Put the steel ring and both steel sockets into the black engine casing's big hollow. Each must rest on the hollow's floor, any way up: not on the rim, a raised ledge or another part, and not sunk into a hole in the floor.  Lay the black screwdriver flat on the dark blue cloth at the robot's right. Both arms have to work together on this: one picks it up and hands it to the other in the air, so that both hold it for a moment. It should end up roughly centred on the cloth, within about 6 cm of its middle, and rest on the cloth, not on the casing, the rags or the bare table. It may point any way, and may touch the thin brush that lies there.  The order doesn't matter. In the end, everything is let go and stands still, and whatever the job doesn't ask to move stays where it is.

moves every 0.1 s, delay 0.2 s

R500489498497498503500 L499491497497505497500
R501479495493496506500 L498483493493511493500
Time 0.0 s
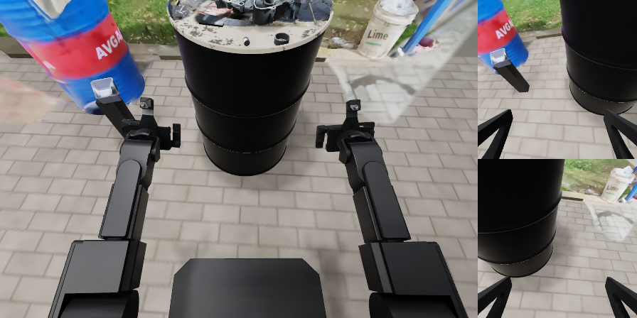C560 R572627352508551586599487498099e578607234 L438625353491549586599516501100e431606235

R505460495494495508500 L488469494494512494500
R514450497494495508500 L479464495495511496500
R516445499495495508500 L485464497496512494500
R512447498494495509500 L488466496495512494500
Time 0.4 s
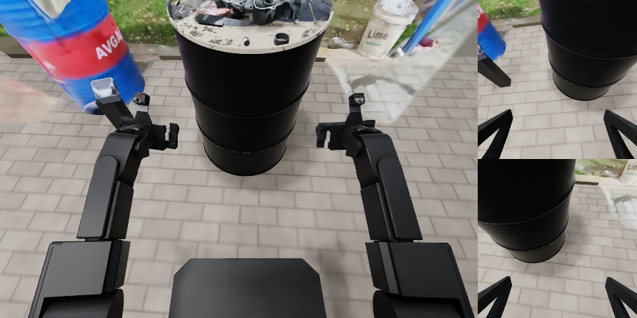C560 R569622348496563578600499506099e580606235 L441622349511560579599504484100e425604235

R511449496494494509500 L486469495494512495500
R510450497494494508500 L487467496494512494500
R513450497494495507500 L487466495493511495500
R510451496493495509500 L488467495492511495500
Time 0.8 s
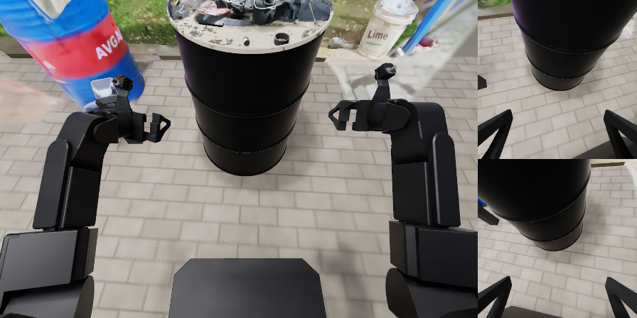C560 R570603345476572565597519515099e587602242 L441609345537566565591487462100e413598239

R511452495493495509500e539474522 L491464493492512496500
R511453496493495509500e569455517 L492462492491511497500
R513457493491493504500 L499457489489510500500e462464520
R511458492491492503500 L506452487488509502500e457455523
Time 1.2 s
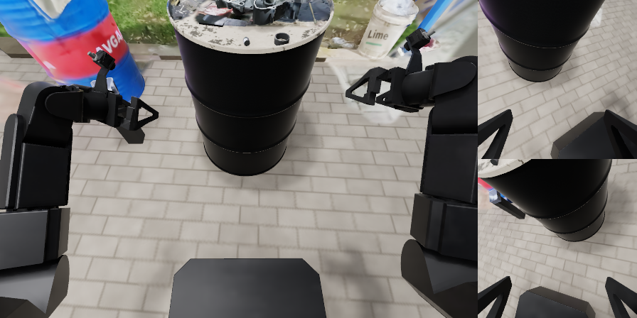C560 R571588343459573555591538517099e596596250 L440597341552570549582474450100e405591245

R504458493492492506500e553442513 L511449482490508511500
R506460492491493506500e547441509 L519448483491504513500
R510460492490494506500 L526452479492504517500e456412534
R509461493490494507500 L521454481494502520500e466402538
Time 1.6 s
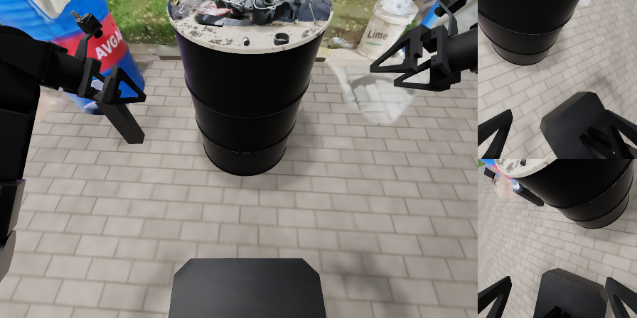C560 R572571340444573539582553521099e620574256 L443580336553580529580465450100e391573255

R508463494490495508500e526447505 L522455479493501519500
R512463495489496507500e525444502 L523458479493501518500
R513478498493498502500 L514475487497502511500
R510495503 L501492495500502506500e499473504
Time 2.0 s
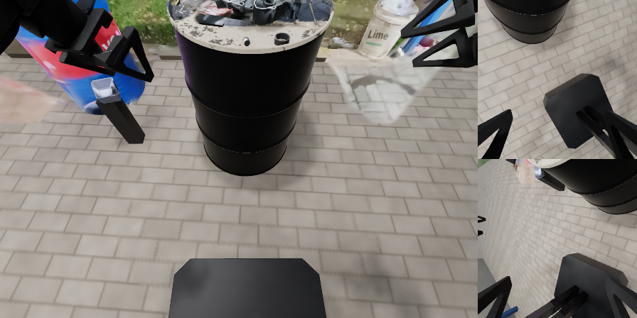C560 R572554336430568521571567521099e631556259 L453562329533593518587478455100e380540270

R504507500 L496508496e497495497
R503505499 L494503499
R503505499 L494498502
R503504499 L494498501
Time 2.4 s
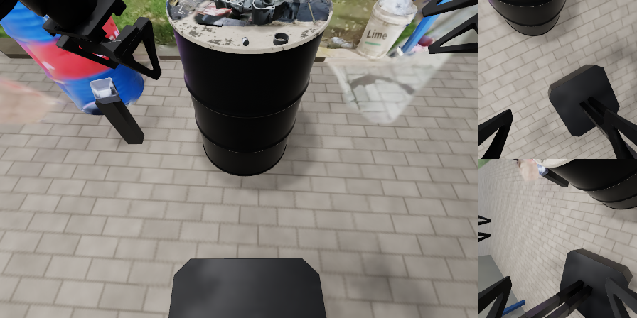C560 R574549336429567519570569519099e634548260 L457558326526595515586484452100e381527276

R503504499 L495499501
R503505499 L495499501
R503504499 L495499501
R503504499 L495499501
R503504499 L495499501
R503504499 L495499501
R503504499 L495499501
R503504500 L496499501
R504503500 L498499501
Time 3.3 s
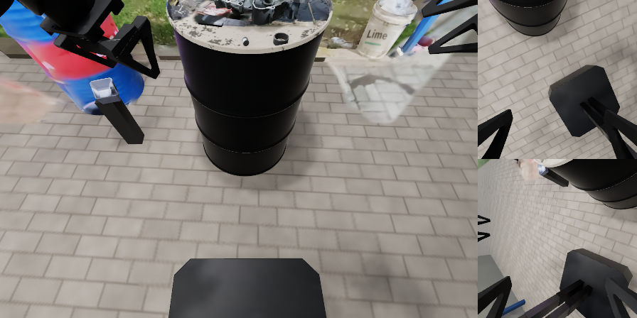C560 R574550336429567518570569519099e634548260 L456558326526595516587484453100e381527276

R503501500
R503500500
R503500500
R503500500
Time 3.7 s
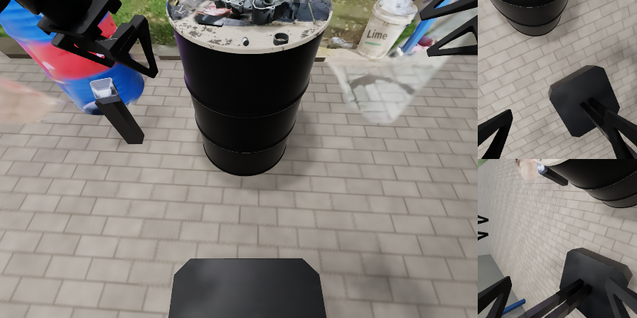C560 R574551336429568518570569519099e634549260 L455557326526595516587484453100e380526275

R503500500
R502500500
R502500500
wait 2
B505499500
B510499500
B515498500
B519498500
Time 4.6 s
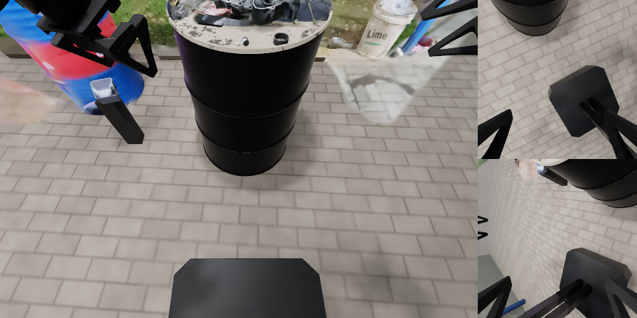C560 R574550336429568518570569518099e634548260 L455557326526595516587484454100e380526276

B520497500
B521497500
B521497500
B520497500
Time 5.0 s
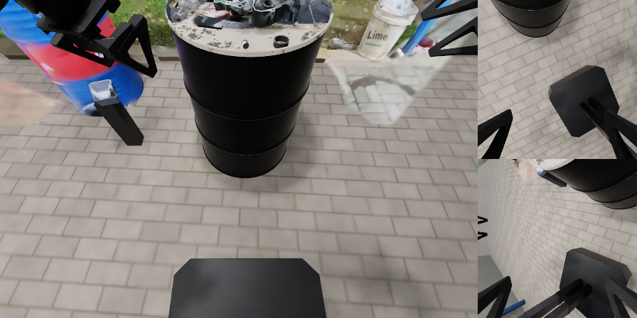C560 R577551338429568518570569519099e637549261 L458558327526595516587484454100e383527276

B520497500
B520497500
B520497501
B521498500
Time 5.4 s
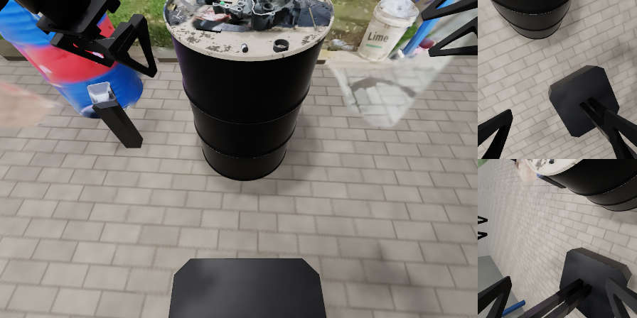C561 R576553336429568517570569519099e637551261 L457560325526595516588484455100e383528272

B521498500
B521498500
B521497500
B520497500
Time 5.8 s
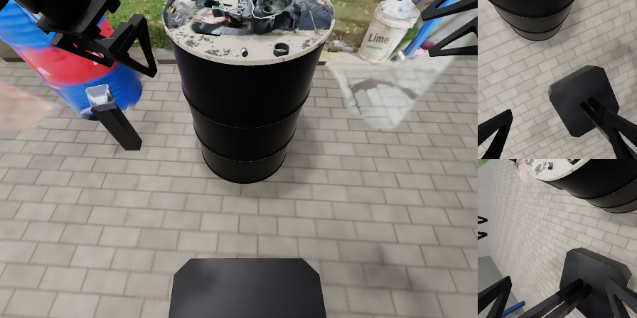C560 R576550336429568518570569518099e636548260 L456557326526595516587484454100e382526274

B520497500
B520497500
B520497500
B520497500
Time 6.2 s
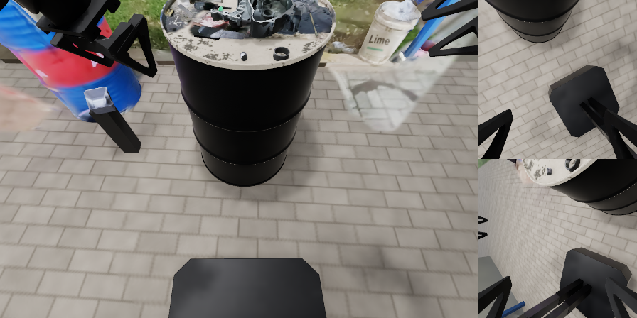C560 R574549336429568518570569518099e634546260 L455555326526595516587484454100e380524275

B521497500
B521497500
B521497500
B521497500
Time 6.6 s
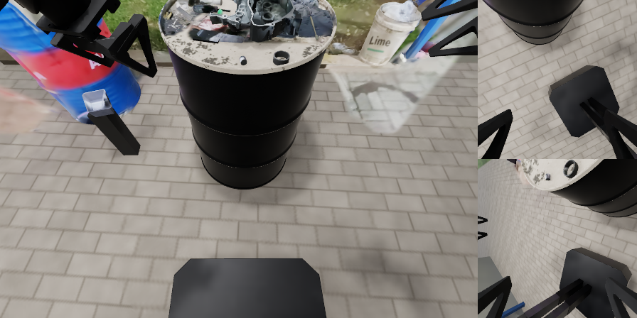C560 R575552337429568518571569518099e635550260 L456559327526595516587484453100e381528276

B520497500
B520497500
B520498500
B520498500
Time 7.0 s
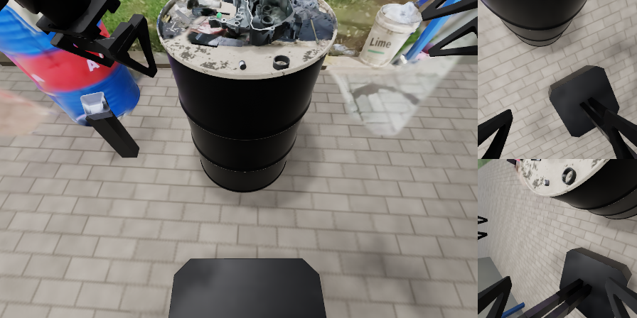C560 R576551333429568518571569518099e636548256 L457557323526595516587484453100e382526272

B521498500
B521497500
B521497500
B520497500
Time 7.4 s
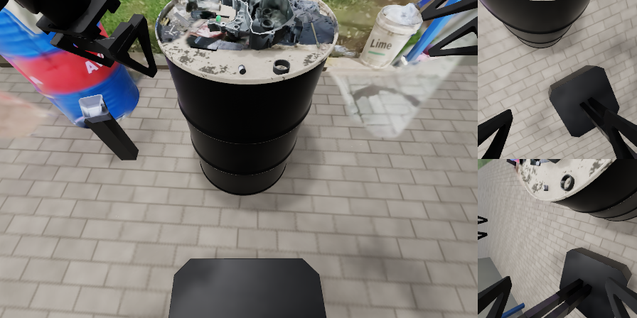C560 R578550337429568517570569519099e639548261 L458557325526595516588484455100e384526272

B520497500
B520497500
B520497500
B520497500
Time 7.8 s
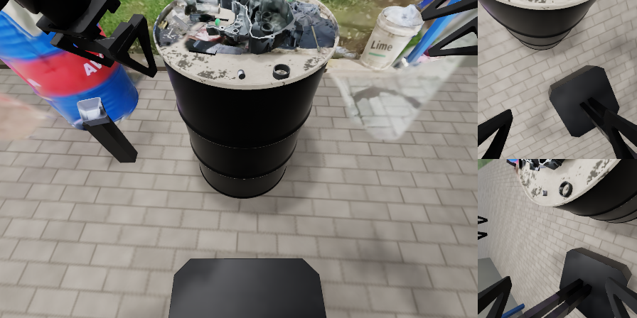C560 R575549338429568518570569519099e635547262 L456556328526595516587484454100e381525276

B521497500
B521497500
B521497500
B521497500
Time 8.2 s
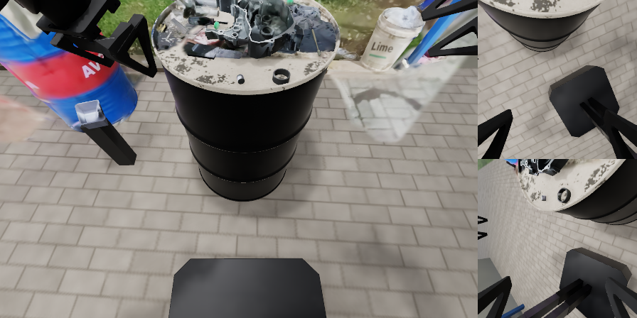C560 R575548335429568518570569518099e634546259 L455555325526595516587484454100e380524274

B520497500
B520497500
B520498500
B520498500
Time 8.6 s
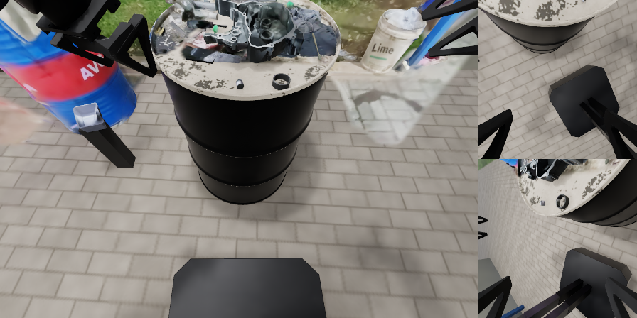C560 R573550338429568518570569518099e633548262 L454557328526595516587484454100e379526277

B520498500
B521497500
B521497500
B521497500
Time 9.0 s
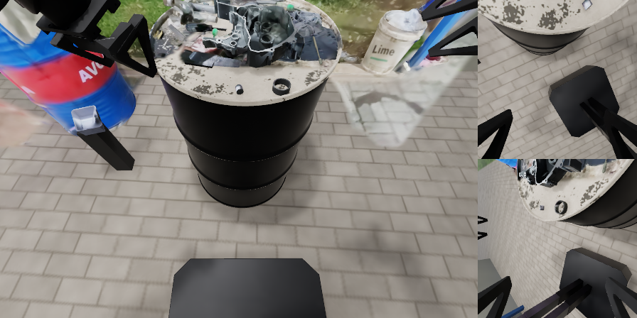C560 R576549338429568518570569518099e637547262 L457556328526595516587484454100e382525276

B521497500
B520497500
B520497500
B520497500
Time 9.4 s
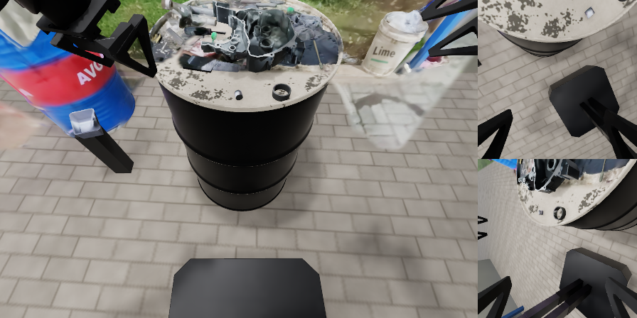C560 R576551338429568518570569518099e636548262 L457557328526595516587484454100e382526276

B520497500
B520497500
B521497500
B521497500
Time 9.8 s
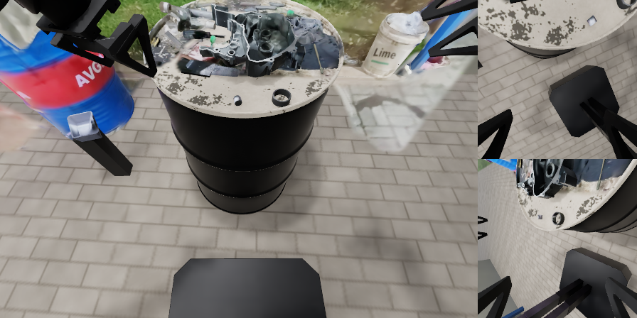C560 R576549335429568518571569518099e636547258 L457556325526595516587484454100e382525274

B521497500
B521497500
B520498500
B520498500
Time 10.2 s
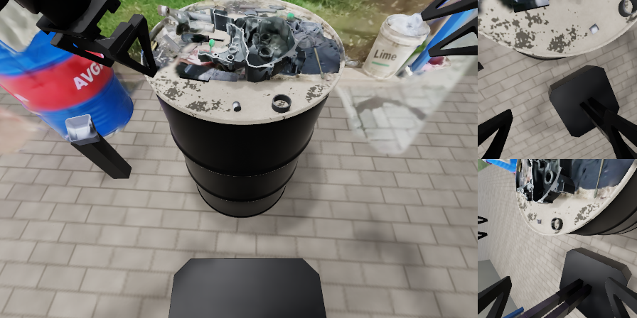C559 R573549333429568518571569518099e632546257 L454555324526595516587484453100e378524273

B520498500
B520497500
B520497500
B520497500
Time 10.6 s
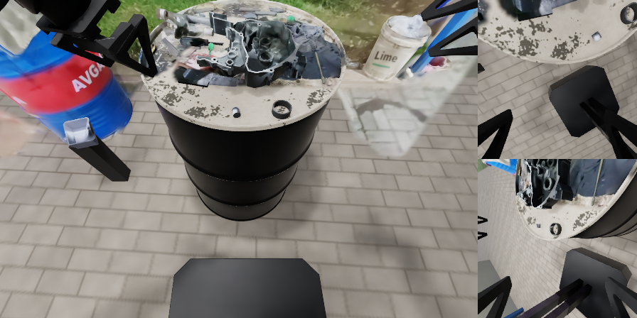C560 R577549337429568518570569518099e637547261 L457556327526595516587484454100e383525276

B521497500
B521497500
B521497500
B521497500
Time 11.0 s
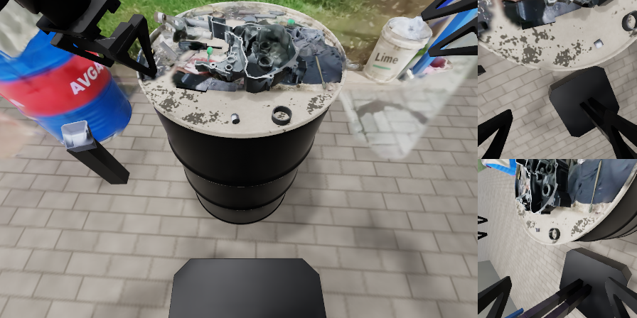C560 R575550335429568518571569518099e634548258 L456557326526595516587484453100e380526275

B520497500
B520497500
B520497500
B520497500
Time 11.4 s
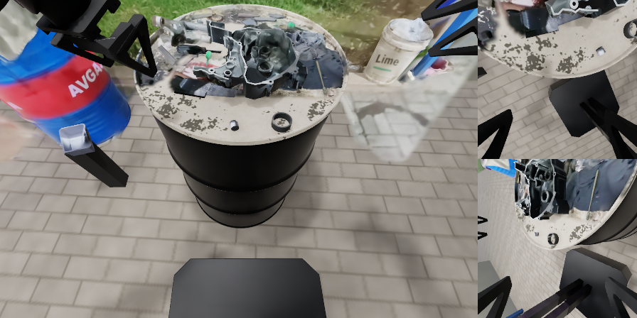C561 R577550336429568518570569519099e638548259 L458557325526595516587484454100e383526273

B520497500
B521497500
B521498500
B521498500
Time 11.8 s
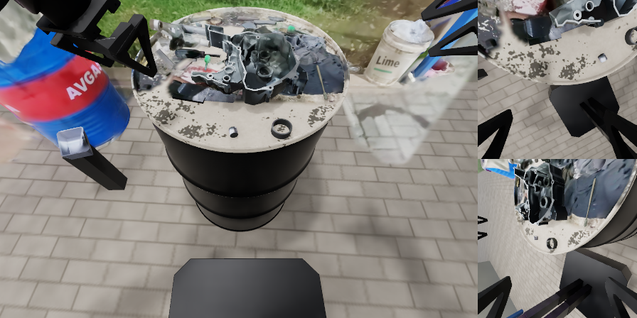C560 R576550341429568518570569518099e636548265 L456557331526595516587484454100e382526280

B521498500
B520497500
B520497500
B520497500
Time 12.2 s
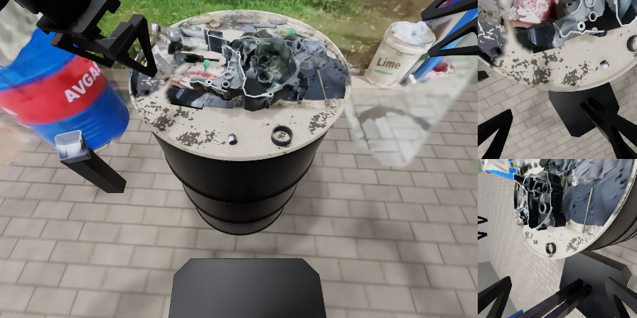C560 R576550337429568518570569519099e636547261 L457556327526595516587484454100e382525275

B520497500
B520497500
B521497500
B521497500
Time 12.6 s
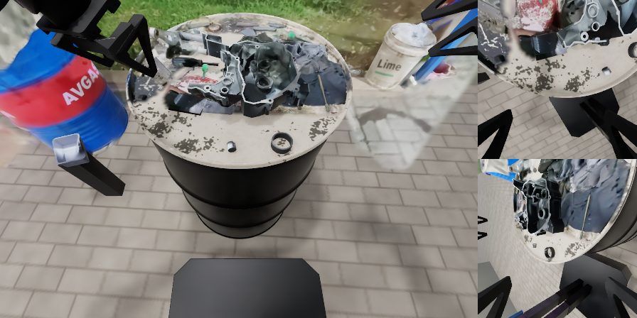C560 R579547337429568517570569519099e639545262 L459554326526595516588484454100e385523274

B521497500
B521497500
B520497500
B520497500
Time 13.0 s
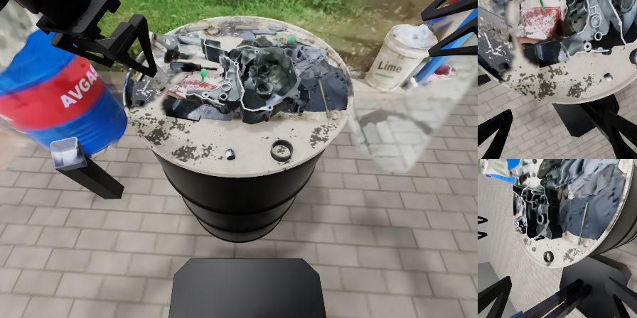C559 R575549338429568518571569518099e635547261 L456556329526595516587484453100e381525278

B520497500
B520498500
B520498500
B516498500
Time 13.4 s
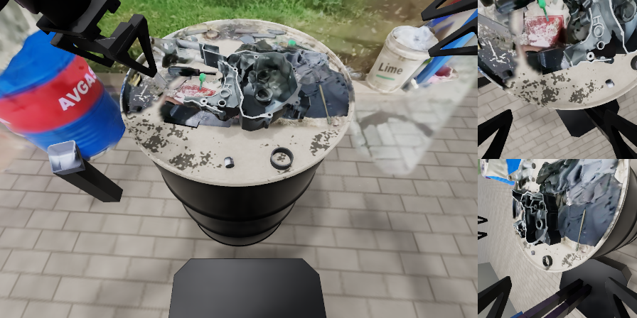C560 R576550336429568518570569519099e636548260 L457557326526595516587484454100e382526274

B511498500
B506498500
hold
hold
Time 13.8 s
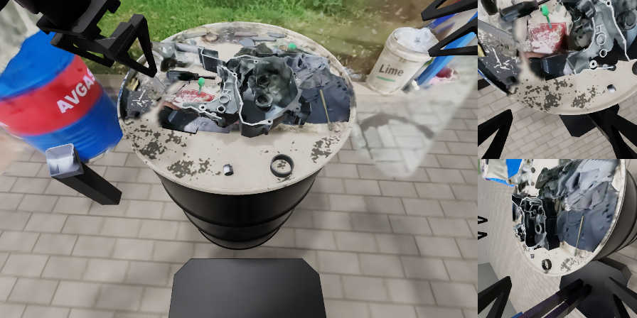C559 R573548337429568517570569520099e634545262 L454555326526595516588484455100e380523273

hold
L510504493500506500492
L520509486500512501492
L529514480499516502484
L536517476499519502489e513492519
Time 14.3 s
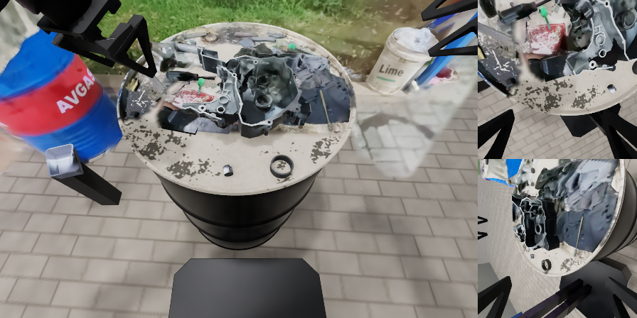C559 R573548337429568517570569520099e634545262 L455555325526595516586485452094e380523273

L527514481499514502494e509486514
L521509483499513504489
L528509483500516502489
L526511483499514501495
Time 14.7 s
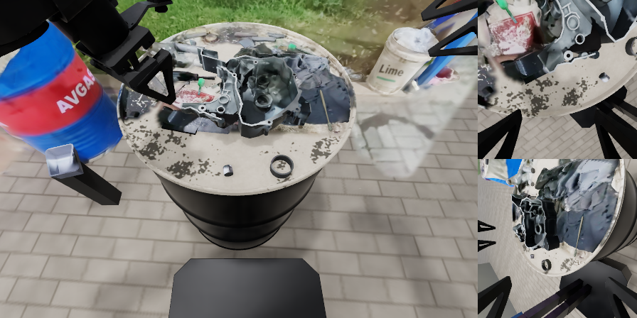C559 R573548337429568517570569520099e634545262 L465560318525596509575486436074e384521279

L526511481499514501490e514488517
L527514480499516502489e518484520
L522508482500514503494
L525508483501514502489
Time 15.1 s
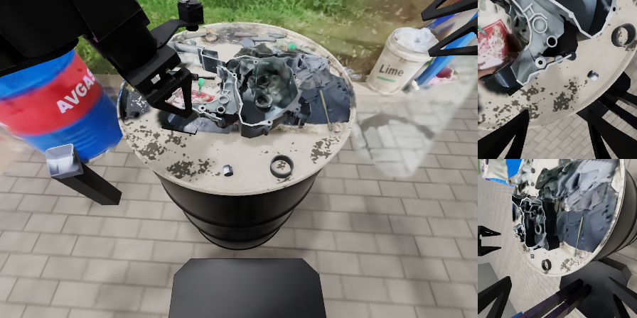C559 R573548337429568517570569520099e634545262 L475566312524597502562487422056e389519284

L526512480500516503489e523491521
L525510481499514501494e523486520
L522510483500514502487
L521514483499514502487
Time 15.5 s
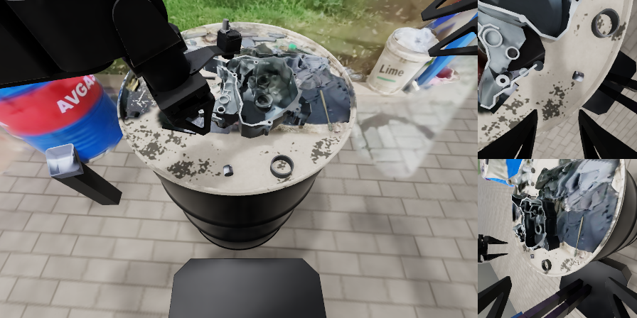C559 R573548337429568517570569520099e634545262 L483569307523597500549488414044e395517291

L524516482499514502493
L516520487498508501500e522496515
L508521491498504501500e515494510
L502517496499503503500
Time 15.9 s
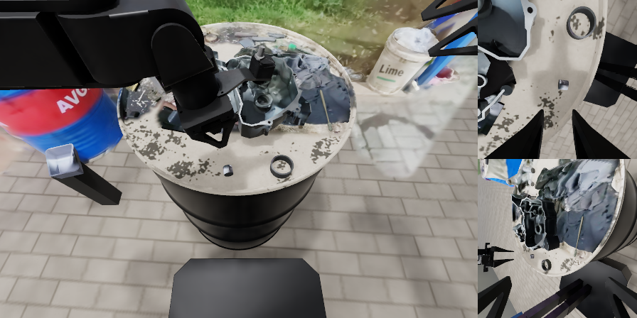C559 R573548337429568517570569519099e634545262 L492575301522598496533489406030e404515297

L506512499
L506512497500502500500
L505512495e509500506
L504512495499502501500e509498506
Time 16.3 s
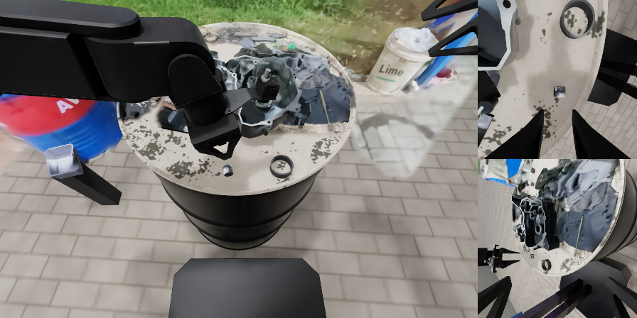C559 R573548337429568517570569520099e634545262 L492579301519598496531490406030e406514299

L503509497499503502500
L505506499
L504507500
L504505498
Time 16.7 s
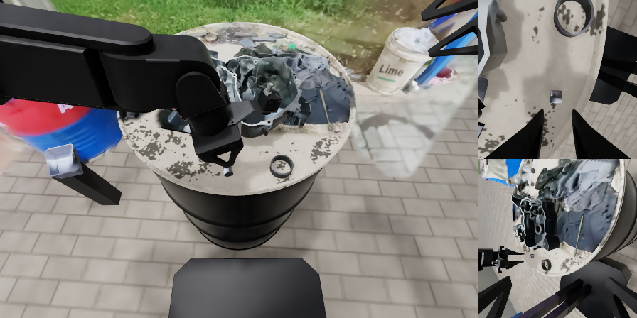C559 R573548337429568517570569520099e634545262 L493583299518598494529489405030e408514301

L504504498
L503503497
L503503498
L502503497
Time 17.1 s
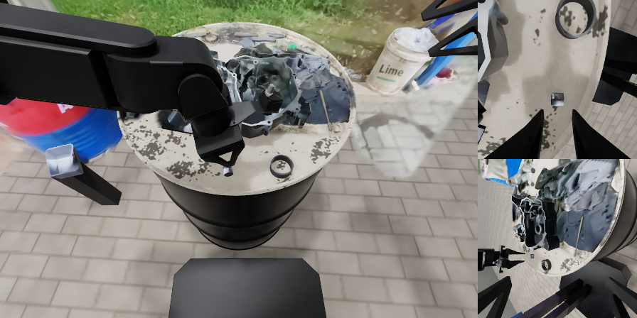C559 R573548337429568517570569520099e634545262 L493584300518598494529489405030e409515301

L503503498
L502503497
L502503497
L502503497
L503503497
L503503497
L502503497
L502502498
L502502498
L502502498
L502502498
L502502498
L502502498
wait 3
L500506500500502500500
L499512500500504500500
L498516499499503500500
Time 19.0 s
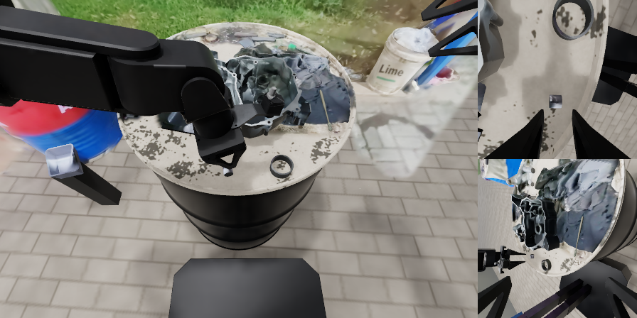C559 R573548337429568517570569520099e634545262 L494585299519598495527490404030e410516302

L499515500499502500500
L499513500
L499512501500501501500
L500509500
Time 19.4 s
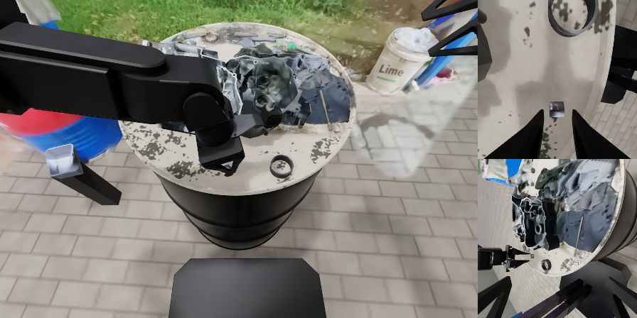C559 R573548337429568517570569520099e634545262 L494590299519598493524489403030e410518302

L500508500
L500505500
L499505499
L500502500
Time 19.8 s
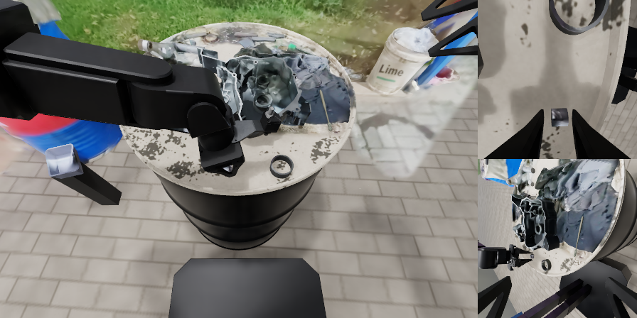C559 R573548337429568517570569520099e634545262 L494594299518598493523489403030e411520302

hold
hold
hold
L500500500500500500470
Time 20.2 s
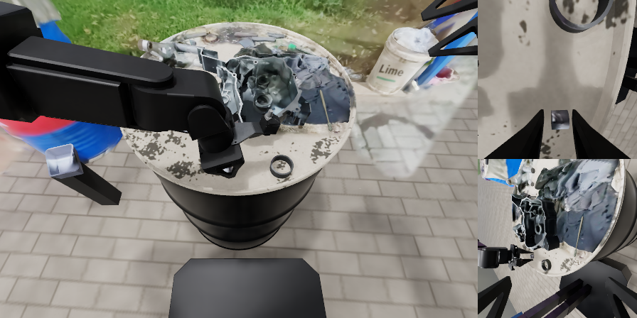C559 R573548337429568517570569520099e634545262 L493594299518598493523489403030e411521302

L500500500500500500470
L500500500500500500483
L500500500500500500483
L500500500500500500483
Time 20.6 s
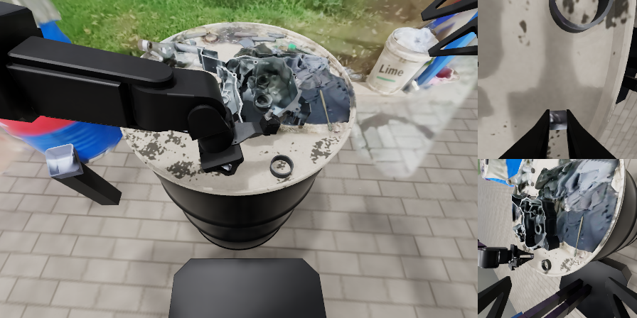C559 R573548337429568517570569520099e634545262 L494594299518598493523489403018e411520302

L500486500
L500472500
L502451504502506501490
L504435510505511502490
L507437522508514504490
L511446527507516505490
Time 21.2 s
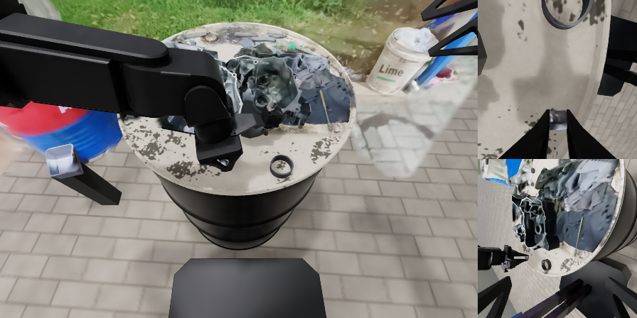C559 R573548337429568517570569520099e634545262 L492582300512599490517488402018e412513303

L512468537506512505490
L512482545506508504490e528465506
L510491545504506504490e531467506
L504490532504503505490
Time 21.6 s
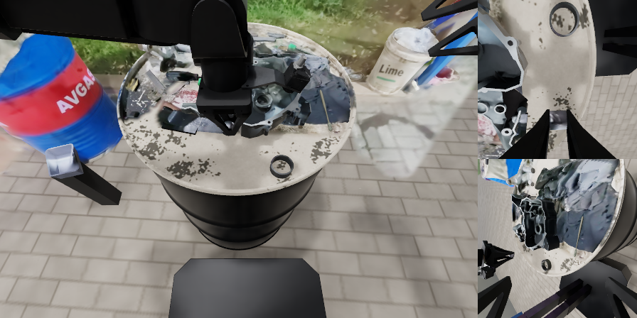C559 R573548337429568517570569520099e634545262 L497569309504600494495494400018e419499304

L505494531504502503490
L505497532503506504490e525482503
L509497541504507505490e535480505
L505492532504503504490
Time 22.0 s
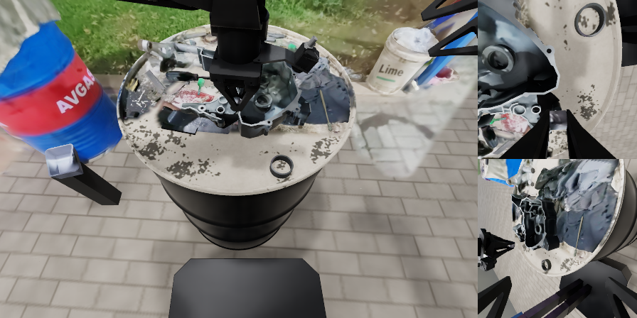C559 R573548337429568517570569520099e634545262 L499569320498600496485496401018e428493307

L505494532504502502490
L504500535503506504490e527492503
L509501539504505504490e536493504
L505498530504503504490
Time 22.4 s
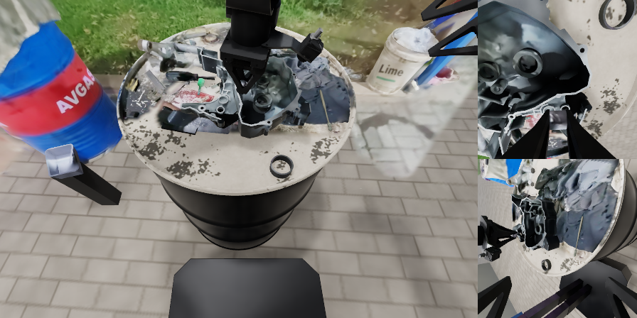C559 R573548337429568517570569520099e634545262 L501569330493600500476498403018e437490308

L501500521503500501490
L499508515
L501513508500500501490
L502514504
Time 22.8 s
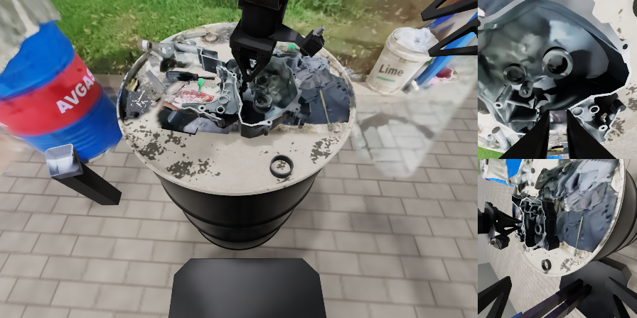C559 R573548337429568517570569520099e634545262 L502571341489599504472501404017e446490310

L502509505500501500490
L500505505
L500505504
L501506503
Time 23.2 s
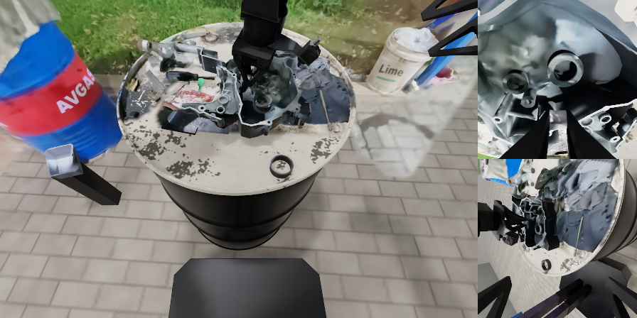C559 R573548337429568517570569520099e634545262 L503576342488599504470500404017e448493311

L501506503501501500490
L501505503
L501502501
hold
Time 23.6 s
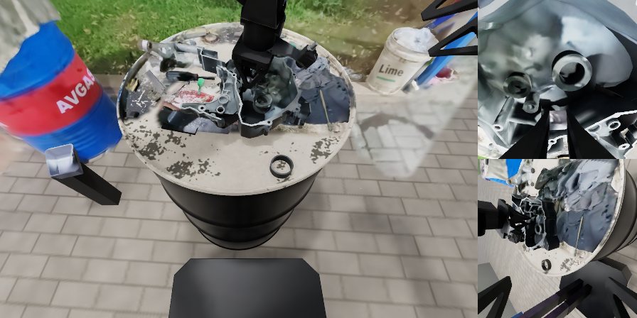C559 R573548337429568517570569520099e634545262 L503578344488599505470501405017e449495312

hold
hold
L503503500
L505507499500502500490
L506509497
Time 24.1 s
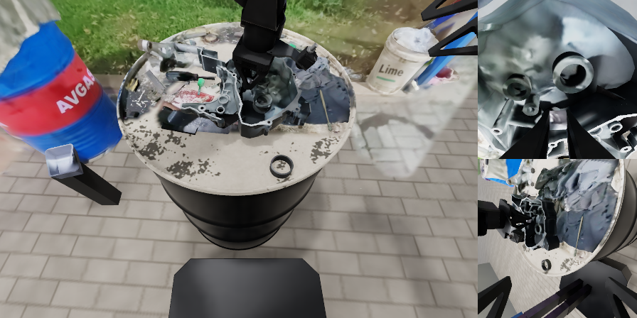C559 R573548337429568517570569520099e634545262 L503579344488599505470501405017e449496312

L505507497
L502505499
L501505500500501500490
L501507499
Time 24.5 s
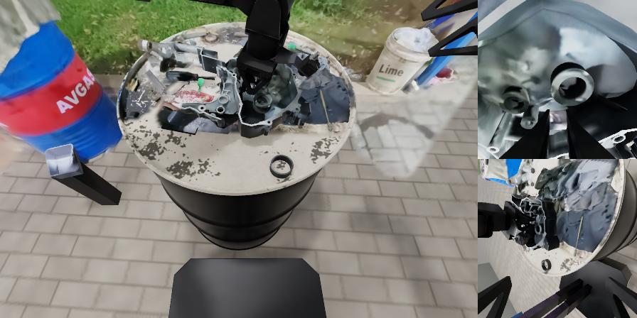C559 R573548337429568517570569520099e634545262 L505582343488599505467501405017e451498313

L502508499e498510502
L501505499e498509501
L503502498499500498514
L504499498499500498508
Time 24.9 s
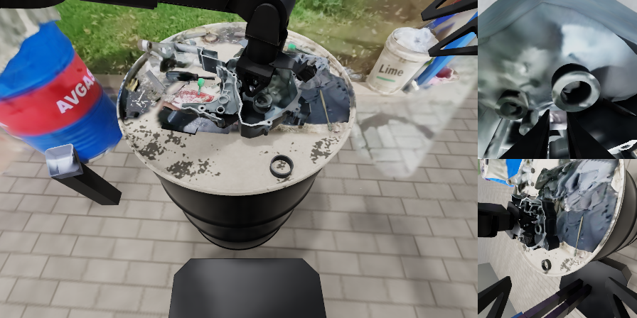C559 R573548337429568517570569520099e634545262 L504585344486599506467501406017e451500313

L503500497499500498506
L502500497
L503500497
L502500497
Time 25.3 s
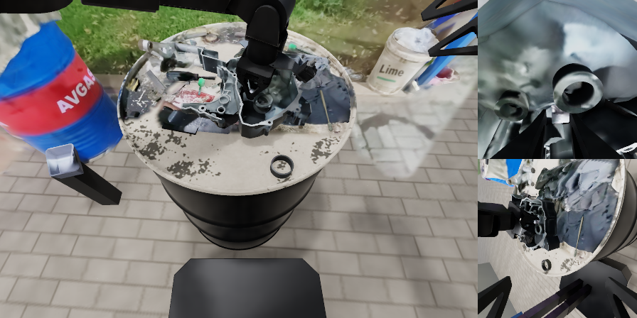C559 R573548337429568517570569520099e634545262 L505585344487599506467501406024e451501313

L502500497
L502499497
L502499498
L502499497
L502500497
L502500497
L502499498
L502499498
L502500498
L502500497
L502500497
L502500497
L502500497
L502500497
L502499497
L502499498
L502499498
L502500498
L502500497
L502500497
L502500497
L502500497
L502500497
L501499498
L501499498
L501486497
L500473495
L499457497
L496446502
L481450520504500497500
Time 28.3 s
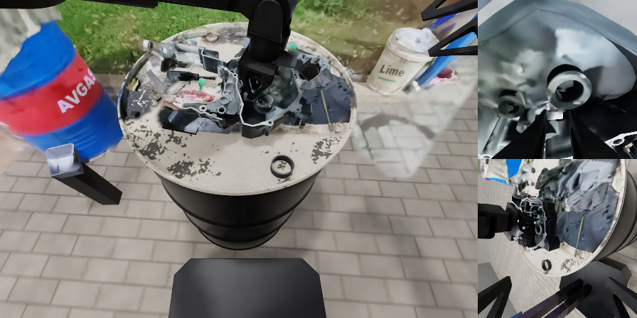C559 R573548337429568517570569520099e634545262 L506581341487599503467499406024e451499312

L470457532505500496500
L466472539505497496500e479486494
L468481541505497496500e483493496
L470485537505498497500
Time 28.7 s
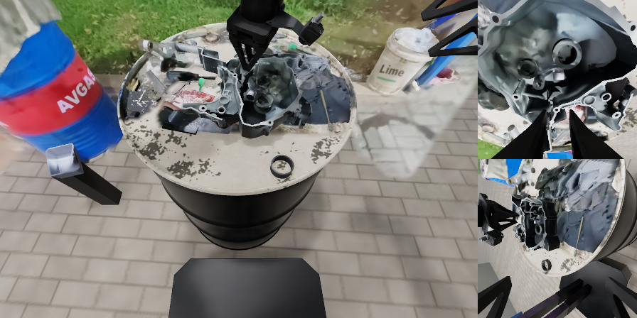C559 R573548337429568517570569520099e634545262 L501566346491599505462502408024e446490310

L470490536504497496500
L469494534503496495500
L469498533502496496500
L469497533502497496500
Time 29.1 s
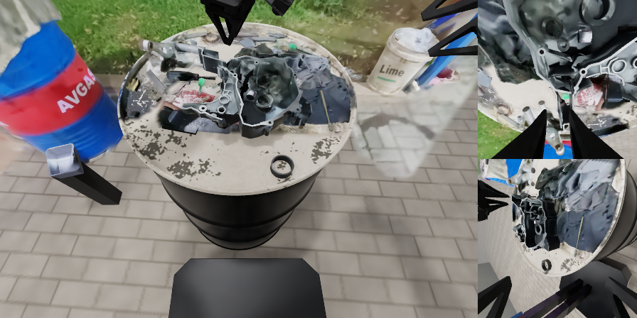C559 R573548337429568517570569520099e634545262 L492562359494599511460508409024e443490310

L471495535503497495500
L473495533502497494500
L476498531502497493500
L481500529502497492500
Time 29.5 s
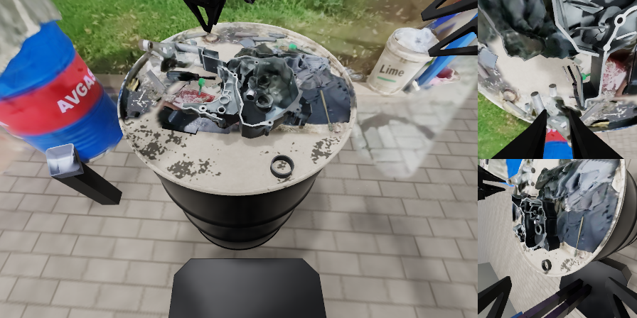C559 R573548337429568517570569520099e634545262 L480562371496599515459512410024e440496311

L491500524501499491500e517490501
L496511517502501494504e513491501
L484520515506501504500
L490525508503500498500
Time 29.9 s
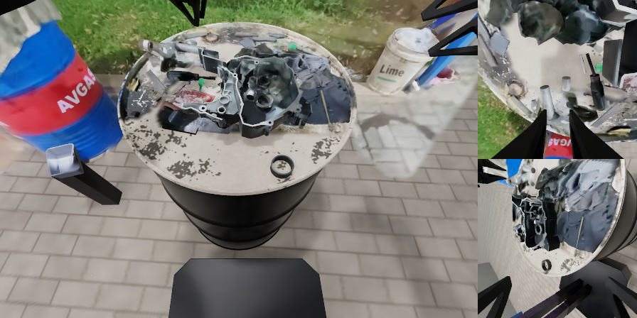C559 R573548337429568517570569519099e634545262 L471566383505598519460519410025e441501312

L487523502
L486519499500499500500
L489513502
L490515500e493504499
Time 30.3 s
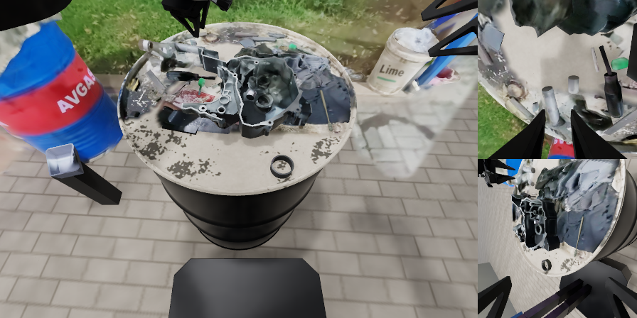C559 R573548337429568517570569520099e634545262 L471574385507597522460523411027e442504313

L493515499500500499500e496504500
L490511500
L492508500
L490509499
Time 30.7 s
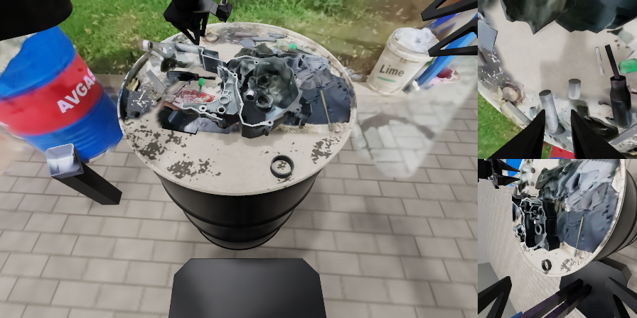C559 R573548337429568517570569520099e634545262 L471579386509597523460525412027e442506313

L490508500500499500500
L491508500
L489507500
L489505500
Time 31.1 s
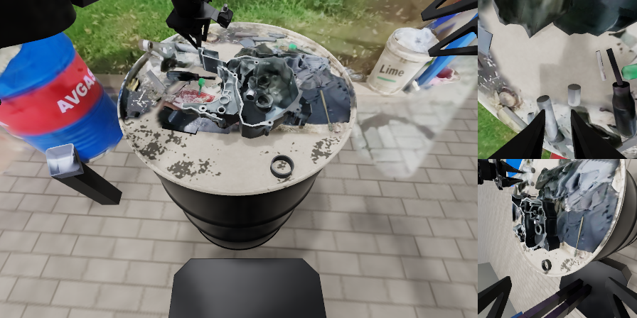C559 R573548337429568517570569520099e634545262 L472582385511597522460525412027e442508313

L489502501
L489500501
L489499501
L489499501
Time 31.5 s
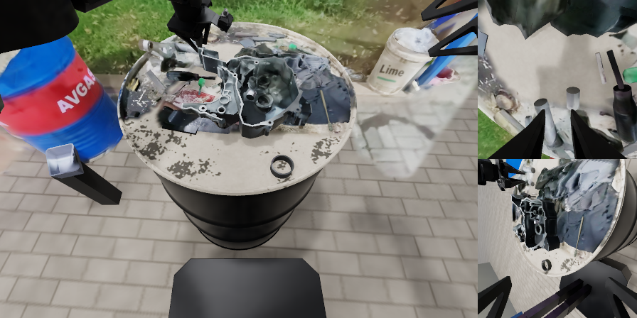C559 R573548337429568517570569520099e634545262 L472584385510597522460525412027e442509313

L489499501
L489499501
L489499501
L489499501
L492499501
L497499501
hold
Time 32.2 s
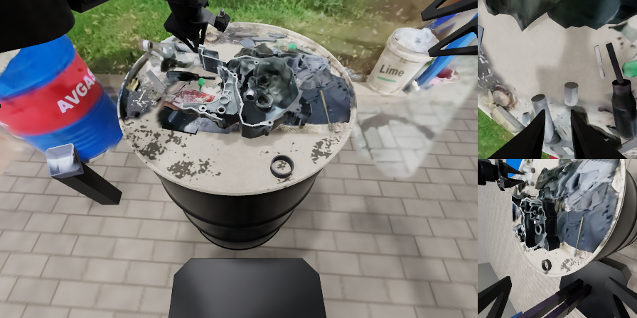C559 R573548337429568517570569520099e634545262 L469584385510597522461524411027e441509313

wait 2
L500498500
L501498500
L501498500
L501498500
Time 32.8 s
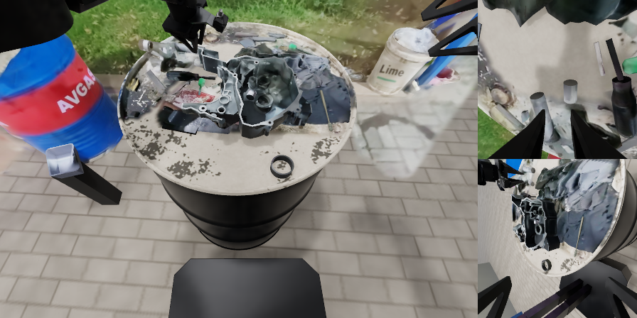C559 R573548337429568517570569520099e634545262 L469584385509597523461524411027e440509313

L501498500
L501498500
L501498500
L501498500
L501498500
L501498500
L501498500
L502504498501499499500
L503511496501498499500
L505517492499497498500
L505520492498497498500
L506515494
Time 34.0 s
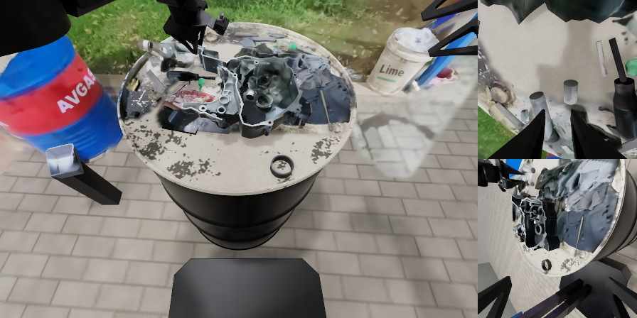C559 R573548337429568517570569520099e634545262 L469586385507597525462525411027e439510312

L504512496
L502510498
L501509498
L500507499
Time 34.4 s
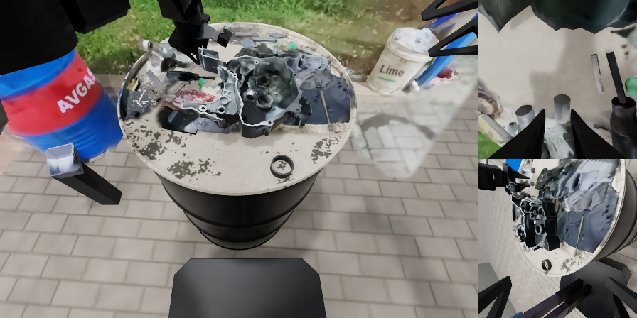C559 R573548337429568517570569520099e634545262 L470591383508597524464525410027e438514312

L499507500
L499505500
L501504499
L501503499
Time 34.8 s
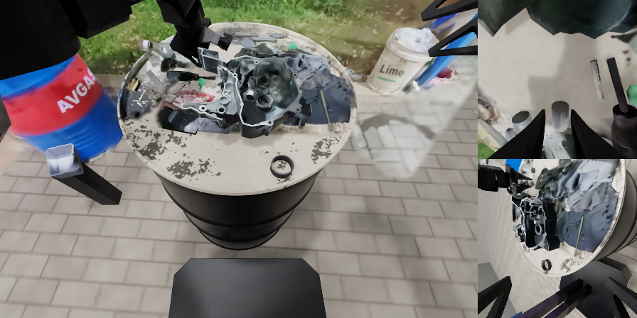C559 R573548337429568517570569520099e634545262 L471593383509597524464525410027e438516312

L501503499
L501503499500499500473
L501503499500499500473
L502503499499499499483
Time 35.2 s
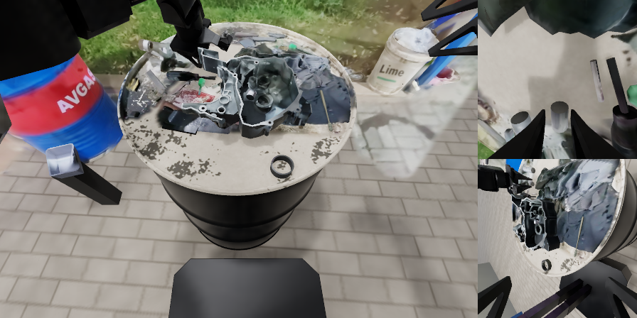C559 R573548337429568517570569520099e634545262 L470594383507597524464525410018e438516312

L502503499499499499483
L503502499499500499483
L503488498
L502474499
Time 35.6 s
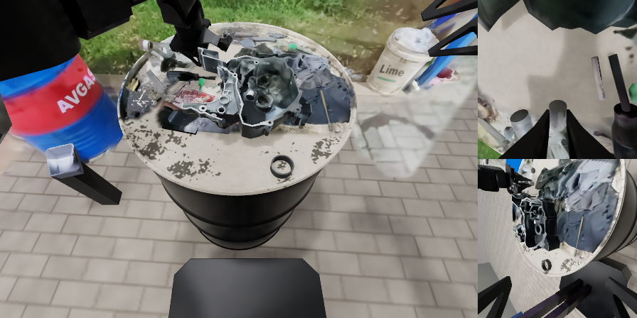C559 R573548337429568517570569520099e634545262 L470594383508597524464525410018e437515312

L502453502
L502435506503499498490
L505430502503499498490
L509436494
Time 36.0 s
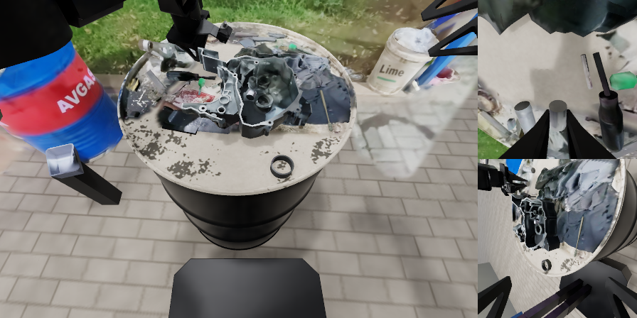C559 R573548337429568517570569520099e634545262 L470585382506597521464522409018e436511312

L516459483500501499490
L519476476499501499490e488486495
L519487472498501500490e489485495
L513492471499501505490
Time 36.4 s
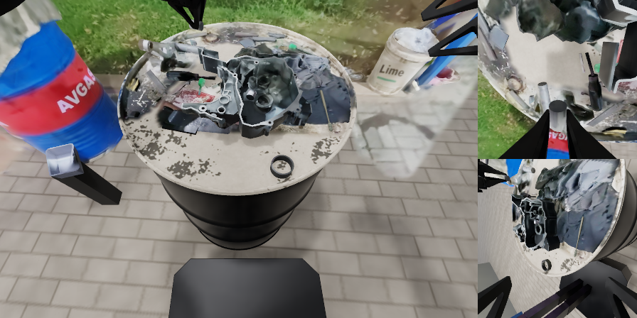C559 R573548337429568517570569520099e634545262 L475565377508597521467522408018e432502310

L517494470499501503490
L519498467498502502490
L511498478499503502490
L511497478500502502490
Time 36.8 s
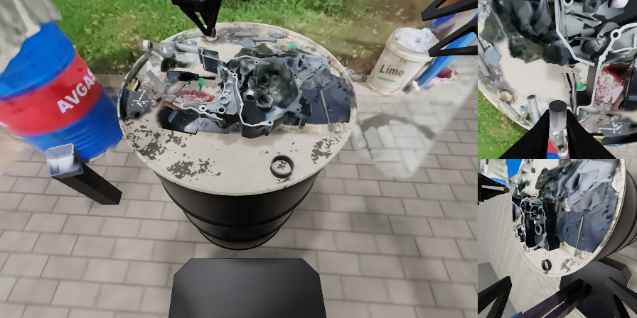C559 R573548337429568517570569520099e634545262 L482563365506598517468519407018e429498308

L514495475499499501490
L519496466498502501490
L513497478
L513497477499502501490
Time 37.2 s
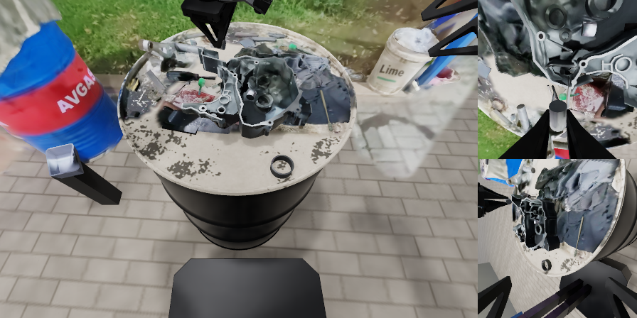C559 R573548337429568517570569520099e634545262 L489563354505599515469516406018e428496307

L516496474498499501490
L520495467498502502490
L514496477499503502490
L516497477499503501490
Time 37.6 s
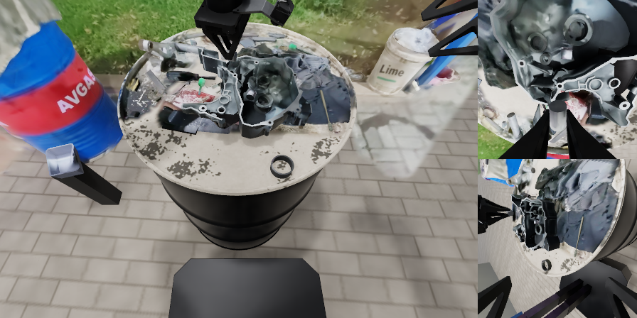C559 R573548337429568517570569520099e634545262 L494563345503599512470512405018e428494307

L522498472498501501490
L527498464498503501490e519483501
L522497474499504501490e519481500
L516506479500504503490
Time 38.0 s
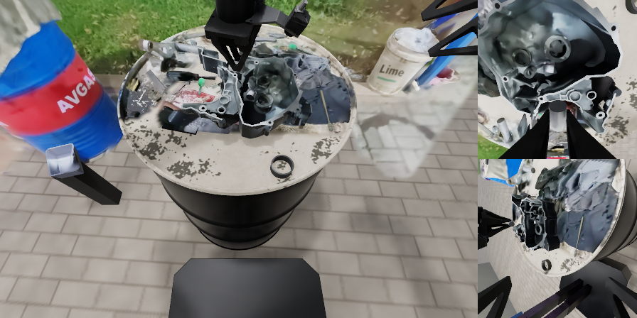C559 R573548337429568517570569520099e634545262 L499564337503600509472510405018e429493307

L517518480499501501490
L518525474497503502490
L514519479497504502490
L508516490499503501490e513503504
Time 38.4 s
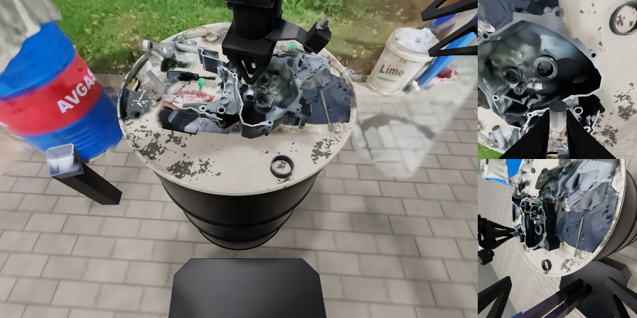C559 R573548337429568517570569520099e634545262 L505568329502600508471508405018e434490308

L505516499e509504503
L503518499
L506516498
L505515498
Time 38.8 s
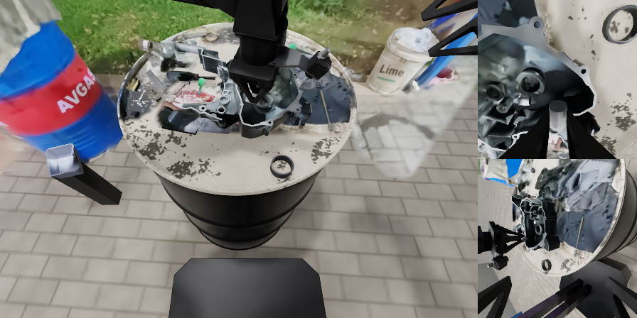C559 R573548337429568517570569520099e634545262 L506573327501600508470508405018e436493309

L505512499
L506509500
L506509500
L506510500
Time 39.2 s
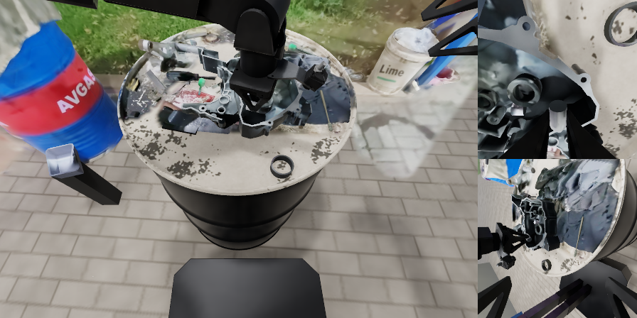C559 R573548337429568517570569520099e634545262 L506578327501600507469507405018e437496310

L505510500
L505507499
L505504499
L506502500
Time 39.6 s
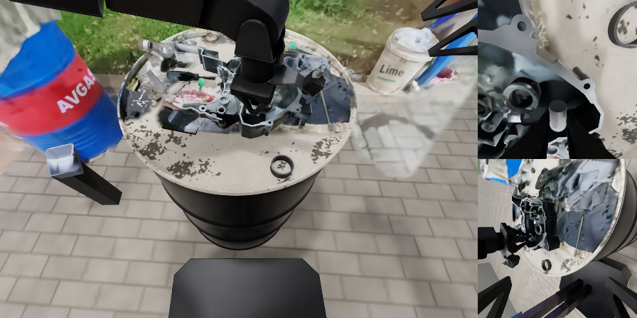C559 R573548337429568517570569520099e634545262 L506581327501600507469507405018e438498311

L506502500
L504502499
L503501500
L503501500
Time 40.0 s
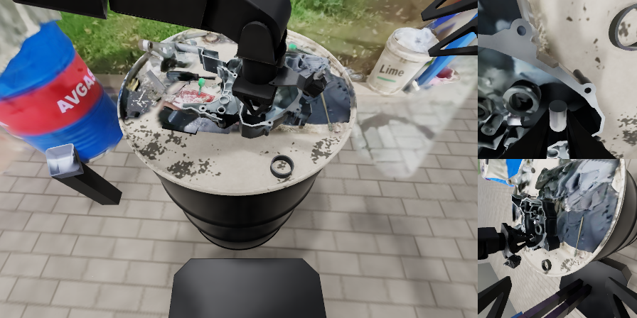C559 R573548337429568517570569520099e634545262 L507581327501600507469507405018e438498311

L503501500
L503501499
L502501500
L502501499
L502501500
L502501499
L502501499
L502501499
L502501499
L502501499
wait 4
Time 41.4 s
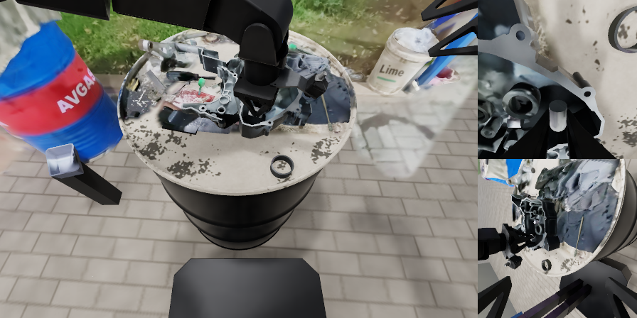C559 R573548337429568517570569520099e634545262 L507581327501600507468507405018e439499311

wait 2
L500504500
L499508501
L499509500
L499505499
L500503500
L501505500
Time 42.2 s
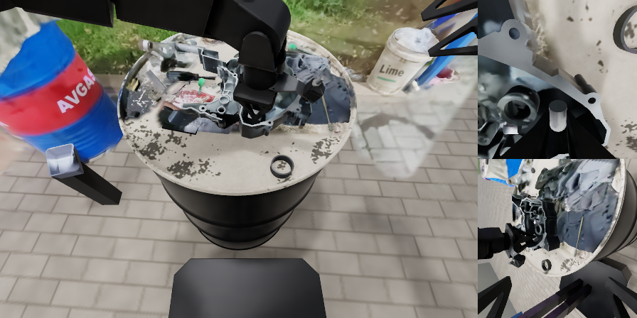C559 R573548337429568517570569520099e634545262 L507584327501600507469507405018e439500311

L500508499499500501490
L500507499
L500503500500500500514
L500500501500500500508
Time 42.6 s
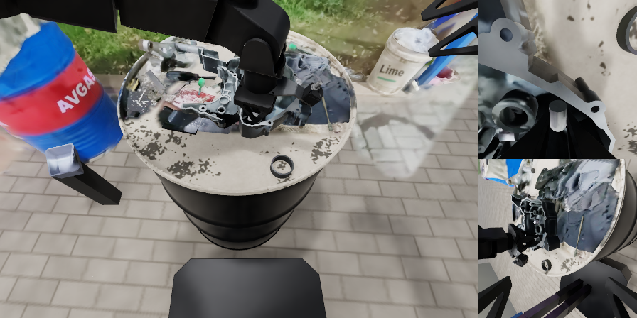C559 R573548337429568517570569520099e634545262 L507586327500600507468507405018e440502312

L499500500500500500506
hold
hold
hold
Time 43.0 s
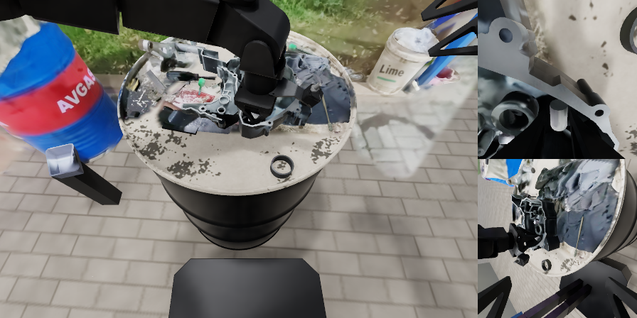C559 R573548337429568517570569520099e634545262 L507587327500600507468507405025e440502312

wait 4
L500487498
L500475497
L503460495500503499500
L505449495501505498500
L510459490501510497509
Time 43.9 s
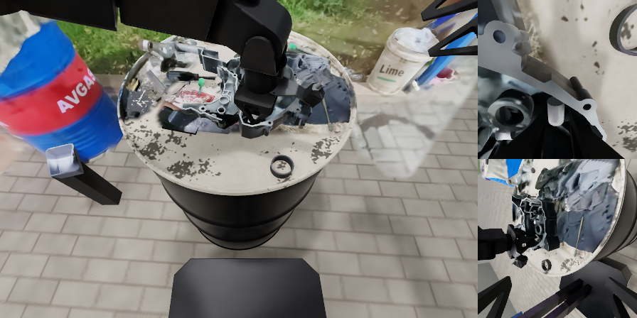C559 R573548337429568517570569520099e634545262 L507582325499600504467503406025e440499311

L512474482500514497509
L514488477498517497514
L517492475497519497509
L520493475498518497513
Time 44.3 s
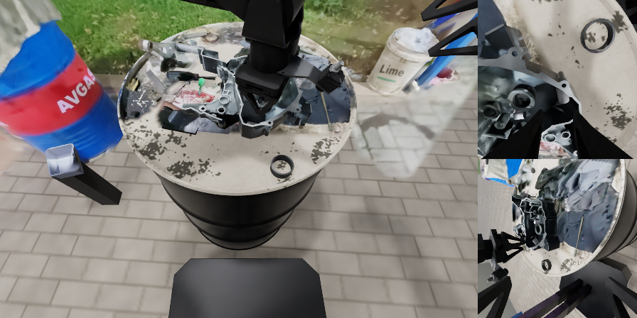C559 R573548337429568517570569520099e634545262 L509572320501600503455503411035e440492310

L520493475498518498509
L519495473497519498513
L519496475497519497509e515509504
L516501477496518497510e512515505
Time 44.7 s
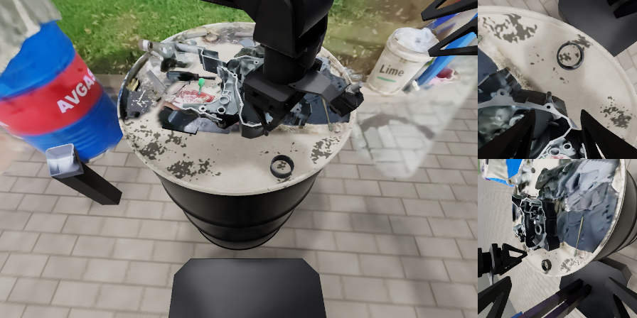C559 R573548337429568517570569520099e634545262 L516571310504600498432501427053e445493311

L515506481497517497506
L511513488497517497500
L509515493496516497500
L507510499497508497500
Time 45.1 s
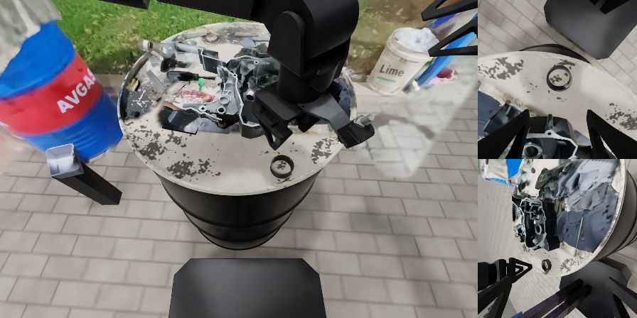C559 R573548337429568517570569520099e634545262 L519573303504600493416500446062e449498312

L507507502499504498500
L506505501499505498500
L506508500499504498500
L506506499499502498500
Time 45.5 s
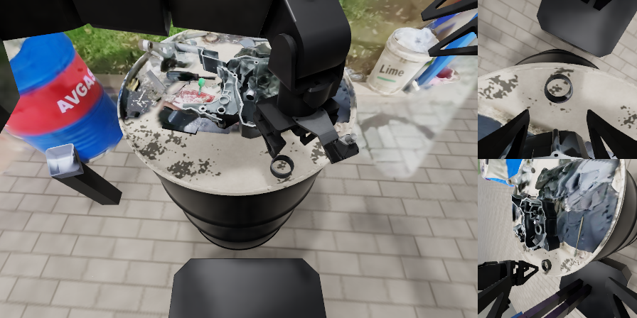C559 R573548337429568517570569520099e634545262 L520579302504599489409499459062e450507314

L505504500499502498500
L505503502500503498500
L506504500499503499500
L506503500e505503500
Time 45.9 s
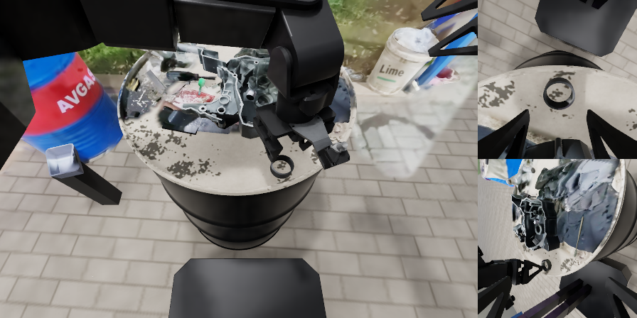C559 R573548337429568517570569520099e634545262 L520583302505599487407500462062e451512314

L506500501
L503498502
L503497502
L503497502
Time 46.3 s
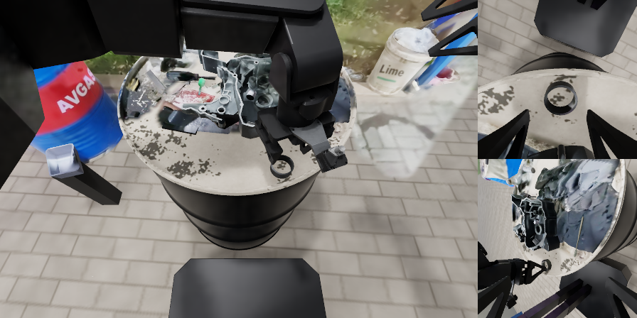C559 R573548337429568517570569520099e634545262 L521584302505599486407499464062e451514314

L503498501
L503497501
L502498501
L502498501
L502498501
L502498501
L502498501
L502498501
L502498501
L501498501
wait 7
L499505500
L498511499
L497515495
L496518493
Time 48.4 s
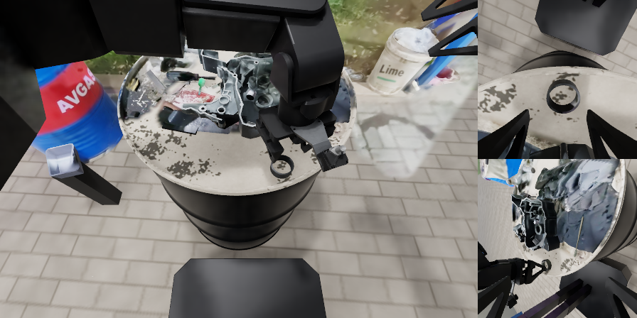C559 R573548337429568517570569520099e634545262 L521585303505599488407500464062e452514314

L496516495
L496514496
L497512497e498505500
L497511498e498502500
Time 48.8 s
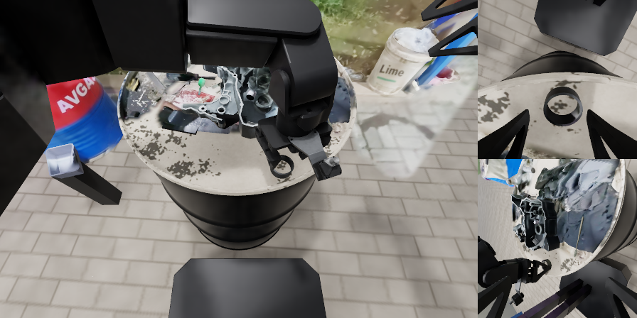C559 R573548337429568517570569520099e634545262 L521590301505599488406501465062e452519314

L494509499
L492510500
L492510500
L493510499
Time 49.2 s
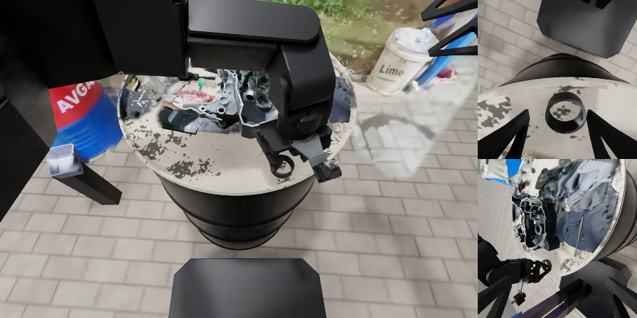C559 R573548337429568517570569520099e634545262 L522591301507599487407502465062e452520314

L493510499
L492510500e499499500
L492510500500500502460e499499500
L491510499500500503460
L492510497499500503460
L490509496499500503472
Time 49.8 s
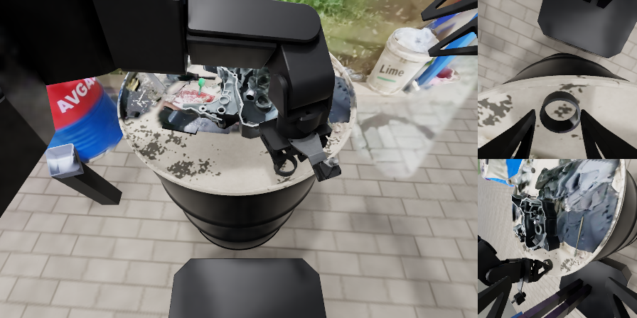C559 R573548337429568517570569520099e634545262 L523591302508599487407503465038e452519314

L492507496499500502489
L494505496
L495505497
L495505497
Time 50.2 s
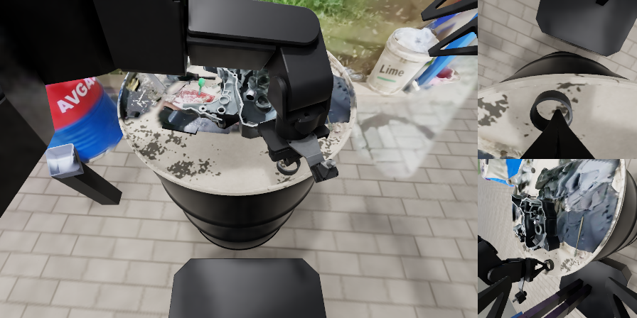C559 R573548337429568517570569520099e634545262 L522592302507599488406502465000e452518314

L495492497
L495479496
L494467501501493501500
L494464504502487501500
L489470505503485502500
L488476505502482501500
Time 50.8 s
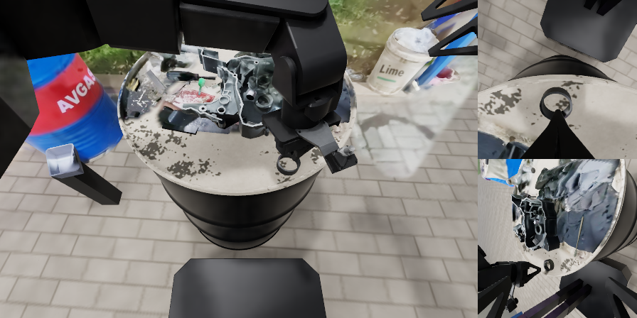C559 R573548337429568517570569520099e634545262 L524580301509599487411503455000e451507314

L488481506501483501500
L488483508501483501500
L490488514501482501500
L490490517501482501500
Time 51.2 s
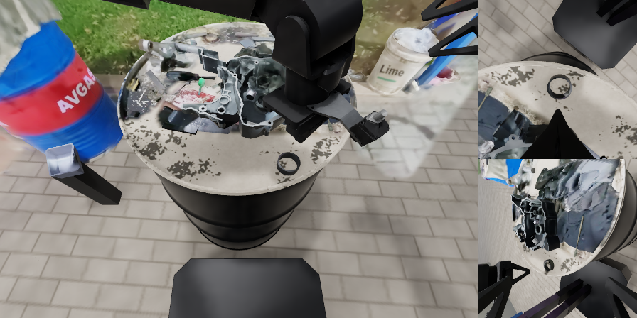C559 R573548337429568517570569520099e634545262 L523572303512599492423504436000e449496312

L491496522500482501500
L491499526501482501500
L491502531501480500500
L491501533501479500500
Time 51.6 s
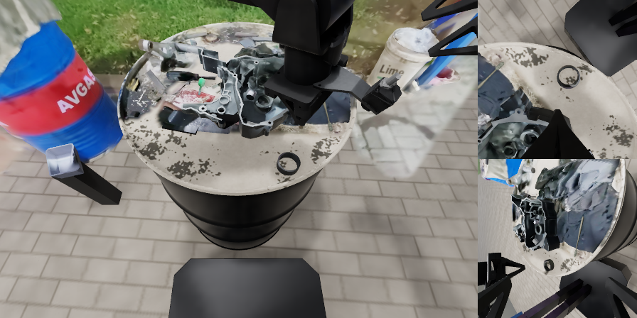C559 R573548337429568517570569520099e634545262 L523568310515599497443506418000e446492310

L491501533500479500500
L492503532500480500500
L491503532500480501500
L491504532500480501500
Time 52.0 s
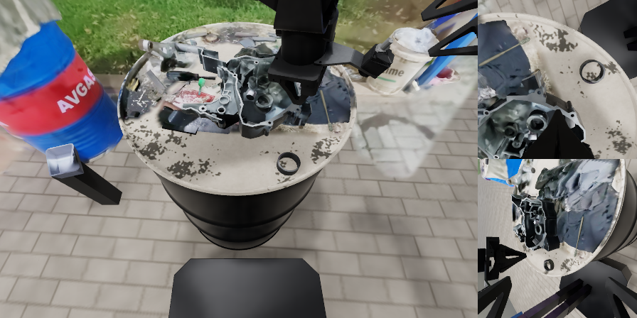C559 R573548337429568517570569520099e634545262 L524567320516599503463509407000e445492310

L492505532501480500500e494510502
L493506530500480500500e495513503
L495511527498480499500
L496512526499482499500
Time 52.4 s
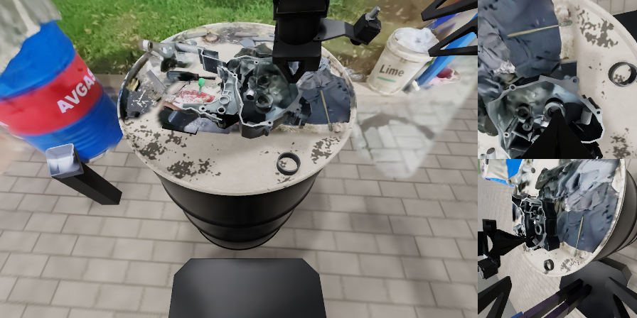C559 R573548337429568517570569520099e634545262 L523567333514598510489512401000e445492310

L496510517499489499500
L498516507498495500500
L499520503498496500500
L499522502498497500500
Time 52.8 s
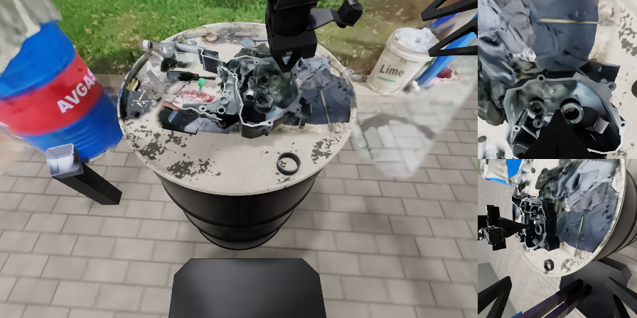C559 R573548337429568517570569520099e634545262 L521569343514598514510512401000e445497312

L498520501499498501500
L497517501499498502500
L498515500
L498516500498498501500
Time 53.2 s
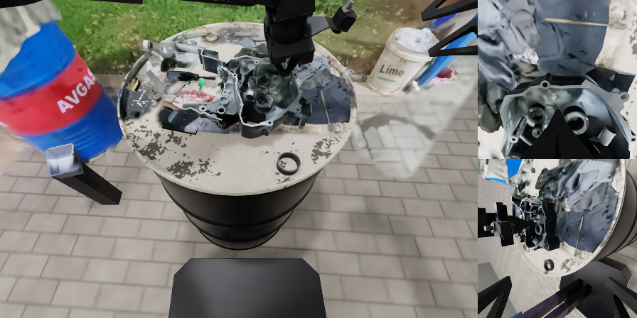C559 R573548337429568517570569520099e634545262 L522573344515598514514512402000e445499312

L497516500
L497517499
L497514499
L498511498
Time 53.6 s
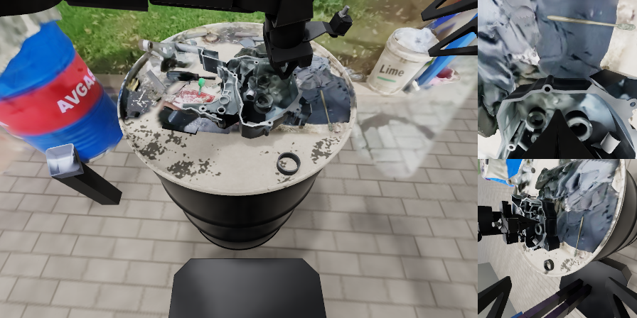C559 R573548337429568517570569520099e634545262 L522576346515598514516512402000e446501313

L497509497
L498509497
L498509496
L498509496
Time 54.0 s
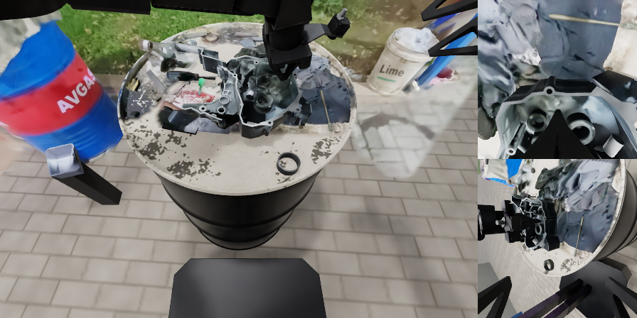C559 R573548337429568517570569520099e634545262 L522577346515598514516512402000e446502313

L497509496
L497509496
L497509496
L497509496
L497509496
L498507497
L499503498
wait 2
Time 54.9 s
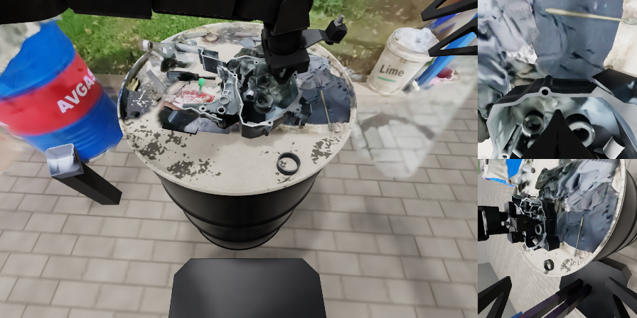C559 R573548337429568517570569520099e634545262 L521579345514598513516511402000e447502313

L500487498
L500474497
L502458494
L503447493502503499500
L503458482502510499500
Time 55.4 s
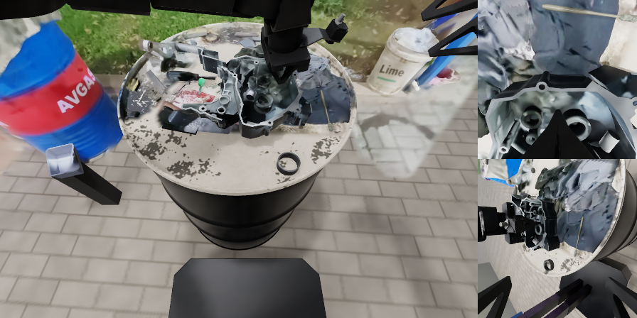C559 R573548337429568517570569520099e634545262 L521576344512599512516510402000e446501312

L500474474500515499500
L497488467499517500514
L496491469499517500508
L498490469500518500519
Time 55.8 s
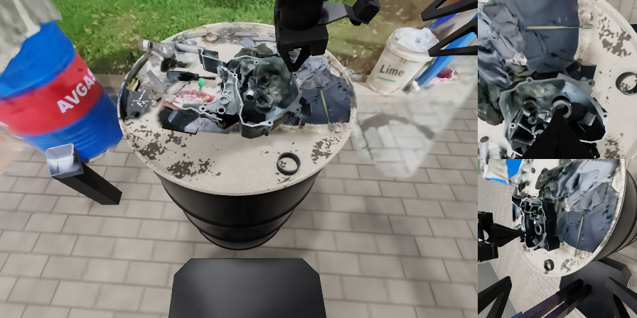C559 R573548337429568517570569520099e634545262 L523564335513599510500510400001e445493311

L498490471500517500512
L498491469500517500523
L499491470500517500516
L499491469500518500523
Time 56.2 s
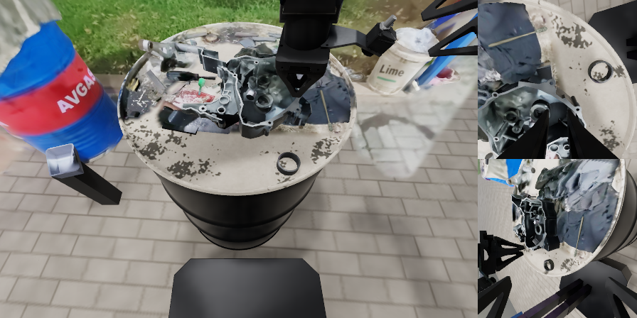C559 R573548337429568517570569520099e634545262 L523564320512599503471507405027e444492310

L501492469500518500515
L501497472500518501522
L503502475500519501515
L505510480499519500508
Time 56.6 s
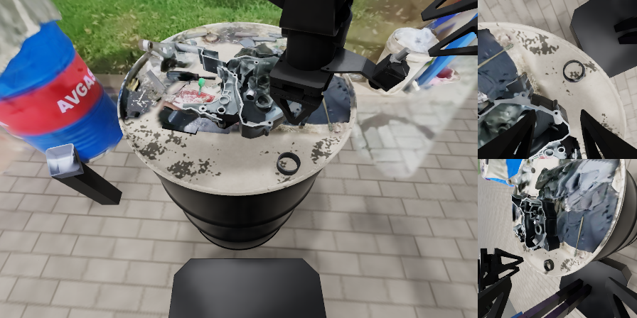C559 R573548337429568517570569520099e634545262 L522564309511599499448505415055e445492310

L503518485499518500500
L502525491497516501500
L503524496498514501500
L504517502499509501500
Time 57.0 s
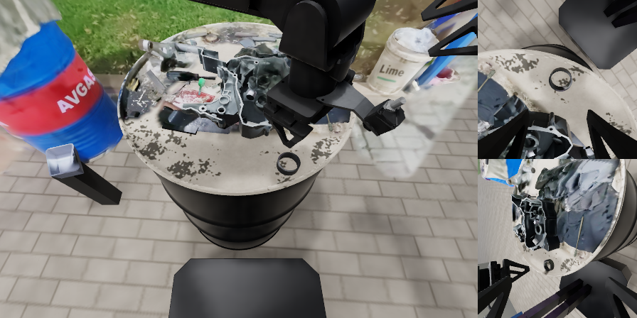C559 R573548337429568517570569520099e634545262 L523571302508600495426503433063e449495312

L502514501499506500500
L502513502500504500500
L502512500498503500500
L503509501499503500500
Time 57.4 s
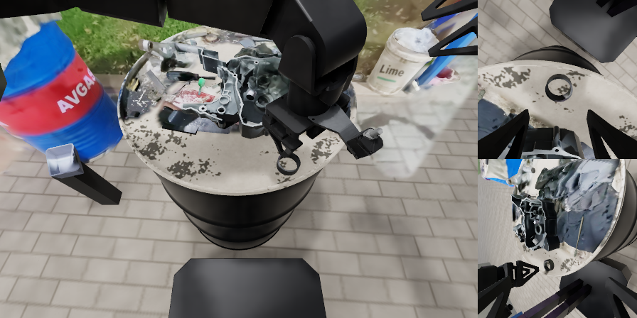C559 R573548337429568517570569520099e634545262 L523577303507600494419502441063e452501313

L502507501
L502506501500502500500
L502506500
L503506500499502500500
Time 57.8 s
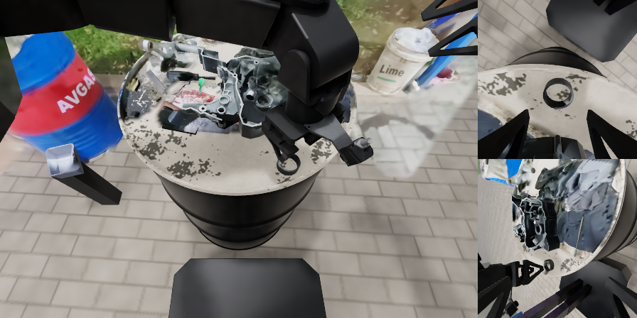C559 R573548337429568517570569520099e634545262 L523581303506600493417501445063e453505314

L502505500
L502502501e499508501
Le498505500
L503498500
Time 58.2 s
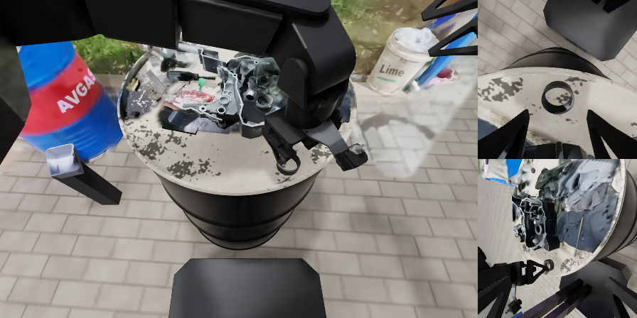C559 R573548337429568517570569520099e634545262 L523584303505600493415500447063e454508314

L502496502
L502496502
L502496502
L502496502
L502496502
L501497501
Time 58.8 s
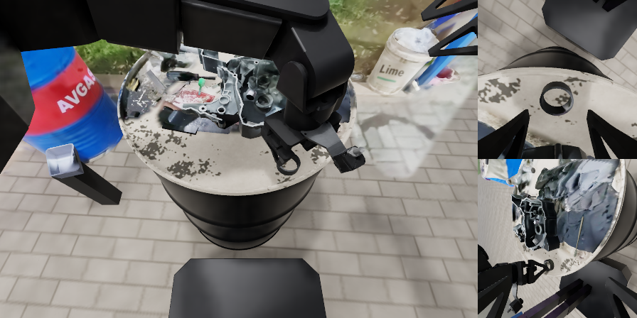C559 R573548337429568517570569520099e634545262 L523585302504600492415500447063e453509314

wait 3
L500505500
L500512500
L500517500
L500516499
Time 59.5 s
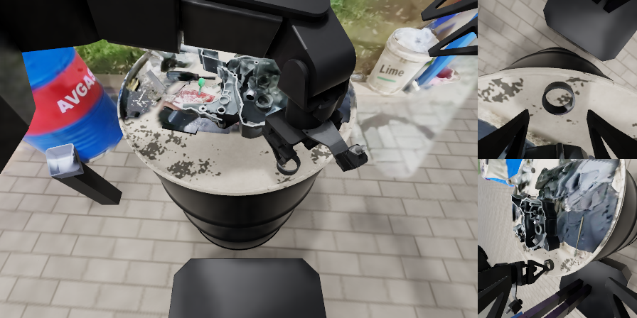C559 R573548337429568517570569520099e634545262 L524585303505600493415500447063e453510314

L499511500
L499509500
L499509500
L499510500
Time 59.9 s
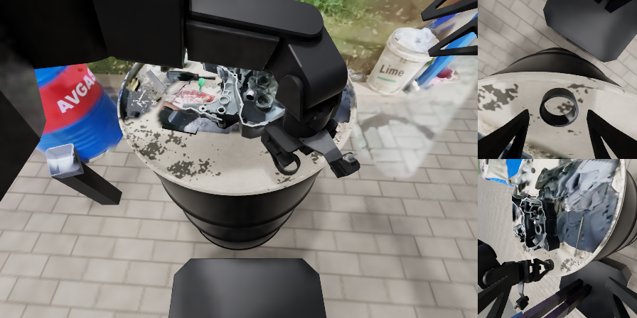C559 R573548337429568517570569520099e634545262 L524590302505600492415500447063e453514314

L499507500
L499507500
L500508500
L500508499
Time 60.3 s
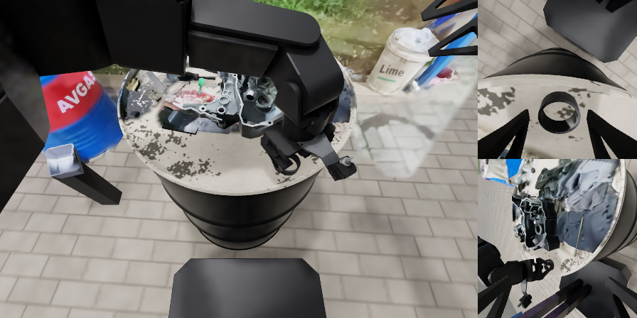C559 R573548337429568517570569520099e634545262 L524592303506600492415501447063e453517314

L499506499
L499503500
L500502499
L500502499
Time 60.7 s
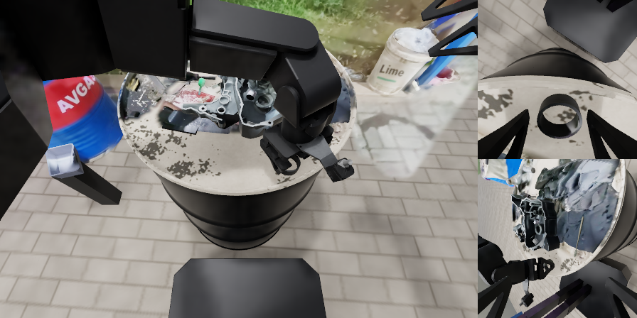C559 R573548337429568517570569520099e634545262 L524594303506600492415501447063e453518314

L500502499
L500502499
L499502499
L500502499
L500502499
L500502499
L500502499
L500502499
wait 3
L500500499500501500460
L500500500500501500460
L500500500500500500460
L500500500500500500460
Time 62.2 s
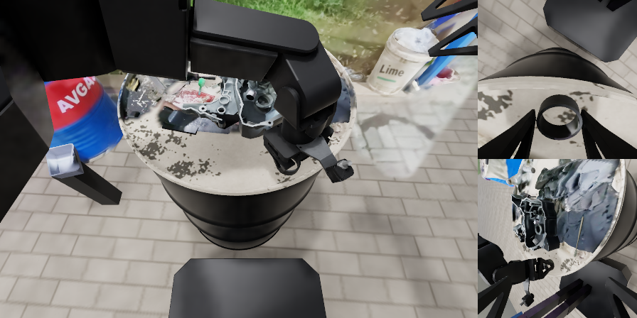C559 R573548337429568517570569520099e634545262 L524594303506600492415501447047e454518314

L500500500500500500460
L500500500500500500460
L500486500
L500471500500499500490
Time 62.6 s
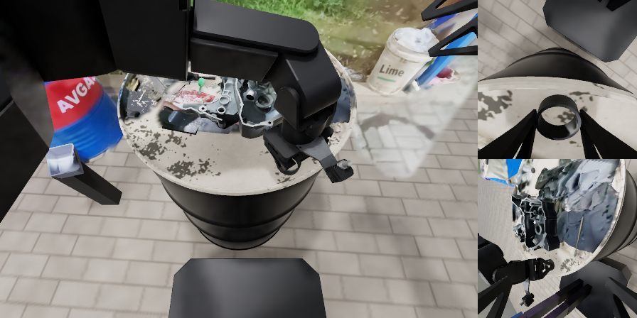C559 R573548337429568517570569520099e634545262 L524594303505600492415501447046e454517314

L500458504502492499490
L499453506504486498490
L494459505504485499490
L490464508503483499490
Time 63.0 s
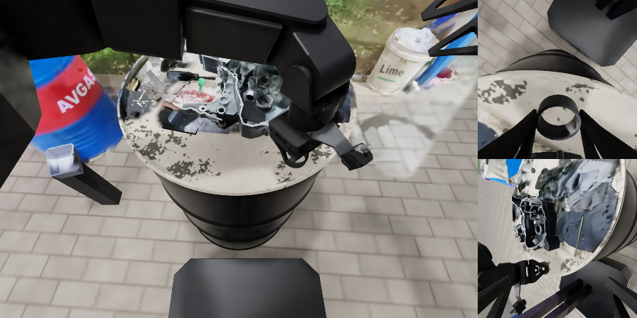C559 R573548337429568517570569520099e634545262 L526584302507599492421501439046e453510314

L491470514502481498490
L492475517502482498490
L493481525502481498490
L494484530503481498490
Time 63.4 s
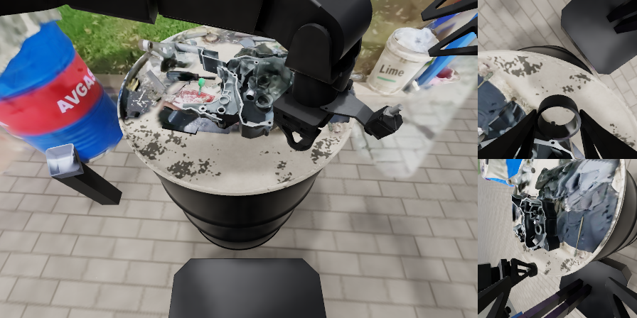C559 R573548337429568517570569520099e634545262 L525572306510599497441503419045e448500313

L493488535502480498490
L493491540502479498490
L492492544503478498490
L492492542502478497490
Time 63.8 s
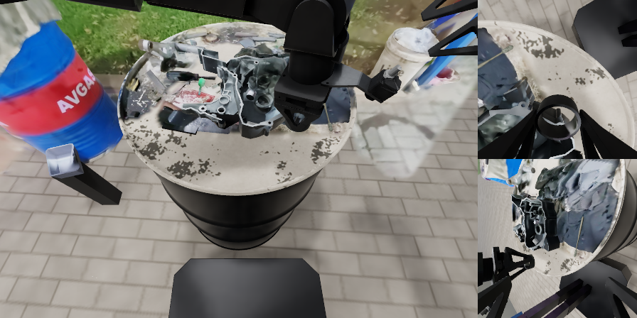C559 R573548337429568517570569520099e634545262 L525570314512599501460506409045e445498312

L492493541501478497490
L492494541501478498490
L492499541501479498490e497498499
L493503536501481497490
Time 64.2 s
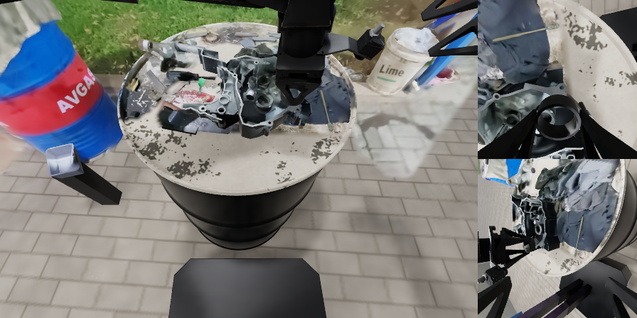C559 R573548337429568517570569520099e634545262 L524569331513599509491510401045e444498312

L493504525501487499490
L494510514500493500490
L495515509500496500490
L496517508500496501490
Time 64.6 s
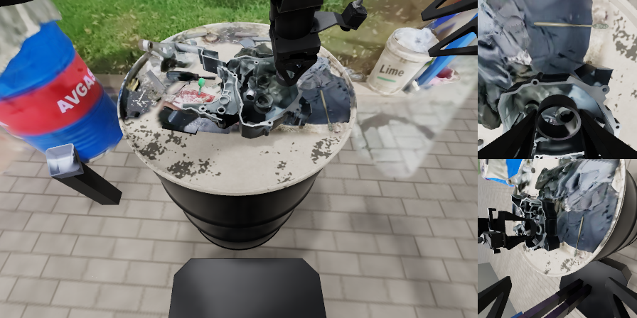C559 R573548337429568517570569520099e634545262 L522570341514598513510511401045e444500312

L497514506499497501490
L499509505500498500490
L499507505
L498507503500498500490
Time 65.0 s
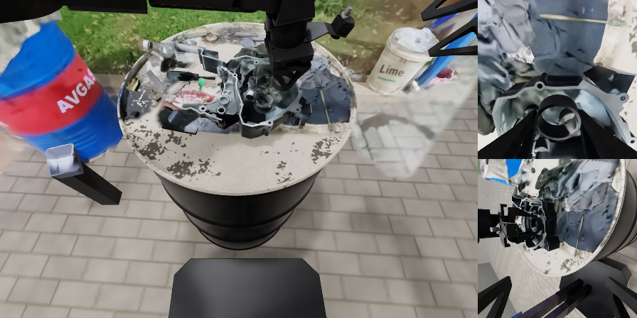C559 R573548337429568517570569520099e634545262 L522575344514598513514511402045e445503313

L498508504
L498508503
L498507503500499501490
L499504502
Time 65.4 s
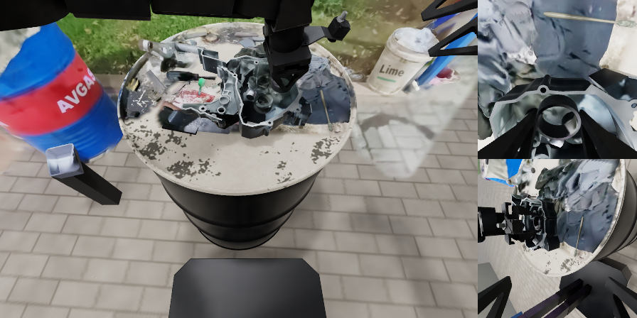C559 R573548337429568517570569520099e634545262 L521578345514598513516511402045e445504313

hold
hold
hold
hold
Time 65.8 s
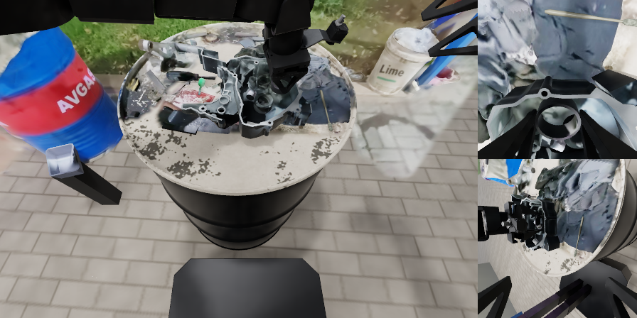C559 R573548337429568517570569520099e634545262 L521579345513598513516511402045e446505313

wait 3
L500504501
L500507501
L500509500
L501507499
L501506499500500499490
L501506500
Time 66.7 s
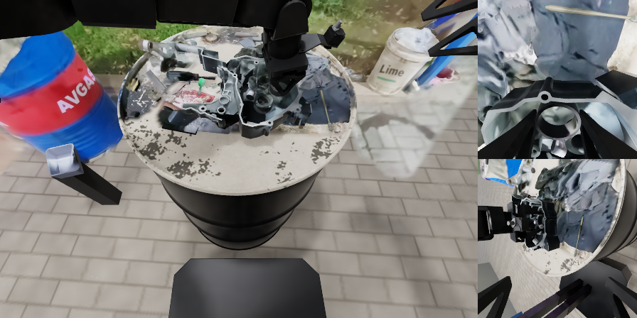C559 R573548337429568517570569520099e634545262 L521581346513598514516511402045e446506313

L499508498
L499508499
L499505500500500500514
L500502500500500500507
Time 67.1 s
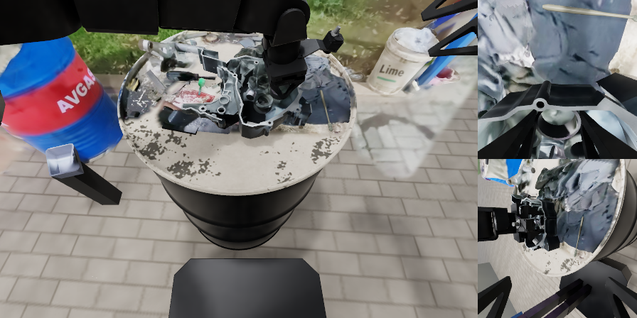C559 R573548337429568517570569520099e634545262 L522584346514598514516511402045e446508313

L500500499500500500506
hold
hold
hold
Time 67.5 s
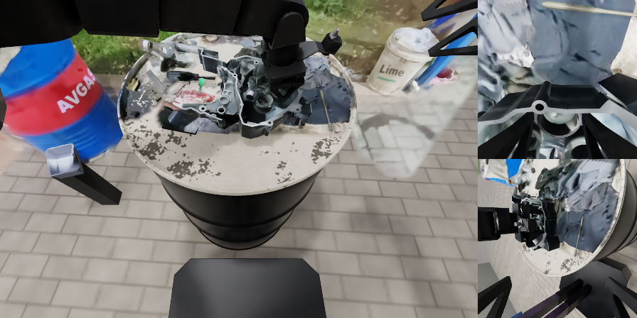C559 R573548337429568517570569520099e634545262 L521584346514598514516512402052e447508314

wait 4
L500487499
L500474497
L499457498
L497444501
L479448510502501497500
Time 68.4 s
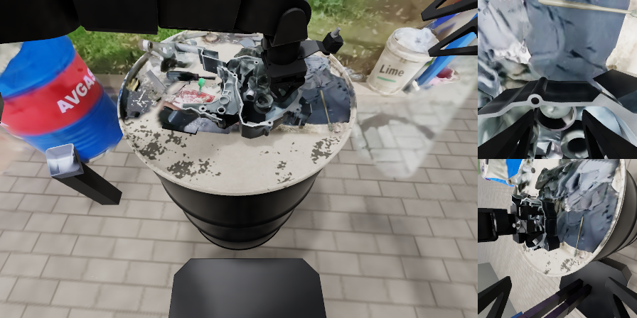C559 R573548337429568517570569520099e634545262 L522579344512599512515510402052e445505313

L461457517502502496500
L452474522501500497500
L457482521502500497500
L463487519502500497500
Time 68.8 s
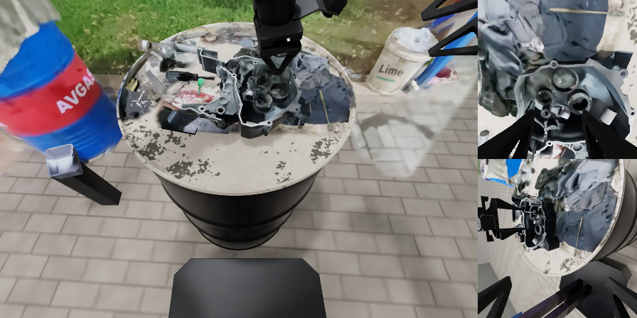C559 R573548337429568517570569520099e634545262 L511565347515598513510511401052e437497310

L461489521502500497494
L458489523502499497494
L457490523502498498500
L457491523503499498500e472506490
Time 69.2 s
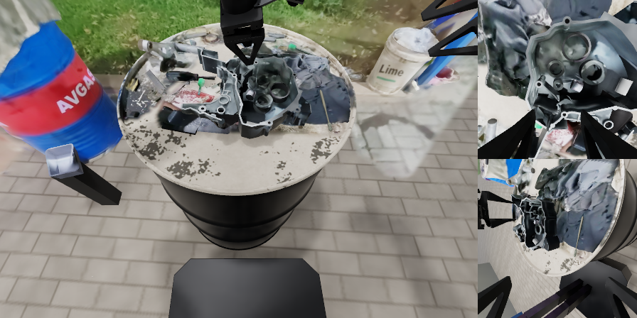C559 R573548337429568517570569520099e634545262 L501564350518598512505511401047e427497307

L458491522502499498500e473507490
L459494520501498496500
L457498520501499497495
L457496519500499497494
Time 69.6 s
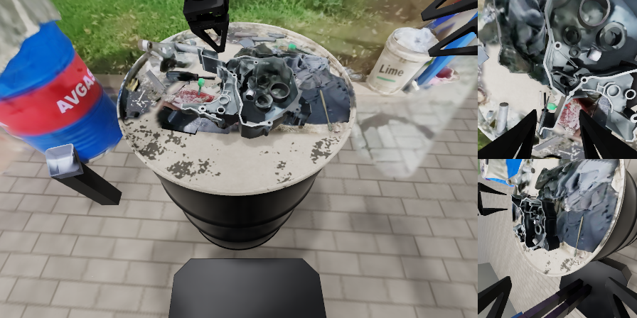C559 R573548337429568517570569520099e634545262 L485563357520597514501514401046e419498304

L457495521501498497500
L457497521502498497500
L456499519501498497500
L456499518500498497500
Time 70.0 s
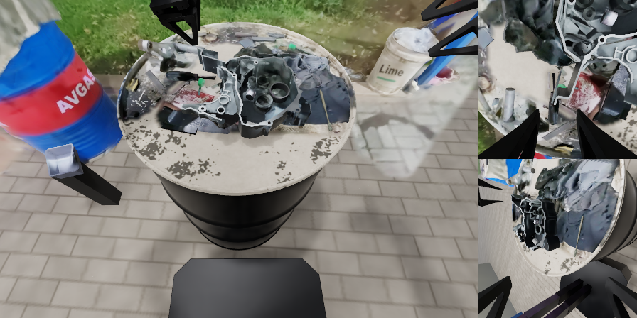C559 R573548337429568517570569520099e634545262 L471563363522597513496515401040e414500302

L464511516501498497500
L472522514502499497500
L480529506499500496500
L486516503499498496500
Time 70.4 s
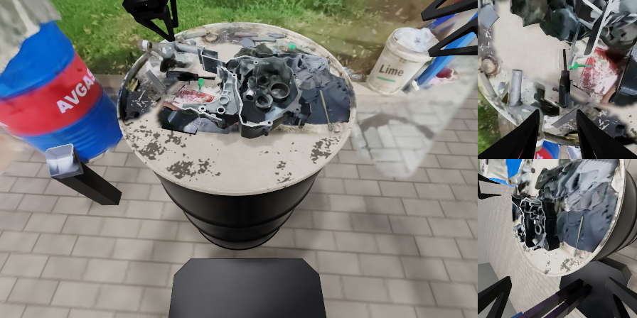C559 R573548337429568517570569520099e634545262 L460568368524596514492517402040e412503302

L492508504501498498500
L495508503
L495513501
L495515499499499498500
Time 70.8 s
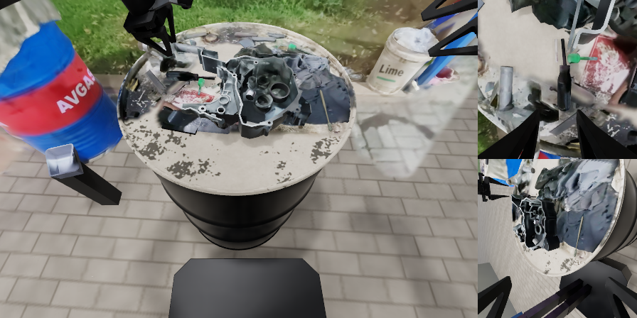C559 R573548337429568517570569520099e634545262 L458574369526595514492517402040e411509302

L496509501
L496504502
L497504502501499499500
L497505502
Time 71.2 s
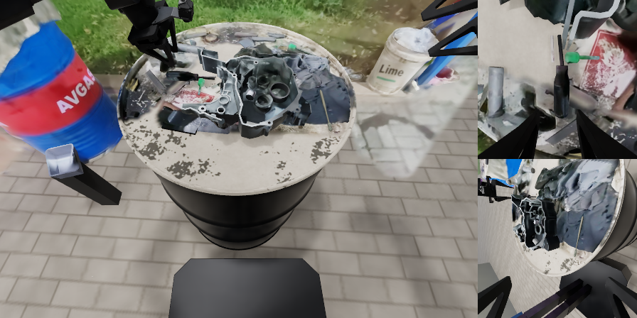C559 R573548337429568517570569520099e634545262 L457580368527595513492516402040e411512302

L498505500
L497505501500500498500
L498501501
L498499501
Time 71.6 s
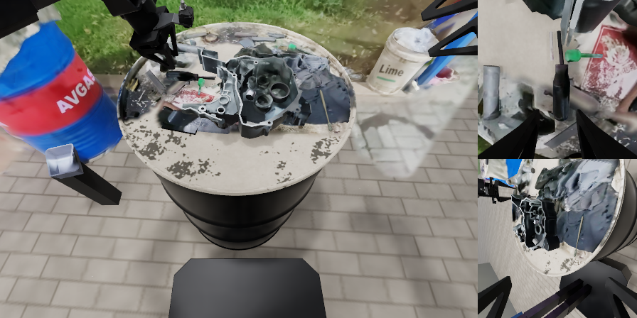C559 R573548337429568517570569520099e634545262 L457583369527595514491517402040e411514302

L499497501
L499497501
L499497501
L499497502
L499497501
L499497502
L499497501
L499497501
L500497501
L499497501
L500497501
L500497501
L500497501
L500497501
L500496501
L500497501
L500497501
L500497501
L500497501
L500497501
L500497501
L500497501
L500497501
L499497501
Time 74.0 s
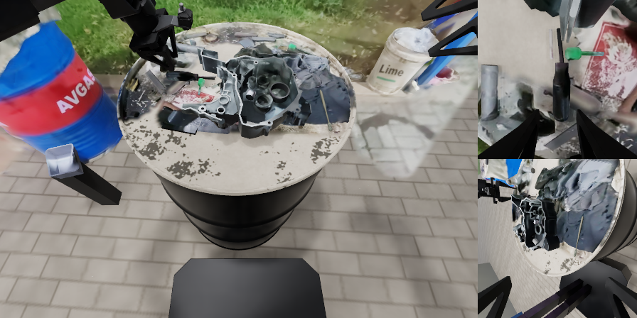C559 R573548337429568517570569520099e634545262 L456583369528595514492516402040e411514302

L498499501
L498499500
L498499500
hold
L499506501500500500495
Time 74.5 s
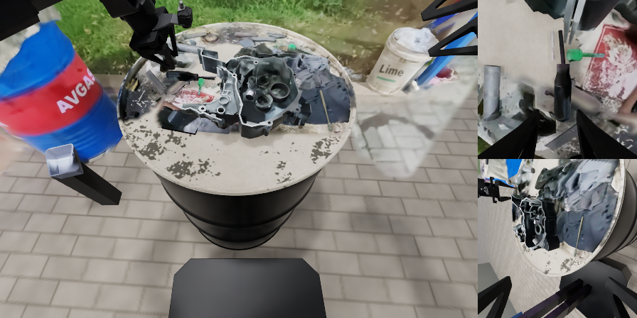C559 R573548337429568517570569520099e634545262 L456583369528595514492517402040e411515302

L499512501500499500495
L498517500
L501516500
L501509501
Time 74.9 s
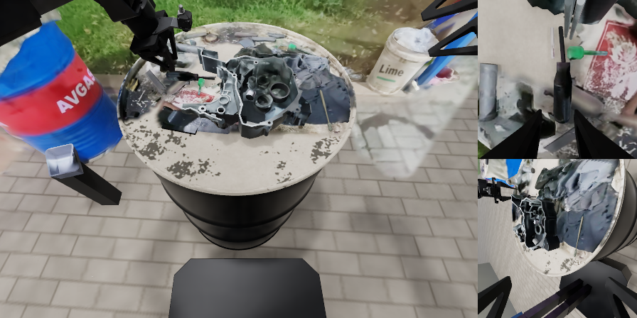C559 R573548337429568517570569520099e634545262 L456587369528595514493516402035e411516302

L503506502
L504505501
L504507501
L503508500
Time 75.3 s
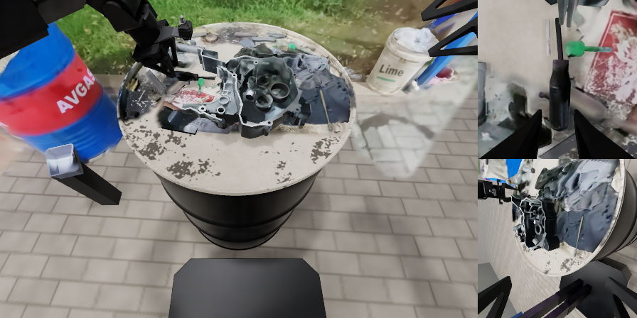C559 R573548337429568517570569520099e634545262 L455590369528595514493516402035e411518302

L503508501
L503505500
L503503500
L503502501
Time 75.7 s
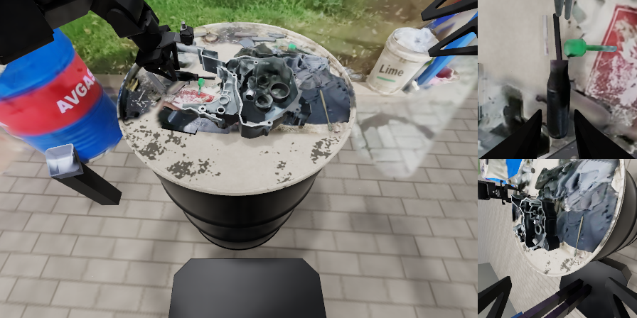C559 R573548337429568517570569520099e634545262 L455593369528595514493516402035e411519302

L504502500
L503502500
L503501500
L504500500
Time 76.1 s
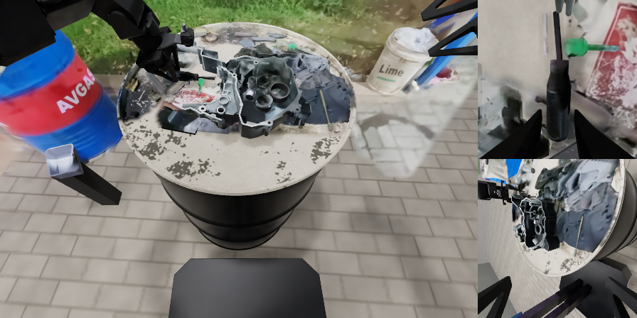C559 R573548337429568517570569520099e634545262 L455593369528595514494516402035e412520303

L503500500
L503500500
L503500500
L503500500
L503500500
L503500500
L503500500
L503500500
L503500500
L503500500
L503500500
L503500500
L502500500
hold
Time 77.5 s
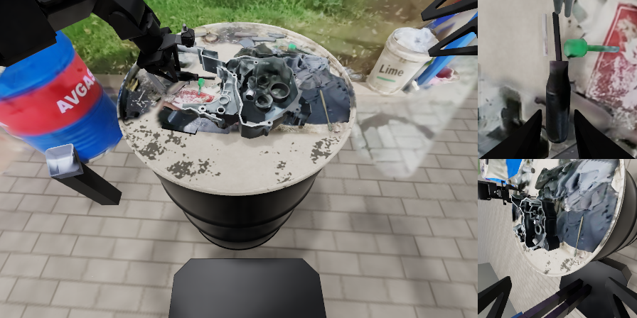C559 R573548337429568517570569520099e634545262 L456593369528595514493516402035e412520303

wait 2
L499501500
L498503500
Re505490497 L499503500
Re505490497 L499502500
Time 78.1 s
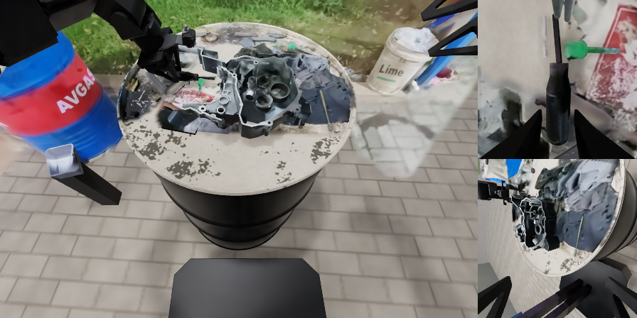C559 R573548337429568517570569520099e634545262 L456594369528595514493516402035e412520303

R504501498 L500500500500500500465
R504498500 L500500500500500500465
R503498500 L500500500500500500477
R503498500 L500500500500500500477
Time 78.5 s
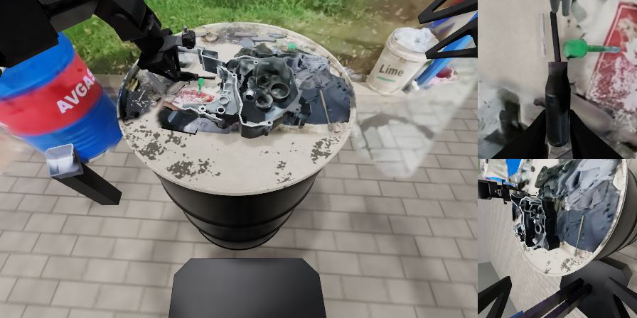C559 R573549337428568516570569519099e635544261 L456594369528595514493516402024e412520303

R503498500 L500500500500500500477
R499498501 L500486501499498499490
R496498501 L500473501498496498490
R489498501499500501500e503487503 L499461504496492495490
R483499500e502485505 L496451508495488493490
R491500498 L489465510498491497490
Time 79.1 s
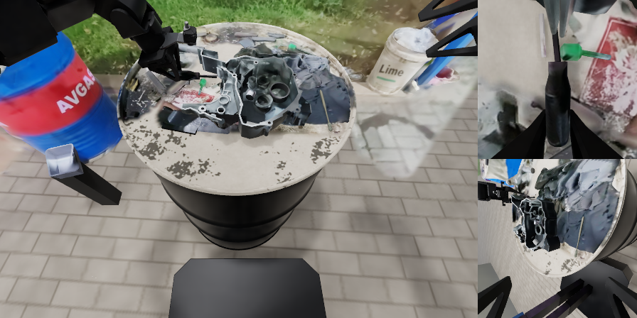C559 R571548338428567517569570519099e635543262 L458590367531595510497511401024e412519303

R488499499499499500495 L489474504497490497490
R482499500497500502495e499490508 L494474497492486495490
R473498500498498503493e497489513 L493470495493486495490
R473500499498497501500 L497466494493486493490
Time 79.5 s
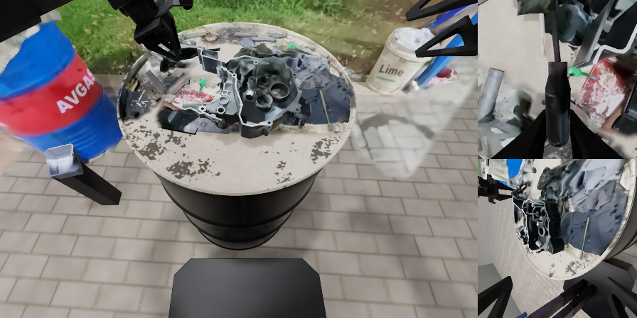C559 R567548338427567516569571516095e635540264 L461578368539592506512502401024e411514303

R472499500497498502495 L499470490492487493490
R466498500498497503500 L501474489493488494490
R464498499498496503495 L505476486493488492490e478496485
R467499499498497503500e489501518 L506477484493487492490e477498484
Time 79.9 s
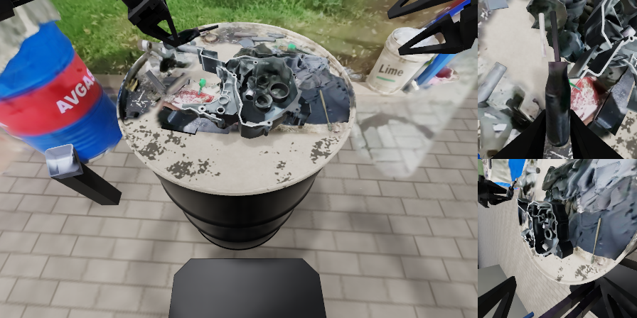C559 R560548339426566514568573513088e634538268 L463568366548588504533487407024e407510300

R467497500498497504495e488501518 L511478483493488490490
R468498499498496503500 L513483480492489491490
R466498499498496503495 L515486480491488491490
R466499499497497503500 L515487479492488490490
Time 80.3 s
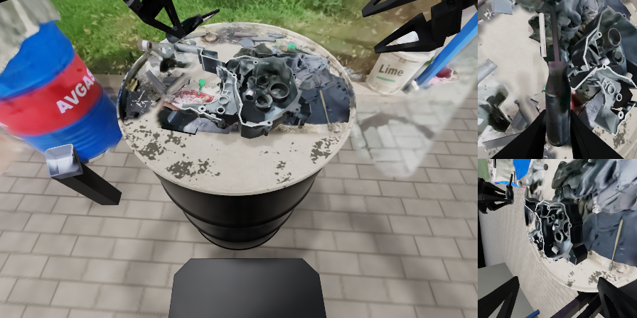C559 R550548340424564512565575511082e630539274 L467561362556583505549472418024e401509295

R467497499498497503494 L515489479493489490490
R467497499498497503500 L516491477492489491490
R467497498498497503495 L517492477491488491490
R467497498498496504500 L517490477492489491490e486513489
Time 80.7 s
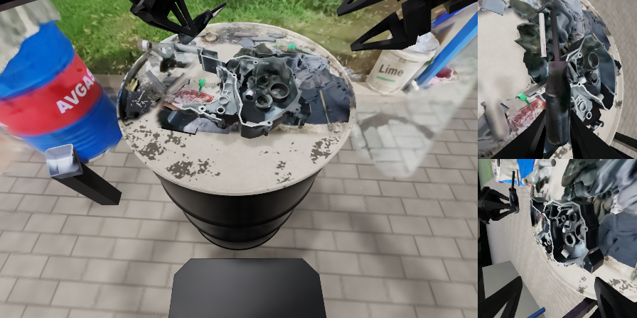C559 R539548341422562509562578508073e624541281 L476558356566575508561453436024e396510291

R467497498497496504495e478513518 L516490477492488491490e487518489
R468498499497498503500e476513519 L517490477492488489490
R468497502498498504495 L517488477492489490490
R472496502498499504500 L516487479492488491490
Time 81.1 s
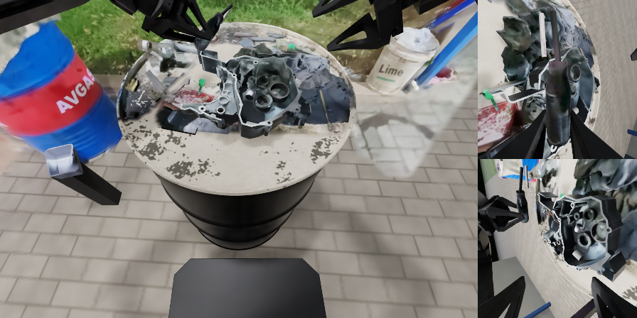C559 R528547340420560504560580506068e617544287 L485557349573567513564438456024e393515289

R473497504498500503495 L516489479493488491490e494528492
R471497503498498503500 L516491478492489491490e495537493
R472496502498498503495 L519491478493490489490
R476496503498499503500e477511512 L520488480495493492490
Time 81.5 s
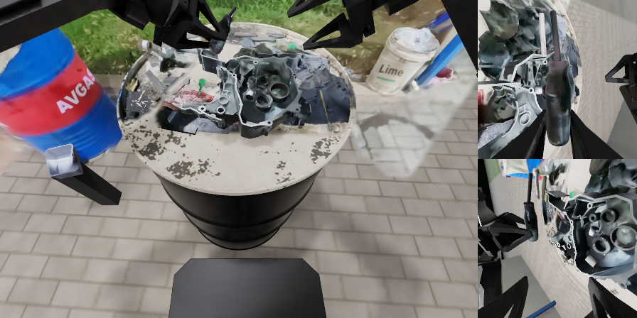C559 R519547340418557502557582504061e610547292 L490555343577560521563425479024e392523287

R480498501498499503500e480511510 L520484483497496493490
R485496501499499503500 L514489488498499494490
R489501500498500502500 L510491490499498495490e509526499
R489501501 L506491494499496496490e509526499
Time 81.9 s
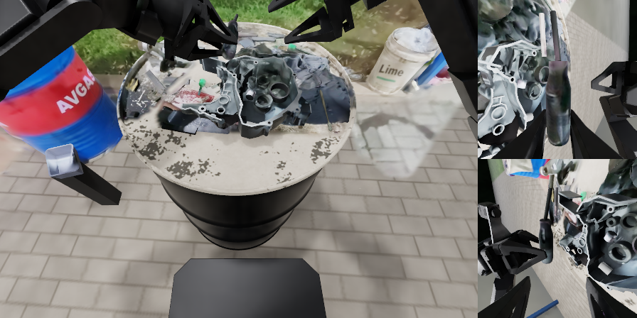C559 R512546341417556501556583504058e604549296 L496554338580555524559420490024e394536287

R486500499498499502500 L512491490498498495490
R486500499498498502500 L511491490499498496490
R488500500498499502500 L508490492499498496490e512523500
R488499500498499502500 L508493490498498496490e515528499
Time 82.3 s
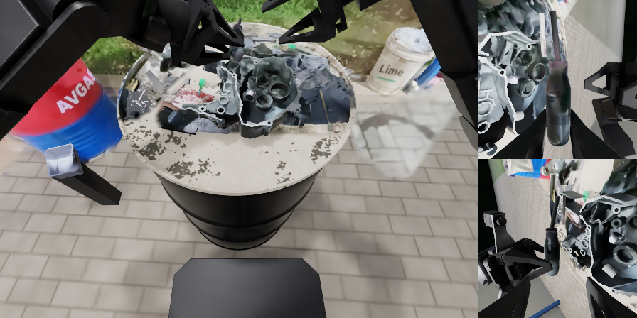C559 R510546341417555501555583503058e602549297 L498552337579554529557418497024e398545287

R488499499498499502500 L511493491499499495490
R491499499 L506491493501501497490
R493499499 L501492498e502504500
R494499499 L500494498e502503500
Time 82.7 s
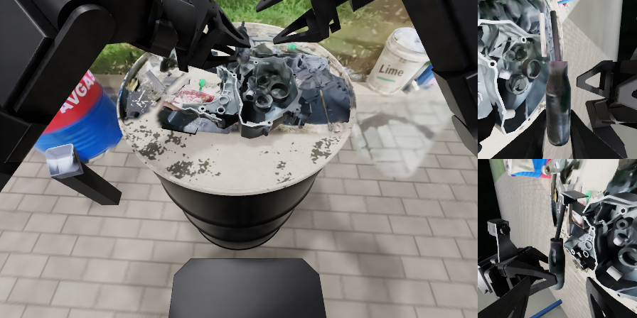C559 R508546342416555501555584502058e600550297 L500552335580552529554416501024e402552287

R494499499 L502494497
R494499498 L502496496
R494498498 L501495497
R495499499 L501495497
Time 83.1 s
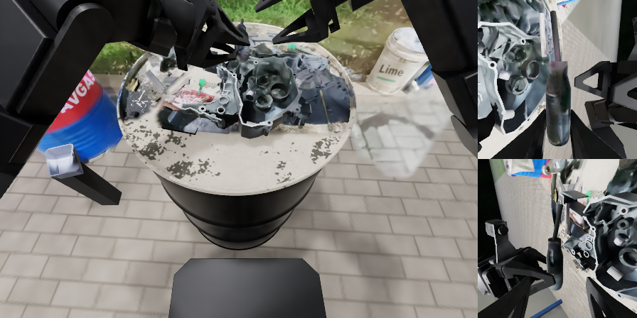C559 R508546342416554500554584501058e600550297 L500552335580552530554416502024e402553287

R496499499 L501495498
R496499499 L501495498
R496499499 L501495497
R497499499 L501495498
R496499499 L501495498
R497499500 L501495498
R498499500 L501495498
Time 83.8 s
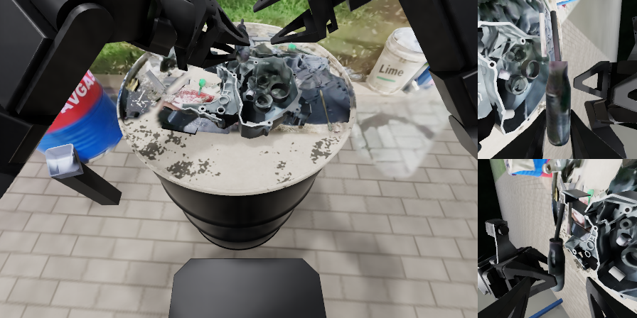C559 R507546341416554500554584501058e600550298 L500552335580552530554416501024e402553287

R498499500 L501495498
R498499499 L501496498
R498499499 L501497498
L501498499
hold
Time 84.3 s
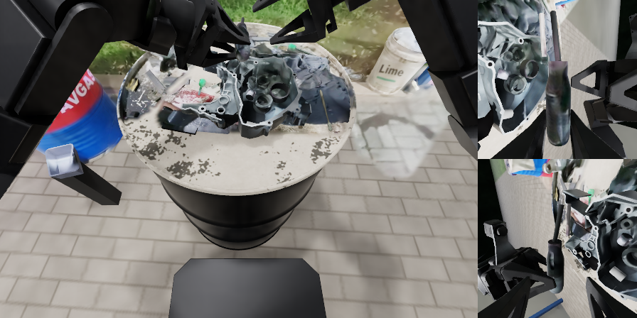C559 R507546341416554500554584501058e599550298 L500551335580551530554416501024e402553286

hold
hold
hold
hold
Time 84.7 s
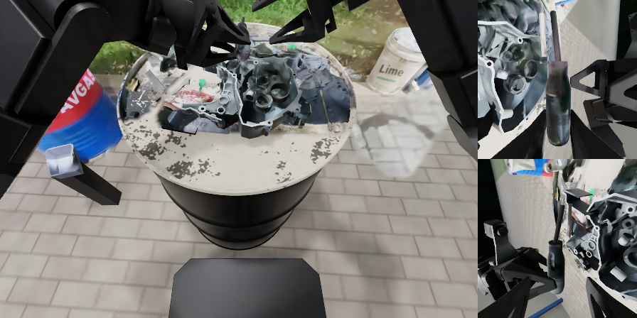C559 R507546341416554499554584501058e599550298 L500551334581551530553415500024e402553286

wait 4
R492504500
R485508500
R483509498
R487509499
R491510501
R492511501
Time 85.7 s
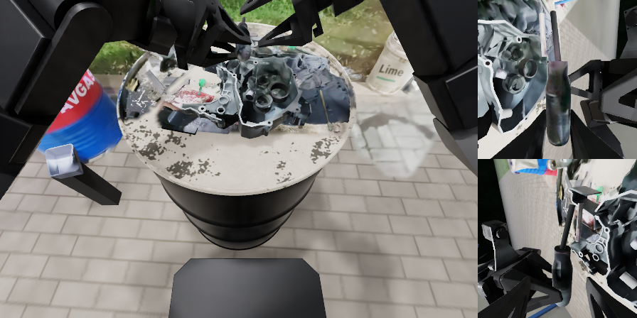C559 R502547341414552499552586501058e595552299 L500551334581551530553415500024e402553287

R492510501
R493509501
R495507501
R496508501
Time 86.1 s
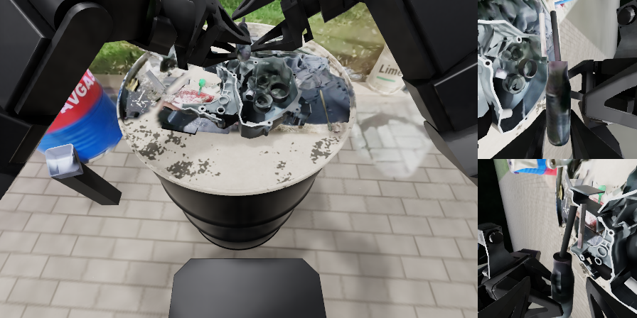C559 R498549341414552499552586501058e593554299 L500551334581551530553415500024e402553287

R495508501
R495508501
R497507500
R499506501
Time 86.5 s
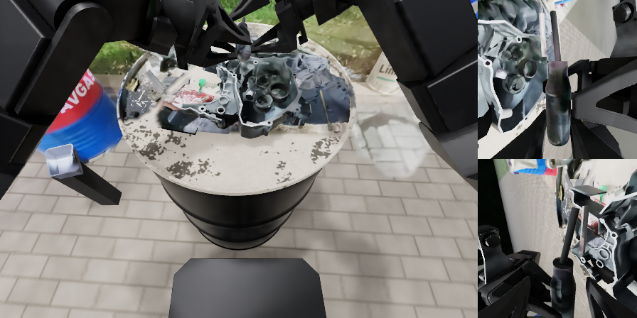C559 R497550341414552499552586501058e592554300 L500551334581551530553415500024e402553287

R500505502
R500505502
R500505501
R500504501
R500504501501500498460
R500504501501500498460
R500504501501500498460
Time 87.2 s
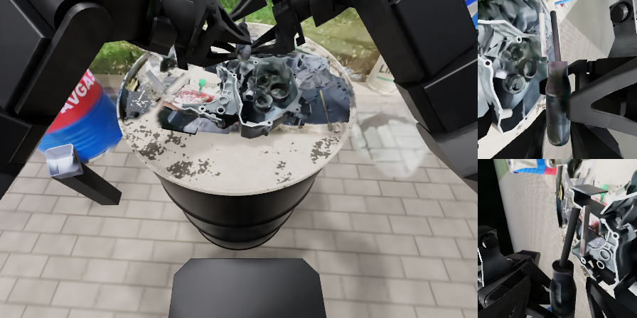C559 R496551341414552499552586501044e591555300 L500551334581551530553415500024e402553287

R500502499501499499476
R500502499501499499476
R500502500501500499476
R500502500
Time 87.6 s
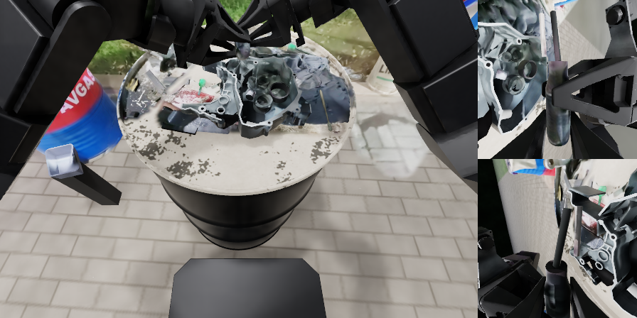C559 R496551341415552499552585500024e591555300 L500550335581551530553415501024e402553286

R500502499
R500502499
R500502499
R500502499
R500502499
R500502499
R500502499
R500502499 L500501499499501500523
R500502499 L500500499499501500523
L500500500500500500520
L499501502
L499501501
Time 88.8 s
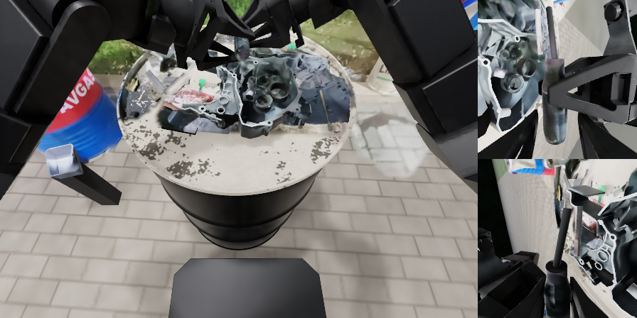C559 R496552341415553499553585501024e591555300 L500550334581550529553415500044e402553286

hold
hold
R512496500500500498490 L491496499
R524493501 L482491496
R536496504500502494490 L472486496
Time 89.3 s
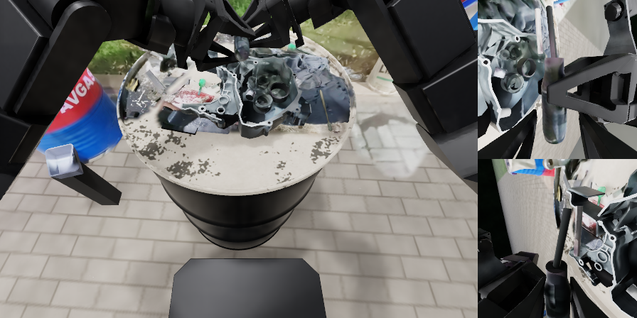C559 R496552341415553499553585501024e592554300 L501550334581551529553415500046e402553286

R546499510501504490490 L462486500501497501500e484503484
R543500510501503489490 L463486501501497502500e488506484
R541502509501503489490 L469488499
R542503509501503489490 L467493500
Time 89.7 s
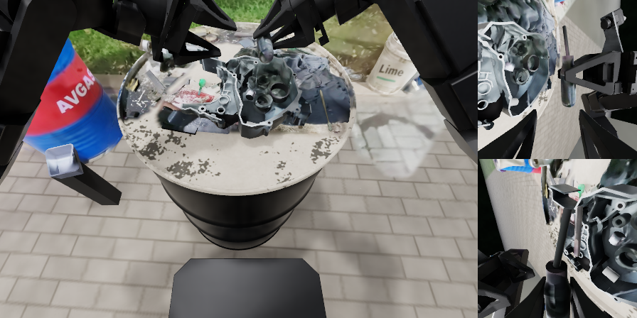C559 R509553341421562498562579500024e601549297 L491544331582550528552415500046e397552282

R544503510501504489490 L458494506500496501500e480499478
R545502511501504489490 L458495506500496501500e484504479
R544503510501504490490 L464495504499497499500
R544503511500505490490 L462496505499496501500
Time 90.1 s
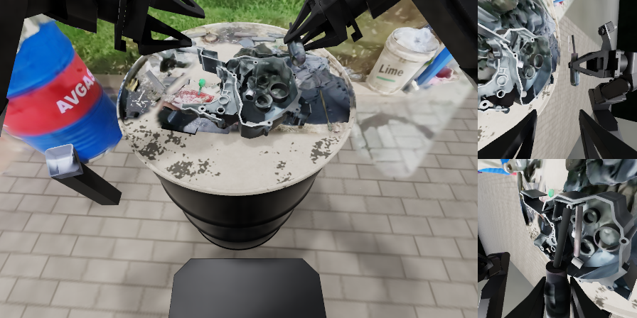C559 R523556342431573499573569501024e609540295 L481540330583550527552415498046e392552276

R546504511499505489490e523467488 L469497507499495502500
R546502512500505489490e522463489 L483502506499496501500e500507495
R547501511500505489490 L493503503e507512500
R546507510500505489490 L500501501
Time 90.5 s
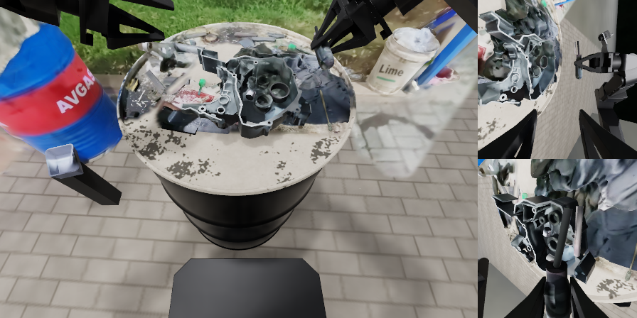C559 R535559344441581500581559500024e616533292 L472539330581551529554416498046e388552272

R543513510500505488490
R539512509500505489490e511476492 L497501502
R533517509501505488490e507479495 L497501502
R529522507501504487490 L497501502e504505501
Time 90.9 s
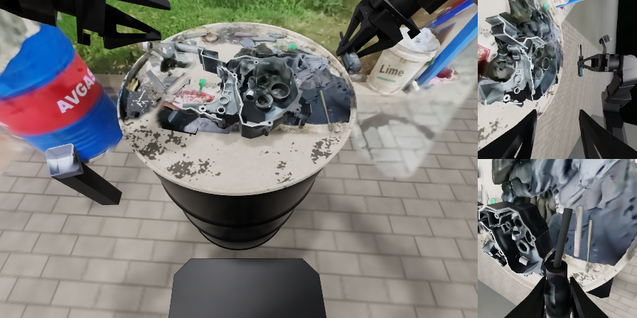C559 R549564346455589501589545498024e620525289 L471539331581550529553415499046e390555272

R521527505501504488490 L497501502e504506501
R514515503500503494490
R507512503500502496490 L499502500
R506514504501503496490e497494503 L498502500
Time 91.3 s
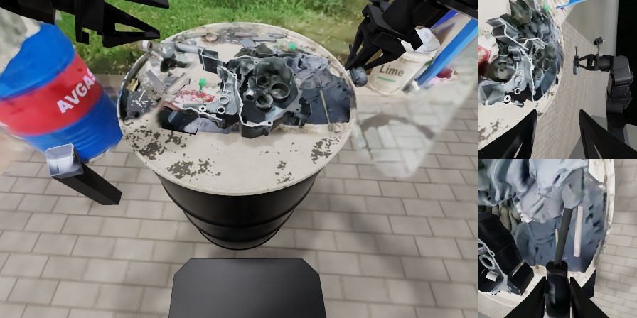C559 R557573347470595504595530497024e621521289 L471539331581550530553415499046e391556273

R505517502500503495490e496494504 L498502501
R504512501499502496490 L498502500
R501503507503501497490 L498502500
R499502506502501498490 L498502501
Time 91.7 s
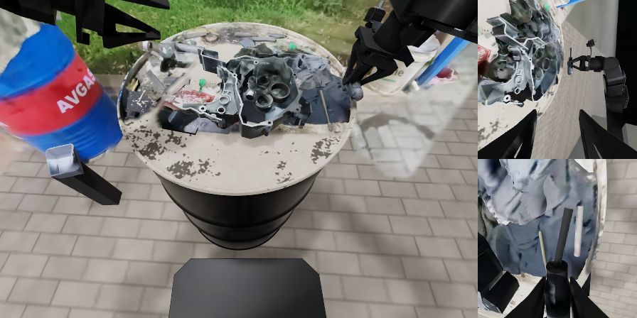C559 R559580346476597504597524495024e620521290 L471539331581551530553415499046e391556273

R498505504501500498490 L498501501
R498505504501500498490 L498502501
R498505503500501498490 L498501501
R498506503 L498502501
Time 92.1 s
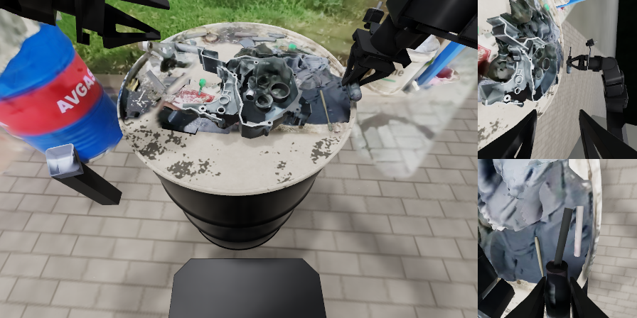C559 R559582348479598506598521496024e619521291 L471539331581551530553415499046e391556273

R499504503 L498501501
R500501504e497496503 L498502501
R501499505e498495503 L498501501
R501497504 L498502501
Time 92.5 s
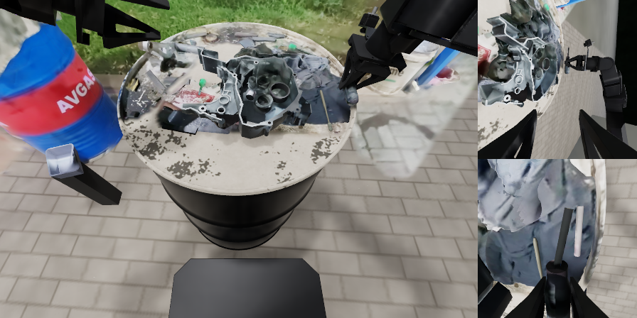C559 R558584347481598506598520496024e619522291 L471539331581551530553415499046e391556273

R500493507 L498501501
R500494506 L498502501
R499496504 L498501501
R499497503 L498502501
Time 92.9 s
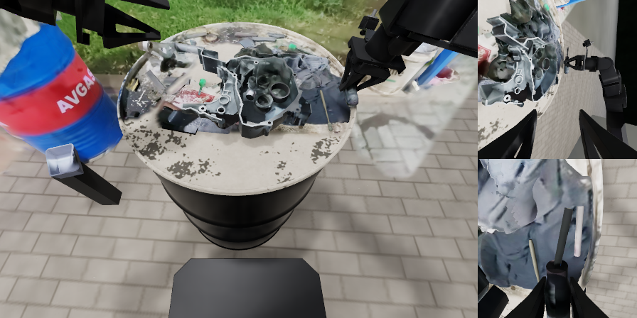C559 R559585347482598506598519495024e618521292 L471539331581551530553415499046e391556273

R498497503 L498501501
R499497503 L498502501
R499497503 L498501501
R498497503 L498502501
R499497503 L498502501
R499497503 L498502500
R499497503 L498502501
R499497503 L498501501
R498497503 L498502501
R498497503 L498501501
R499497502 L498501501
R499497502 L498501501
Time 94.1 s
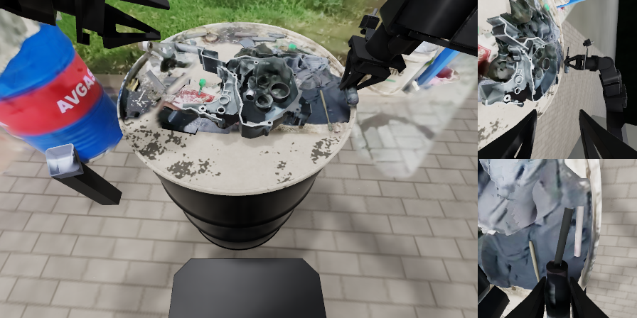C559 R559585348481598506598519495024e618521292 L471539331581551530553415500046e391556272

R500497502 L498501501
R499498502 L498501501
R500498502 L498501501
R499498501 L498501501
R499498501 L498501500
R493503503
R487508504
R484512504
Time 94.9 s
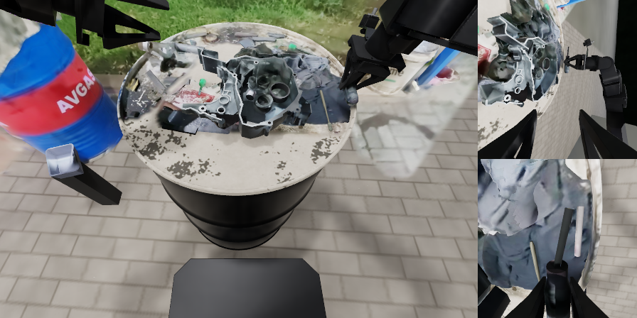C559 R559585348481598507598519495024e618521292 L471539331581550530553415500046e391556272

R486515502
R492515501499501499490
R495513500
R497510500
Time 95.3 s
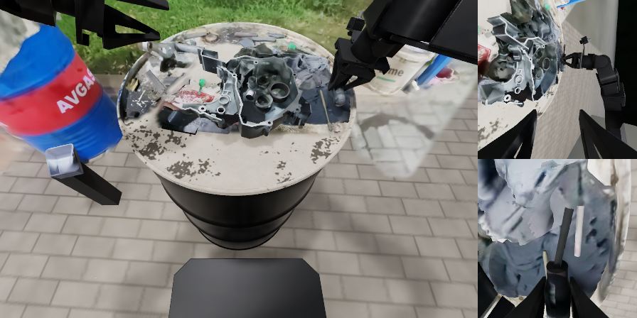C559 R553588350481598507598519495024e614524295 L471539331581550530553415500046e391556272

R500510499
R502508499
R501506499
R500505499
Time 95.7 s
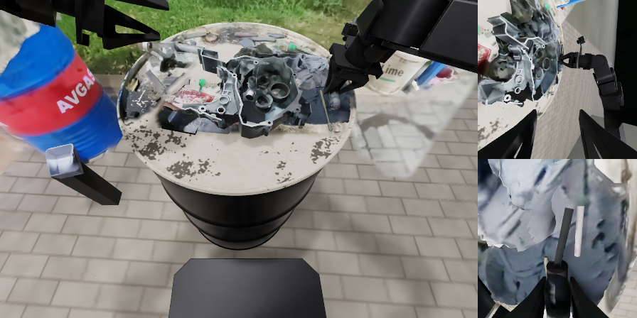C559 R552590350481598507598519495024e613525296 L471539331581550530553415500046e391556272

R500504499
R500504499499500500514
R500504499499500500509
R500503499500501500508
R500503498
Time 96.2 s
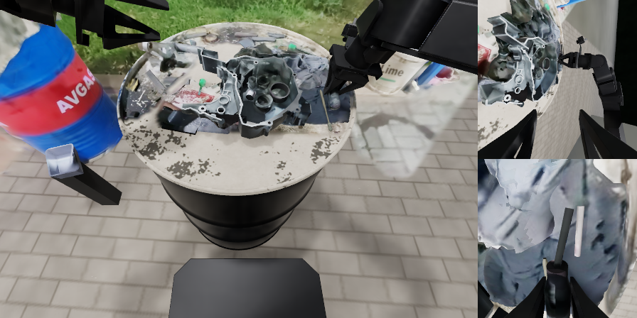C559 R553591351481598507598519495032e613525296 L471539331581550530553415500046e391556272

R499503498
R499504497
R501493498
R502483497
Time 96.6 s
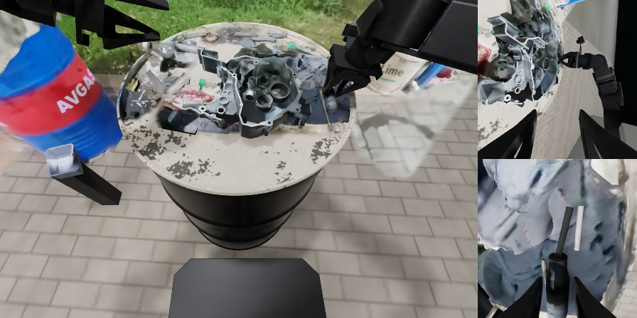C559 R553591351482598508598519494032e613525296 L471539331581550530553415500046e391556272

R504467499
R506453501
R510449500
R515451499
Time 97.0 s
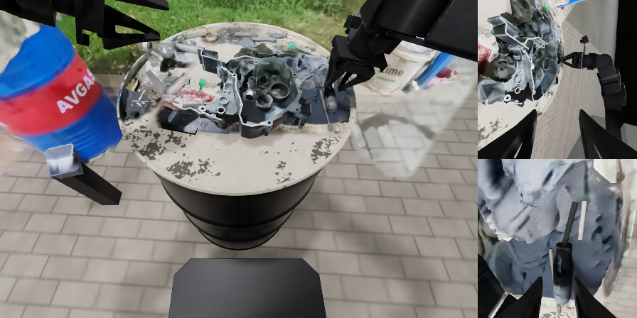C559 R552583350482598506598519495032e613521296 L471539331581550530553415500046e391556272

R513472499
R509491499
R507504496
R506505496
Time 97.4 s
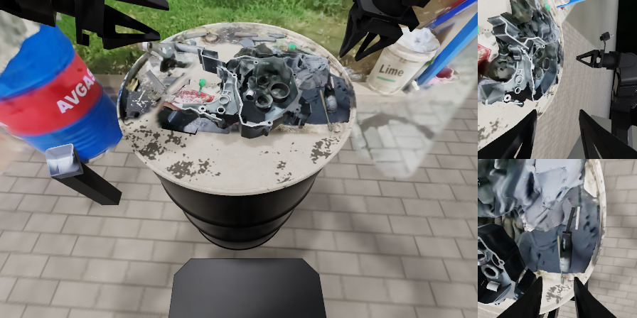C559 R554567351481598509598519495032e615512295 L471539331581550530553415500046e391556272

R507505495
R506505495
R506505496
R507505496
R507505496
R507505496
R507505496
R507505496
R506504496
R503502498
R501501499
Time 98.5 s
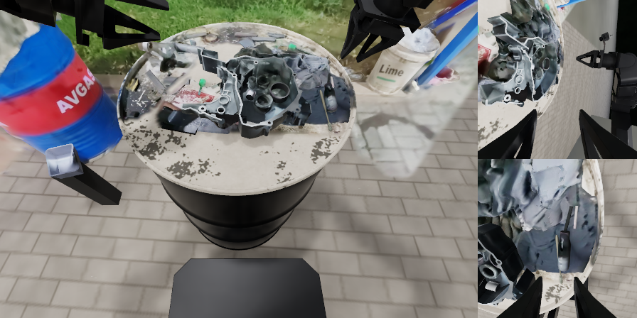C559 R555567351481598508598519494032e615512294 L471539331581550530553415500046e391556272

hold
hold
hold
hold
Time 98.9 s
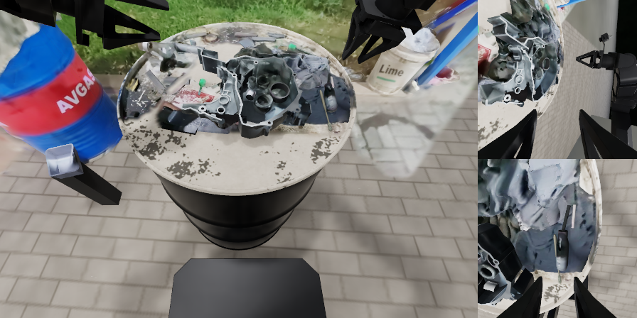C559 R555568351482598508598519494032e616512294 L471539331581550530553415500046e391556272

hold
hold
hold
hold
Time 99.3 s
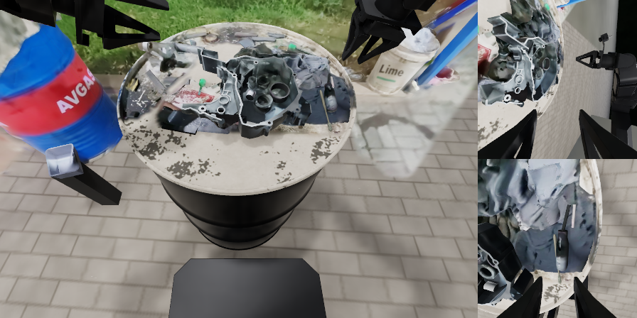C559 R555568350482598508598519494032e616512294 L471539331581550530553415500046e391556272

hold
hold
hold
hold
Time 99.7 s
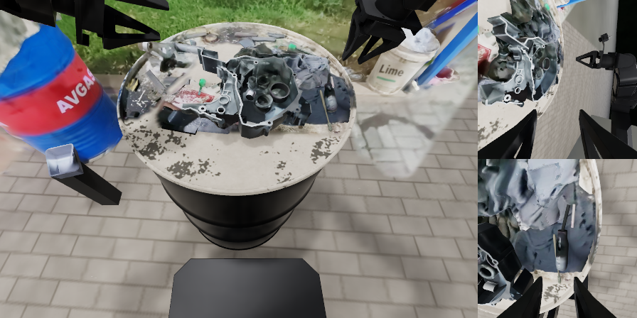C559 R555568350482598508598519494032e616512294 L471539331581550530553415500046e391556272

done
